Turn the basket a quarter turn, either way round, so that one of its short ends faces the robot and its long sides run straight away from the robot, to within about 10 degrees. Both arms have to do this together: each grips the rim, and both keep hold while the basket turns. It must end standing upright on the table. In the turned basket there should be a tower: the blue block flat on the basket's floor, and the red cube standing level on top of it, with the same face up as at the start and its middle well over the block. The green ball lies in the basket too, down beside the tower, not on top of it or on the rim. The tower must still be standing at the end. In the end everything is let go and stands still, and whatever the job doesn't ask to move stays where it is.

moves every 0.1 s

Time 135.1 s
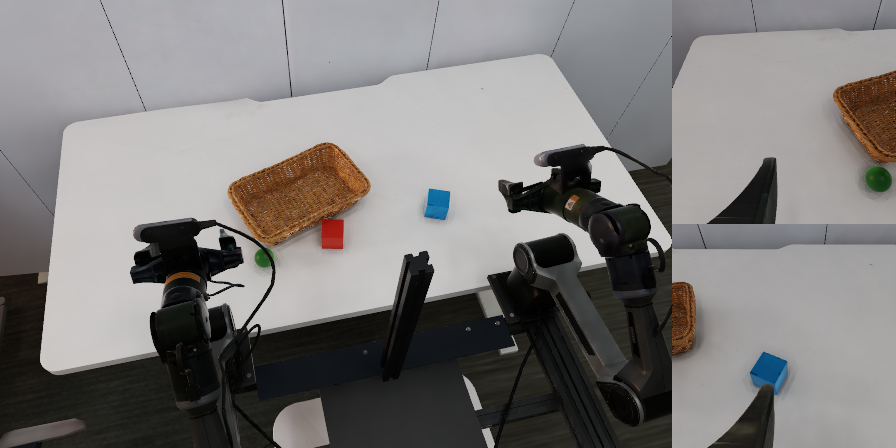C556 R587692399478554581597502525100 L438686365481550584598501522100

R500498502499498498500 L500498502498501500500
R499497505497496496500 L500496505496501500500
R497494511495493491500 L500492510493503500500
R497490516494490487500 L500488515490504499500
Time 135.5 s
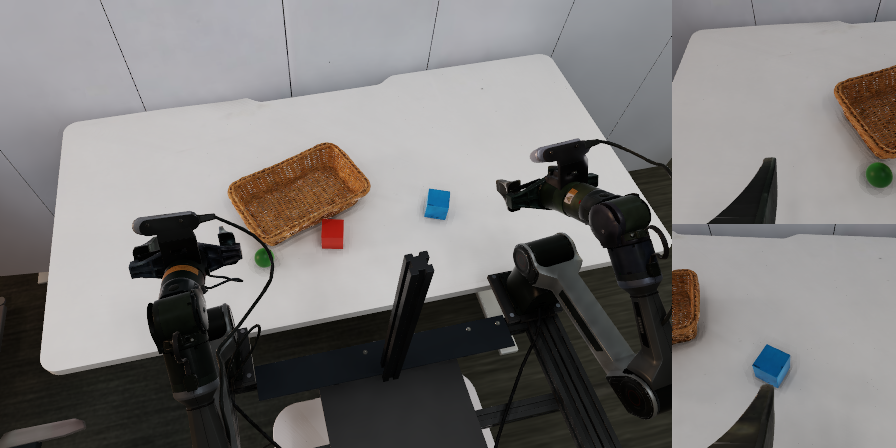C556 R586692401476559577595499530100 L437685367481555582598502521100

R494487521494487484500 L501487521489506499500
R492486524494485483500 L501487524488507498500
R488488527494485483500 L502489527488507498500
R486489528495485483500 L501490529488507498500
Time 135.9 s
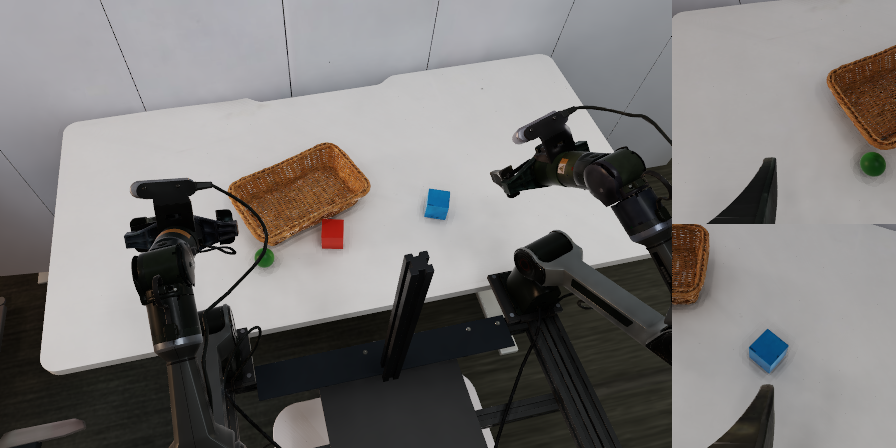C556 R582689407475571566587486547100 L437682374487566574599503515100

R483492528496485483500 L499493531488507499500
R480494529496484482500 L499494532489507498500
R475496529497482483500 L499497533489507498500
R472498529498483483500 L499499534489507498500
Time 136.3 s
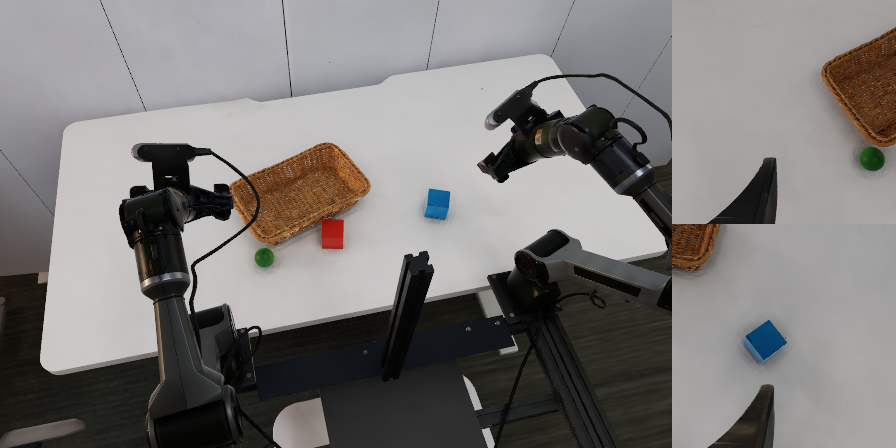C556 R577689415479579557575476561100 L436681382492575566600504508100

R470500528499482483492 L499503534489506497492
R468501527499482483492 L500505535490507497492
R465504525500482483489 L501508535490507497489
R462506524500482484492 L501510536490507497493
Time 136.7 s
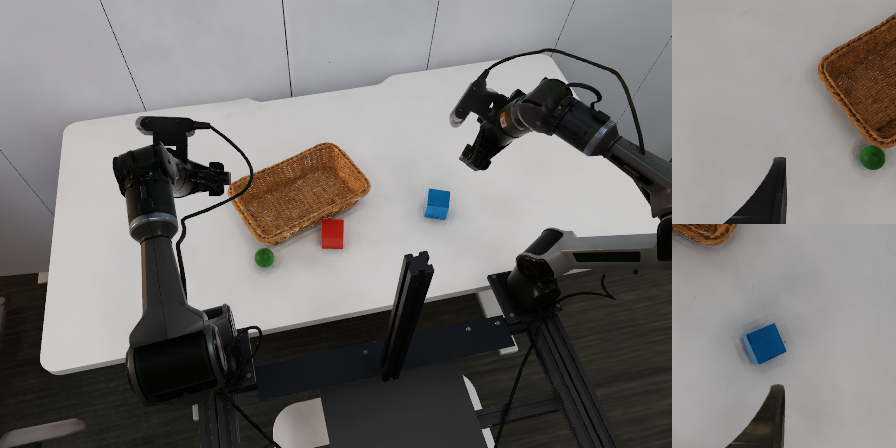C556 R567690422484585550555466576089 L434683393497583555600502502089

R461509522501482484490 L502512536490507497489
R460510520501482485493 L502514535491507497492
R471507514501487489500 L503510525494506498500
R471507512502487490493 L503512524494505497493
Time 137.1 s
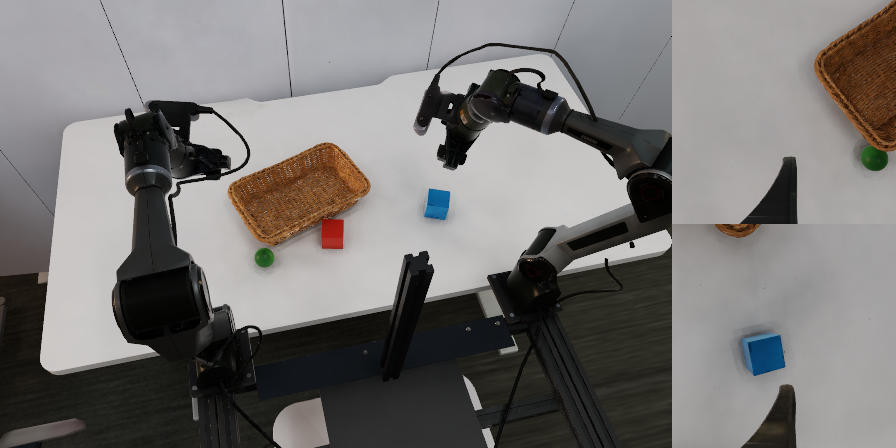C556 R554696428491589545532460586077 L433689404503590544600499496077

R467510512502486489493 L502514527494505497493
R472509510502488490500 L503512523495505497500
R470511509502487490493 L503515524494505497493
R467513508502486489493 L503517526494505497493
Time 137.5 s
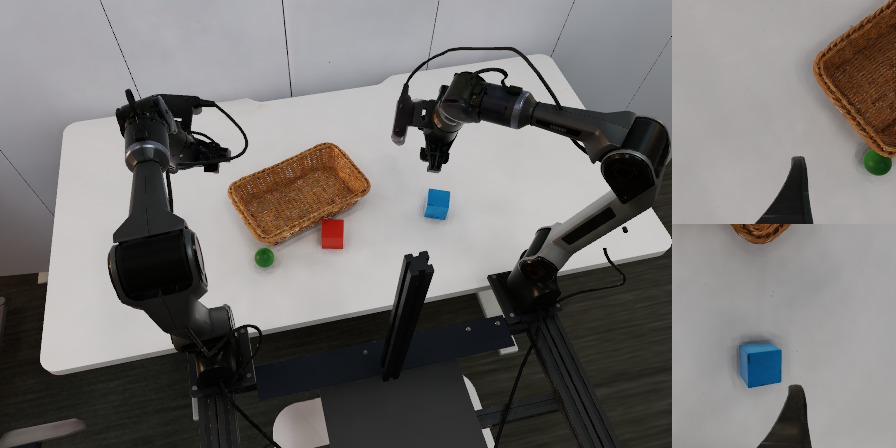C556 R546700430495590544517458589069 L433693410506592538600497493069

R470511507502488491500 L504515522495505497500
R469514505502487490495 L504518522494505497495
R466516503502486490495 L505520524494505497500
R470514503502487491500 L505519521495504497500
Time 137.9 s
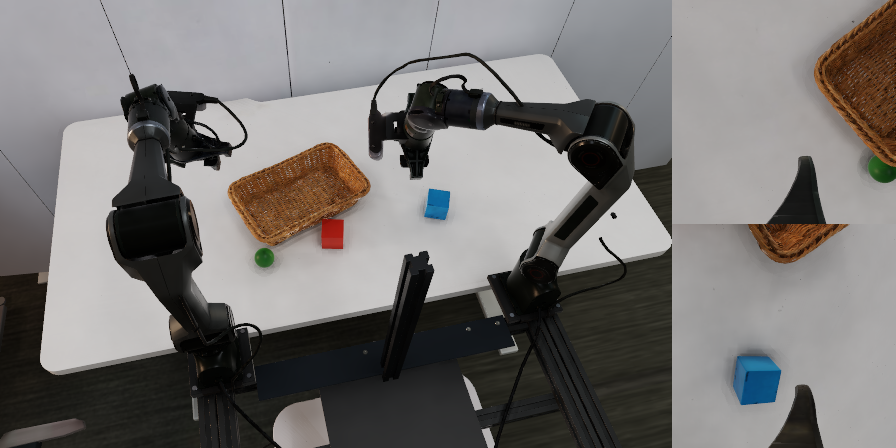C556 R535706430500590543496457590062 L432701418510595529599493488062

R469517501502486490500 L505522520494504497500
R467519500503486490500 L505524521494505497500
R469517499503487491500 L505521520495505497500
R469519497503486491500 L505523519495505497500
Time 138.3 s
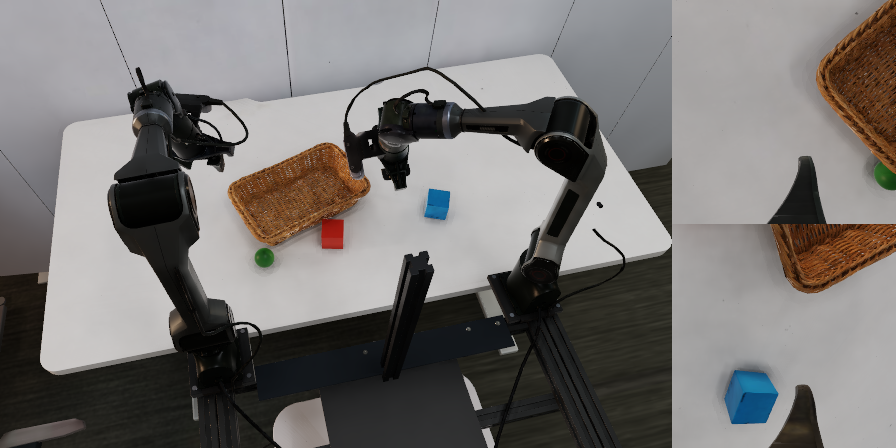C556 R525713429504590544479458588062 L432709423513597521598490485062

R468521496503485490500 L506525519495505497500
R470520496503487491500 L506524518495504497500
R470522494503486491500 L506527517495504496500
R470523492503486491500 L506528517494504496500
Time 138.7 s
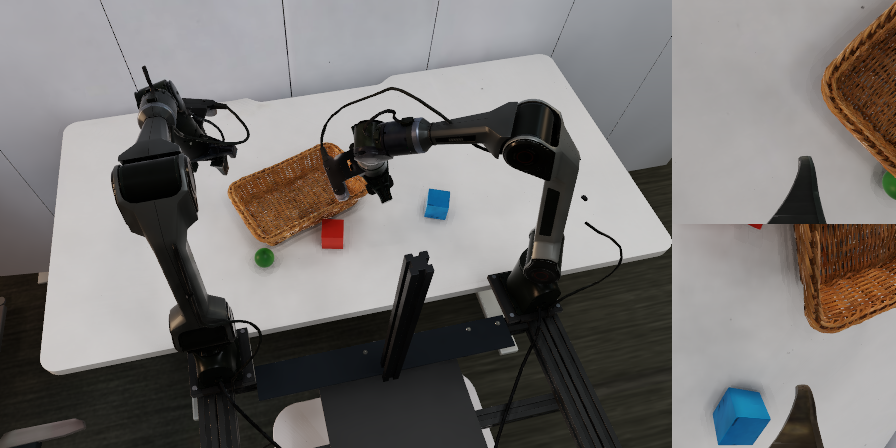C556 R516721426507589546461460583062 L432718428516598514598487482062

R472522492503486491500 L506527516495504496500
R474520492503487492500 L507525513495504497500
R478517493503489494500 L507522510496504497500
R481514494503491495500 L507518509497503497500
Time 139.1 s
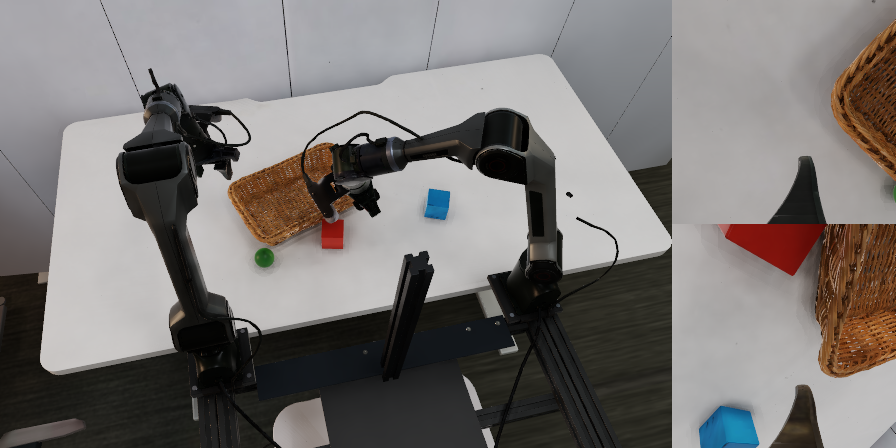C556 R510728423509587548448463577062 L433725431518598508597484480062

R484512496502492496500 L507515508498503497500
R487510497502493496500 L507512507498502498500
R490506499502495498500 L506508506
R491504499502496498500 L506507506
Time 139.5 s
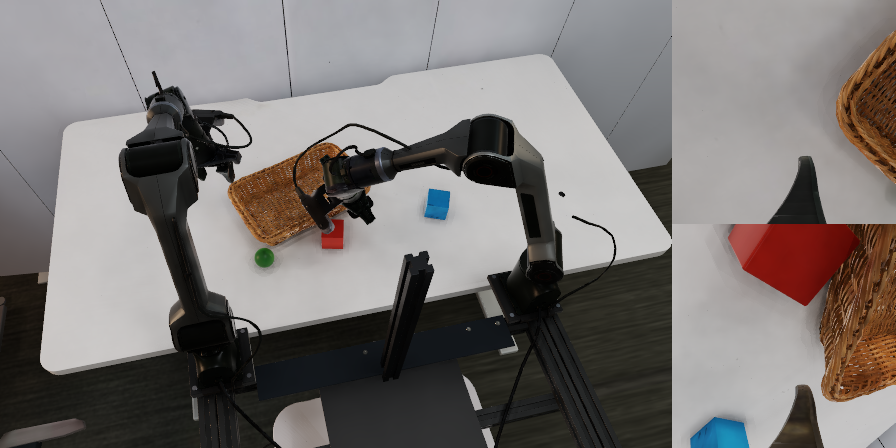C556 R506733421509586549441465573062 L433730432520598505596481479062

R491503499502496499500 L506507505499502498500
R491504499502496498500 L506507505
R492505499502496498500 L506507506
R492505499501496498500 L506507505499502498500
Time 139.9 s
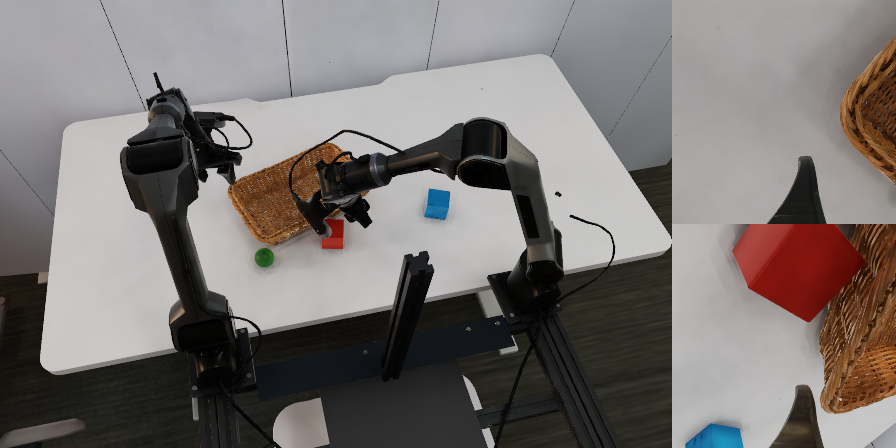C556 R504734420509586550439465571062 L433732432520598503596481479062

R494503499501496498500 L506506505
R495501501501497499500 L506504504
R496499501 L506502503
R496499502 L506500503
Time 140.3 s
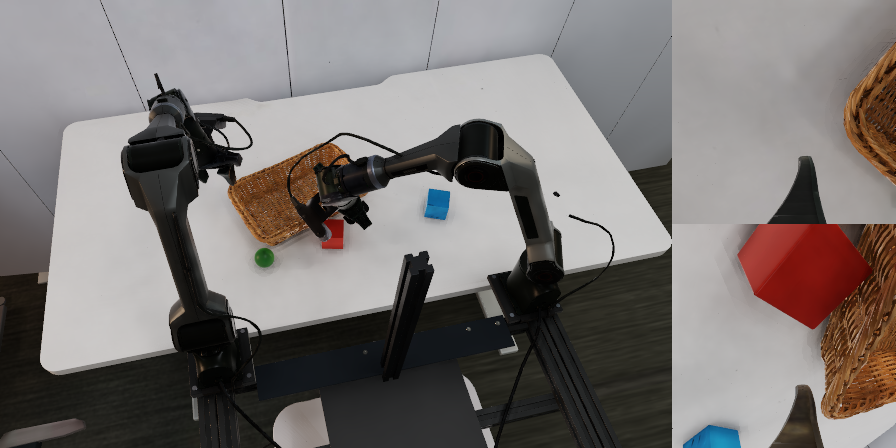C556 R504735419510586550437466570062 L433733433521598503596480478062

R496499502 L506500503
R496499502 L506500503
R497499501 L505500503
R498499501 L503501501
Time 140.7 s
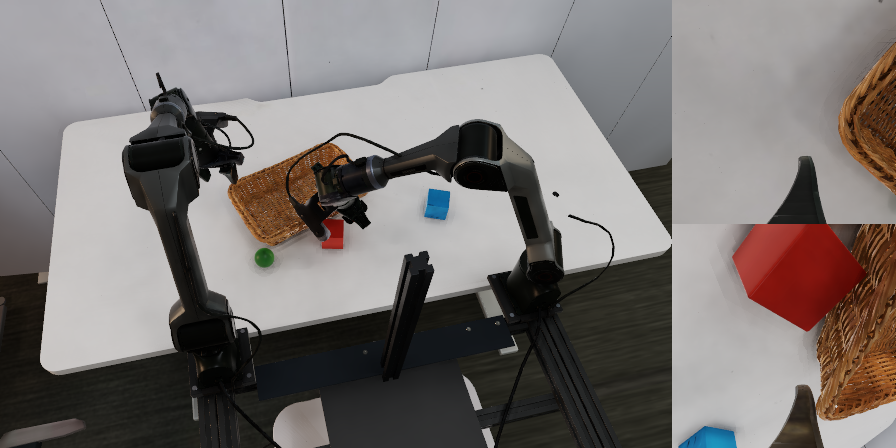C556 R503735420509586551436466569062 L434733434522598503595480478062

hold
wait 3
R501505503 L501506500
R502510506 L503512501
R503517511 L506520501
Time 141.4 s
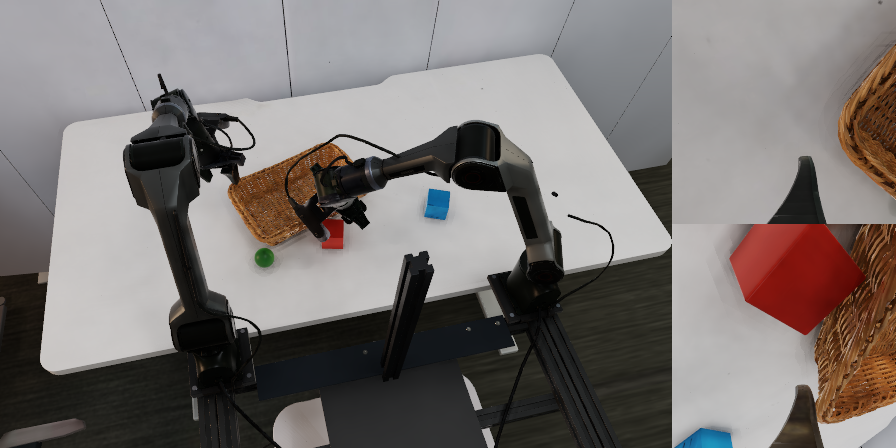C556 R502736420509585552435466568062 L435735435522598503595479477062

R505522514 L507524500
R508523514 L506525499
R507518511 L504519498
R507515509 L504516498
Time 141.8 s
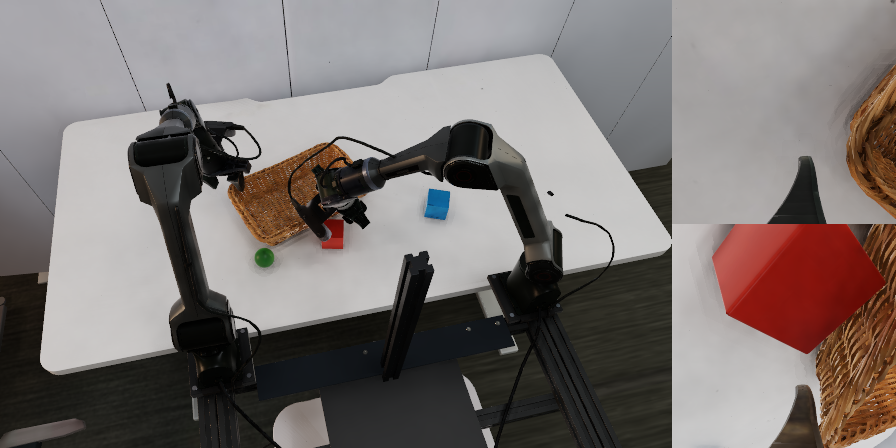C556 R503742424508585552435465567062 L437741435522598503595479477062

R506512507 L503513498
R506512506 L503513498
R507512506 L503512498
R506510505 L502510498
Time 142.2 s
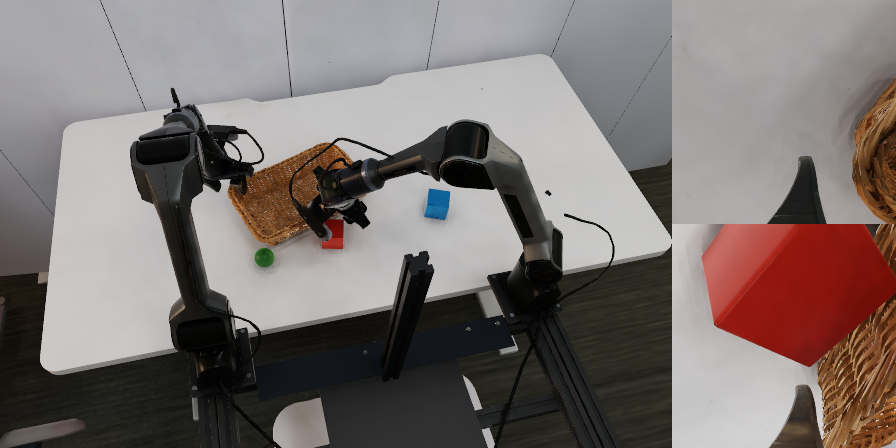C556 R503745426508585552435465567062 L438745435522598503595479477062

R506510505 L502510497
R506510505 L502510497
R506508504500502500495 L502508497499500500495
R506506502500502500495 L501505497499500500495
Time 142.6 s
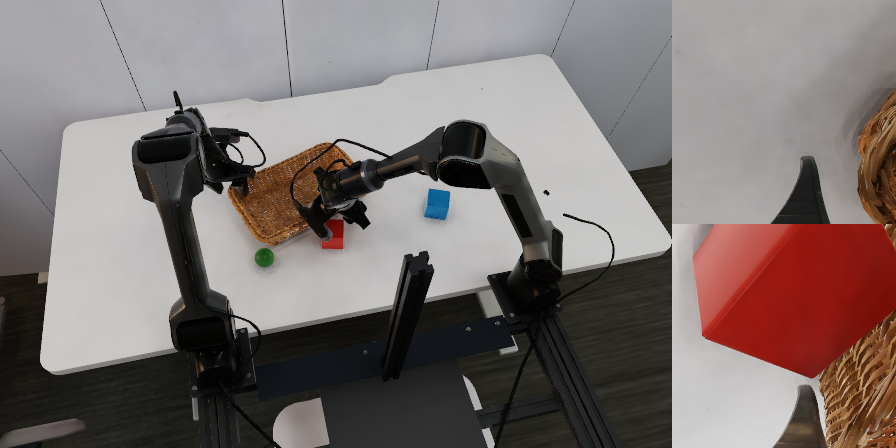C556 R503747427508585552435465567059 L439747435522598503595479477059

R506503501500502499490 L501503496499500500490
R506503501500502499490 L500502497499500500490
R506503501500502499490 L500502497499500500490
R505502501499502499490 L500502496499500500490
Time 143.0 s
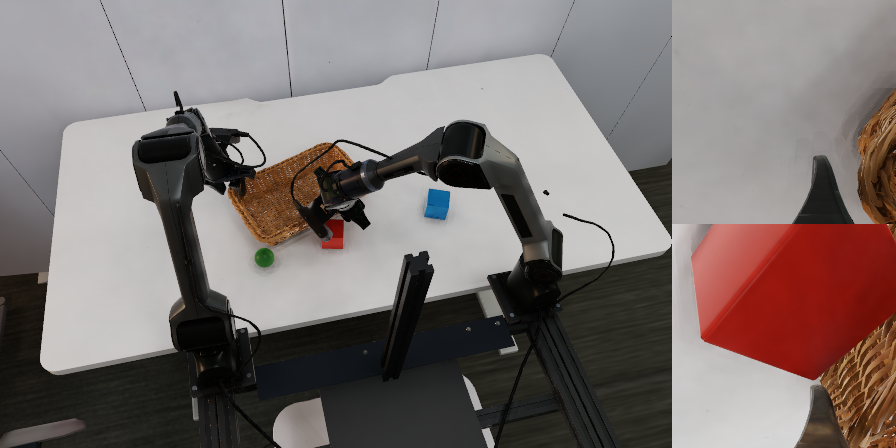C556 R503747427508585552435465567044 L439747435522598503595479477044

R505502501499502499490 L500501497499500500490
R505502501500501499490 L500501498500500500490
R504501499500501499490 L500500499500500500490
R502501499500501500490 L500500499500500500490
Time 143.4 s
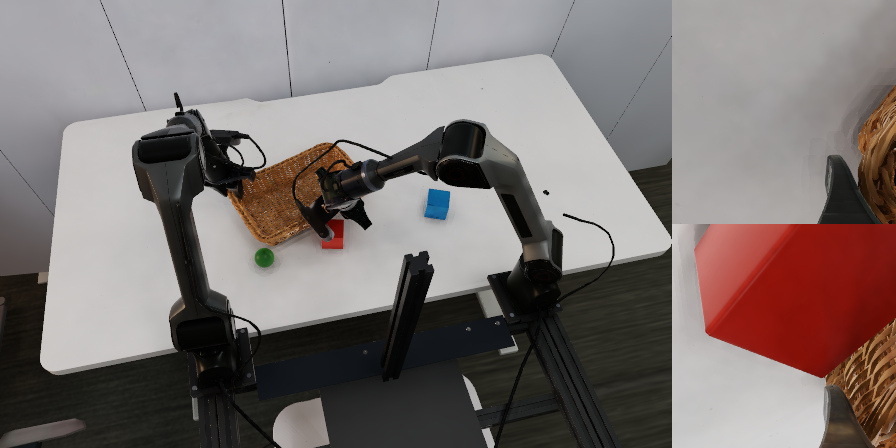C556 R505748428509585552435465568029 L439748434522598502595479477029

R500500500500500500490 L500499500500500500490
R500499500500500500490 L500499500500500500490
R500499500500500500490 L500499501500500500490
R500499500500500500491 L500499500500500500490
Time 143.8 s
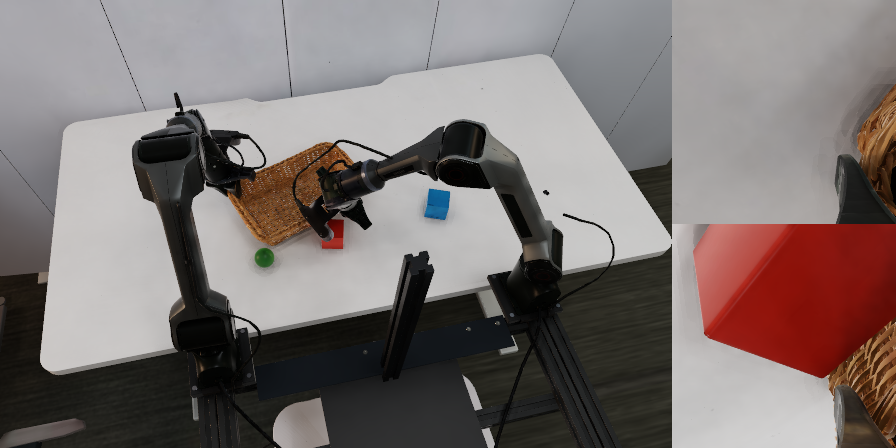C556 R505748428509585552437465569018 L439748434522597502595479477020

R500499500500499500495 L500499500500500500495
R500499500500498499495 L499499501501500500495
R500500500500498499495 L500499501501500500495
R498493503500498499505 L498493502500499500505
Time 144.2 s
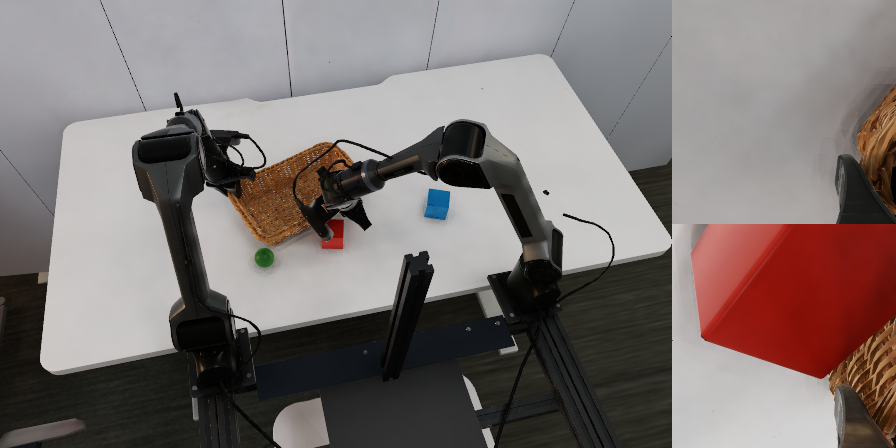C556 R505748428509585552437465569018 L439748434522597502595479478020

R497487506 L497487504
R495483519500494499500 L494483502501492500500
R493480532501490500500 L491480500501486500500
R490482541501487501500 L491482495501481500500
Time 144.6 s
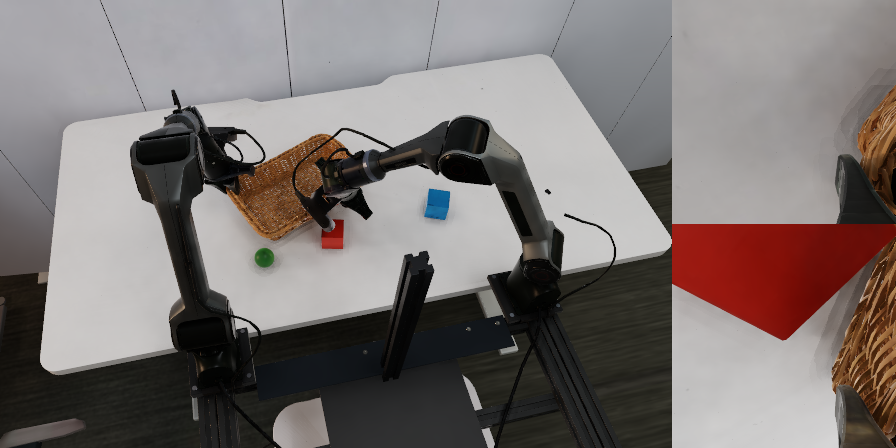C556 R504744434508586551433467566017 L438745434522597504597479487020

R487486544501485501500 L492486491501478500500
R488490532501489502500 L494491493501484500500
R487493532502489502505 L496494494501484500500
R485495536501489502500 L497496493501482500500
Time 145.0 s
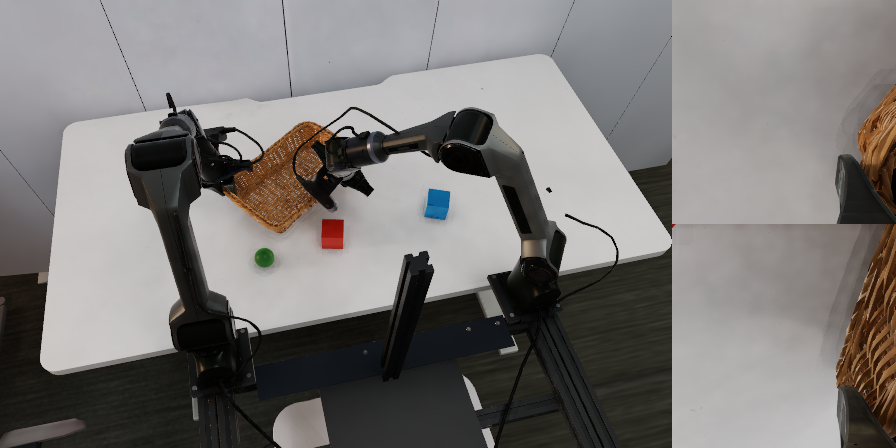C556 R503742443502586552425467558015 L437743432521597508597478505020

R486496529501491502500 L497496494501486501500
R485495533501491502500 L499496495501484501500
R484495537501490503500 L502496495501483500500
R485495529501492503505 L502496496501486500500
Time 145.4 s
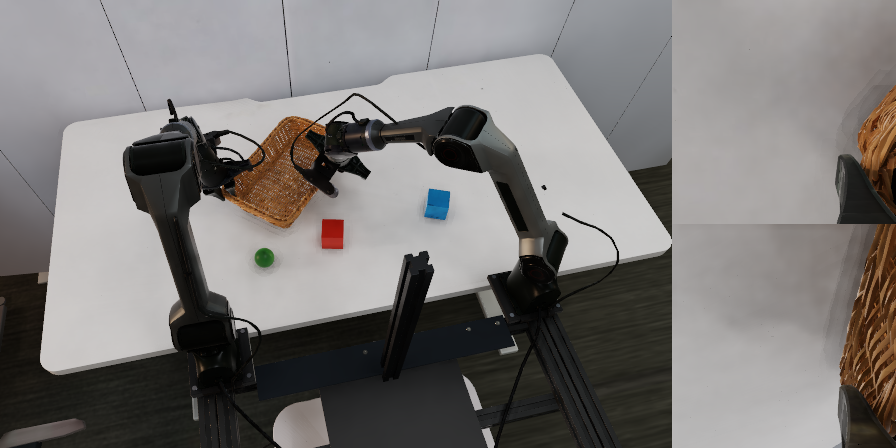C556 R499742453497586551418468548014 L437743429519598511595479525020

R484495532501491503500 L504496497501485501500
R482495537501491503500 L506496497501483501500
R484495530501493503500 L505496498501486501500
R481494531501492504500 L508496498502485501500
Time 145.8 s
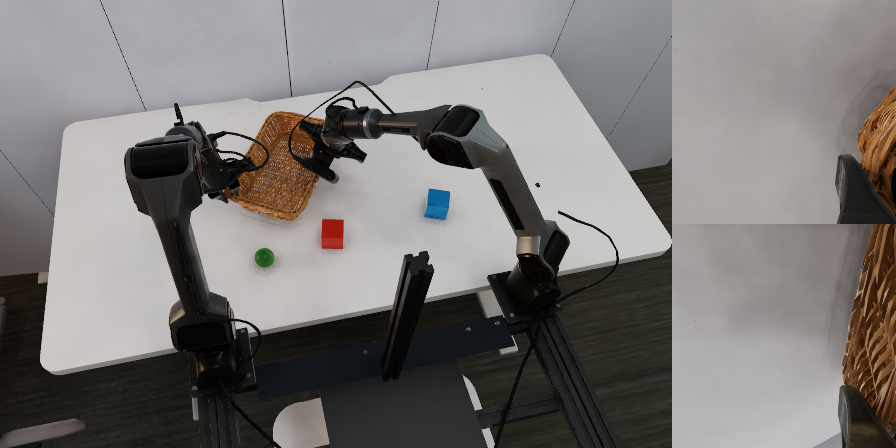C556 R495742464491586550412469536014 L438743428516598515587479544020

R479494534501492504500 L510496496501482501500
R476494535501490505500 L517497492501479500500
R477492532501491505500 L523497489500477500500
R477492527500492506500 L528499486500477499500
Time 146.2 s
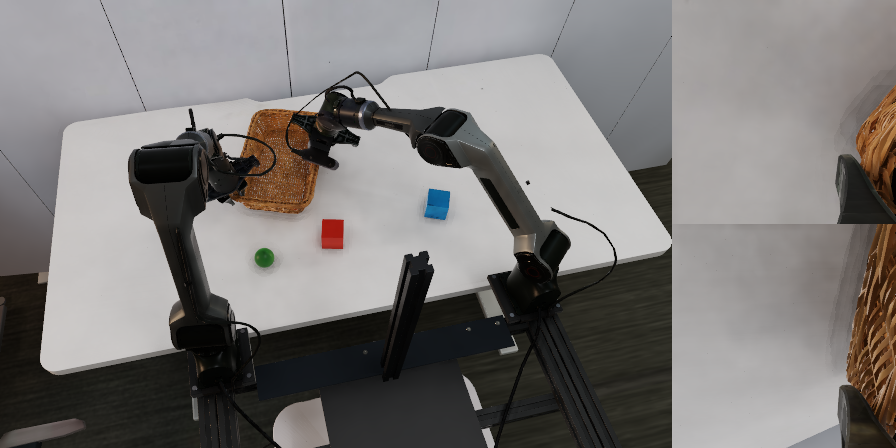C556 R489744474484586548406473518015 L442742426510597520575479563019

R477493523499494507500 L531501484499478499500
R482492516499499509500 L524501486499485499500
R482493513499502511500 L523502488499487499500
R481492512499504512500 L521503491500488499500
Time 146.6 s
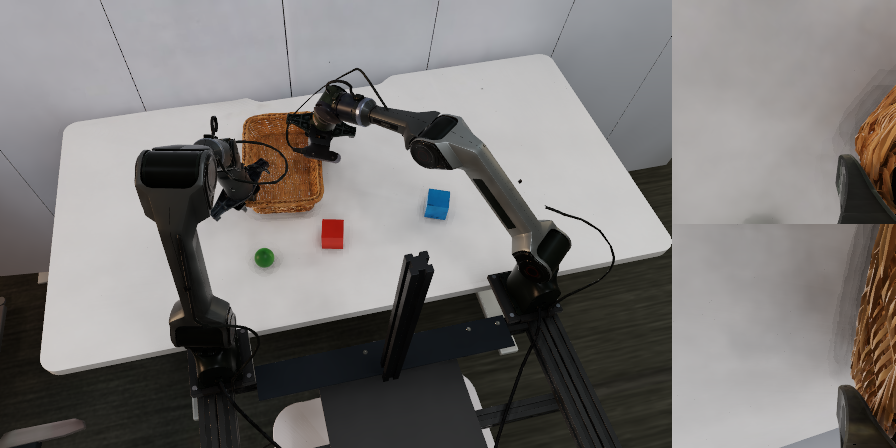C556 R486746478481587545403476504016 L448744422506598521561480576019

R480491513499504512500 L522504492500489499500
R481490512499506513500 L520503493500490499500
R484491510498508513500 L516503495500493499500
R485492508498509513505 L513505496500496499500
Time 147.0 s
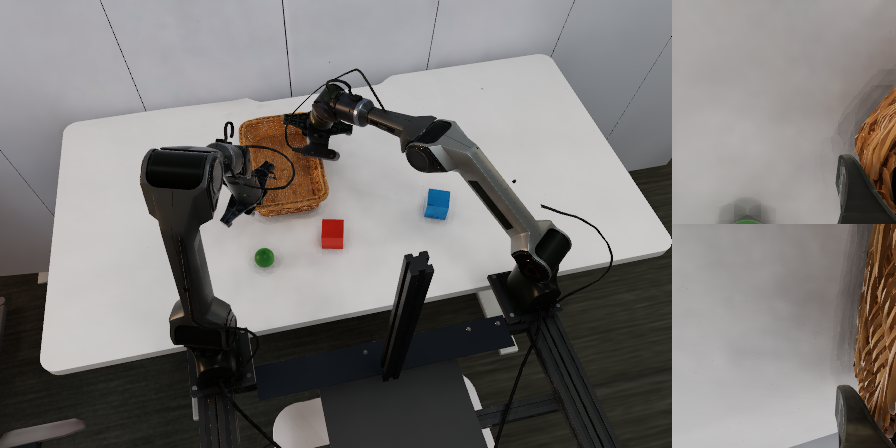C556 R484748480479587543403476500017 L451745421504598522553480582019

R486493507499508512500 L512507496500497499500
R486495506499507512500 L512508496
R487497506499507511500 L511509496
R487499505499507511505 L510509496
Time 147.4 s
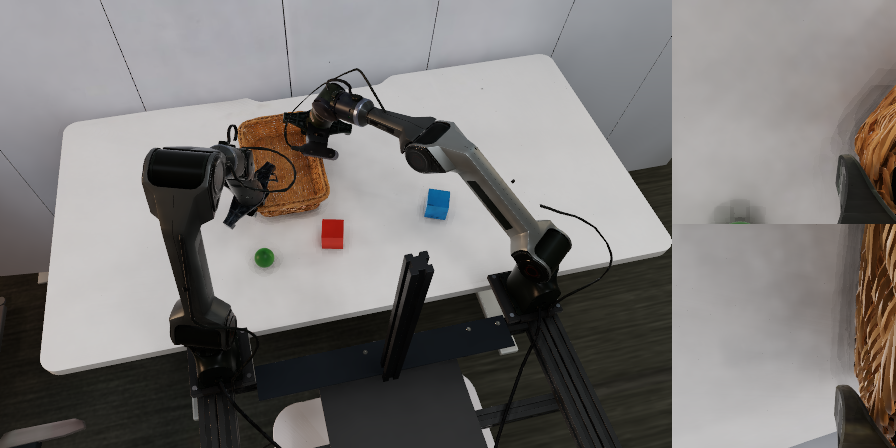C556 R484748481478587544403475501018 L452746421504597523551478583019

R487498504499507511500 L509508496
R488498503499507510500 L509507495
R488498502499507510500 L509506494
R488498502499507510500 L509506494
R488498502499507510500 L508506494
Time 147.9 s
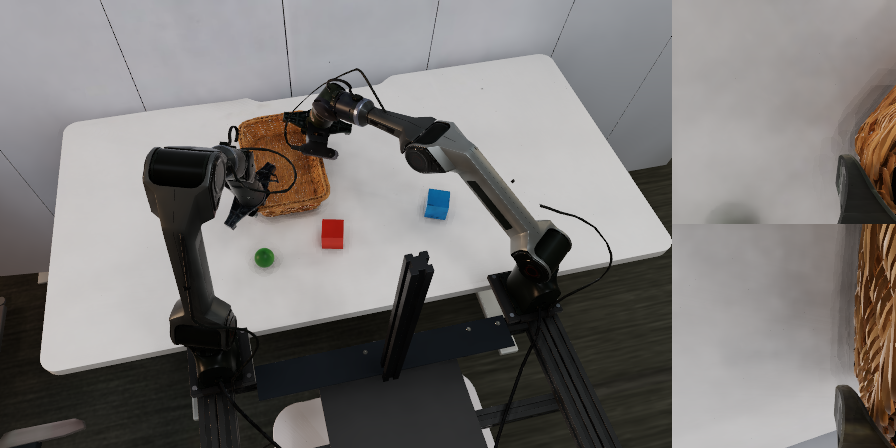C556 R483748481477587544403474501019 L453747421504597524551478583019

R488498502499507510500 L508505494
R488498501498507510500 L507504495
R490498500498507509500 L506503495
R491498500498507508500 L504502496
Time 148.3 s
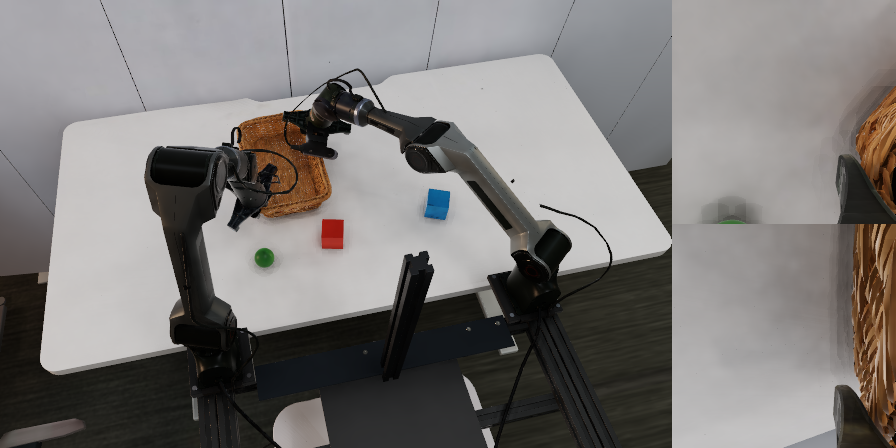C556 R483748482476586544404473501019 L454747421504597523549478585019

R491498500498506508500 L503502498
R491498500498506508500 L503501498
R491498500498506508500 L503501498
R491498500498506508500 L502501498
R491498500498506508500 L502501498
R491498500498506507500 L502501498
R491498500498506507500 L502501498
R491498500498506507500 L502501498
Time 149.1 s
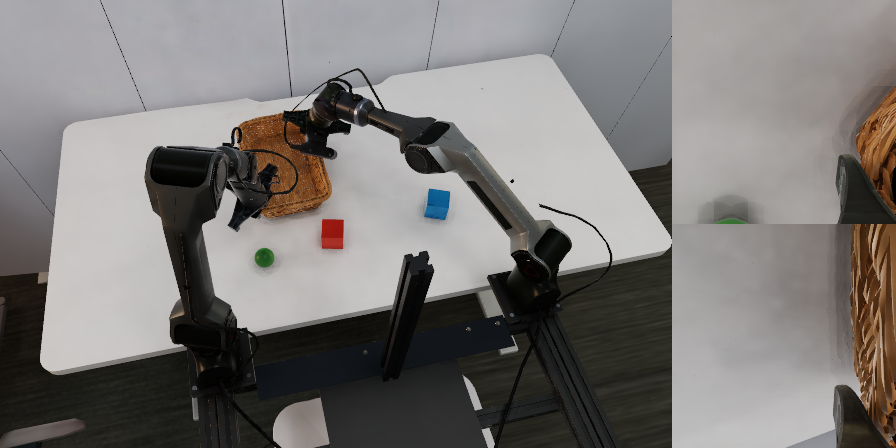C556 R483748482476586544404472501020 L454747420504597523548478585019

R492498499499506507500 L502501498
R492498499499506507505 L502501498
R492498499499506507528 L502501498499502501529
R492498499498506507528 L502500498499502501529
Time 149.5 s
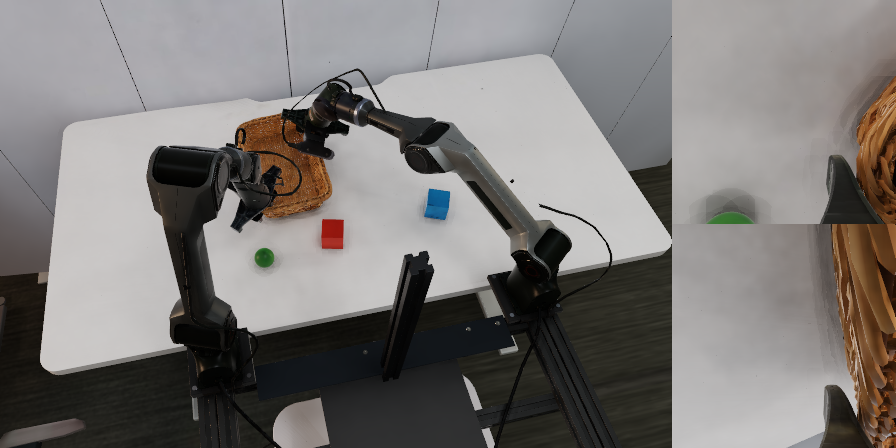C556 R481747482473585545406467506038 L456748419505598521551479583037

R496499498499503504516 L497500501500500501517
R501500498 L491498504
R502499499 L491498504
R502496501501498498500 L492498504
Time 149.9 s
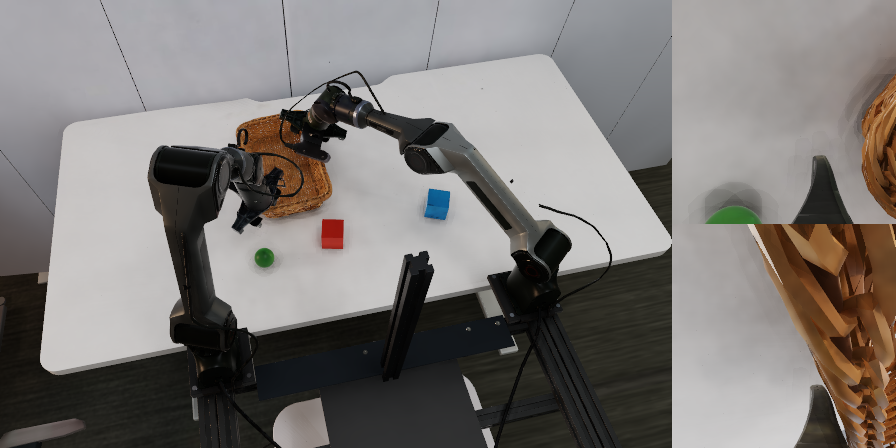C556 R480749481471585544407464509046 L457748419504598520552480583047

R503496501 L495498504
R503496501 L497498503
R502496501 L499498503
R502498501 L500499502
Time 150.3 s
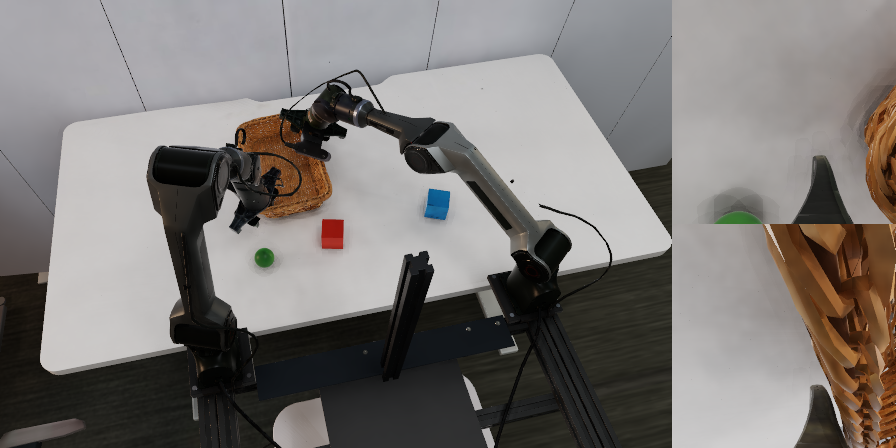C556 R480748481471585544407465508046 L455748419504598521551481584047

R502500501 L501499502
L501499502
L500499502
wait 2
R502491499 L500492500
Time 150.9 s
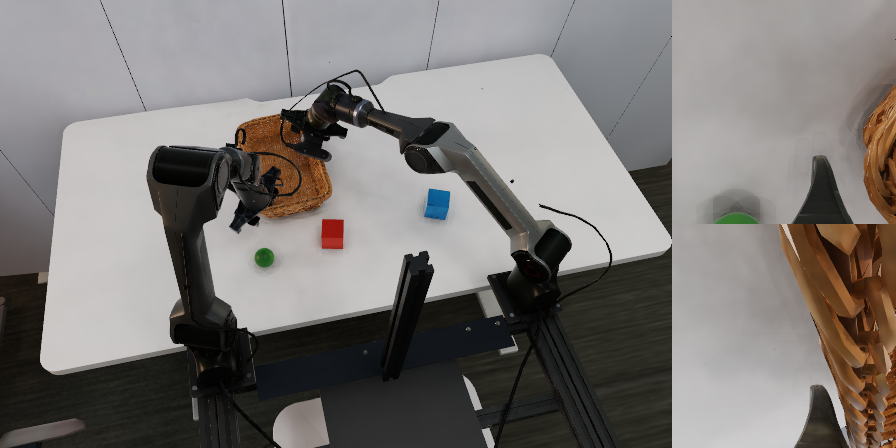C556 R480748481472585544407465507046 L455748419504598521551480584047

R503483496 L500485499
R516475487497503501500 L496475499501505501500
R528471477495506501500 L491467499501510502500
R535480473491511503507 L488469499502516503500
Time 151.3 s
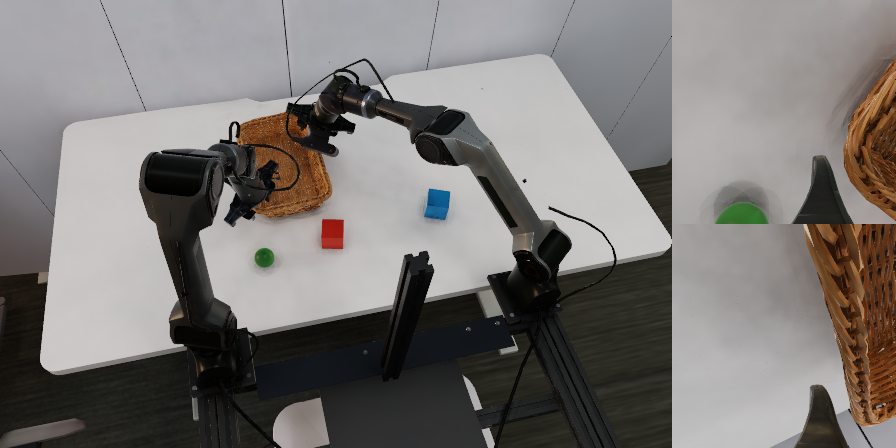C556 R486739476474587542407466511048 L453741419504597523556479580047

R536487476489515506507 L487474499503519504500
R525496484491512506500 L492484499503515503500
R525501484489514506505 L491485500503516503500
R528503482487517507505 L489485500503518504500
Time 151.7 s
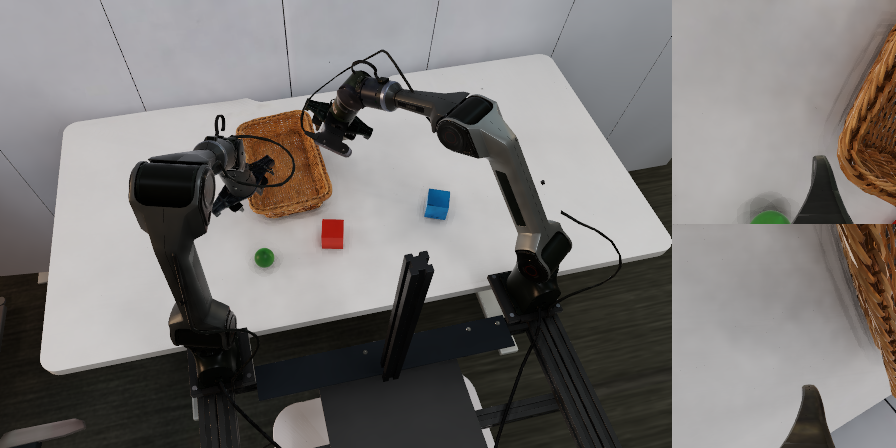C556 R497736470476590536411465528056 L449735420504596526571479567047

R532504478486519508507 L486484499504521505500
R534505477486521508505 L485483500505522505500
R534505478486521508506 L485484500505522506500
R533505478486522508505 L485486499504522506500
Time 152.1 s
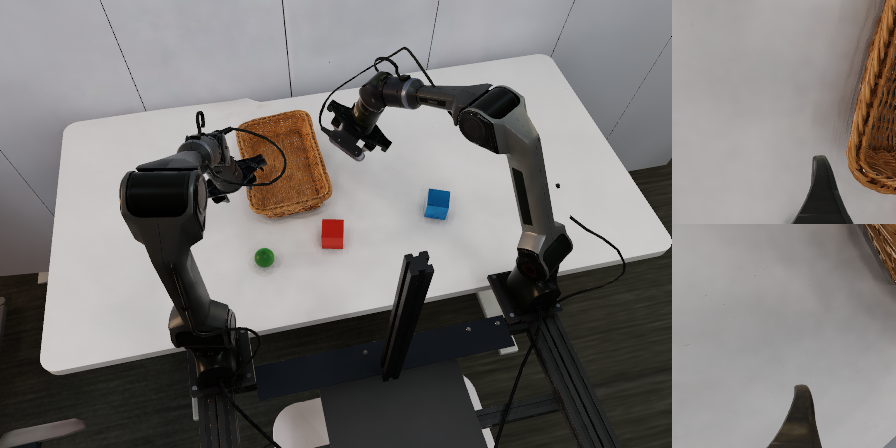C556 R509736463477593528421466551064 L443730422505595531586480547047

R533505478486522509507 L485487499504522507500
R533505478487522509505 L485487499505522507500
R532505479487522508506 L485486500506522507500
R532505479488523508500 L485486500506522508500
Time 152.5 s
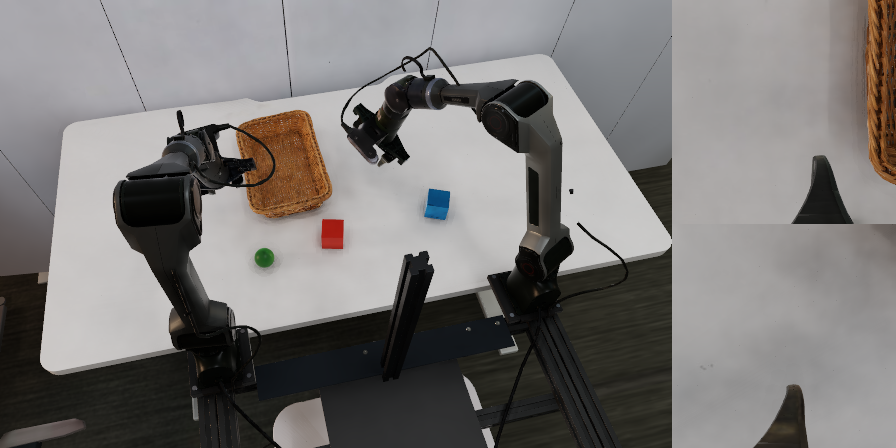C556 R520737455476595520438469572072 L438726423505593536596486523047

R532504479488523508506 L485488500506522508500
R532504479488523508505 L485488501506521509500
R532504480488523508500 L485488501506520509500
R532505479488524507500 L485488502506518508500
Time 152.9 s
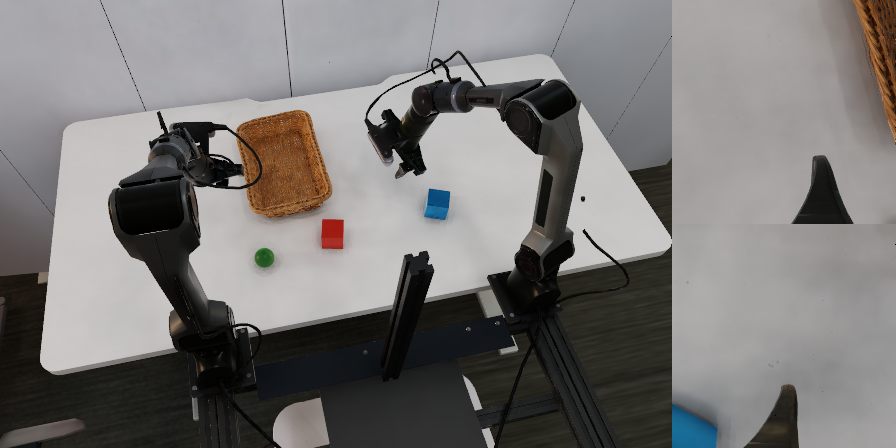C556 R532737448473595514459476588077 L432722424505591541600495499047

R532505479489524507500 L486488502505514506500
R531505479489524507500 L487487503504509504500
R531504480489524507500 L492489503502505501500
R531504481489524507500 L498492502
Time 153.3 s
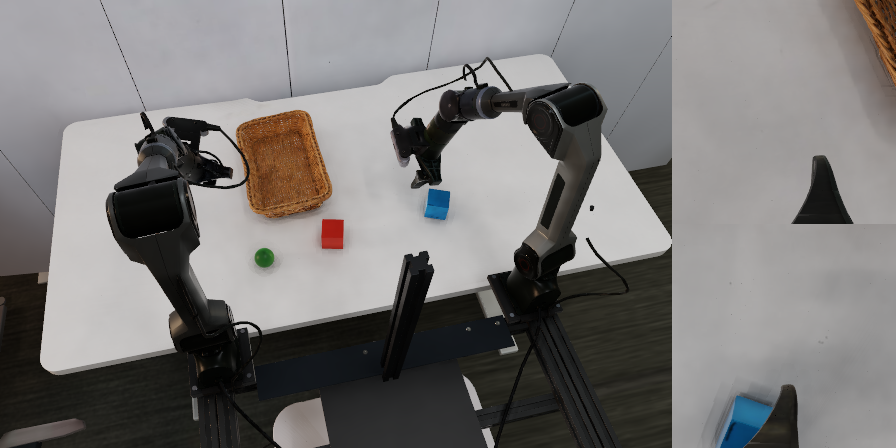C556 R543737441470595509484485598077 L427720424504590543599500489047

R532504480490524507500 L502494501
R532504480490524506500 L503496501
R521504486493517504500 L503496501
R518504488495514503500 L503496501
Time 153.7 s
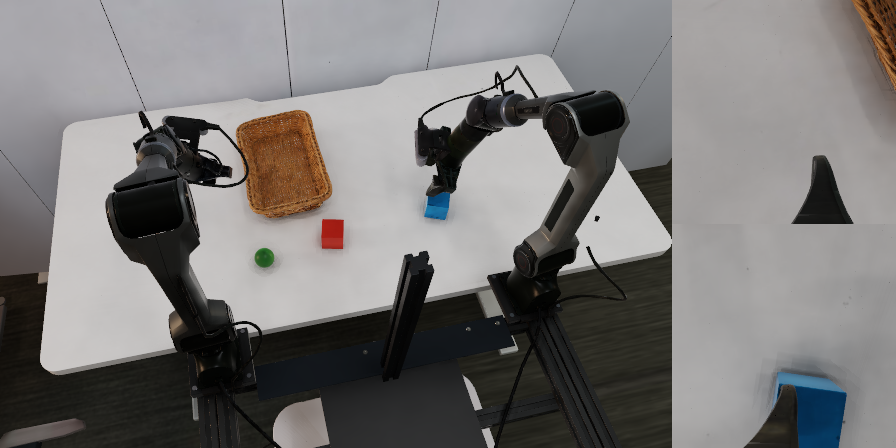C556 R552738436467594508505493600077 L427720424505590543599500489047

R518504488496511503500 L502497501
R519504487496510503500 L501497500
R517504489496509502500 L500498500
R514503490497507502500
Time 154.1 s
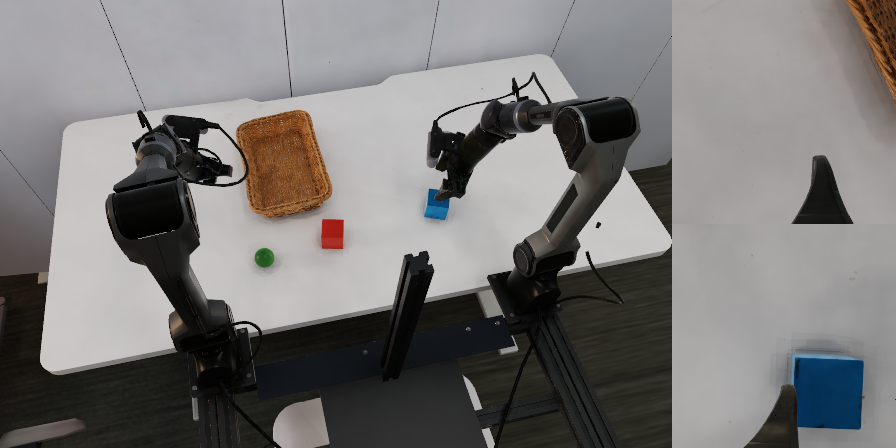C556 R558738432466594509516497599077 L428719425506590543599499489047

R509503493497505501500
R507503493498503501500
R507503493498502501500
R508504492
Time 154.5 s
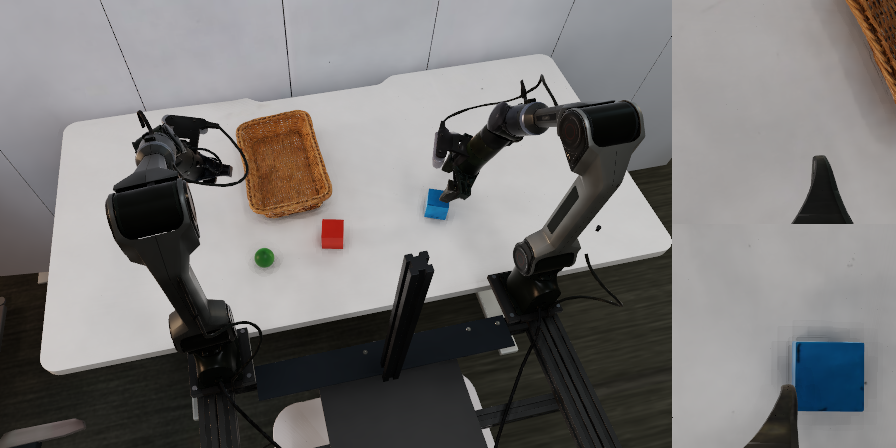C556 R561738432466593510519497598077 L428719425506590543599499489047

R507504491498502501500
R507504490498502501500
R506503491498502501500
R503503494
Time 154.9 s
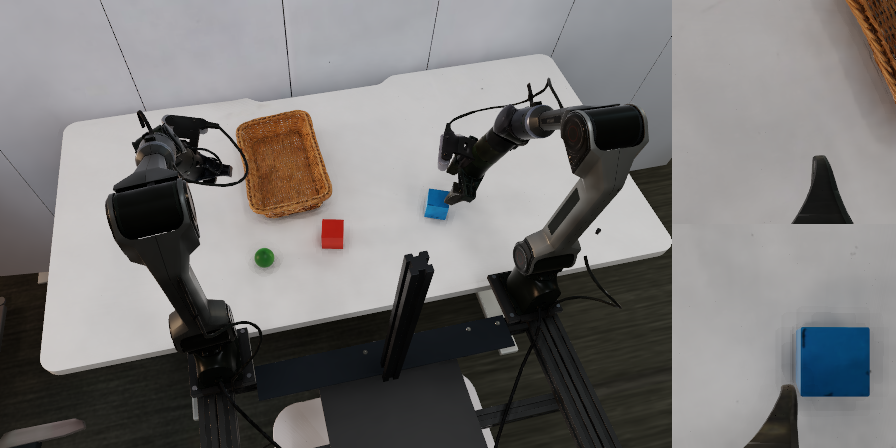C556 R563738430465593510519497598077 L428719425506590543599499489047

R501503495
R500503495
R500503495
R500503495
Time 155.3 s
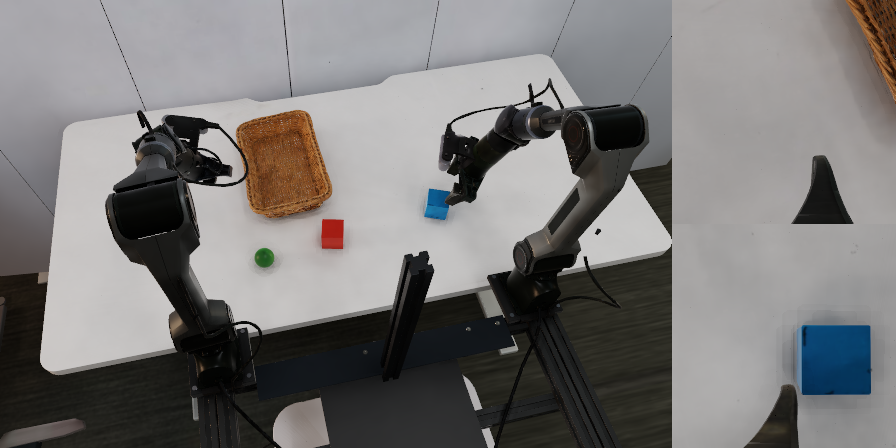C556 R563738430465593510520497598077 L428719425506590543599499489047

R500503496
R499502497
hold
hold
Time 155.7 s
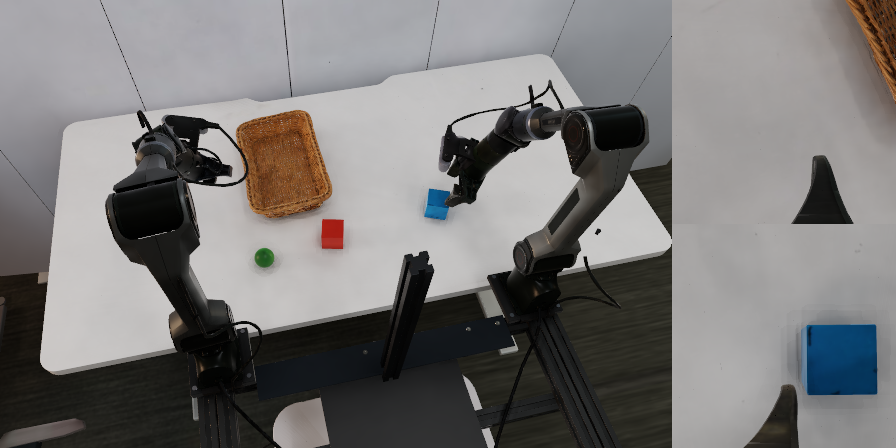C556 R563738429465593509521498598077 L428719425506590543599499489047

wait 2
R497507500
R495513501
R492522502
R491525504
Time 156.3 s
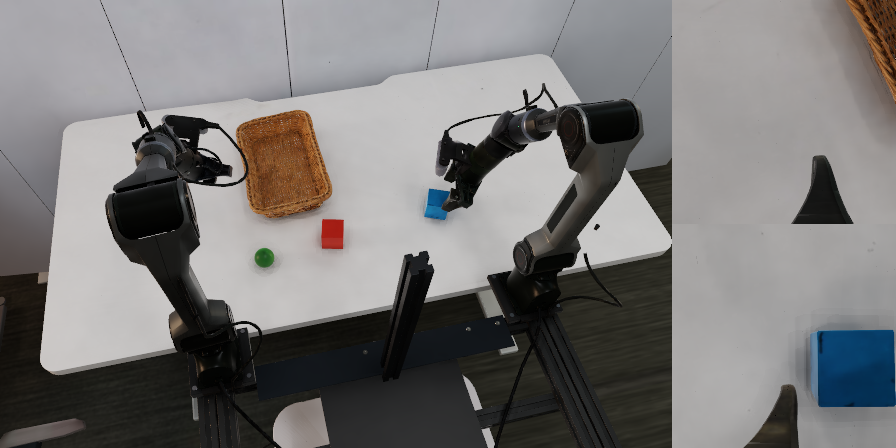C556 R562741428464593507521501598077 L428719425506590543599499489047

R491525505
R493519504
R494516504
R495513503
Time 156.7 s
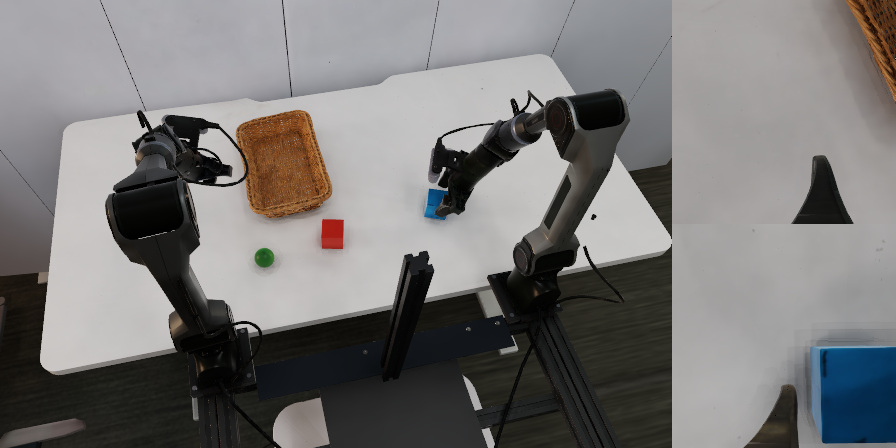C556 R559748429464593508521500598078 L428719425506590543599499489047

R496512502
R497511502
R498509502
R498509502
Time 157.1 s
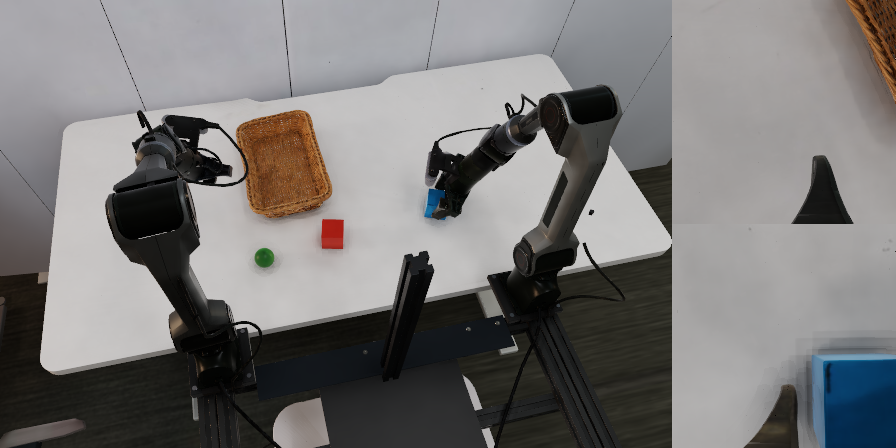C556 R558752430464593509522499598078 L428719425506590543599499489047

R498509501
R498508501
R499505501500499499494
R500503501500499499494
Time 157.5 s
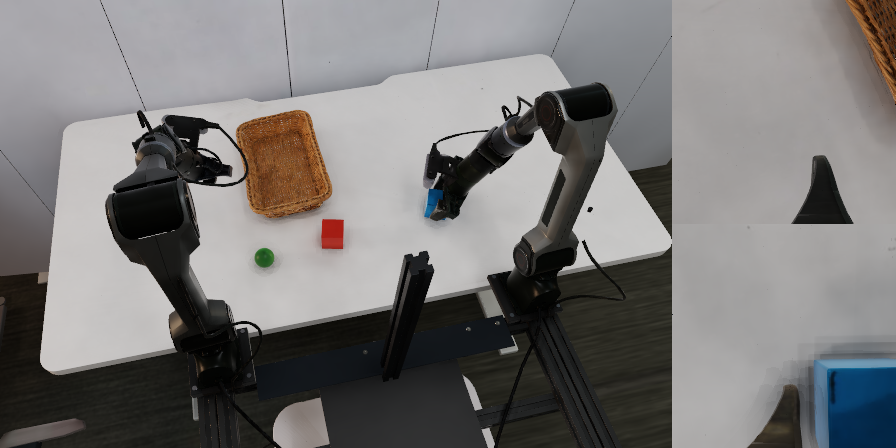C556 R557753430464593508522500598074 L428719425506590543599499489047

R501502501500499499491
R500501501501499499493
R500501501501499499460
R500500501501499499460
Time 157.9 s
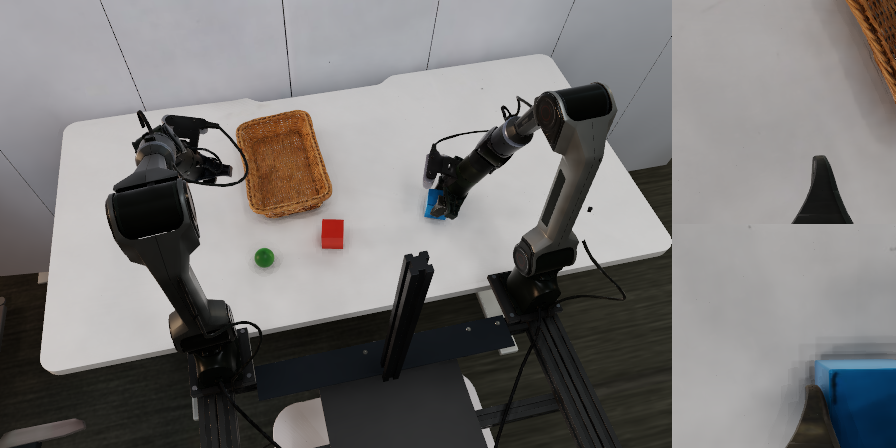C556 R557753430464593508521499598051 L428719425506590543599499489047

R501500501500499499460
R501500501500499499460
R501500501500499499460
R500500501500500500460
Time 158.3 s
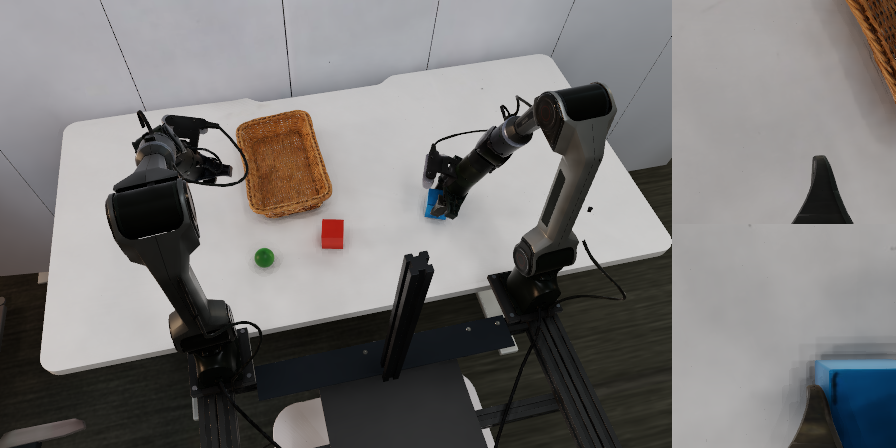C556 R557753430465593508521499598050 L428719425506590543599499489047

hold
hold
R500493501
R500487501
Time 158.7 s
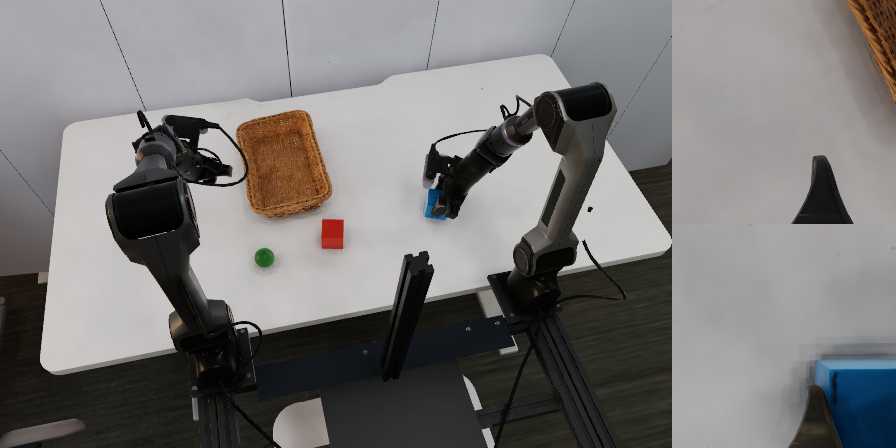C556 R557753430466594508520499598050 L428719425506590543599499489047

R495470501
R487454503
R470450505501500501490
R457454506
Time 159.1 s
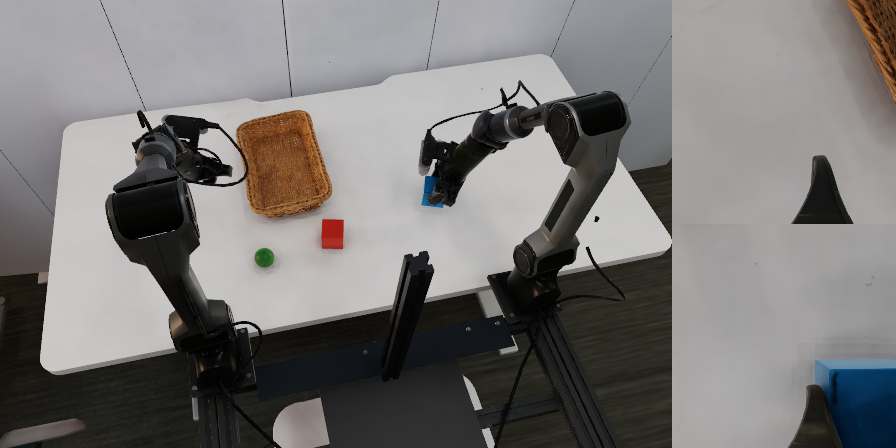C556 R552741431466594508518498598050 L428719425506590543599499489047

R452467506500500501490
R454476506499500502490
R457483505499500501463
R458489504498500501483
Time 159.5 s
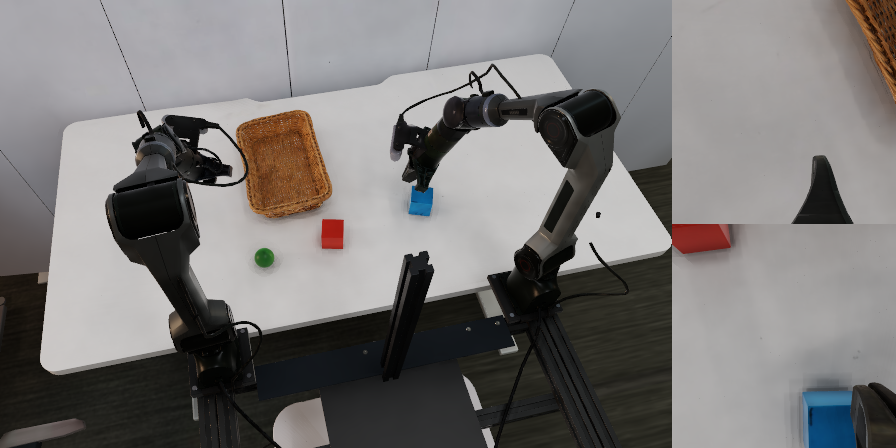C556 R537734434465593508517498599000 L428719425506590543599499489047

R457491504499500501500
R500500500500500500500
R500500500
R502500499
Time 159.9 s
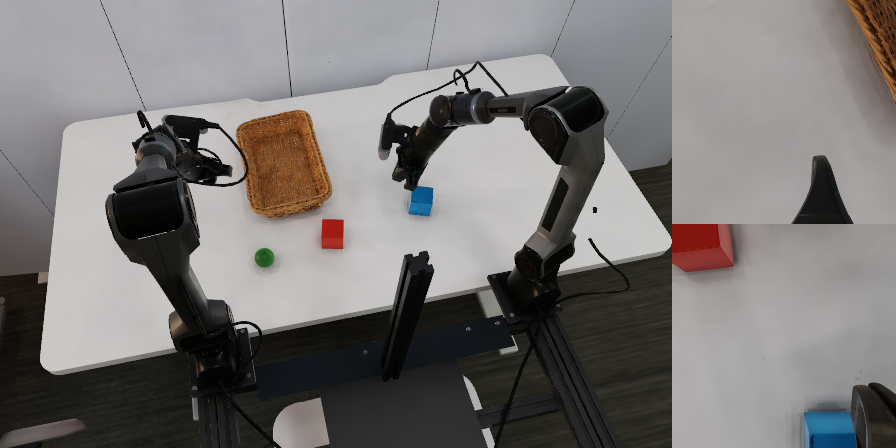C556 R533734434466594507516499599000 L428719425506590543599499489047

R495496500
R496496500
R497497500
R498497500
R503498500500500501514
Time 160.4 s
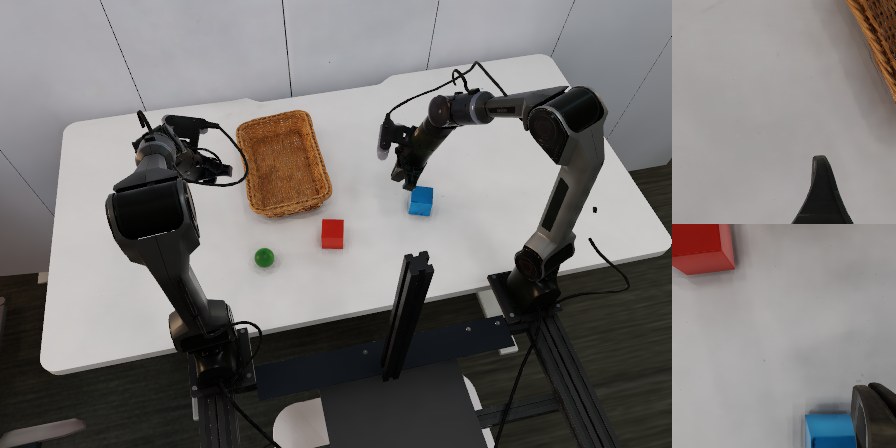C556 R532734434466594507516499599002 L428719425506590543599499489047

R509499499500500501509
R524502496500500501540
R533504494499500501540
R530504495500500501539
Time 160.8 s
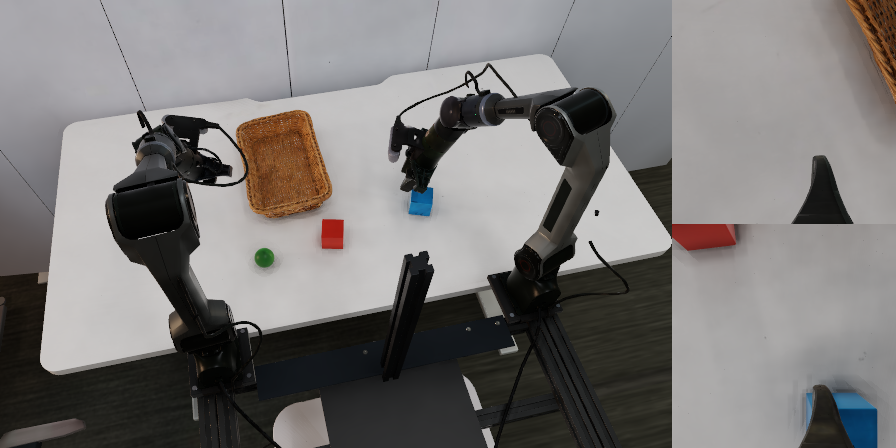C556 R539736433466594506515500599050 L428719425506590543599499489047

R526503496500500501534
R523502496500500502522
R521501496501500502508
R518501496
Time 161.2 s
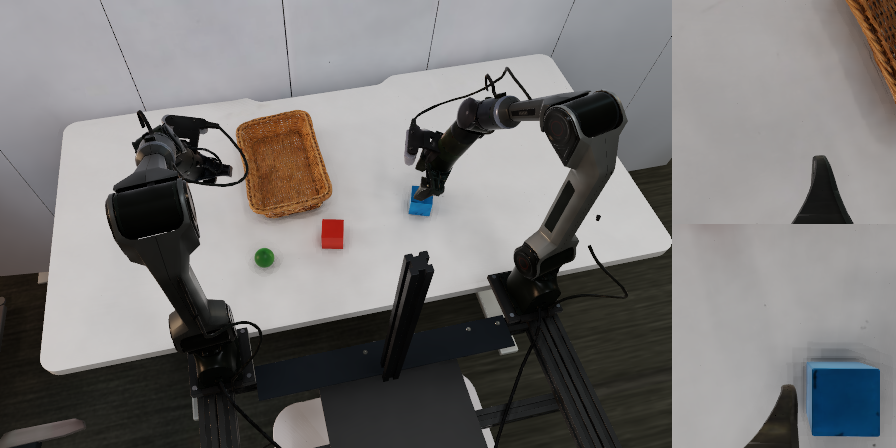C556 R546737432465594505515500599077 L428719425506590543599499489047

R514500497
R512500498
R510500498
R510500498
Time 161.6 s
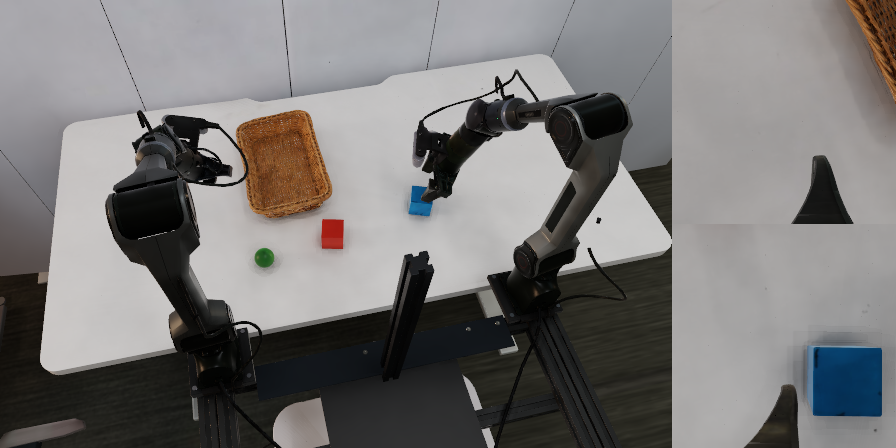C556 R549737432465593505514500599077 L428719425506590543599499489047

R510500498
R510500498
R507499498
R504499498
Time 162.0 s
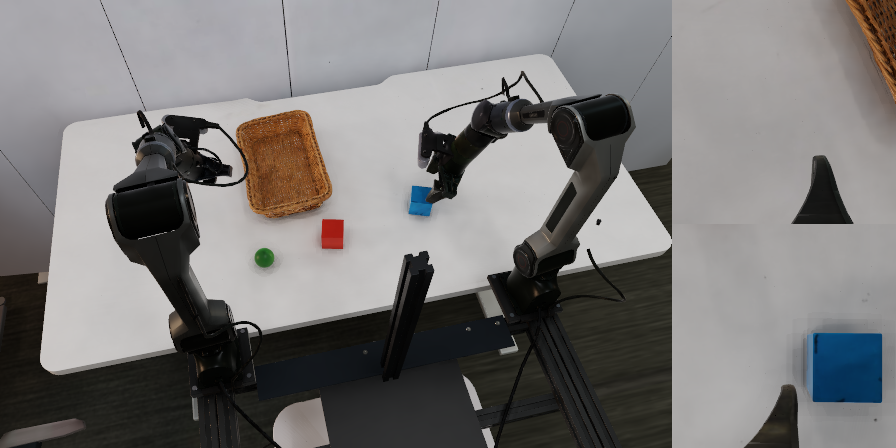C556 R552738431464593505514500599077 L428719425506590543599499489047

R502499499
R502499499
R502499499
R502499499
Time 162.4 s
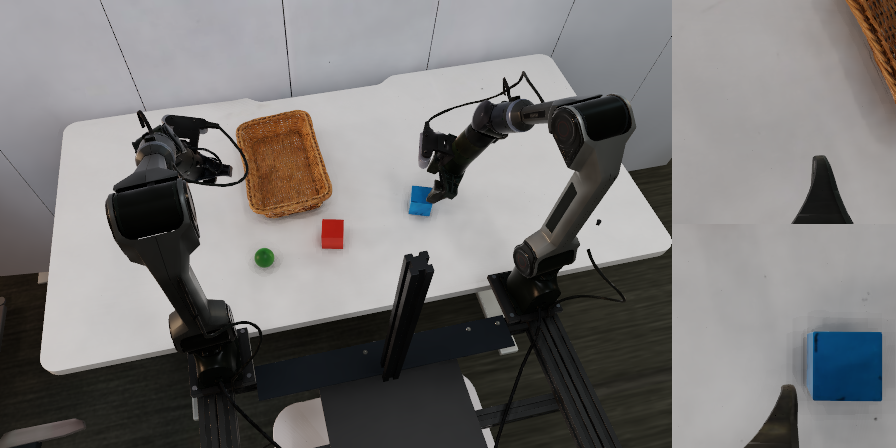C556 R552738431464593506514500599077 L428719425506590543599499489047

R501499499
hold
hold
hold
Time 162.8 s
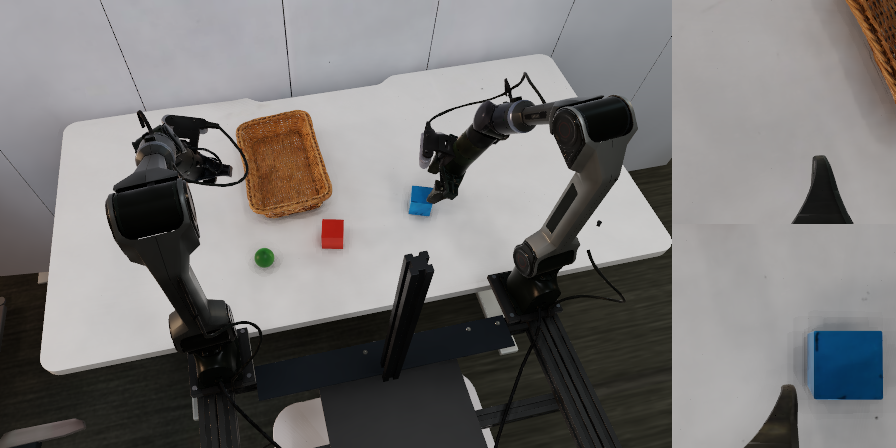C556 R553737431464593506515499599077 L428719425506590543599499489047

hold
R497506500
R495513501
R491522501499501500500
R489527500
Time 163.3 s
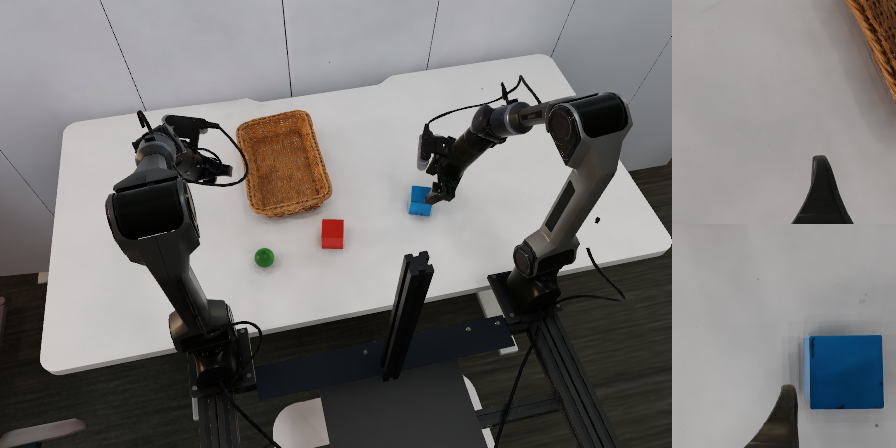C556 R551741432463593507517499599077 L428719425506590543599499489047

R489527500
R492521500
R493518499
R493516498
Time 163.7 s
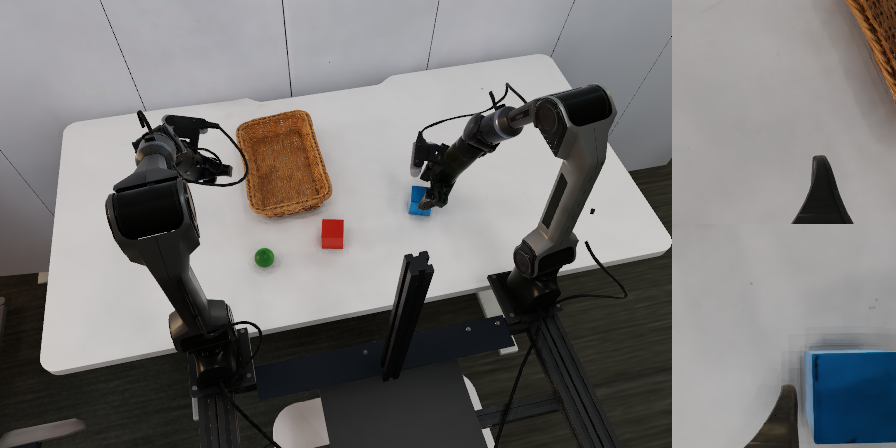C556 R549747433463593508517499598077 L428719425506590543599499489047

R494514497
R495513497
R496511497
R496511497
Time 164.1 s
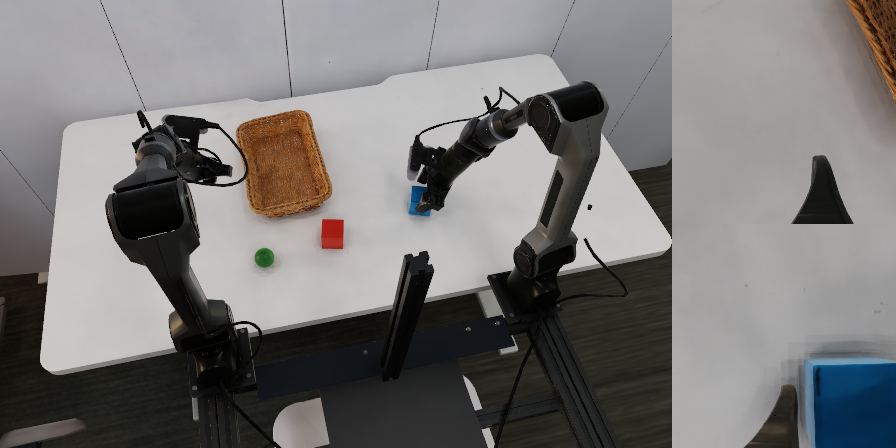C556 R548750433463593508518498598077 L428719425506590543599499489047

R496511497
R496510496
R497507496498499499494
R498505496499499499494
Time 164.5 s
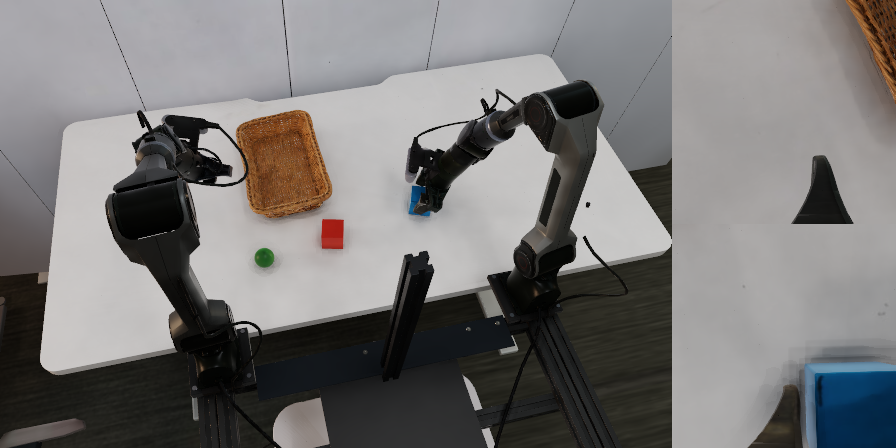C556 R547752434463593508518498598074 L428719425506590543599499489047

R498504496499499499491
R499503496499498499494
R499503496498499500460
R499502496498499500460
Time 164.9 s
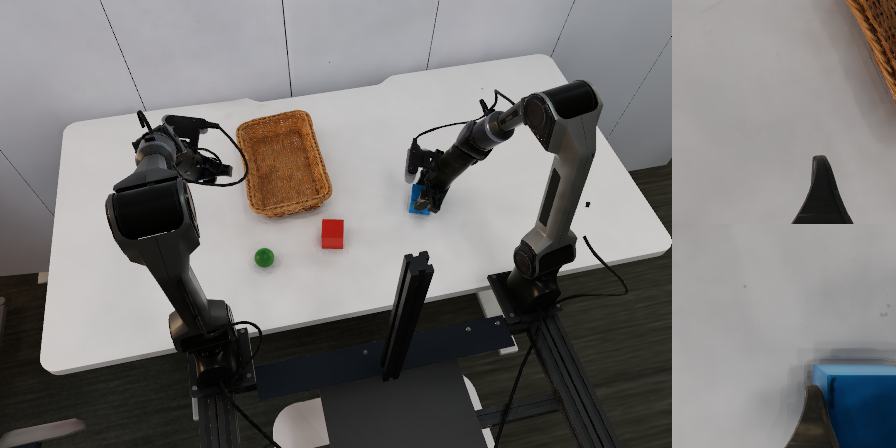C556 R547752433464593509517498598052 L428719425506590543599499489047

R499501497499499500460
R499501497499499500460
R499501497499499500460
R499501497499499500460
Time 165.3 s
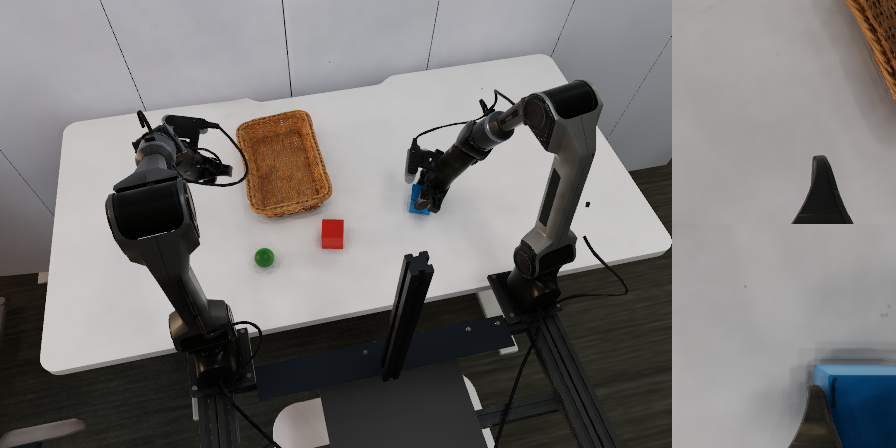C556 R547752433464593508517498599050 L428719425506590543599499489047

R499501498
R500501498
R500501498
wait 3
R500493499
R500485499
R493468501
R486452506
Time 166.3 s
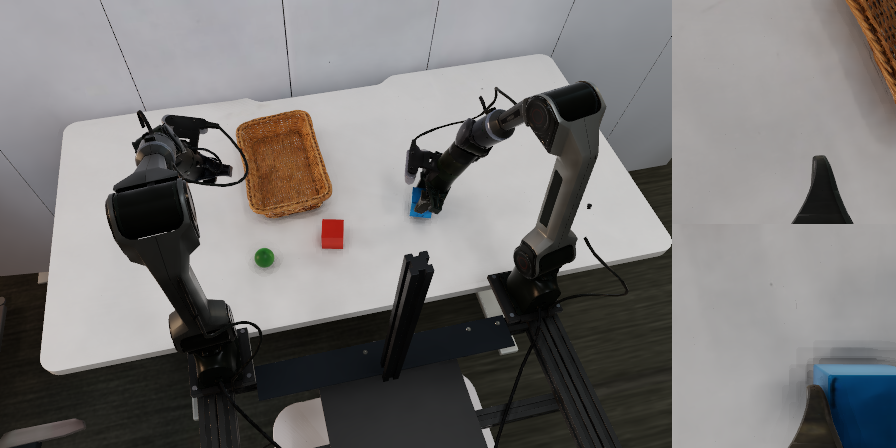C556 R547751430465593503515503599050 L428719425506590543599499489047

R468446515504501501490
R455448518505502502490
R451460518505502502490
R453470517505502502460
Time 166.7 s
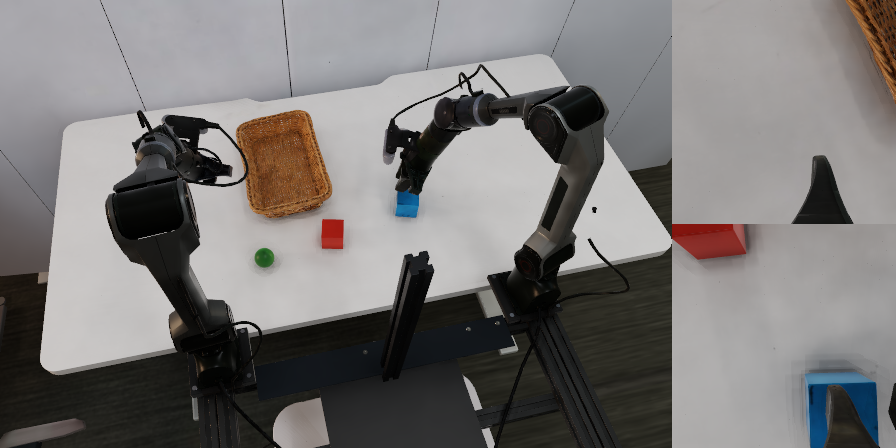C556 R533736433465594503514502599018 L428719425506590543599499489047

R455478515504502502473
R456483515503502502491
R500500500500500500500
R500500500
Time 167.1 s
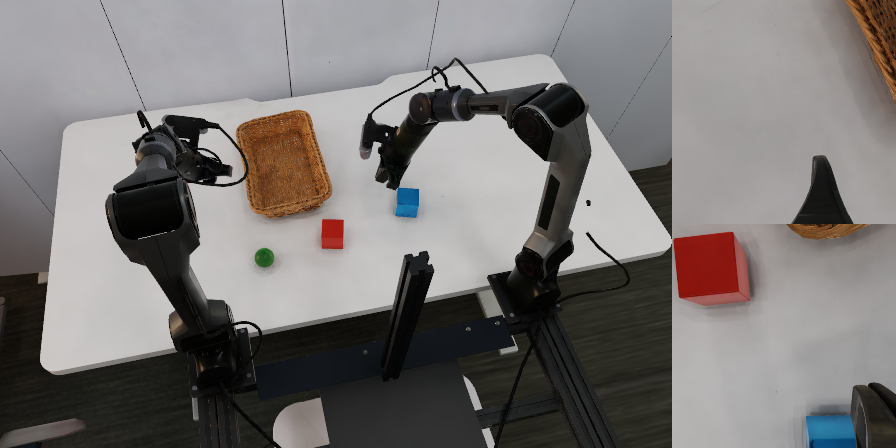C556 R523734433466594502513503599000 L428719425506590543599499489047

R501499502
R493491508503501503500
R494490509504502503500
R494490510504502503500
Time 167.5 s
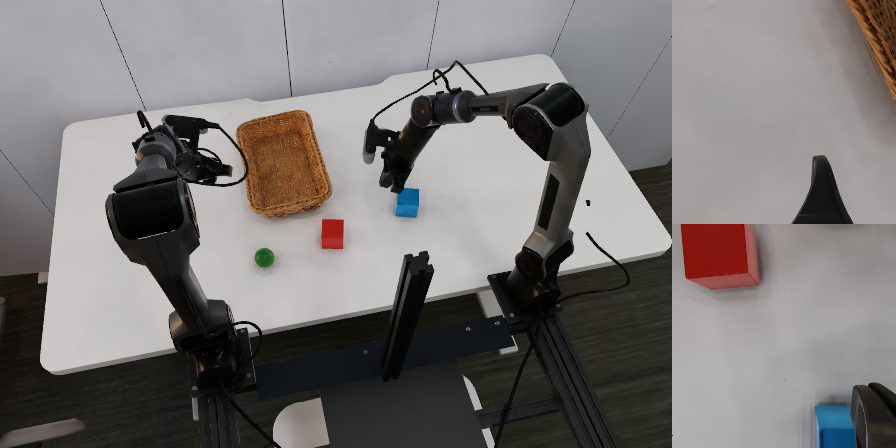C556 R526736431468595499512505599000 L428719425506590544599499489047

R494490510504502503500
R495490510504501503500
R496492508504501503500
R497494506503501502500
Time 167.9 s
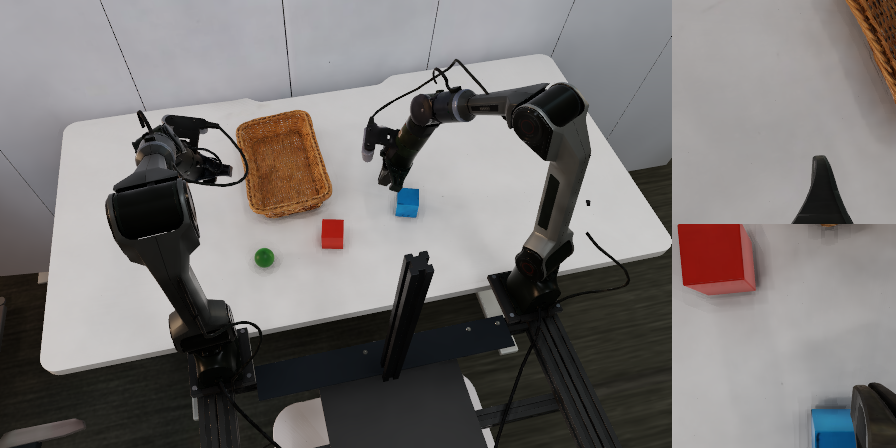C556 R525735432467595500512504599000 L428719425506590544599499489047

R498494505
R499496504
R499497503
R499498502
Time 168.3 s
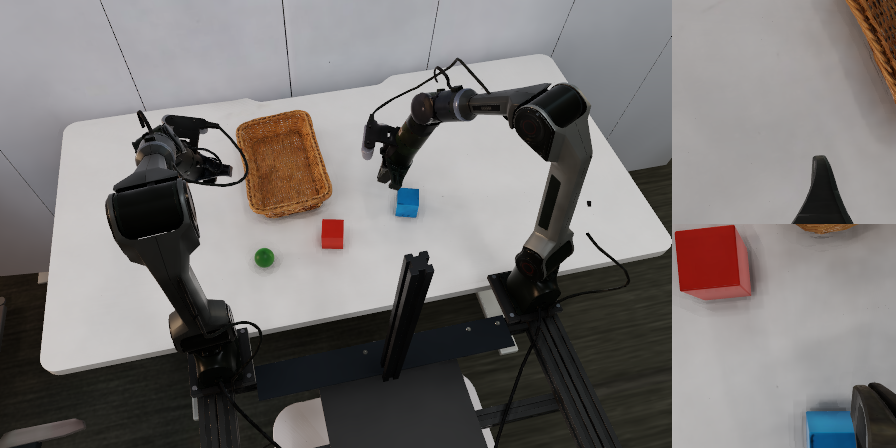C556 R524734433466594502513503599000 L428719425506590544599499489047

hold
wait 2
R507498503 L508501500
R514496507500501500500 L516503501
R524494511500506500500 L528506501
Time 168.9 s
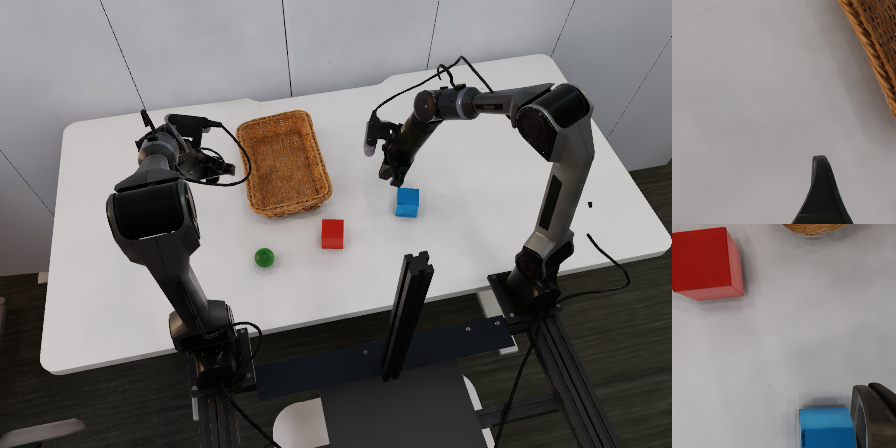C556 R526733436465594504515501599000 L430718425506590544599498489047

R532494512500511500500 L538509500
R530496508499511500500 L535510499
R529498506499512500500 L536510499498500501508
R528498507499514500500 L538510499498500501508
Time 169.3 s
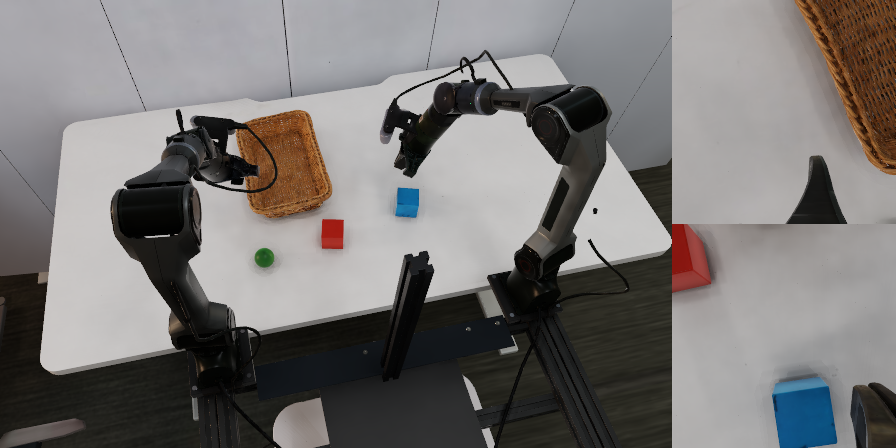C556 R535730440465593510527500596000 L443720426506590543599499489052

R529497508499516501500 L541511499498499501505
R529497509500516501500 L542513499497499501507
R530497509500516500500 L543516499496499501506
R529497509500516500500 L542516499496500501500
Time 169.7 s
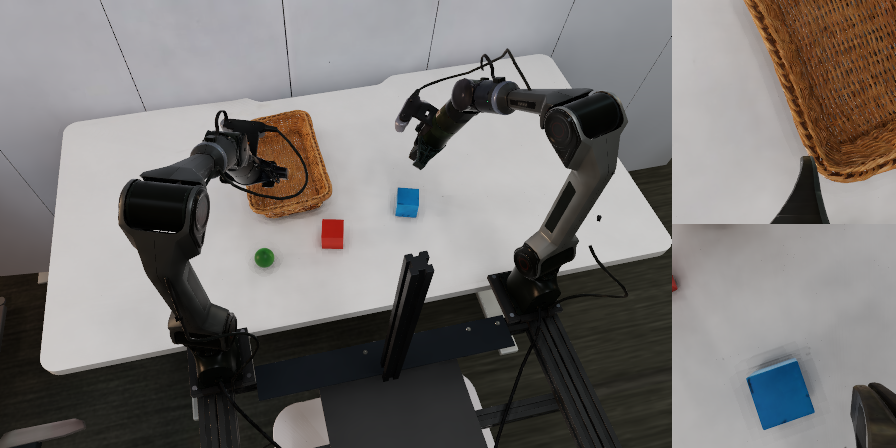C556 R543727444466592517544499590000 L456723425505591541599499489060

R529497510500516500500 L543513501498500500506
R530498510501516500500 L543511502498500500506
R529498509501516501500 L543511502
R529498509501516501500 L544512502497500501507
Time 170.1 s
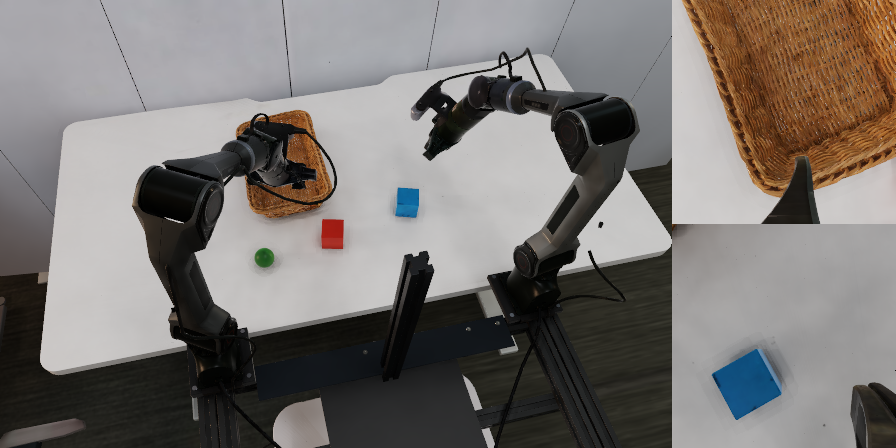C556 R552724448469591526560498580000 L471726426506592540599498490067

R529497509500517501500 L543513500497500502506
R529497509500516501500 L542513499496500502500
R530497509501516500500 L542513499497500502506
R530497509501516500500 L542512500497500502506
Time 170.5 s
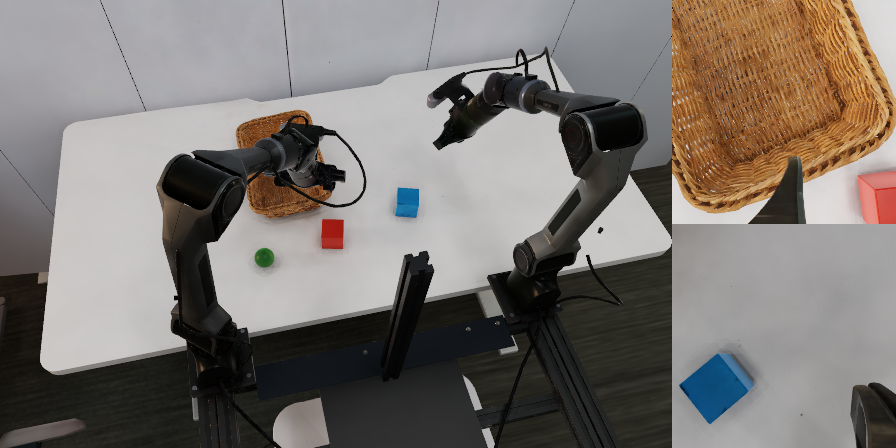C556 R560722452472590532572498569000 L483728426505592538599498490074

R529497509501516501500 L542512499497500502500
R529497509501516501500 L542513499497500502500
R529497510501516501500 L543513499497500502500
R529498509501516501500 L542513499497500502500
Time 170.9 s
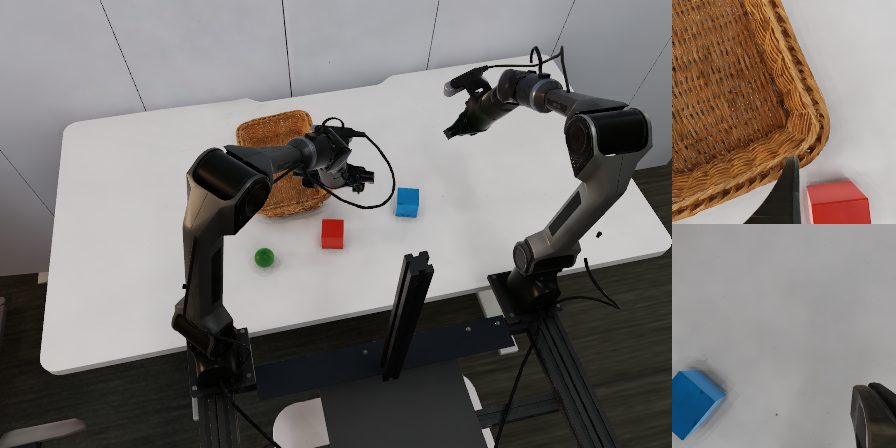C556 R570719457478589540585497553000 L500731427505593535600498490077

R530497510501515500500 L542512498497500502500
R530495511501515500500 L541512498497500502500
R530494512502514500500 L541512498497500502500
R525493512502510500500 L542513498497500502500
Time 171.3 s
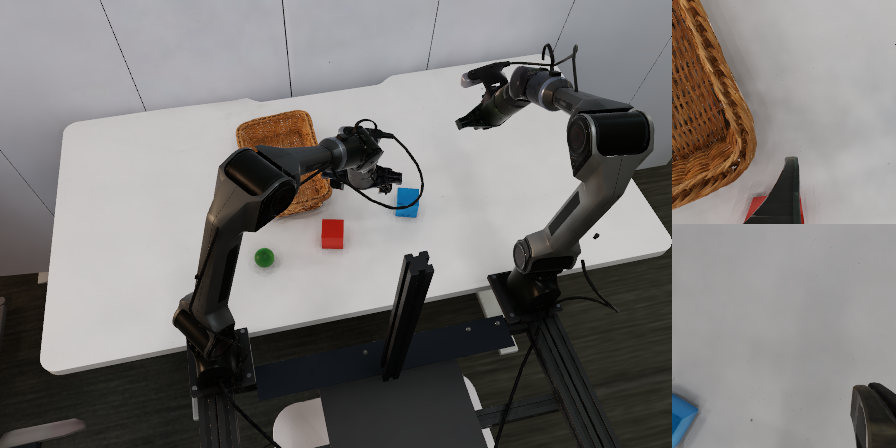C556 R579718460484588544592497539000 L514733428505594534599498490077

R521494510501505500500 L542513497497500502500
R517496508 L541513496497500502500
R511499503 L528511496497499502500
R504503500 L524511496497499502500
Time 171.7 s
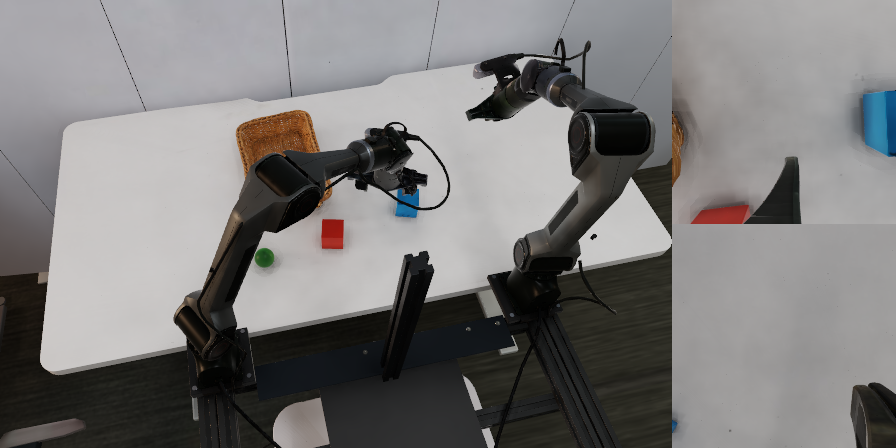C556 R584715463486587547594496535000 L525735429505594532599499489077

R501505498 L522510496497499502500
R500506498 L523510496
R500506498 L520509495
R500506498 L517509494
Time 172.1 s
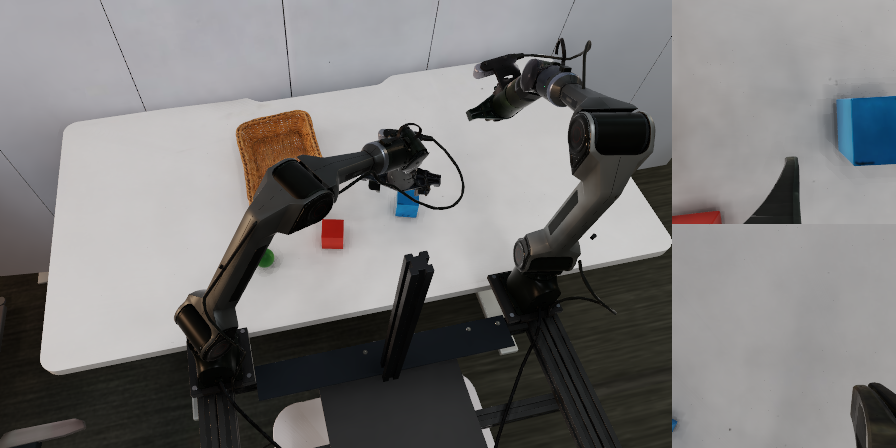C556 R584715463486587547593496535000 L532737429504595531599499490077

R500505498 L512508495
R500503499 L510508495
L509508495
L509508496
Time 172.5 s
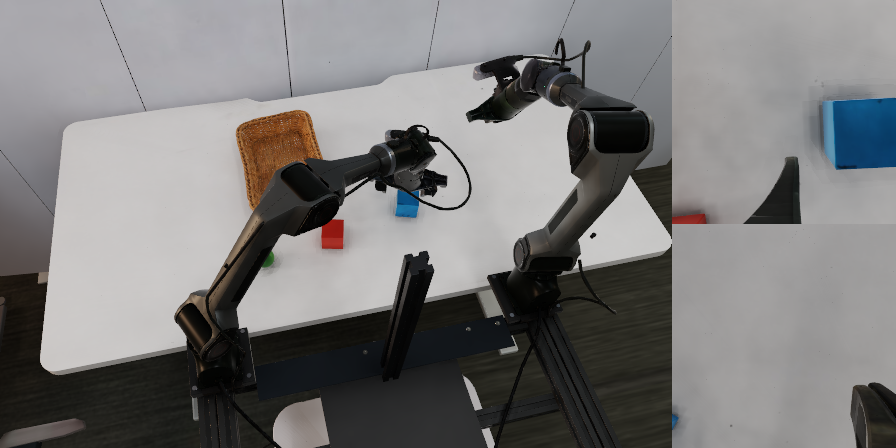C556 R584716463486588545593497536000 L536738429504595531600499490077

L510508495
L510507495
L507507495
L504507495
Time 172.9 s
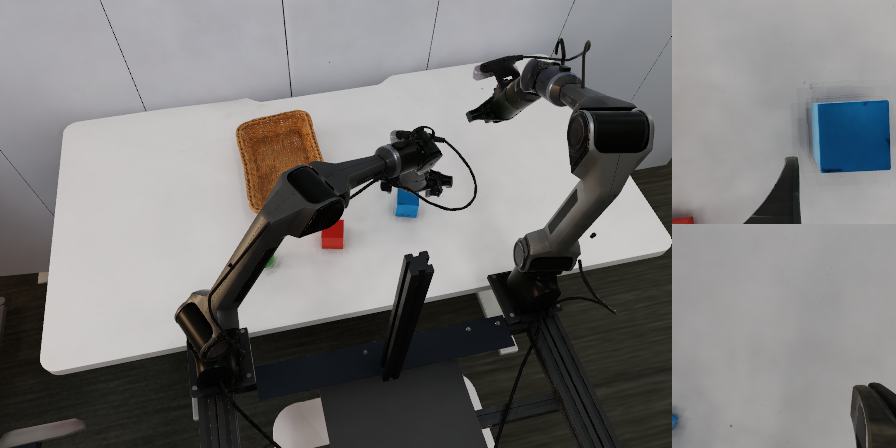C556 R584716463486588545593497536000 L539738429504595531600499490077

L502507495
L501506495
L501506495
L501505496
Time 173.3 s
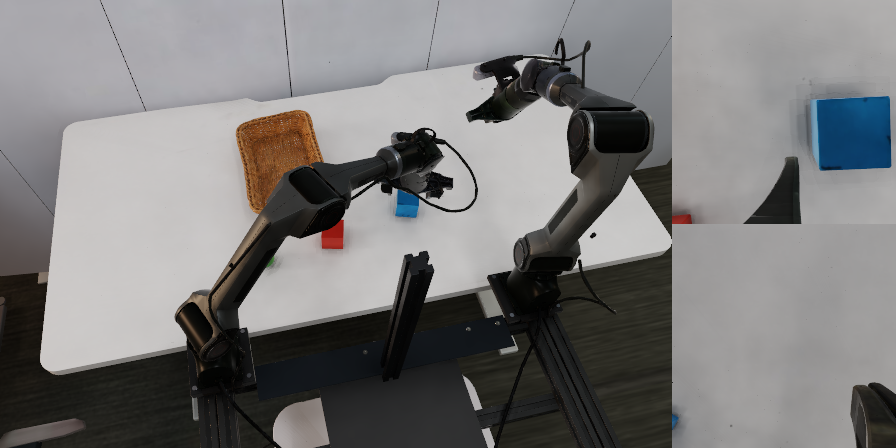C556 R584716463486588545593497536000 L539739428503595530600500490077

L501503498
hold
hold
hold
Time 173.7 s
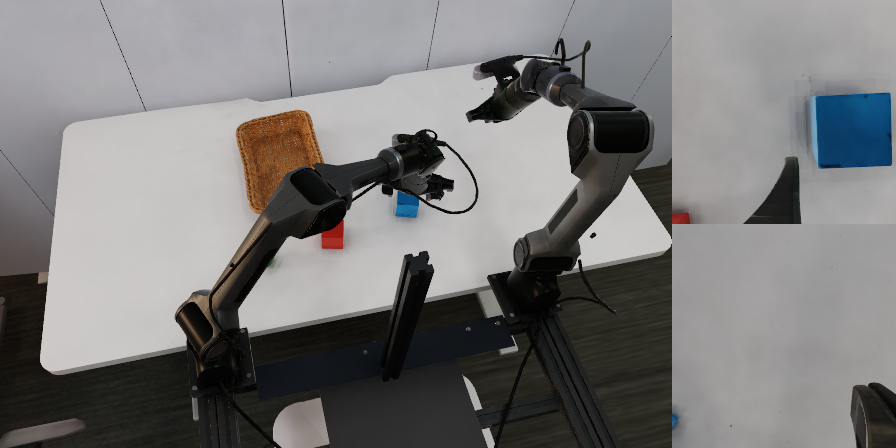C556 R584716463486588545593497536000 L539740428502595530600501490077

hold
L500506502
L500513505
L501522508
L502526511
L502525513
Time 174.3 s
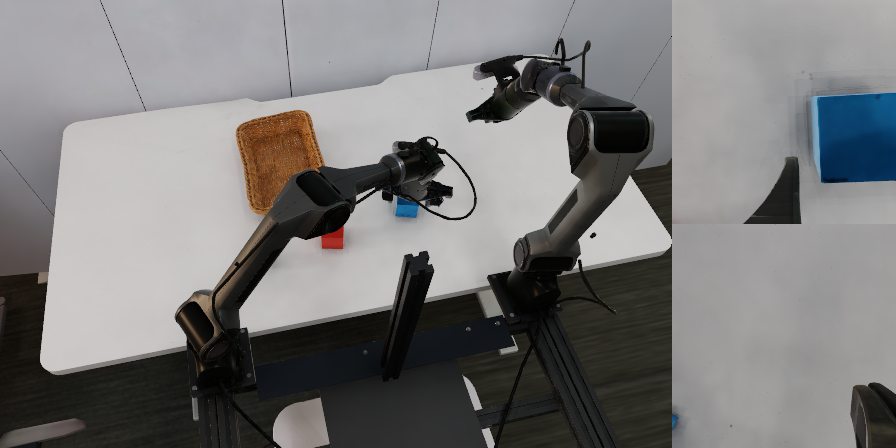C556 R584716463486588545593497536000 L540747428501596529599502490077

L501518513
L500513512
L500510512
L500509511
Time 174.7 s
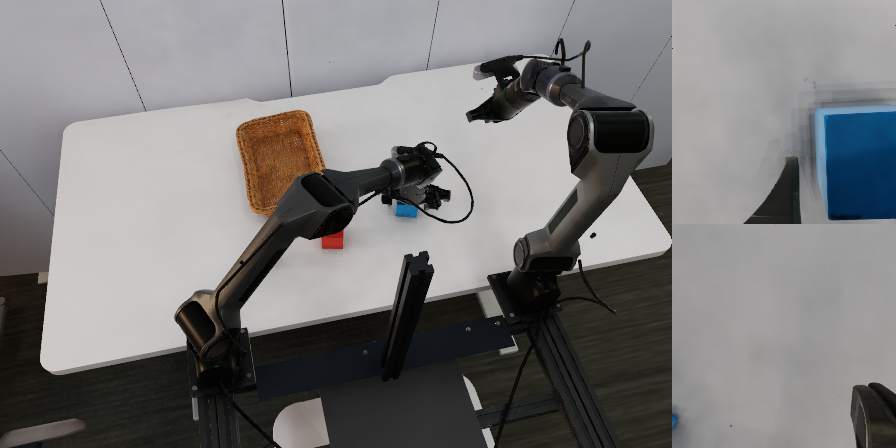C556 R584716463486588545593497536000 L540752430501596528600501490077

L500509510
L499506509
L499506509
L499506509
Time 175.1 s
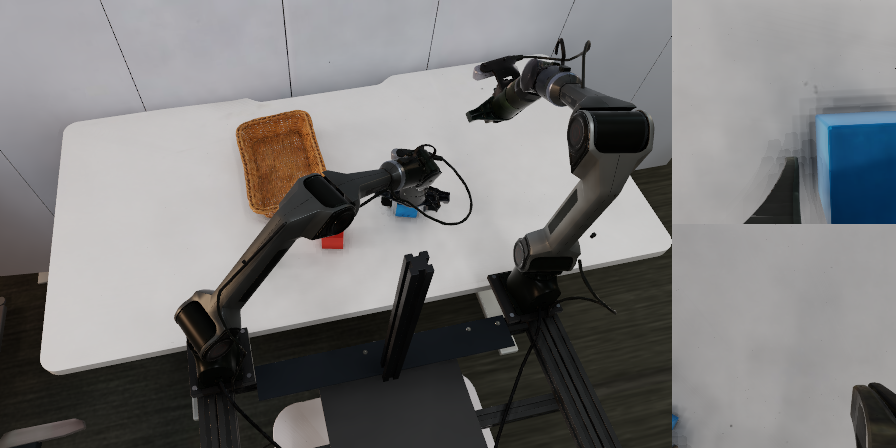C556 R584716463486588545593497536000 L540755431502596528600501490077

L499505509
L499502508502500499495
L499499508502500499495
L499498507502500499491
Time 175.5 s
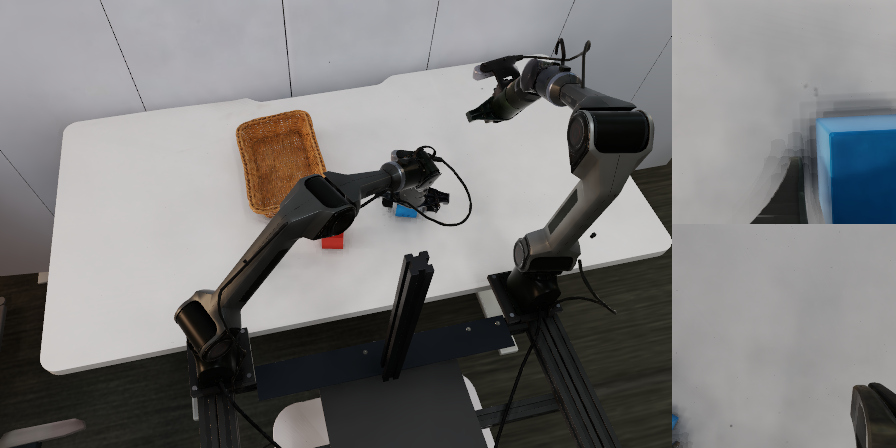C556 R584716463486588545593497536000 L540756431502596528600501490073

L498498507501500499494
L498498507501500499460
L499497506501500499460
L499498504501500499460
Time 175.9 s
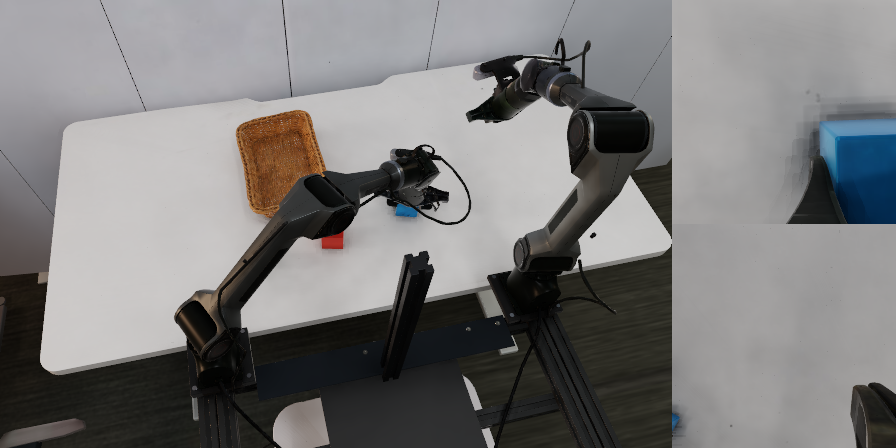C556 R584716463486588545593497536000 L540756432502596529600500491050

L500498502501500500460
L500498501501500500460
L500499500500501500460
hold
L500494499
L500490499
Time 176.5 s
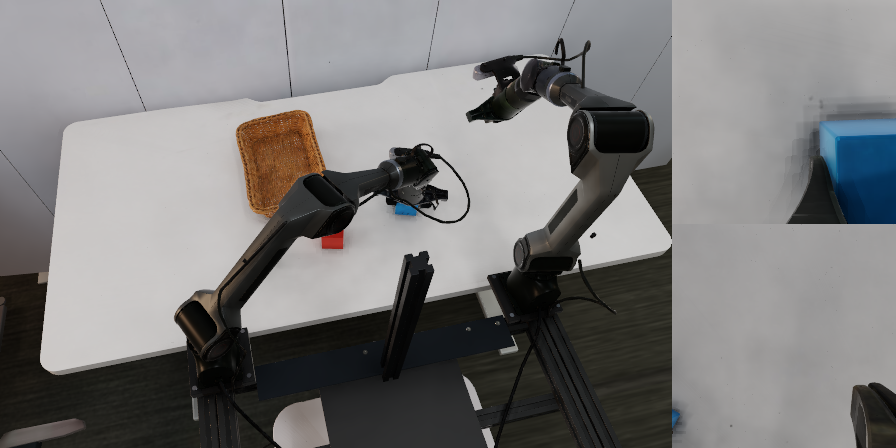C556 R584716463486588545593497536000 L540756433503596529600500491050

L498478499
L496467499
L485458501500498500490
L475455502500496500490
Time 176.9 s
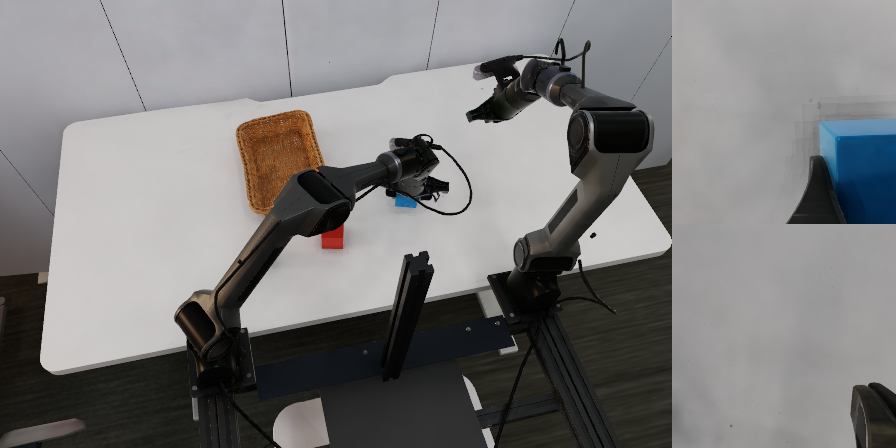C556 R584716463486588545593497536000 L538746433503595531600500491050

L465464504499495500490
L457475504498494500490
L456483504498494501490
L457488504498493500490
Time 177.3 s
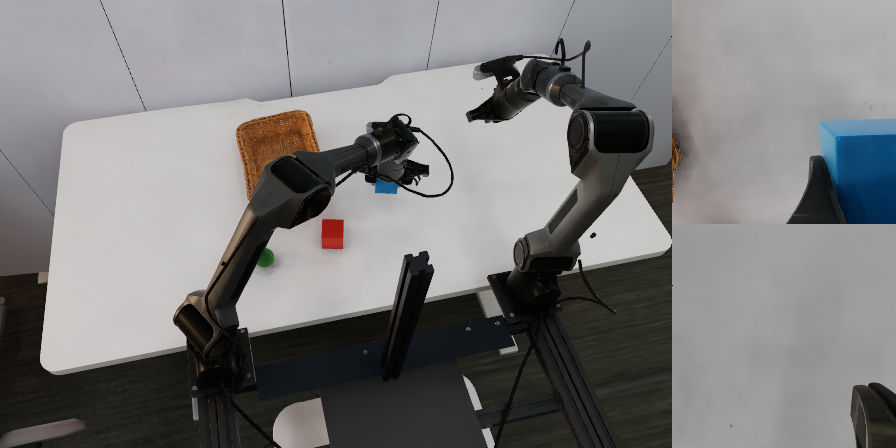C556 R584716463486588545593497536000 L525738436500595530600501497050

L458489506499493499490
L459491505499494499490
L459492506500494499490
L458492506500494499490
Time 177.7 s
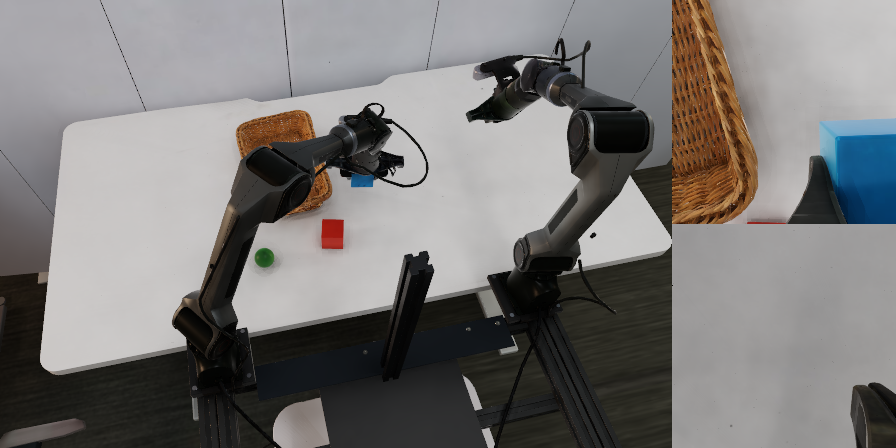C556 R584716463486588545593497536000 L511735438497595530600501504050

L458492506500494499490
L458492506500494499490
L458493505500494499490
L458493505499494499490
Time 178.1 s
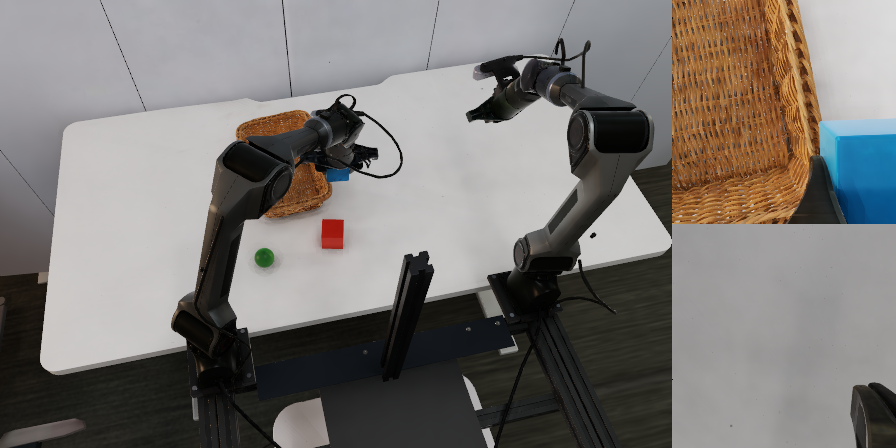C556 R584716463486588545593497536000 L496733441495595530599501511050

L458495505499494499490
L457496506500494499490
L458498505500494498490
L460506505500494498490
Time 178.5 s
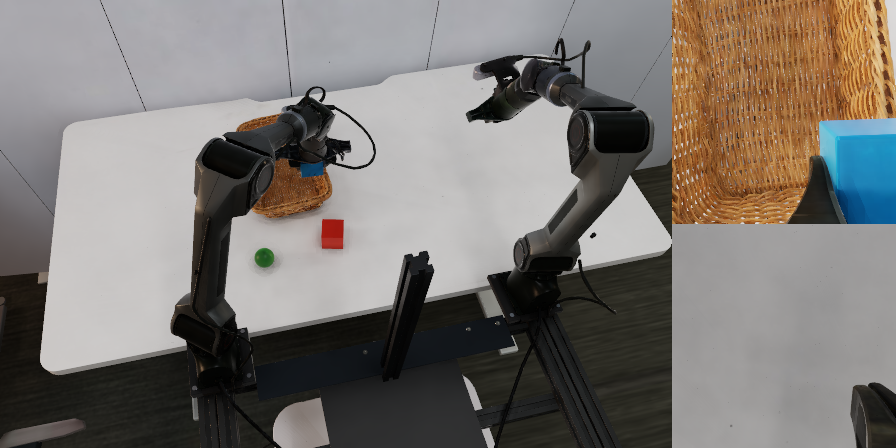C556 R584716463486588545593497536000 L484732443493595530599502517050

L463514505500494499490
L465518504500495499490
L474524503499496499490
L483528501
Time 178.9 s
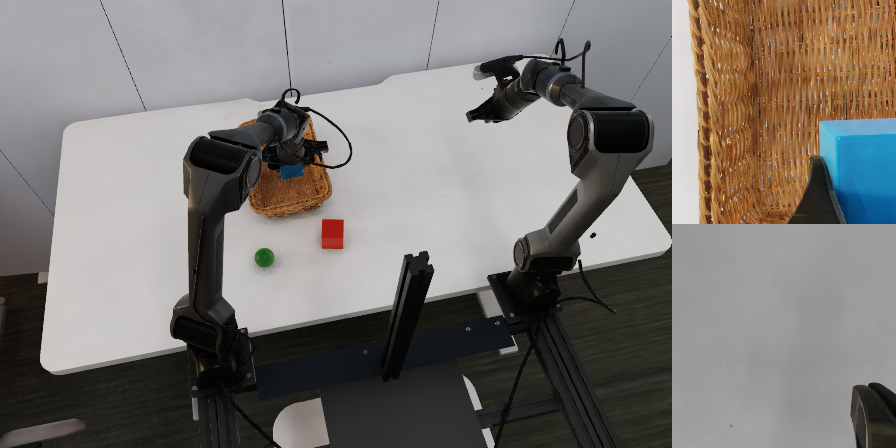C556 R584716463486588545593497536000 L471736445493595530597500524050

L490529500
L493527498499499500490
L495519498
L496516498
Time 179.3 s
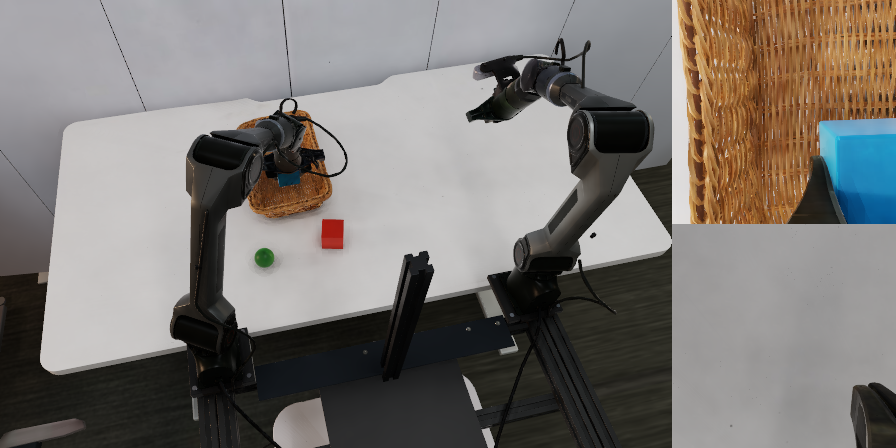C556 R584716463486588545593497536000 L469744445493595530597500523050

L497515498
L497515497
L497515497
L498514497
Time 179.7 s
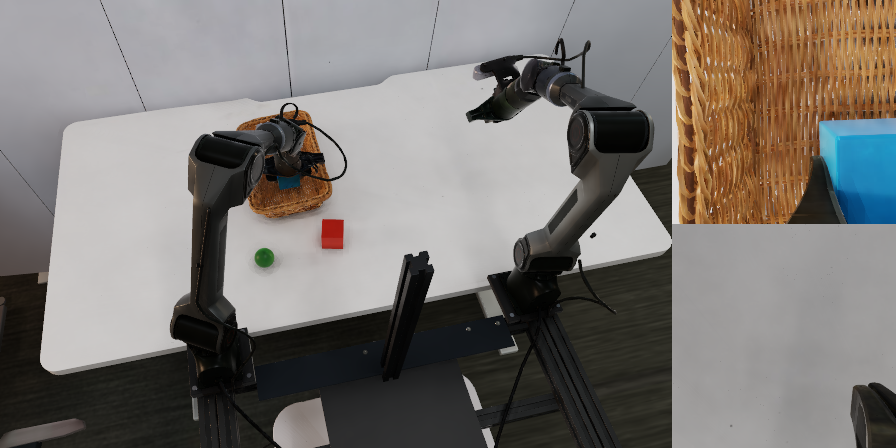C556 R584716463486588545593497536000 L469747446493595530597500523050

L498514497
L498514496
L498511496
L497508496
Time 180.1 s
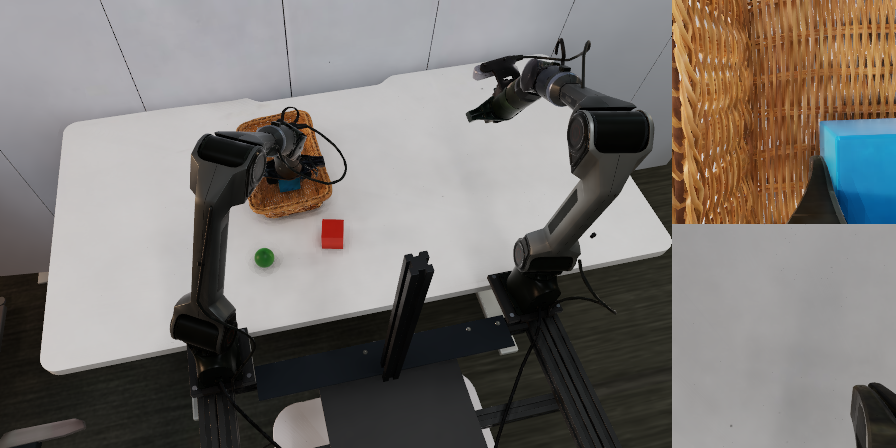C556 R584716463486588545593497536000 L469749446493595530597500523050

L498506496
L498505496
L498505496
L498505496
L498505497
L498503498
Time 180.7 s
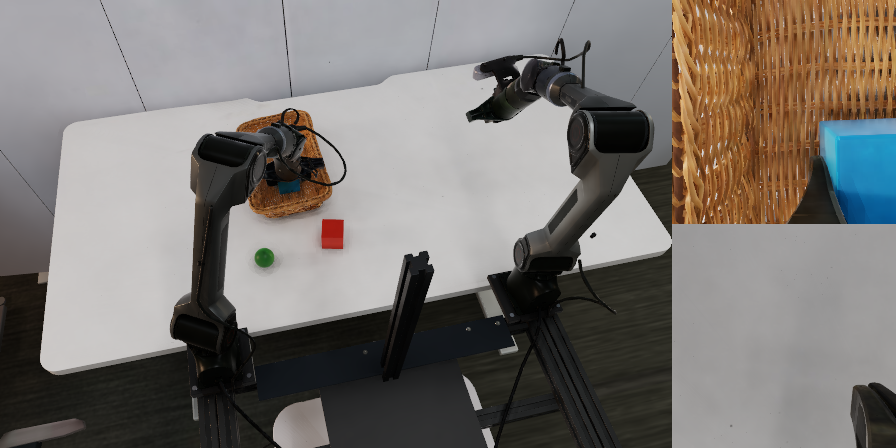C556 R584716463486588545593497536000 L469751445493595529597500524050

L499502499
hold
hold
L500500500500500500523
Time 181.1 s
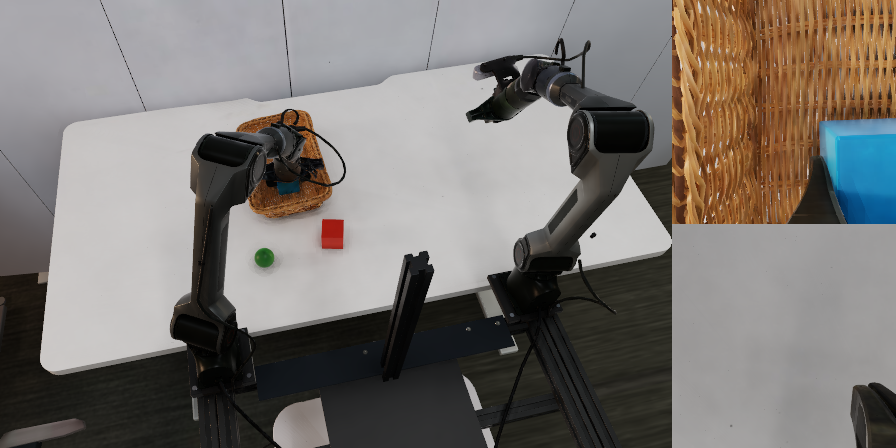C556 R584716463486588545593497536000 L468751445493595529597500524050

L500499500500500500523
L500499500500500500519
hold
hold
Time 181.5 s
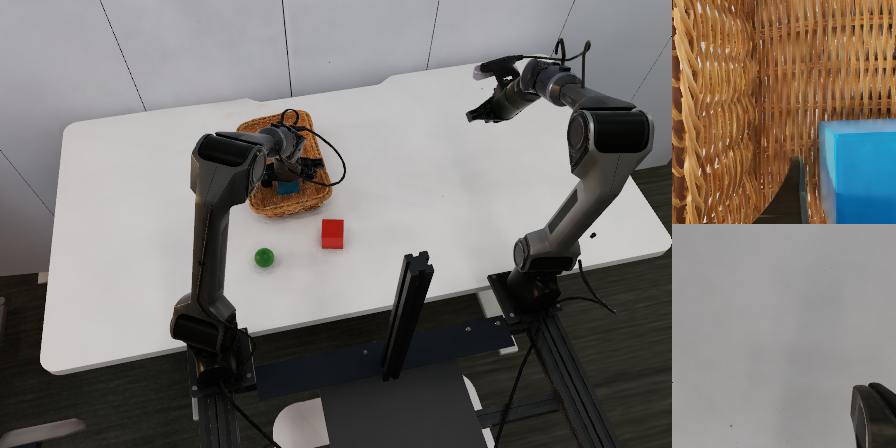C556 R584716463486588545593497536000 L468751445493595529597500524072

hold
L500493499
L500486498
L501469494
L501455490
L499448477497498499500
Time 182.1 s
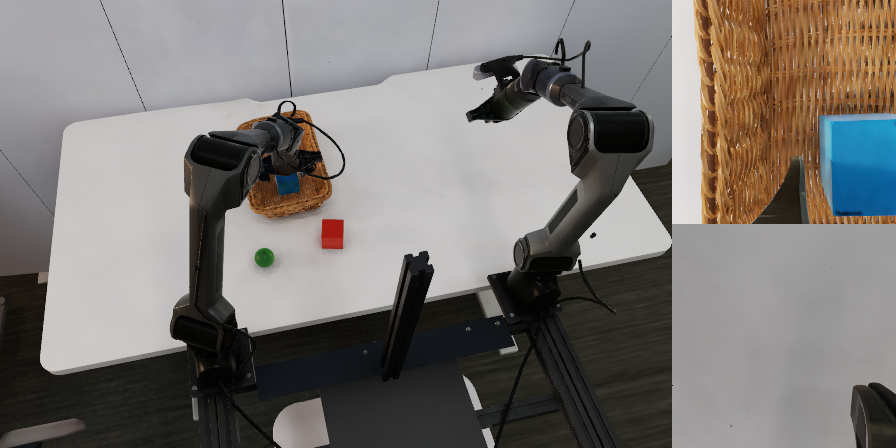C556 R584716463486588545593497536000 L467742444492595530597501525072

L499448466495497498500
L498465456493496497500
L497482451492496497500
L496494453492497498500
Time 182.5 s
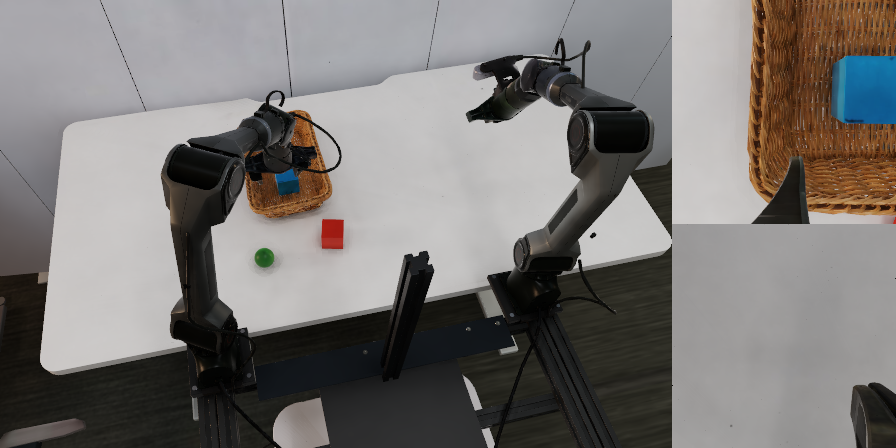C556 R584716463486588545593497536000 L465730431492597524595500530072

L496502454493497498500
L496507455494497497500
L496510457494496497500
L497511459495495497500
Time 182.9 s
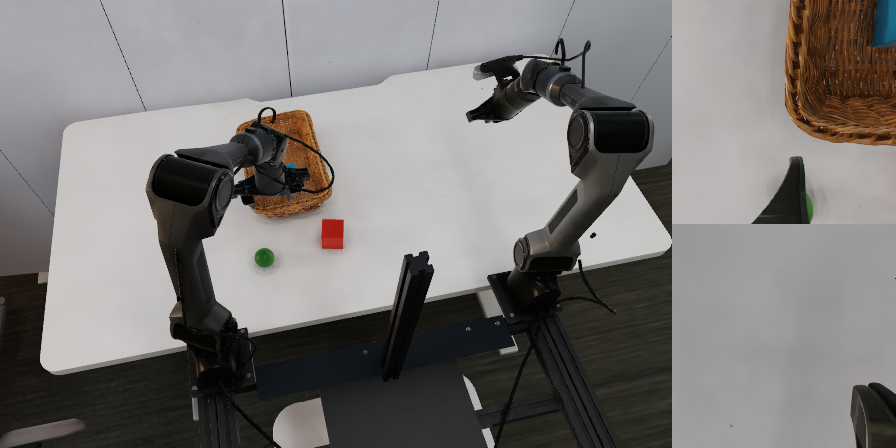C556 R584716463486588545593497536000 L462733416492598516594502533072

L497511460496495497500
L497511462496495496500
L500507475498497497500
L500506479498498497500
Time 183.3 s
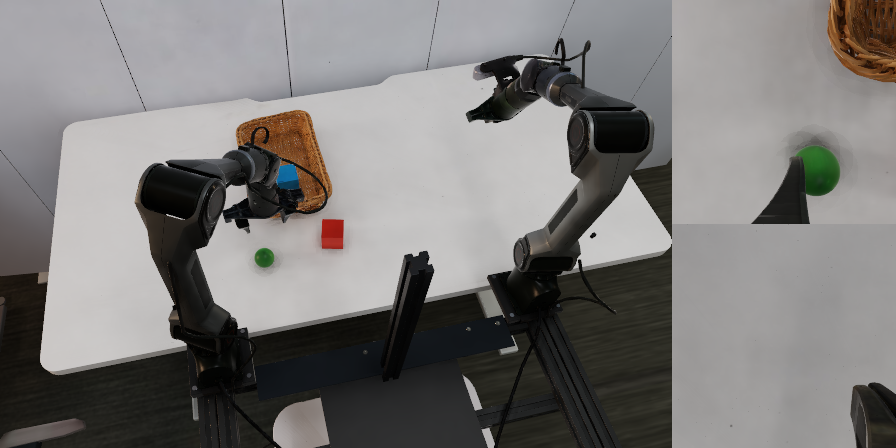C556 R584716463486588545593497536000 L460737405493599511593502537072

L500505481499497497500
L499505480498497498500
L499505482499497498500
L500504485499498498500
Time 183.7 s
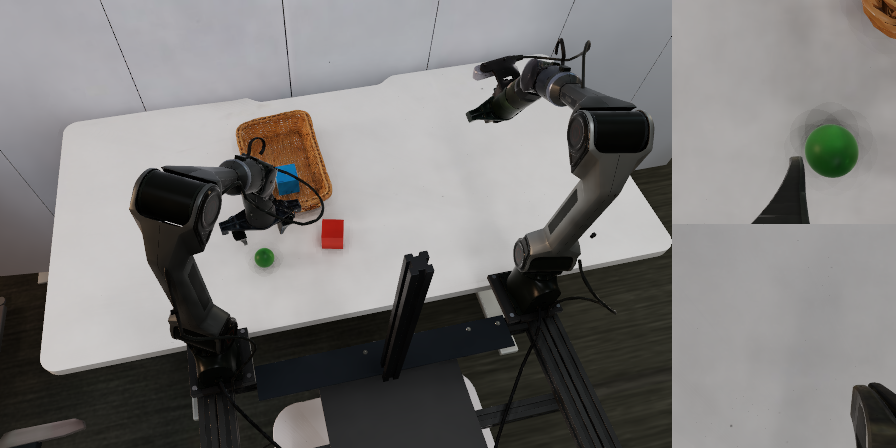C556 R584716463486588545593497536000 L458739399494599509592502538072

L501502489
L501501491
L501501491
L501502491
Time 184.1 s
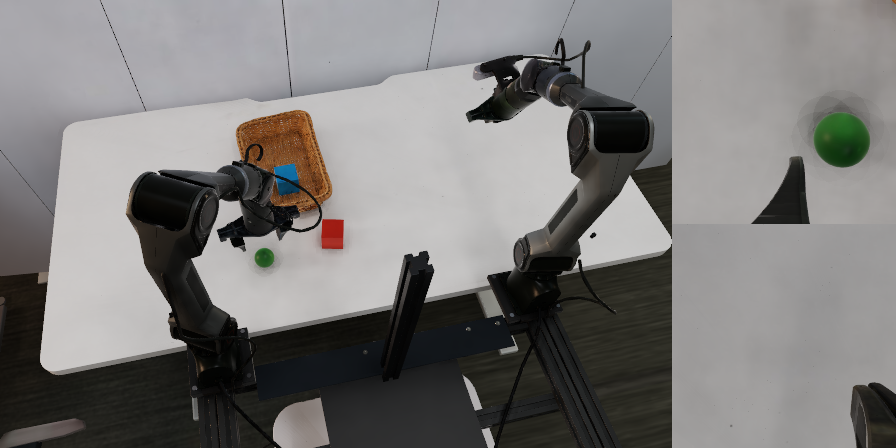C556 R584716463486588545593497536000 L458740396495600508592502539072

L501502491
L501501492
L502500494
L502500497
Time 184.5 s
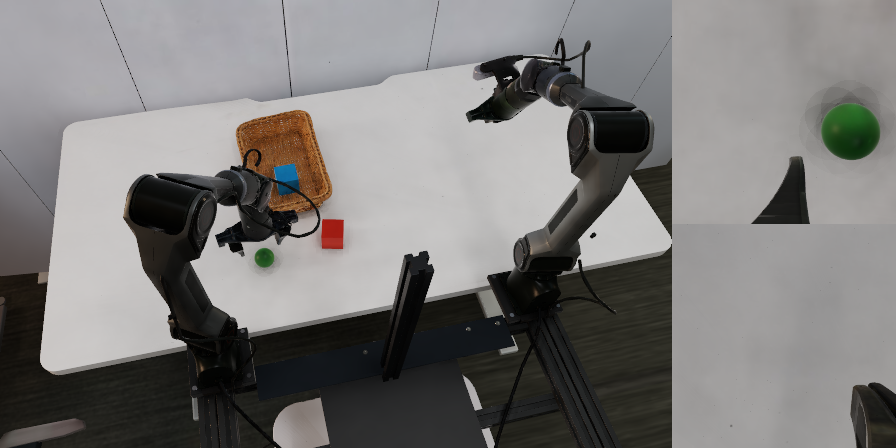C556 R584716463486588545593497536000 L457740394495600508592501539072

L503499499
L503499499
L503499498
L503499499
L503499499
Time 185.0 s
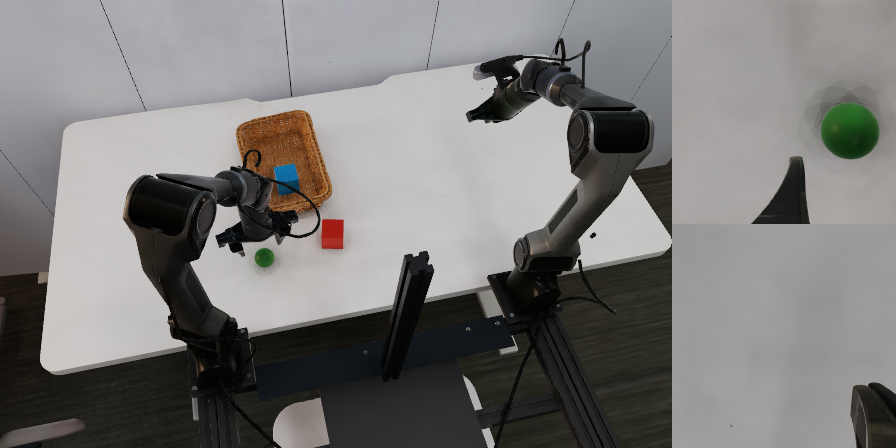C556 R584716463486588545593497536000 L457740394495600509592501539072

L502499499
hold
hold
hold
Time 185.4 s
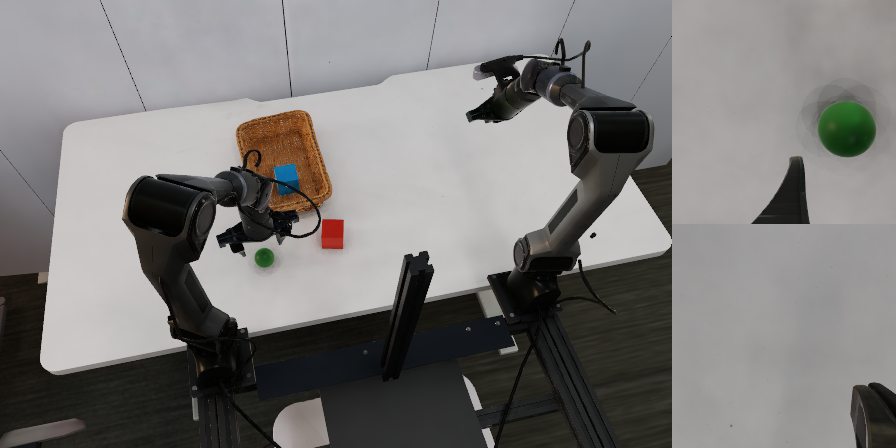C556 R584716463486588545593497536000 L458740394496600509592500540072

hold
L500507501
L499514502
L499524503
L498529503
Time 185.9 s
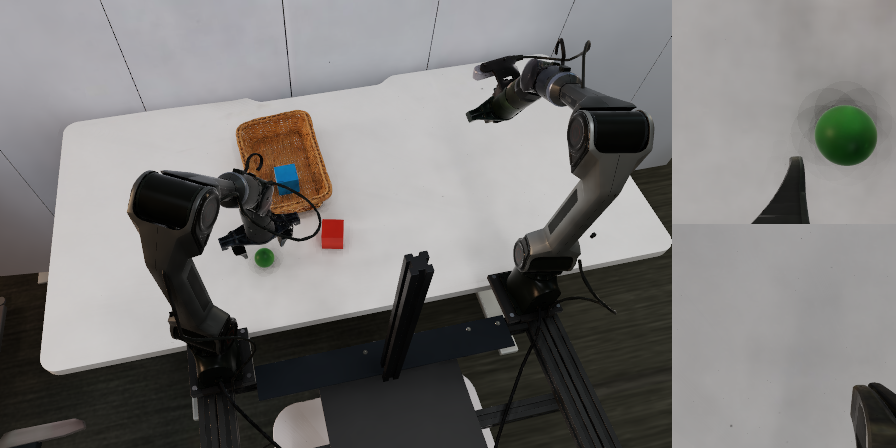C556 R584716463486588545593497536000 L459743394497599510592499540072

L497528503
L496522502
L495519502
L495517501
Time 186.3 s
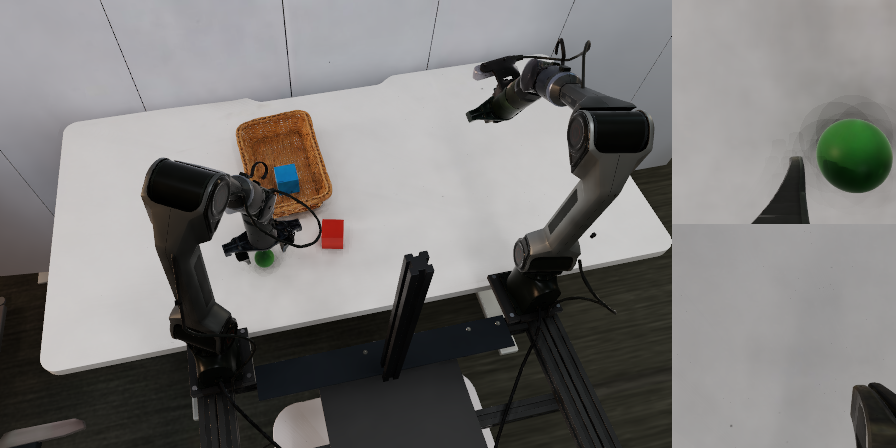C556 R584716463486588545593497536000 L459751395497599510592499540072

L495515502
L495514501
L495511500
L495511500
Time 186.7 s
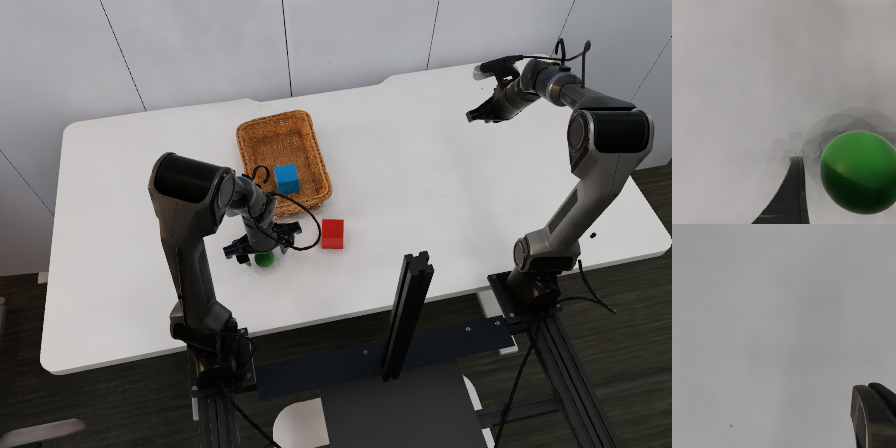C556 R584716463486588545593497536000 L459754396497599510592499540072

L495511500
L495510500
L496507499498500501493
L496505498498500501493
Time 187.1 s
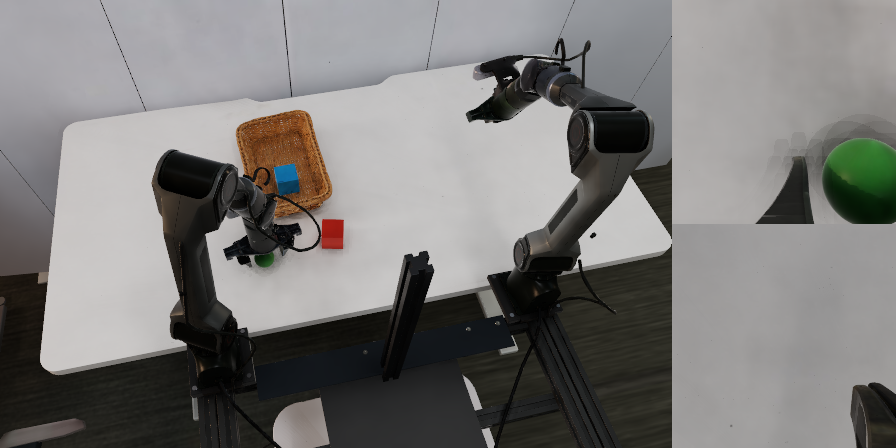C556 R584716463486588545593497536000 L459755396497599510592499540069

L496504498498500501490
L496503499498500501494
L496503499498500501460
L496502499499500501460
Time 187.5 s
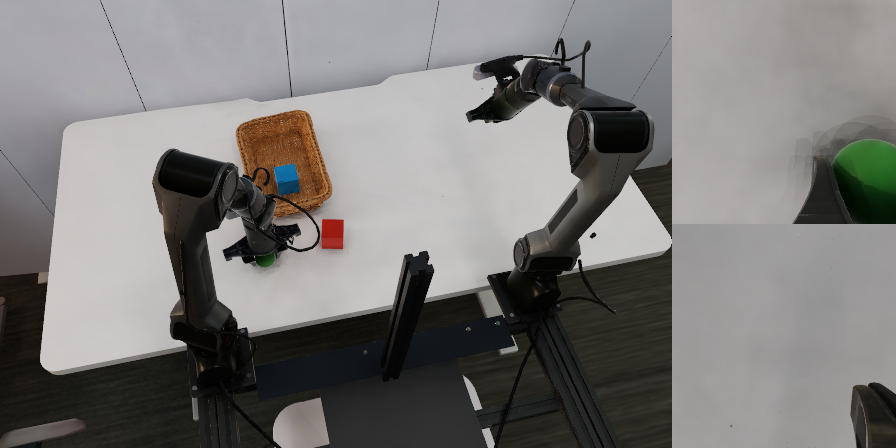C556 R584716463486588545593497536000 L458756396497600509591500540045

L498501500499500501460
L499501500499500501460
L499500500500500501460
L499500501500500500460
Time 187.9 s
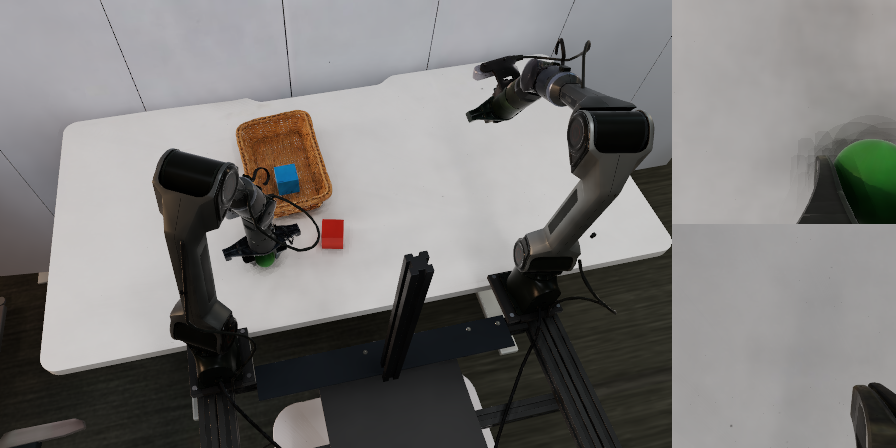C556 R584716463486588545593497536000 L458756396496600509591500540044

L499495500
L500490500
L500477501
L502464504
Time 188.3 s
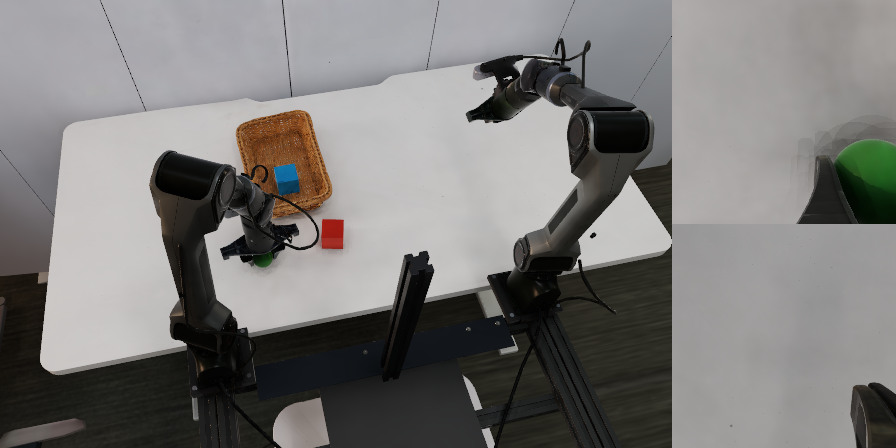C556 R584716463486588545593497536000 L457755395495600507592502540044

L503453514
L504448520503500499490
L505449534504500500490
L506452545505500500490
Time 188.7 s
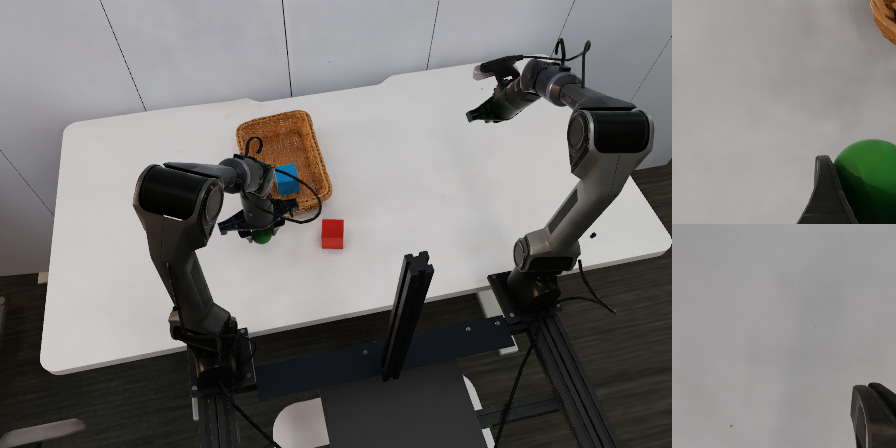C556 R584716463486588545593497536000 L458738403494599509592502540044

L506464548505499500490
L506476545504500500490
L505485542
L504490528
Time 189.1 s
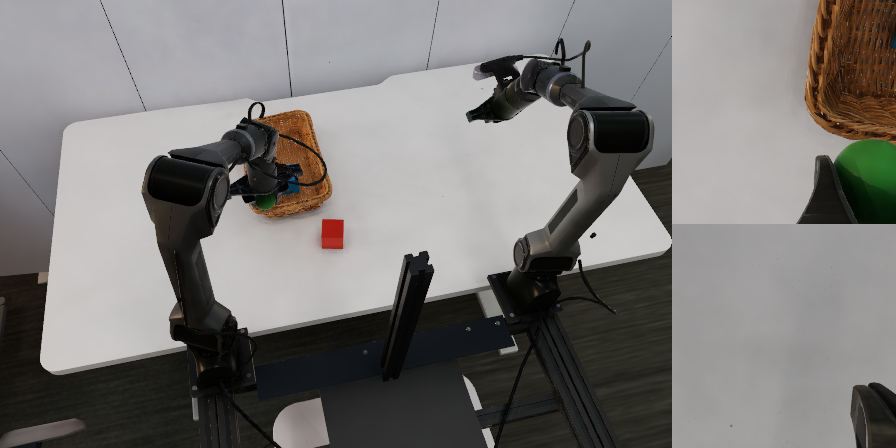C556 R584716463486588545593497536000 L459731419494599513592501540044

L504490529502500500490
L505490533503500500490
L506489541504500500490
L504490530503500500490
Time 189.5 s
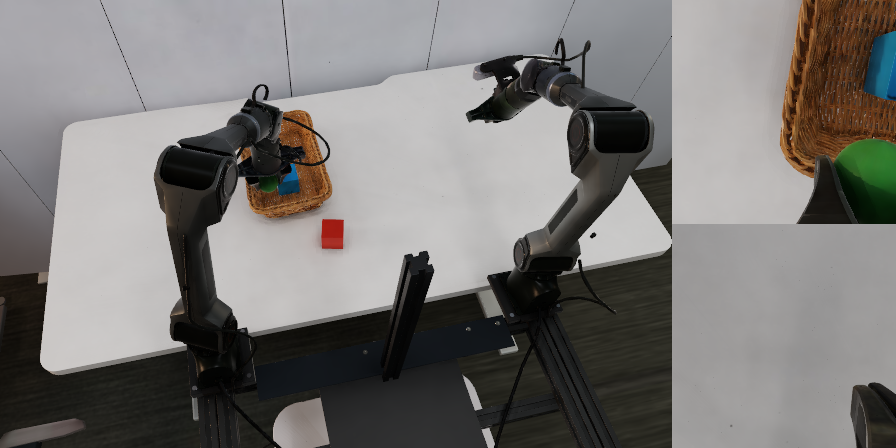C556 R584716463486588545593497536000 L460730428493599514591501541044

L504490531503500500490
L504489534503500501490
L504487541503500501490
L503489530503501501490
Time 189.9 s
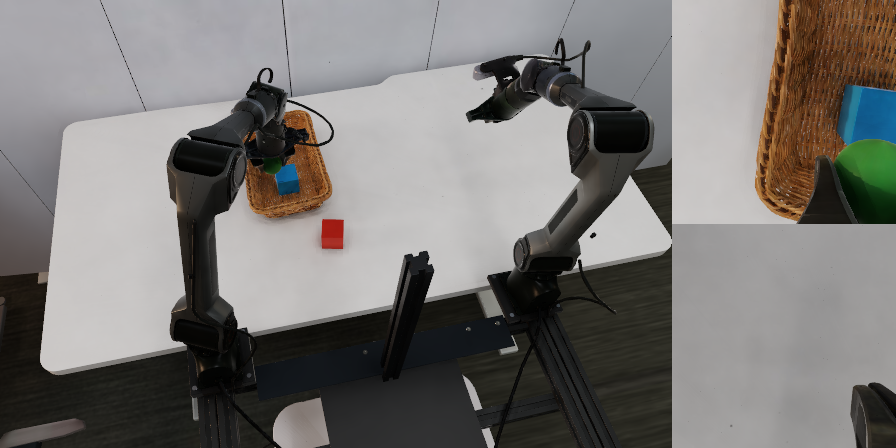C556 R584716463486588545593497536000 L462728439493598516591500542044

L502492531503501501490
L503494535503501501490
L503494543504501501490
L502494530504501501490
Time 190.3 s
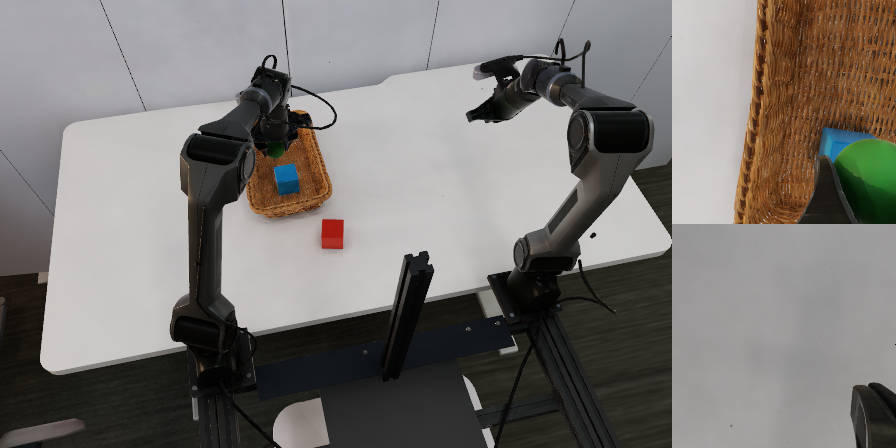C556 R584716463486588545593497536000 L463729452492598518591500542044

L502503527504501501490
L503513528503500501490
L503519533504500501490
L502524526504500501490
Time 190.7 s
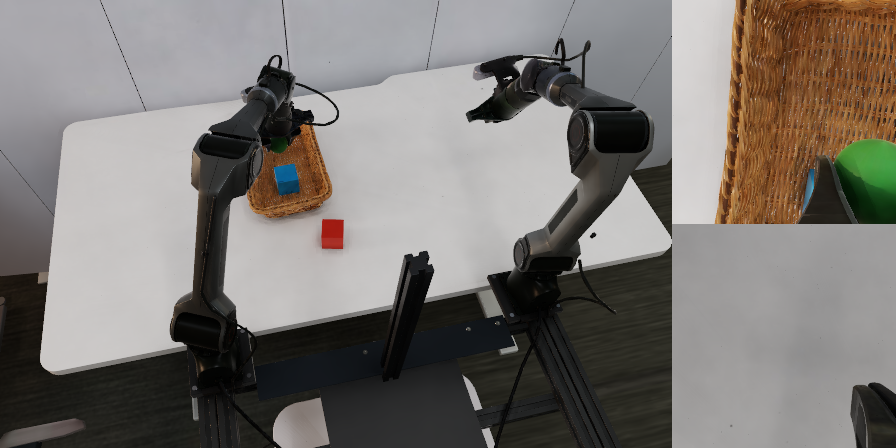C556 R584716463486588545593497536000 L463736460491598519591501541044

L501524518503500501490
L502520514504501500490
L502514513505500500490
L503505511505500499490
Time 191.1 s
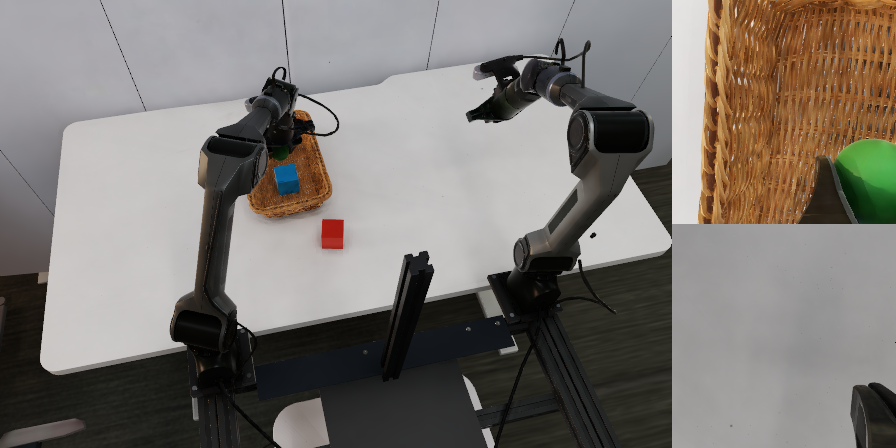C556 R584716463486588545593497536000 L463745463490598519591502541044

L502504509504500499490
L502504506504500499490
L502504506503500499490
L502504505503500499490
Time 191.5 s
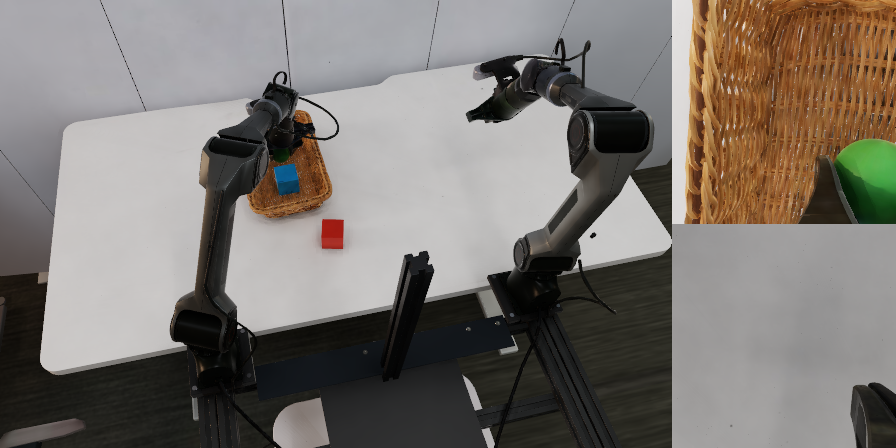C556 R584716463486588545593497536000 L463748464490597520592501540044

L502504504
L502500504503499500490
L502500504
L501501503
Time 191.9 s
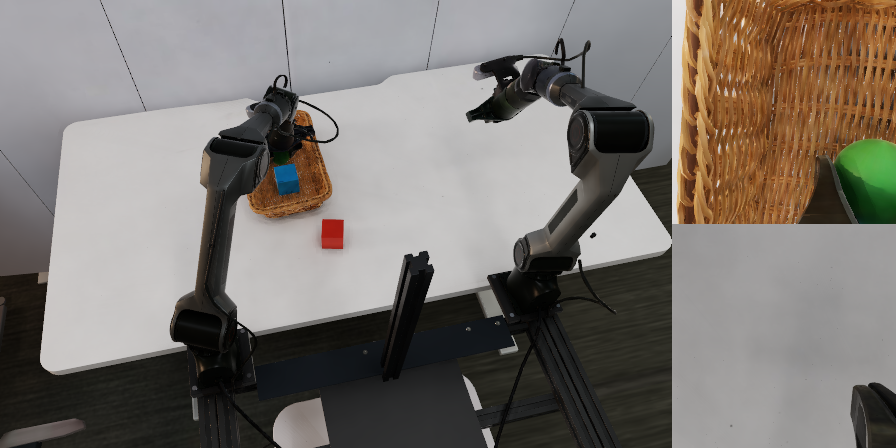C556 R584716463486588545593497536000 L463750464490597520591501541044

L502500503
L502499503
L502499503
L502498502
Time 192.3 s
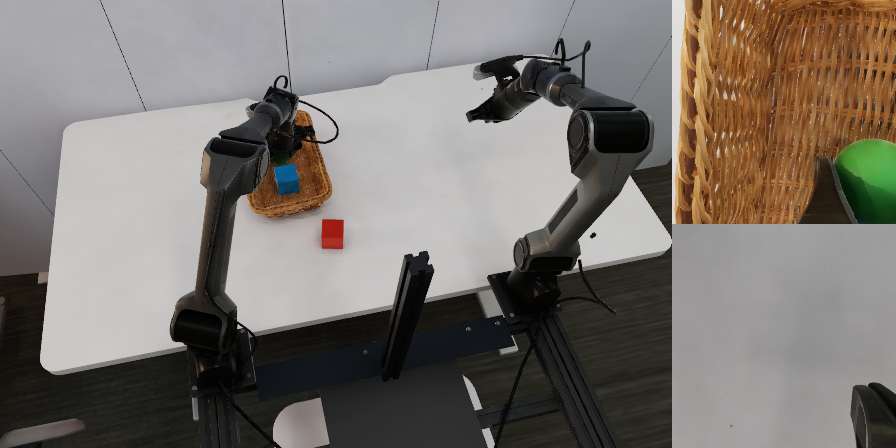C556 R584716463486588545593497536000 L463751465489597521591501541044

L502498502
L502499502
L502498502
L501499501
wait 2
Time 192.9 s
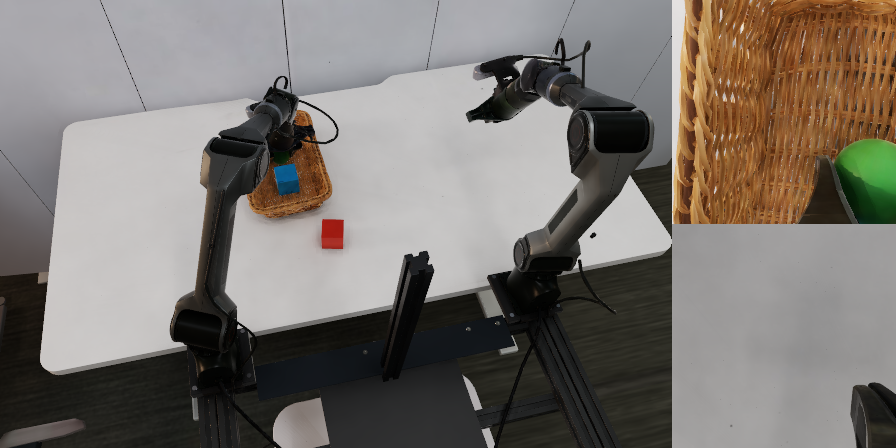C556 R584716463486588545593497536000 L463751465490597522591500542044

hold
L501499500500501500522
L501498500500501500522
L501499500500501500519
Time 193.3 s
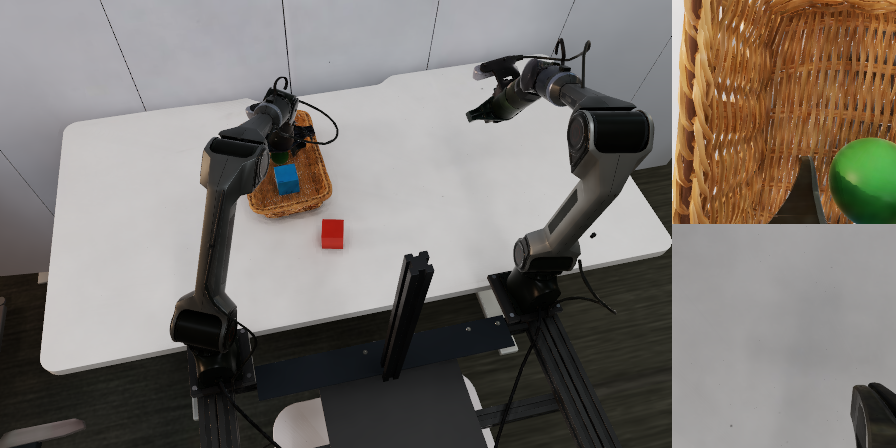C556 R584716463486588545593497536000 L463751465490597522591500542063

L501498501
L501497501
L501498501
L501498501
L501498501
L500498501
L501498501
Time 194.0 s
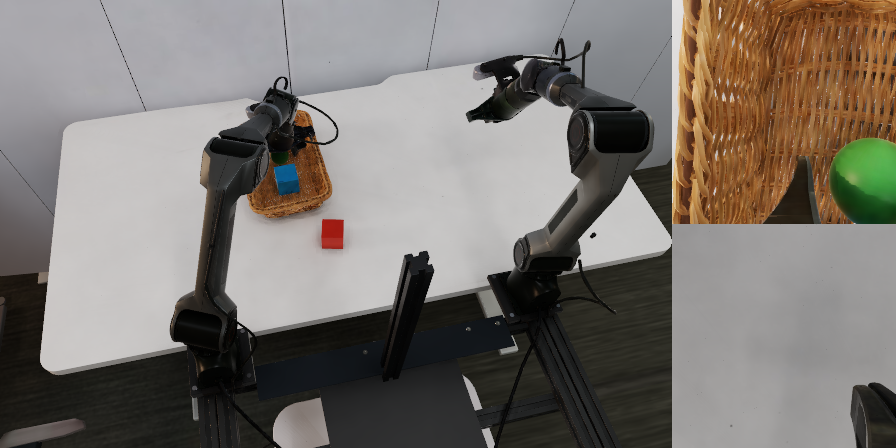C556 R584716463486588545593497536000 L463751465490597522591500541065

hold
hold
hold
L500492498
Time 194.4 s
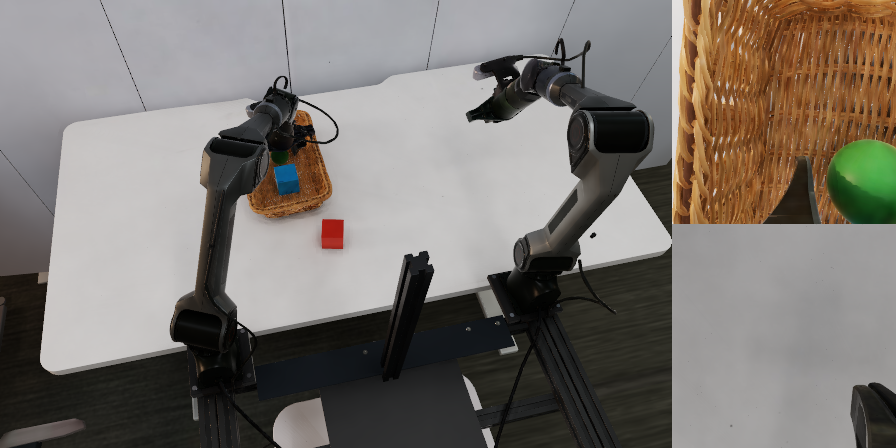C556 R584716463486588545593497536000 L463750465490597522591500541065

L501485497
L504468492
L507452488
L515449475501505499500
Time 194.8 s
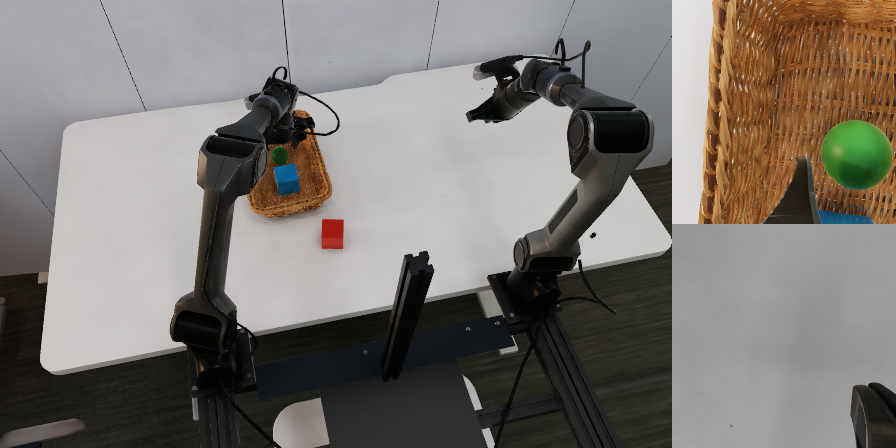C556 R584716463486588545593497536000 L464740463489597523591500541065

L521455461499509499500
L524474454498511499508
L525487455497510500508
L524495458498510499500
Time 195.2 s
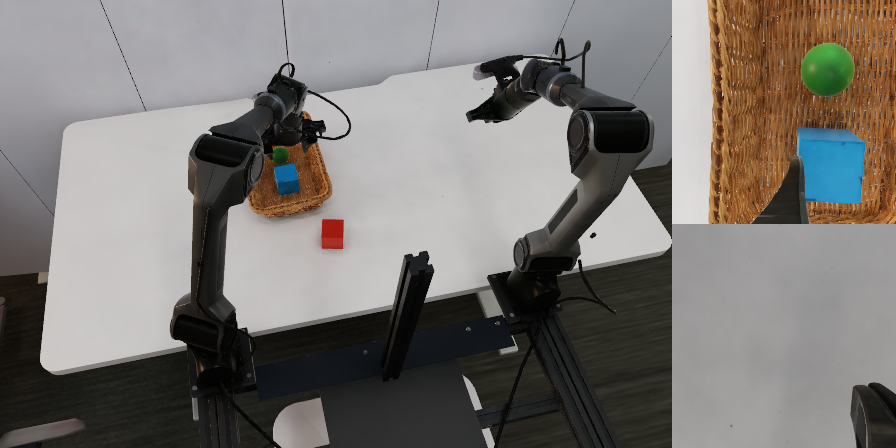C556 R584716463486588545593497536000 L470731451491597522595501532072

L524499461499510499500
L523501462500510499500
L524503462500509499500
L523504462500509499506
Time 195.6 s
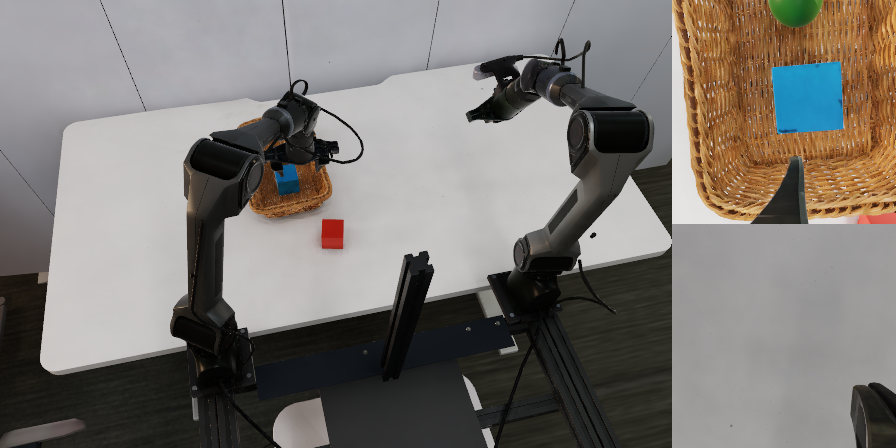C556 R584716463486588545593497536000 L478731436494598520598502519074

L523504461500509498506
L522504462500509498500
L523504462500508498500
L523505462500508499500
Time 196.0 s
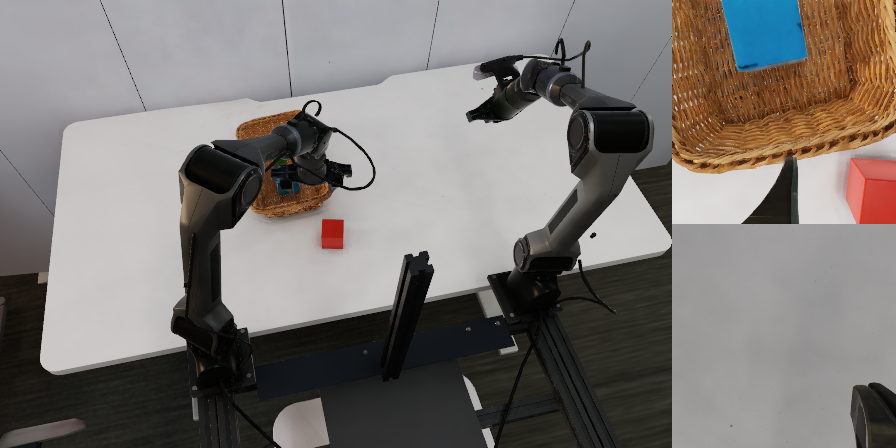C556 R584716463486588545593497536000 L485732424497598519600501508078

L522505463500508499500
L515504474501505499500
L512505479501503499500
L510507482501502499500
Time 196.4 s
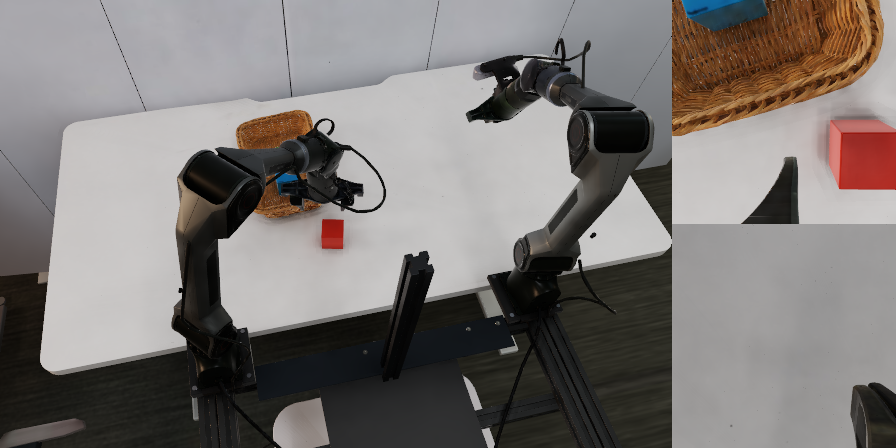C556 R584716463486588545593497536000 L491733414499598519600501501078

L511507481501503499500
L509507483
L508505486501502500500
L506504490
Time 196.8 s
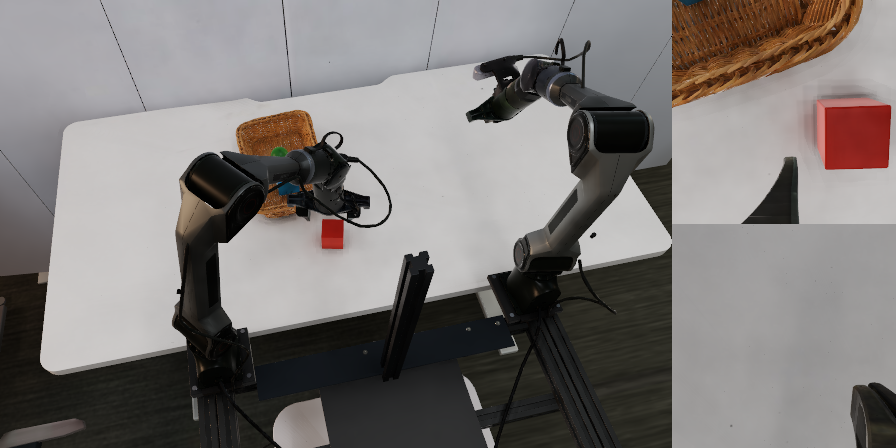C556 R584716463486588545593497536000 L494735409500598519600501498078

L503505493
L502507495
L501509497
L501511497
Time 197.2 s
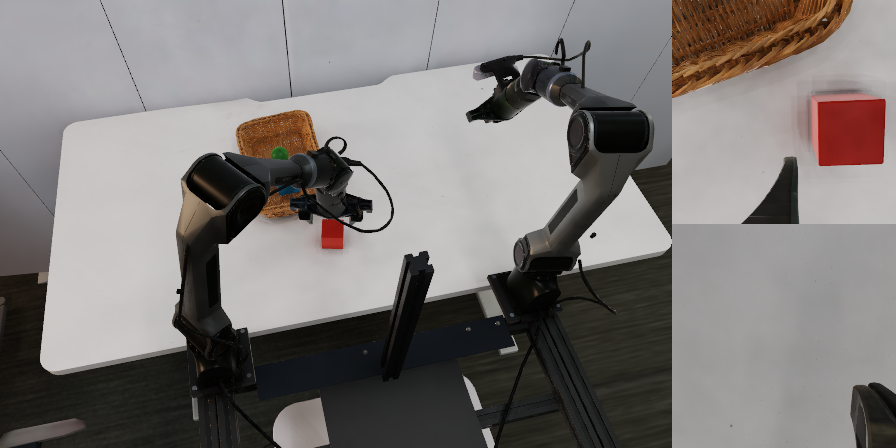C556 R584716463486588545593497536000 L495736408500598520600500498078

L501512497
L500510496
L499508496
L498507497
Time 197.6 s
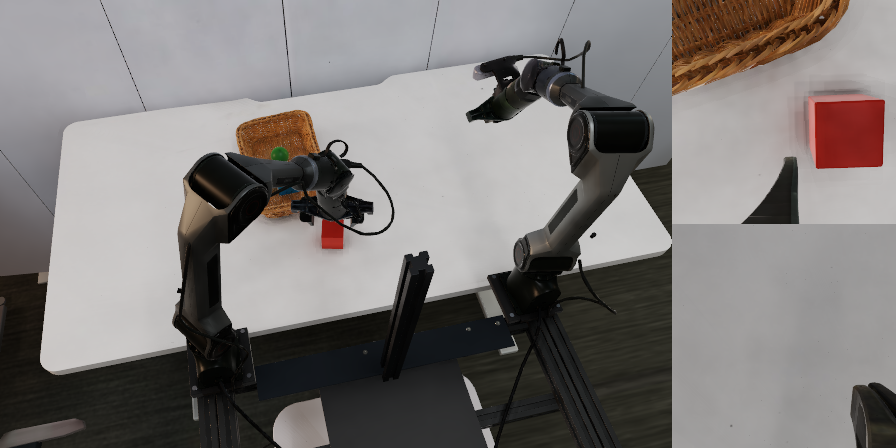C556 R584716463486588545593497536000 L496738408500598520600500498078

L498506497
L498506497
L499505498
L499503499
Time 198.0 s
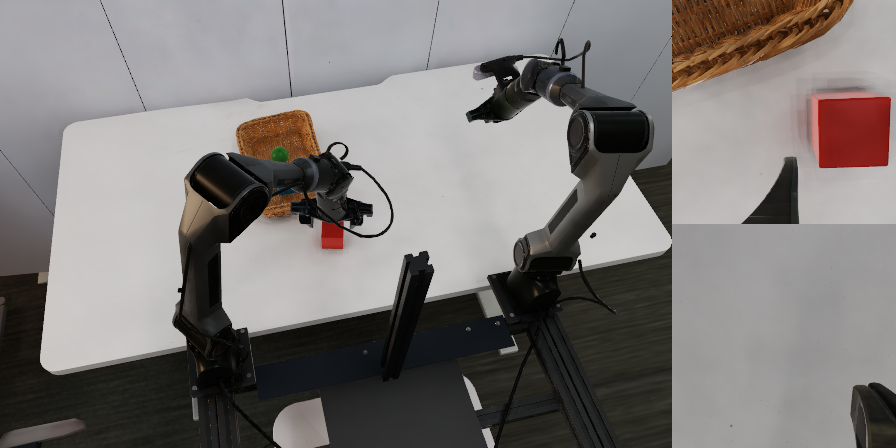C556 R584716463486588545593497536000 L496739407500598520600500498078

hold
hold
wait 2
L500507502
L500514503
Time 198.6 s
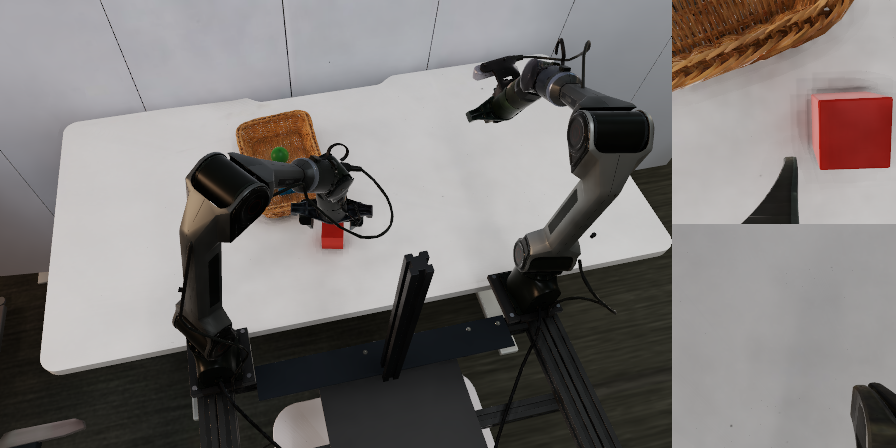C556 R584716463486588545593497536000 L496739407500598520600500498078

L500522505
L500525507
L499524508
L499518507
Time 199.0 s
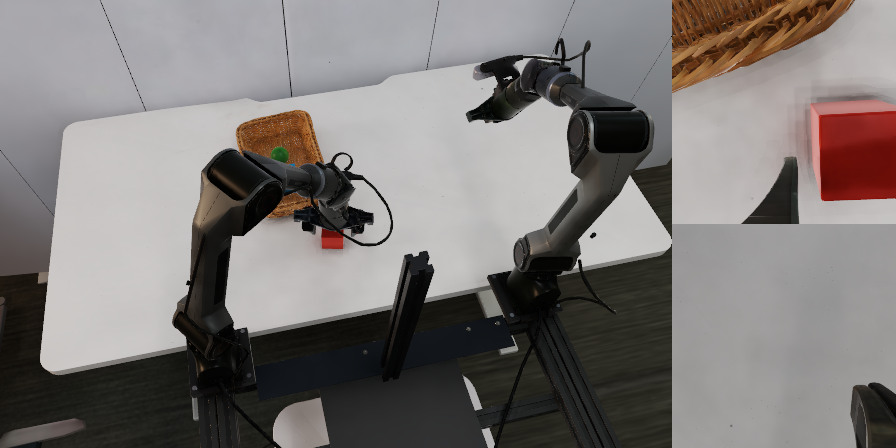C556 R584716463486588545593497536000 L497748408500598520600501497078

L498515506
L498512505
L497511505
L497510505
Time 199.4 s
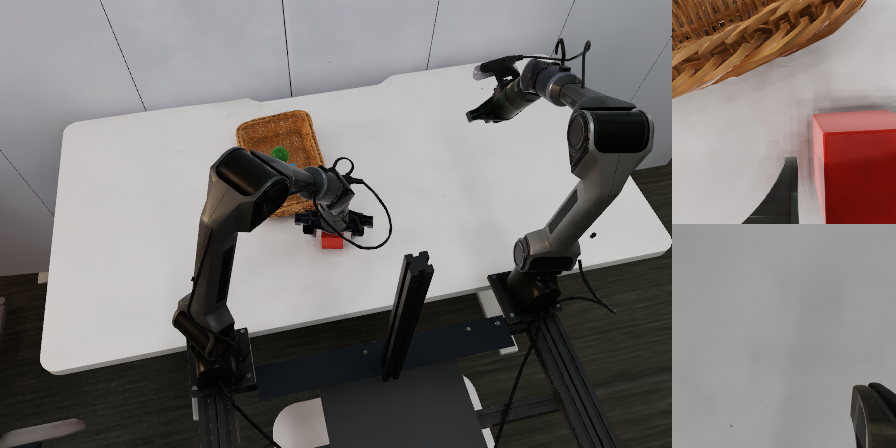C556 R584716463486588545593497536000 L497752409500598520600501497078

L497507504
L497507504
L498507504
L498506503
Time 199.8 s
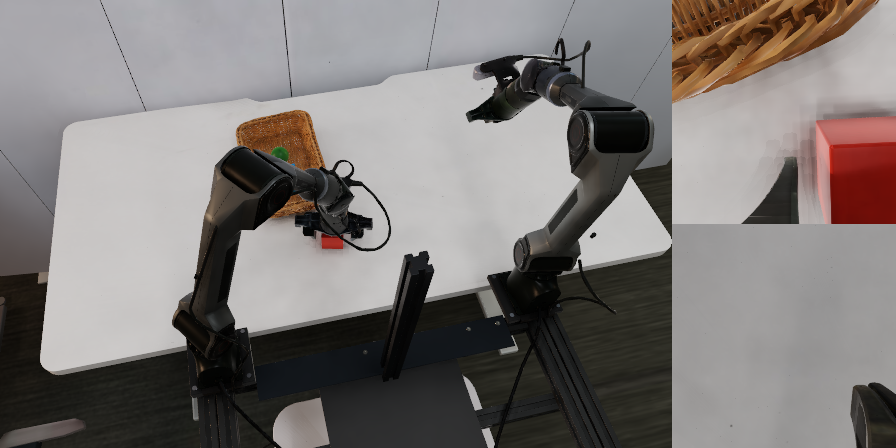C556 R584716463486588545593497536000 L496755410500598520600501497078

L498503503500499499494
L498500503500499499494
L497499503500499500491
L497499502500499500493
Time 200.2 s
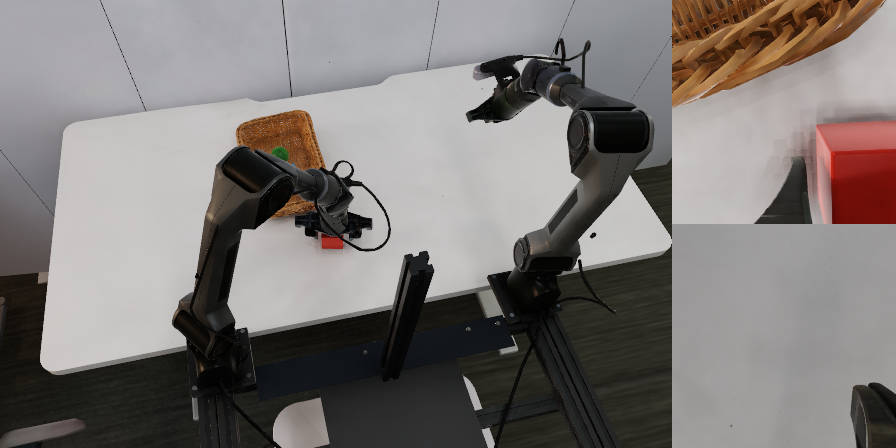C556 R584716463486588545593497536000 L497755410500598520600500497068

L497499501500499500460
L498499501500500500460
L499499501500500500460
L499499500500500500460
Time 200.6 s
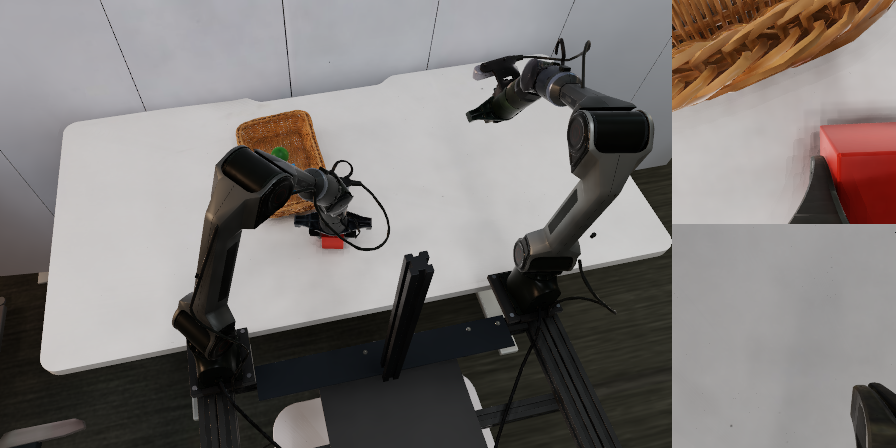C556 R584716463486588545593497536000 L496755411500598520600500497049

L499499500500500500460
L499499500500500500460
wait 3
L500495500
L500490500
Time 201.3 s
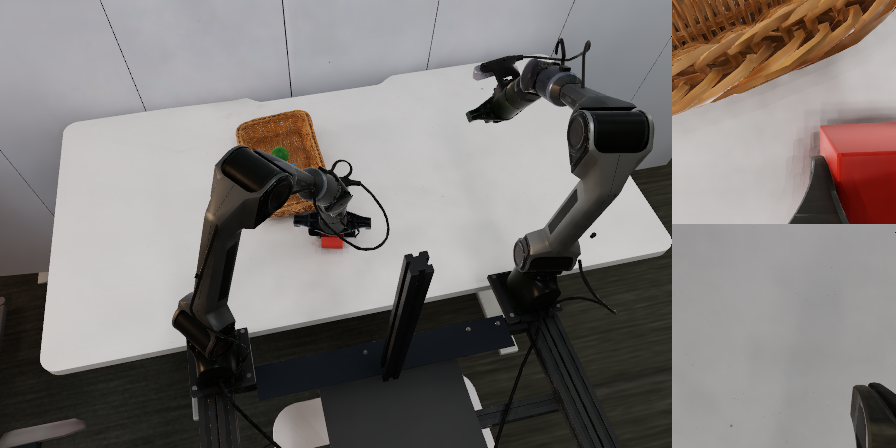C556 R584716463486588545593497536000 L496755411500598520600500497049

L500478500
L501468500
L501456502
L501447505501498499490
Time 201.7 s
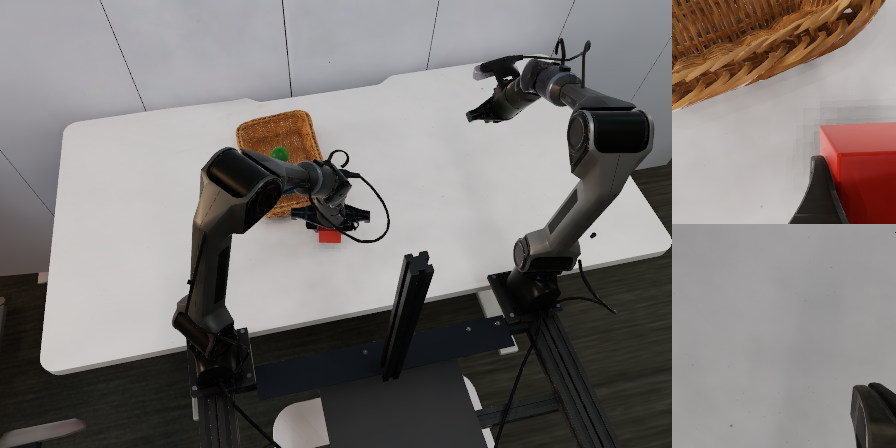C556 R584716463486588545593497536000 L495748410499598519600501497049

L496441513501496499490
L491439520501493499490
L484451527501492499490
L480464530500492499490
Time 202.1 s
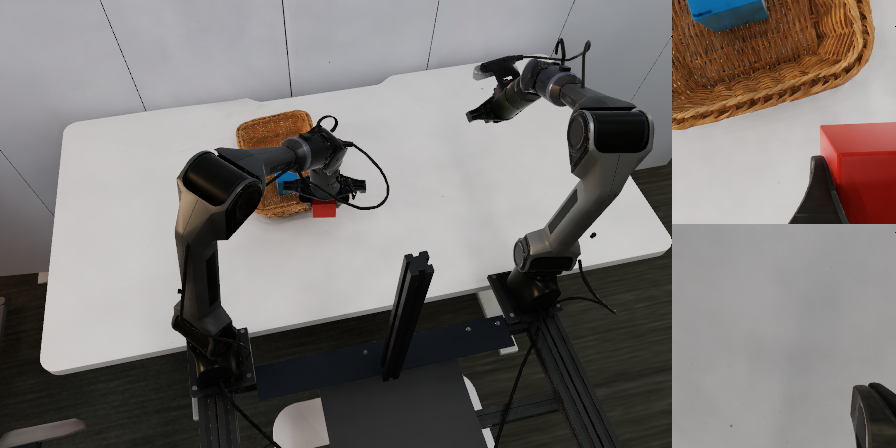C556 R584716463486588545593497536000 L490729416498598519600501505049

L479474531500493499490
L478482533501494499490
L478490535501494499490
L477496536500494499490
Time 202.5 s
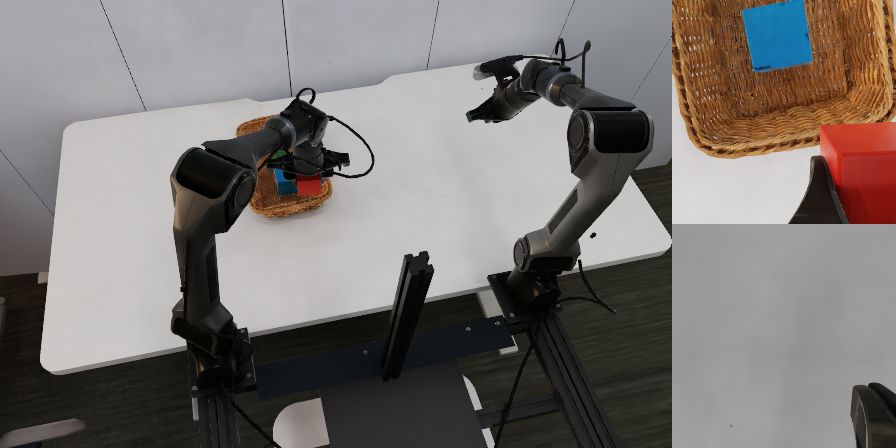C556 R584716463486588545593497536000 L482724427497598520599501513049

L477501536500494499490
L477504537500494500490
L478506536500494500490
L481511532501495500490
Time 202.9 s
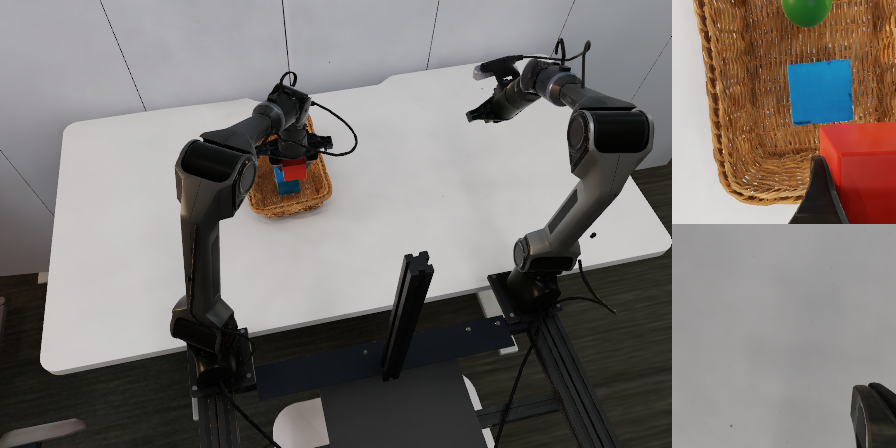C556 R584716463486588545593497536000 L474726437495598519598501519049

L485513526501496499490
L490513522501497499490
L494511521
L498506517502499498490
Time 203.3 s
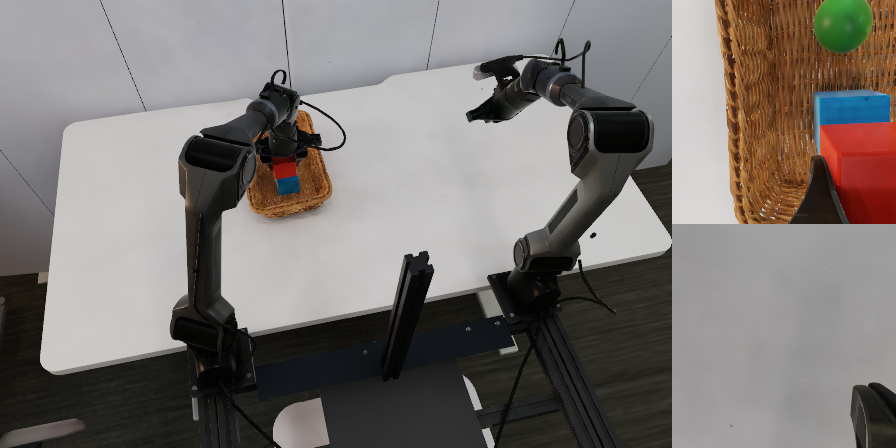C556 R584716463486588545593497536000 L468732443494598517597502524049

L501505514503500498490
L503506511503500499490
L503506510503500499490
L502507509
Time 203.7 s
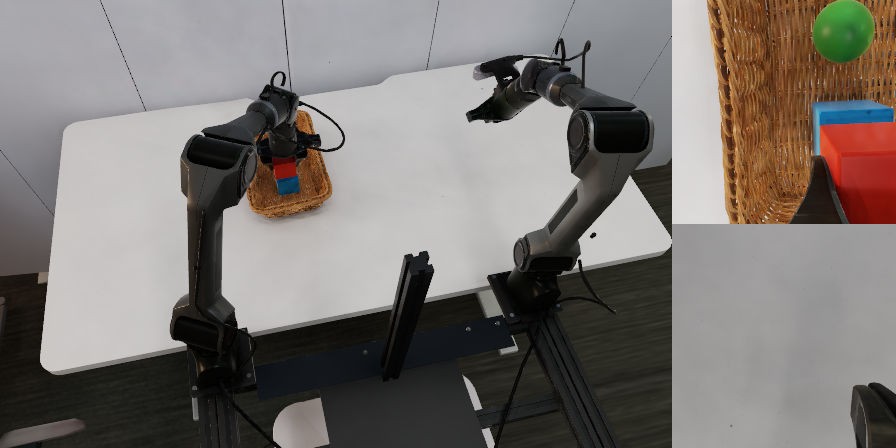C556 R584716463486588545593497536000 L468734445495598518597501523049

L502507508
L502508507
L502508506
L502506505
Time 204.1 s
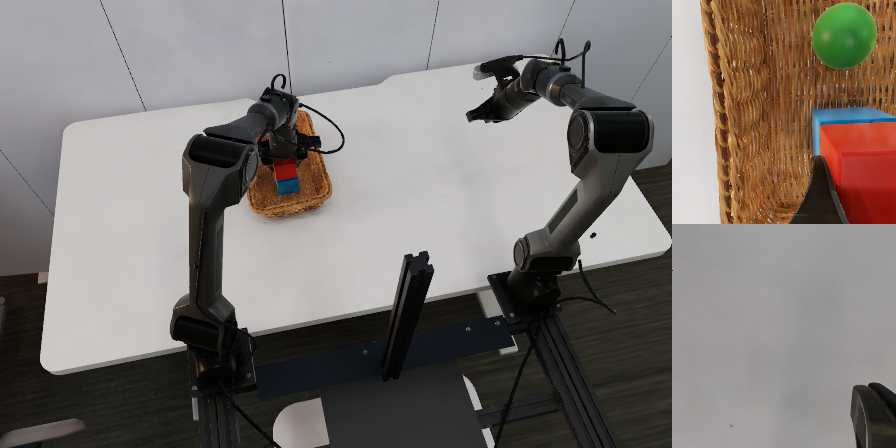C556 R584716463486588545593497536000 L468737446495598518597501523049

L502504504
L502502503
L502501503
L502501503
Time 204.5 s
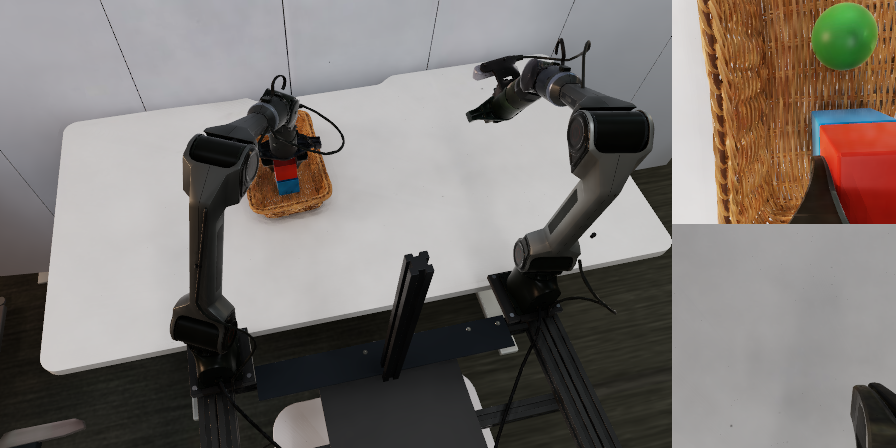C556 R584716463486588545593497536000 L468737446495598519597500523049

L501501503
L501500502
hold
hold
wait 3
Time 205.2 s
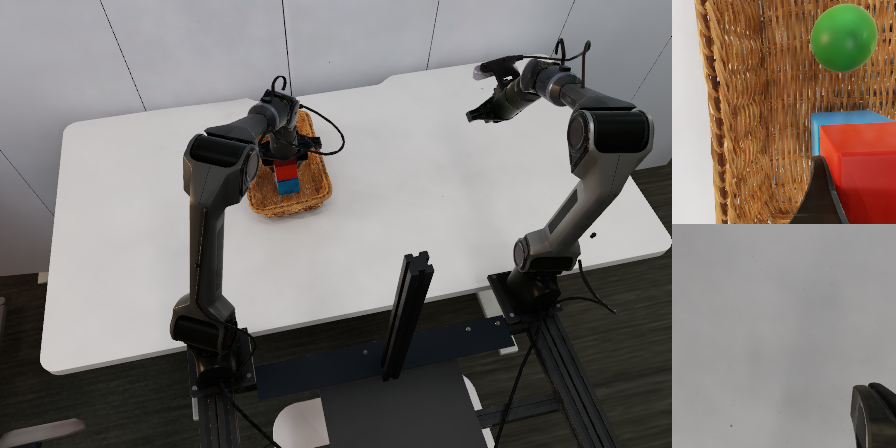C556 R584716463486588545593497536000 L468738446495598519597500523049

L500499501500500500524
L500498501500500500524
L500498501500500500520
hold
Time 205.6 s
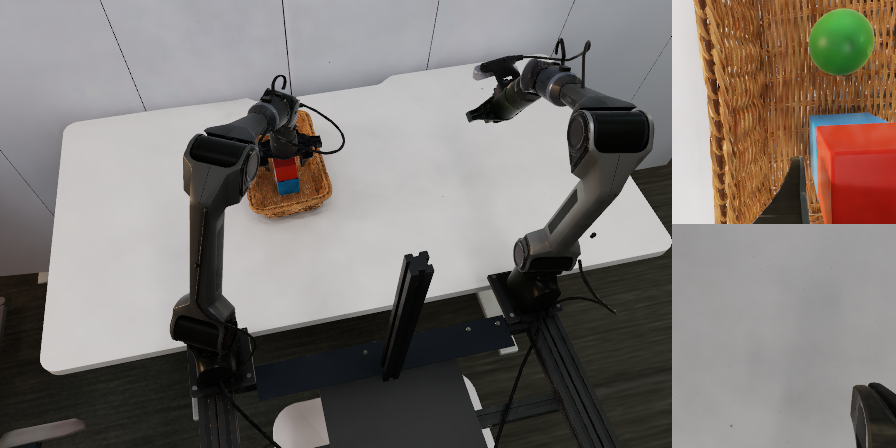C556 R584716463486588545593497536000 L468737447495598519597500523071

hold
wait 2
R500500500500501500540 L500493498
R500500500500501500540 L500484497
R500500500500500500540 L499471495
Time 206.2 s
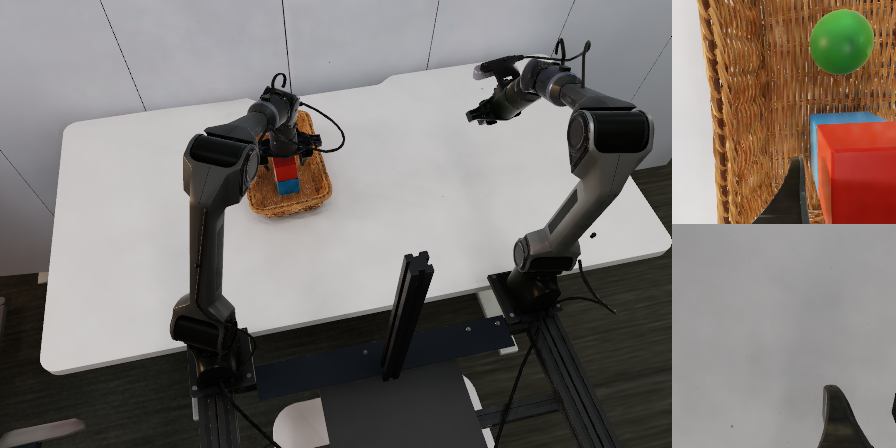C556 R584716463486588545594497535038 L468735446495598518597501524071

R500500500501500500540 L497459493501501499500
R500500500501500500540 L497455493
R500500500500500500538 L490458489502506497513
R500500499500500500521 L483462486503509496513
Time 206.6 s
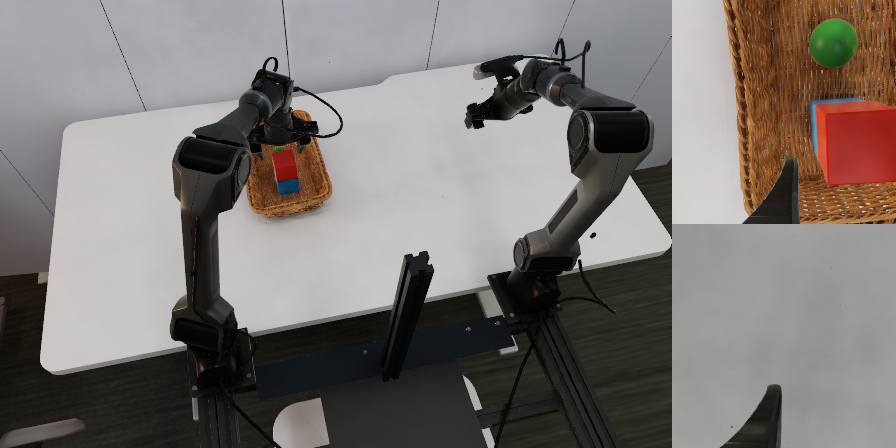C556 R584716463486588545594497535095 L466722444497598520598499521080

R500500499500500500507 L477465482503511495507
L483477485502509497500
L479488483503509498512
L472496480504510498512
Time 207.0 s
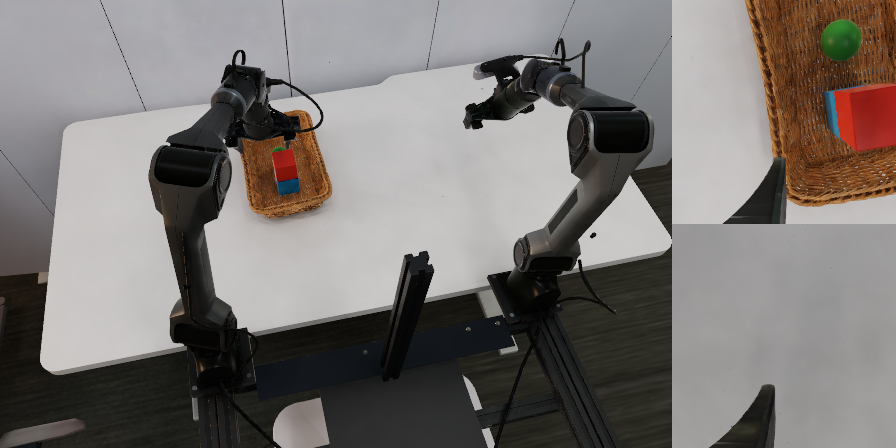C556 R584716463486588545594497535099 L458715440503597523599495511092

L466498479506511498506
L474497487507508498500
L475500488508508500505
L472504486510508501505
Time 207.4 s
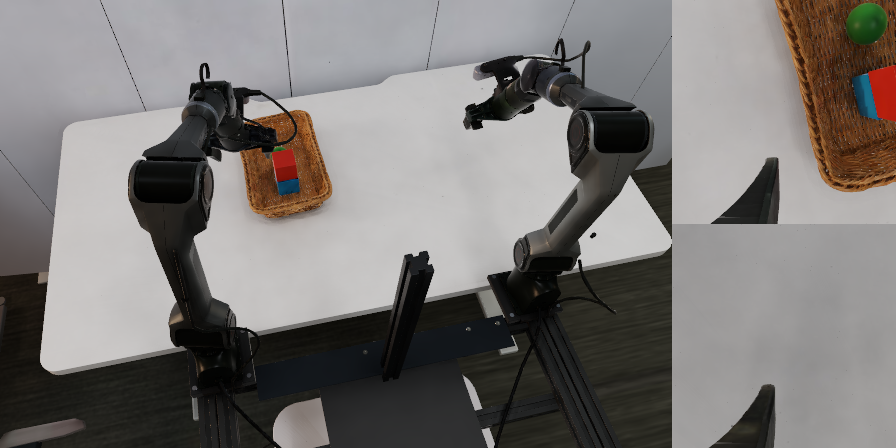C556 R584716463486588545594497535099 L448715434506596528600493502098

L467506484511509502500
L474504489509507501500
L476503490508506502500
L478502491508505503500
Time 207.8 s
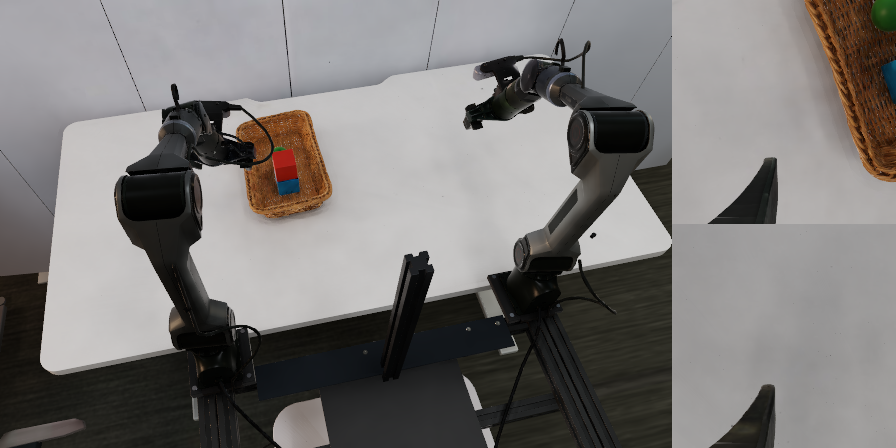C556 R584716463486588545594497535099 L438717430507593536600494494099

L479503490508504503500
L481502491507504503500
L485501493506503503500
L489500495505502502500
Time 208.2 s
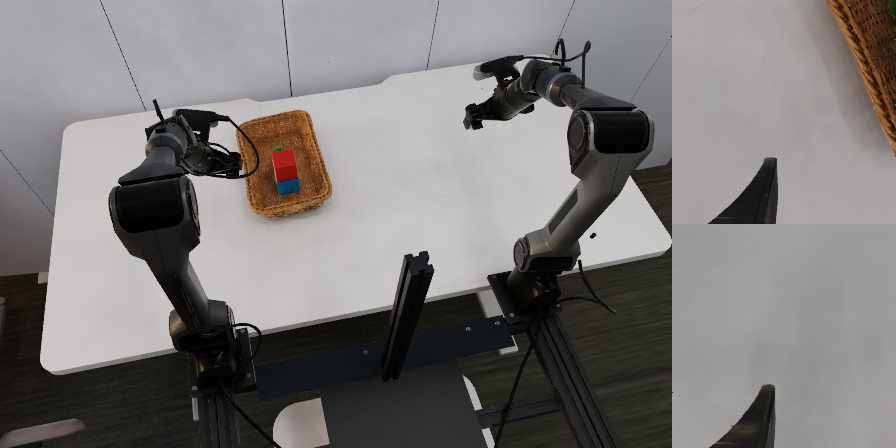C556 R584716463486588545594497535099 L432718427506591541599498490099

L491500496504501501500
L492500496
L493500496
L493501495
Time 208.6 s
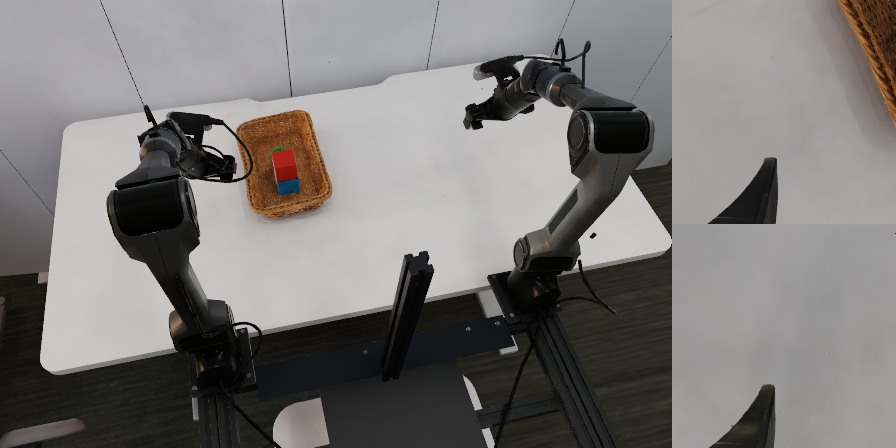C556 R584716463486588545594497535099 L429718426506590542599498489099

L493501495502501501500
L494500496
L497499498
L499499499
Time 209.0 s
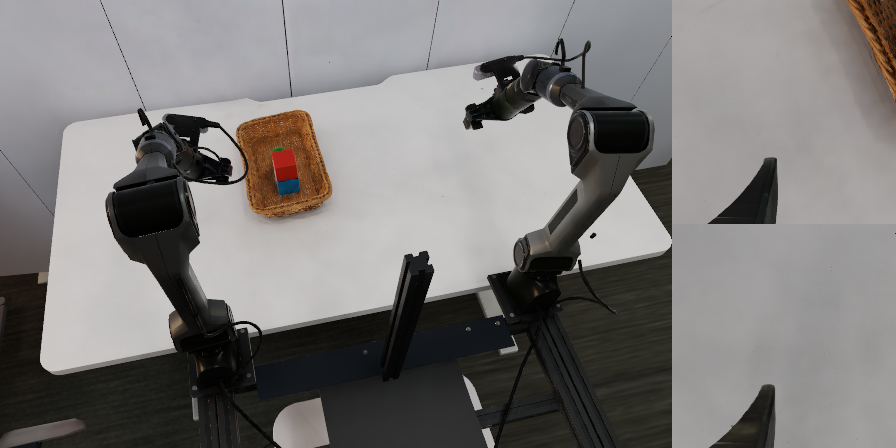C556 R584716463486588545594497535099 L428719425506590543599499488099

hold
hold
hold
hold
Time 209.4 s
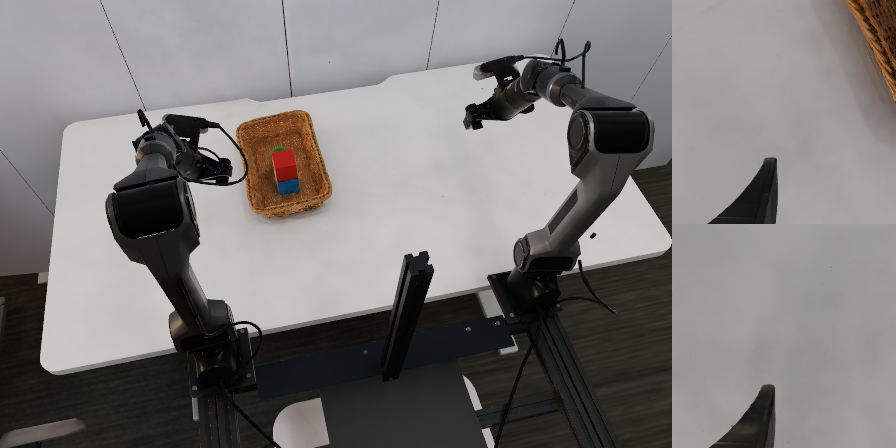C556 R584716463486588545594497535099 L428719425506590543599499488099

hold
hold
hold
hold
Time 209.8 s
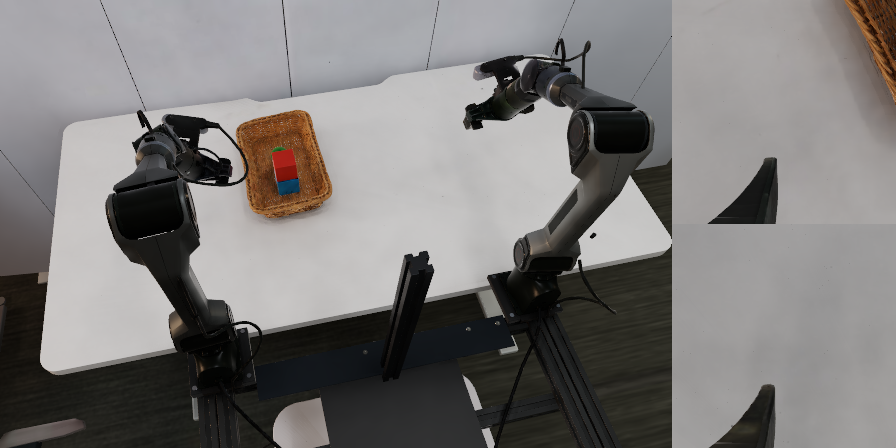C556 R584716463486588545594497535099 L428719425506590544599499488099

hold
hold
hold
hold
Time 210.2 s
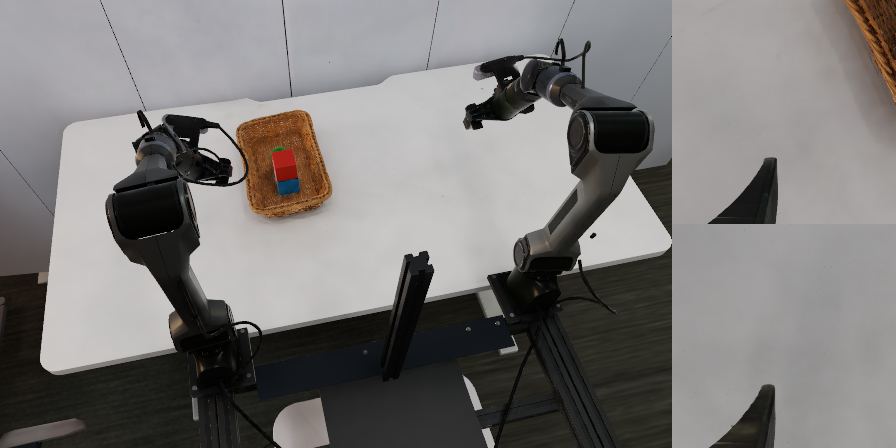C556 R584716463486588545594497535099 L428719425506590544599499488099

hold
hold
hold
hold
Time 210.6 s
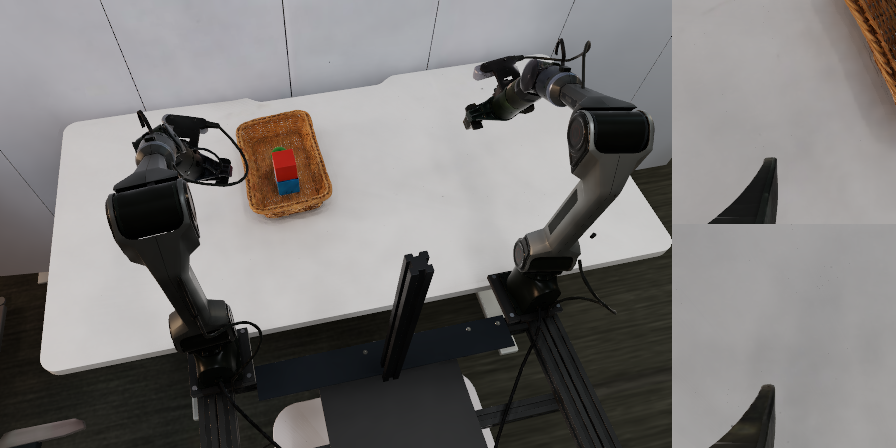C556 R584716463486588545594497535099 L428719425506590544599499488099

hold
hold
hold
hold
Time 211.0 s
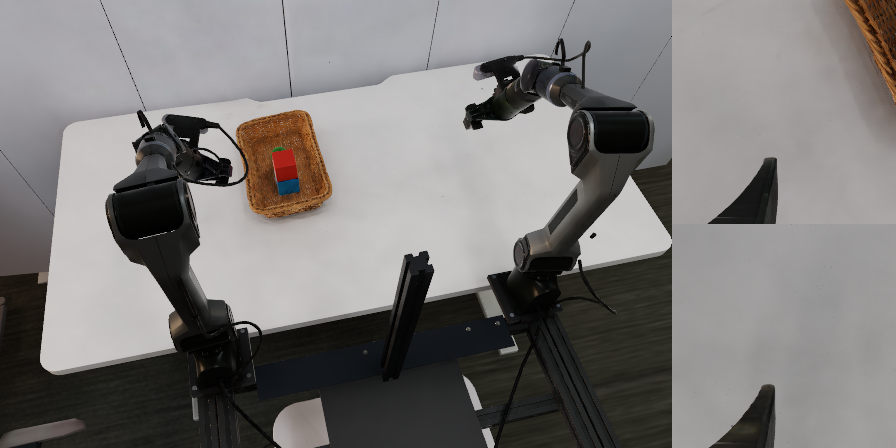C556 R584716463486588545594497535099 L428719425506590544599499488099

done
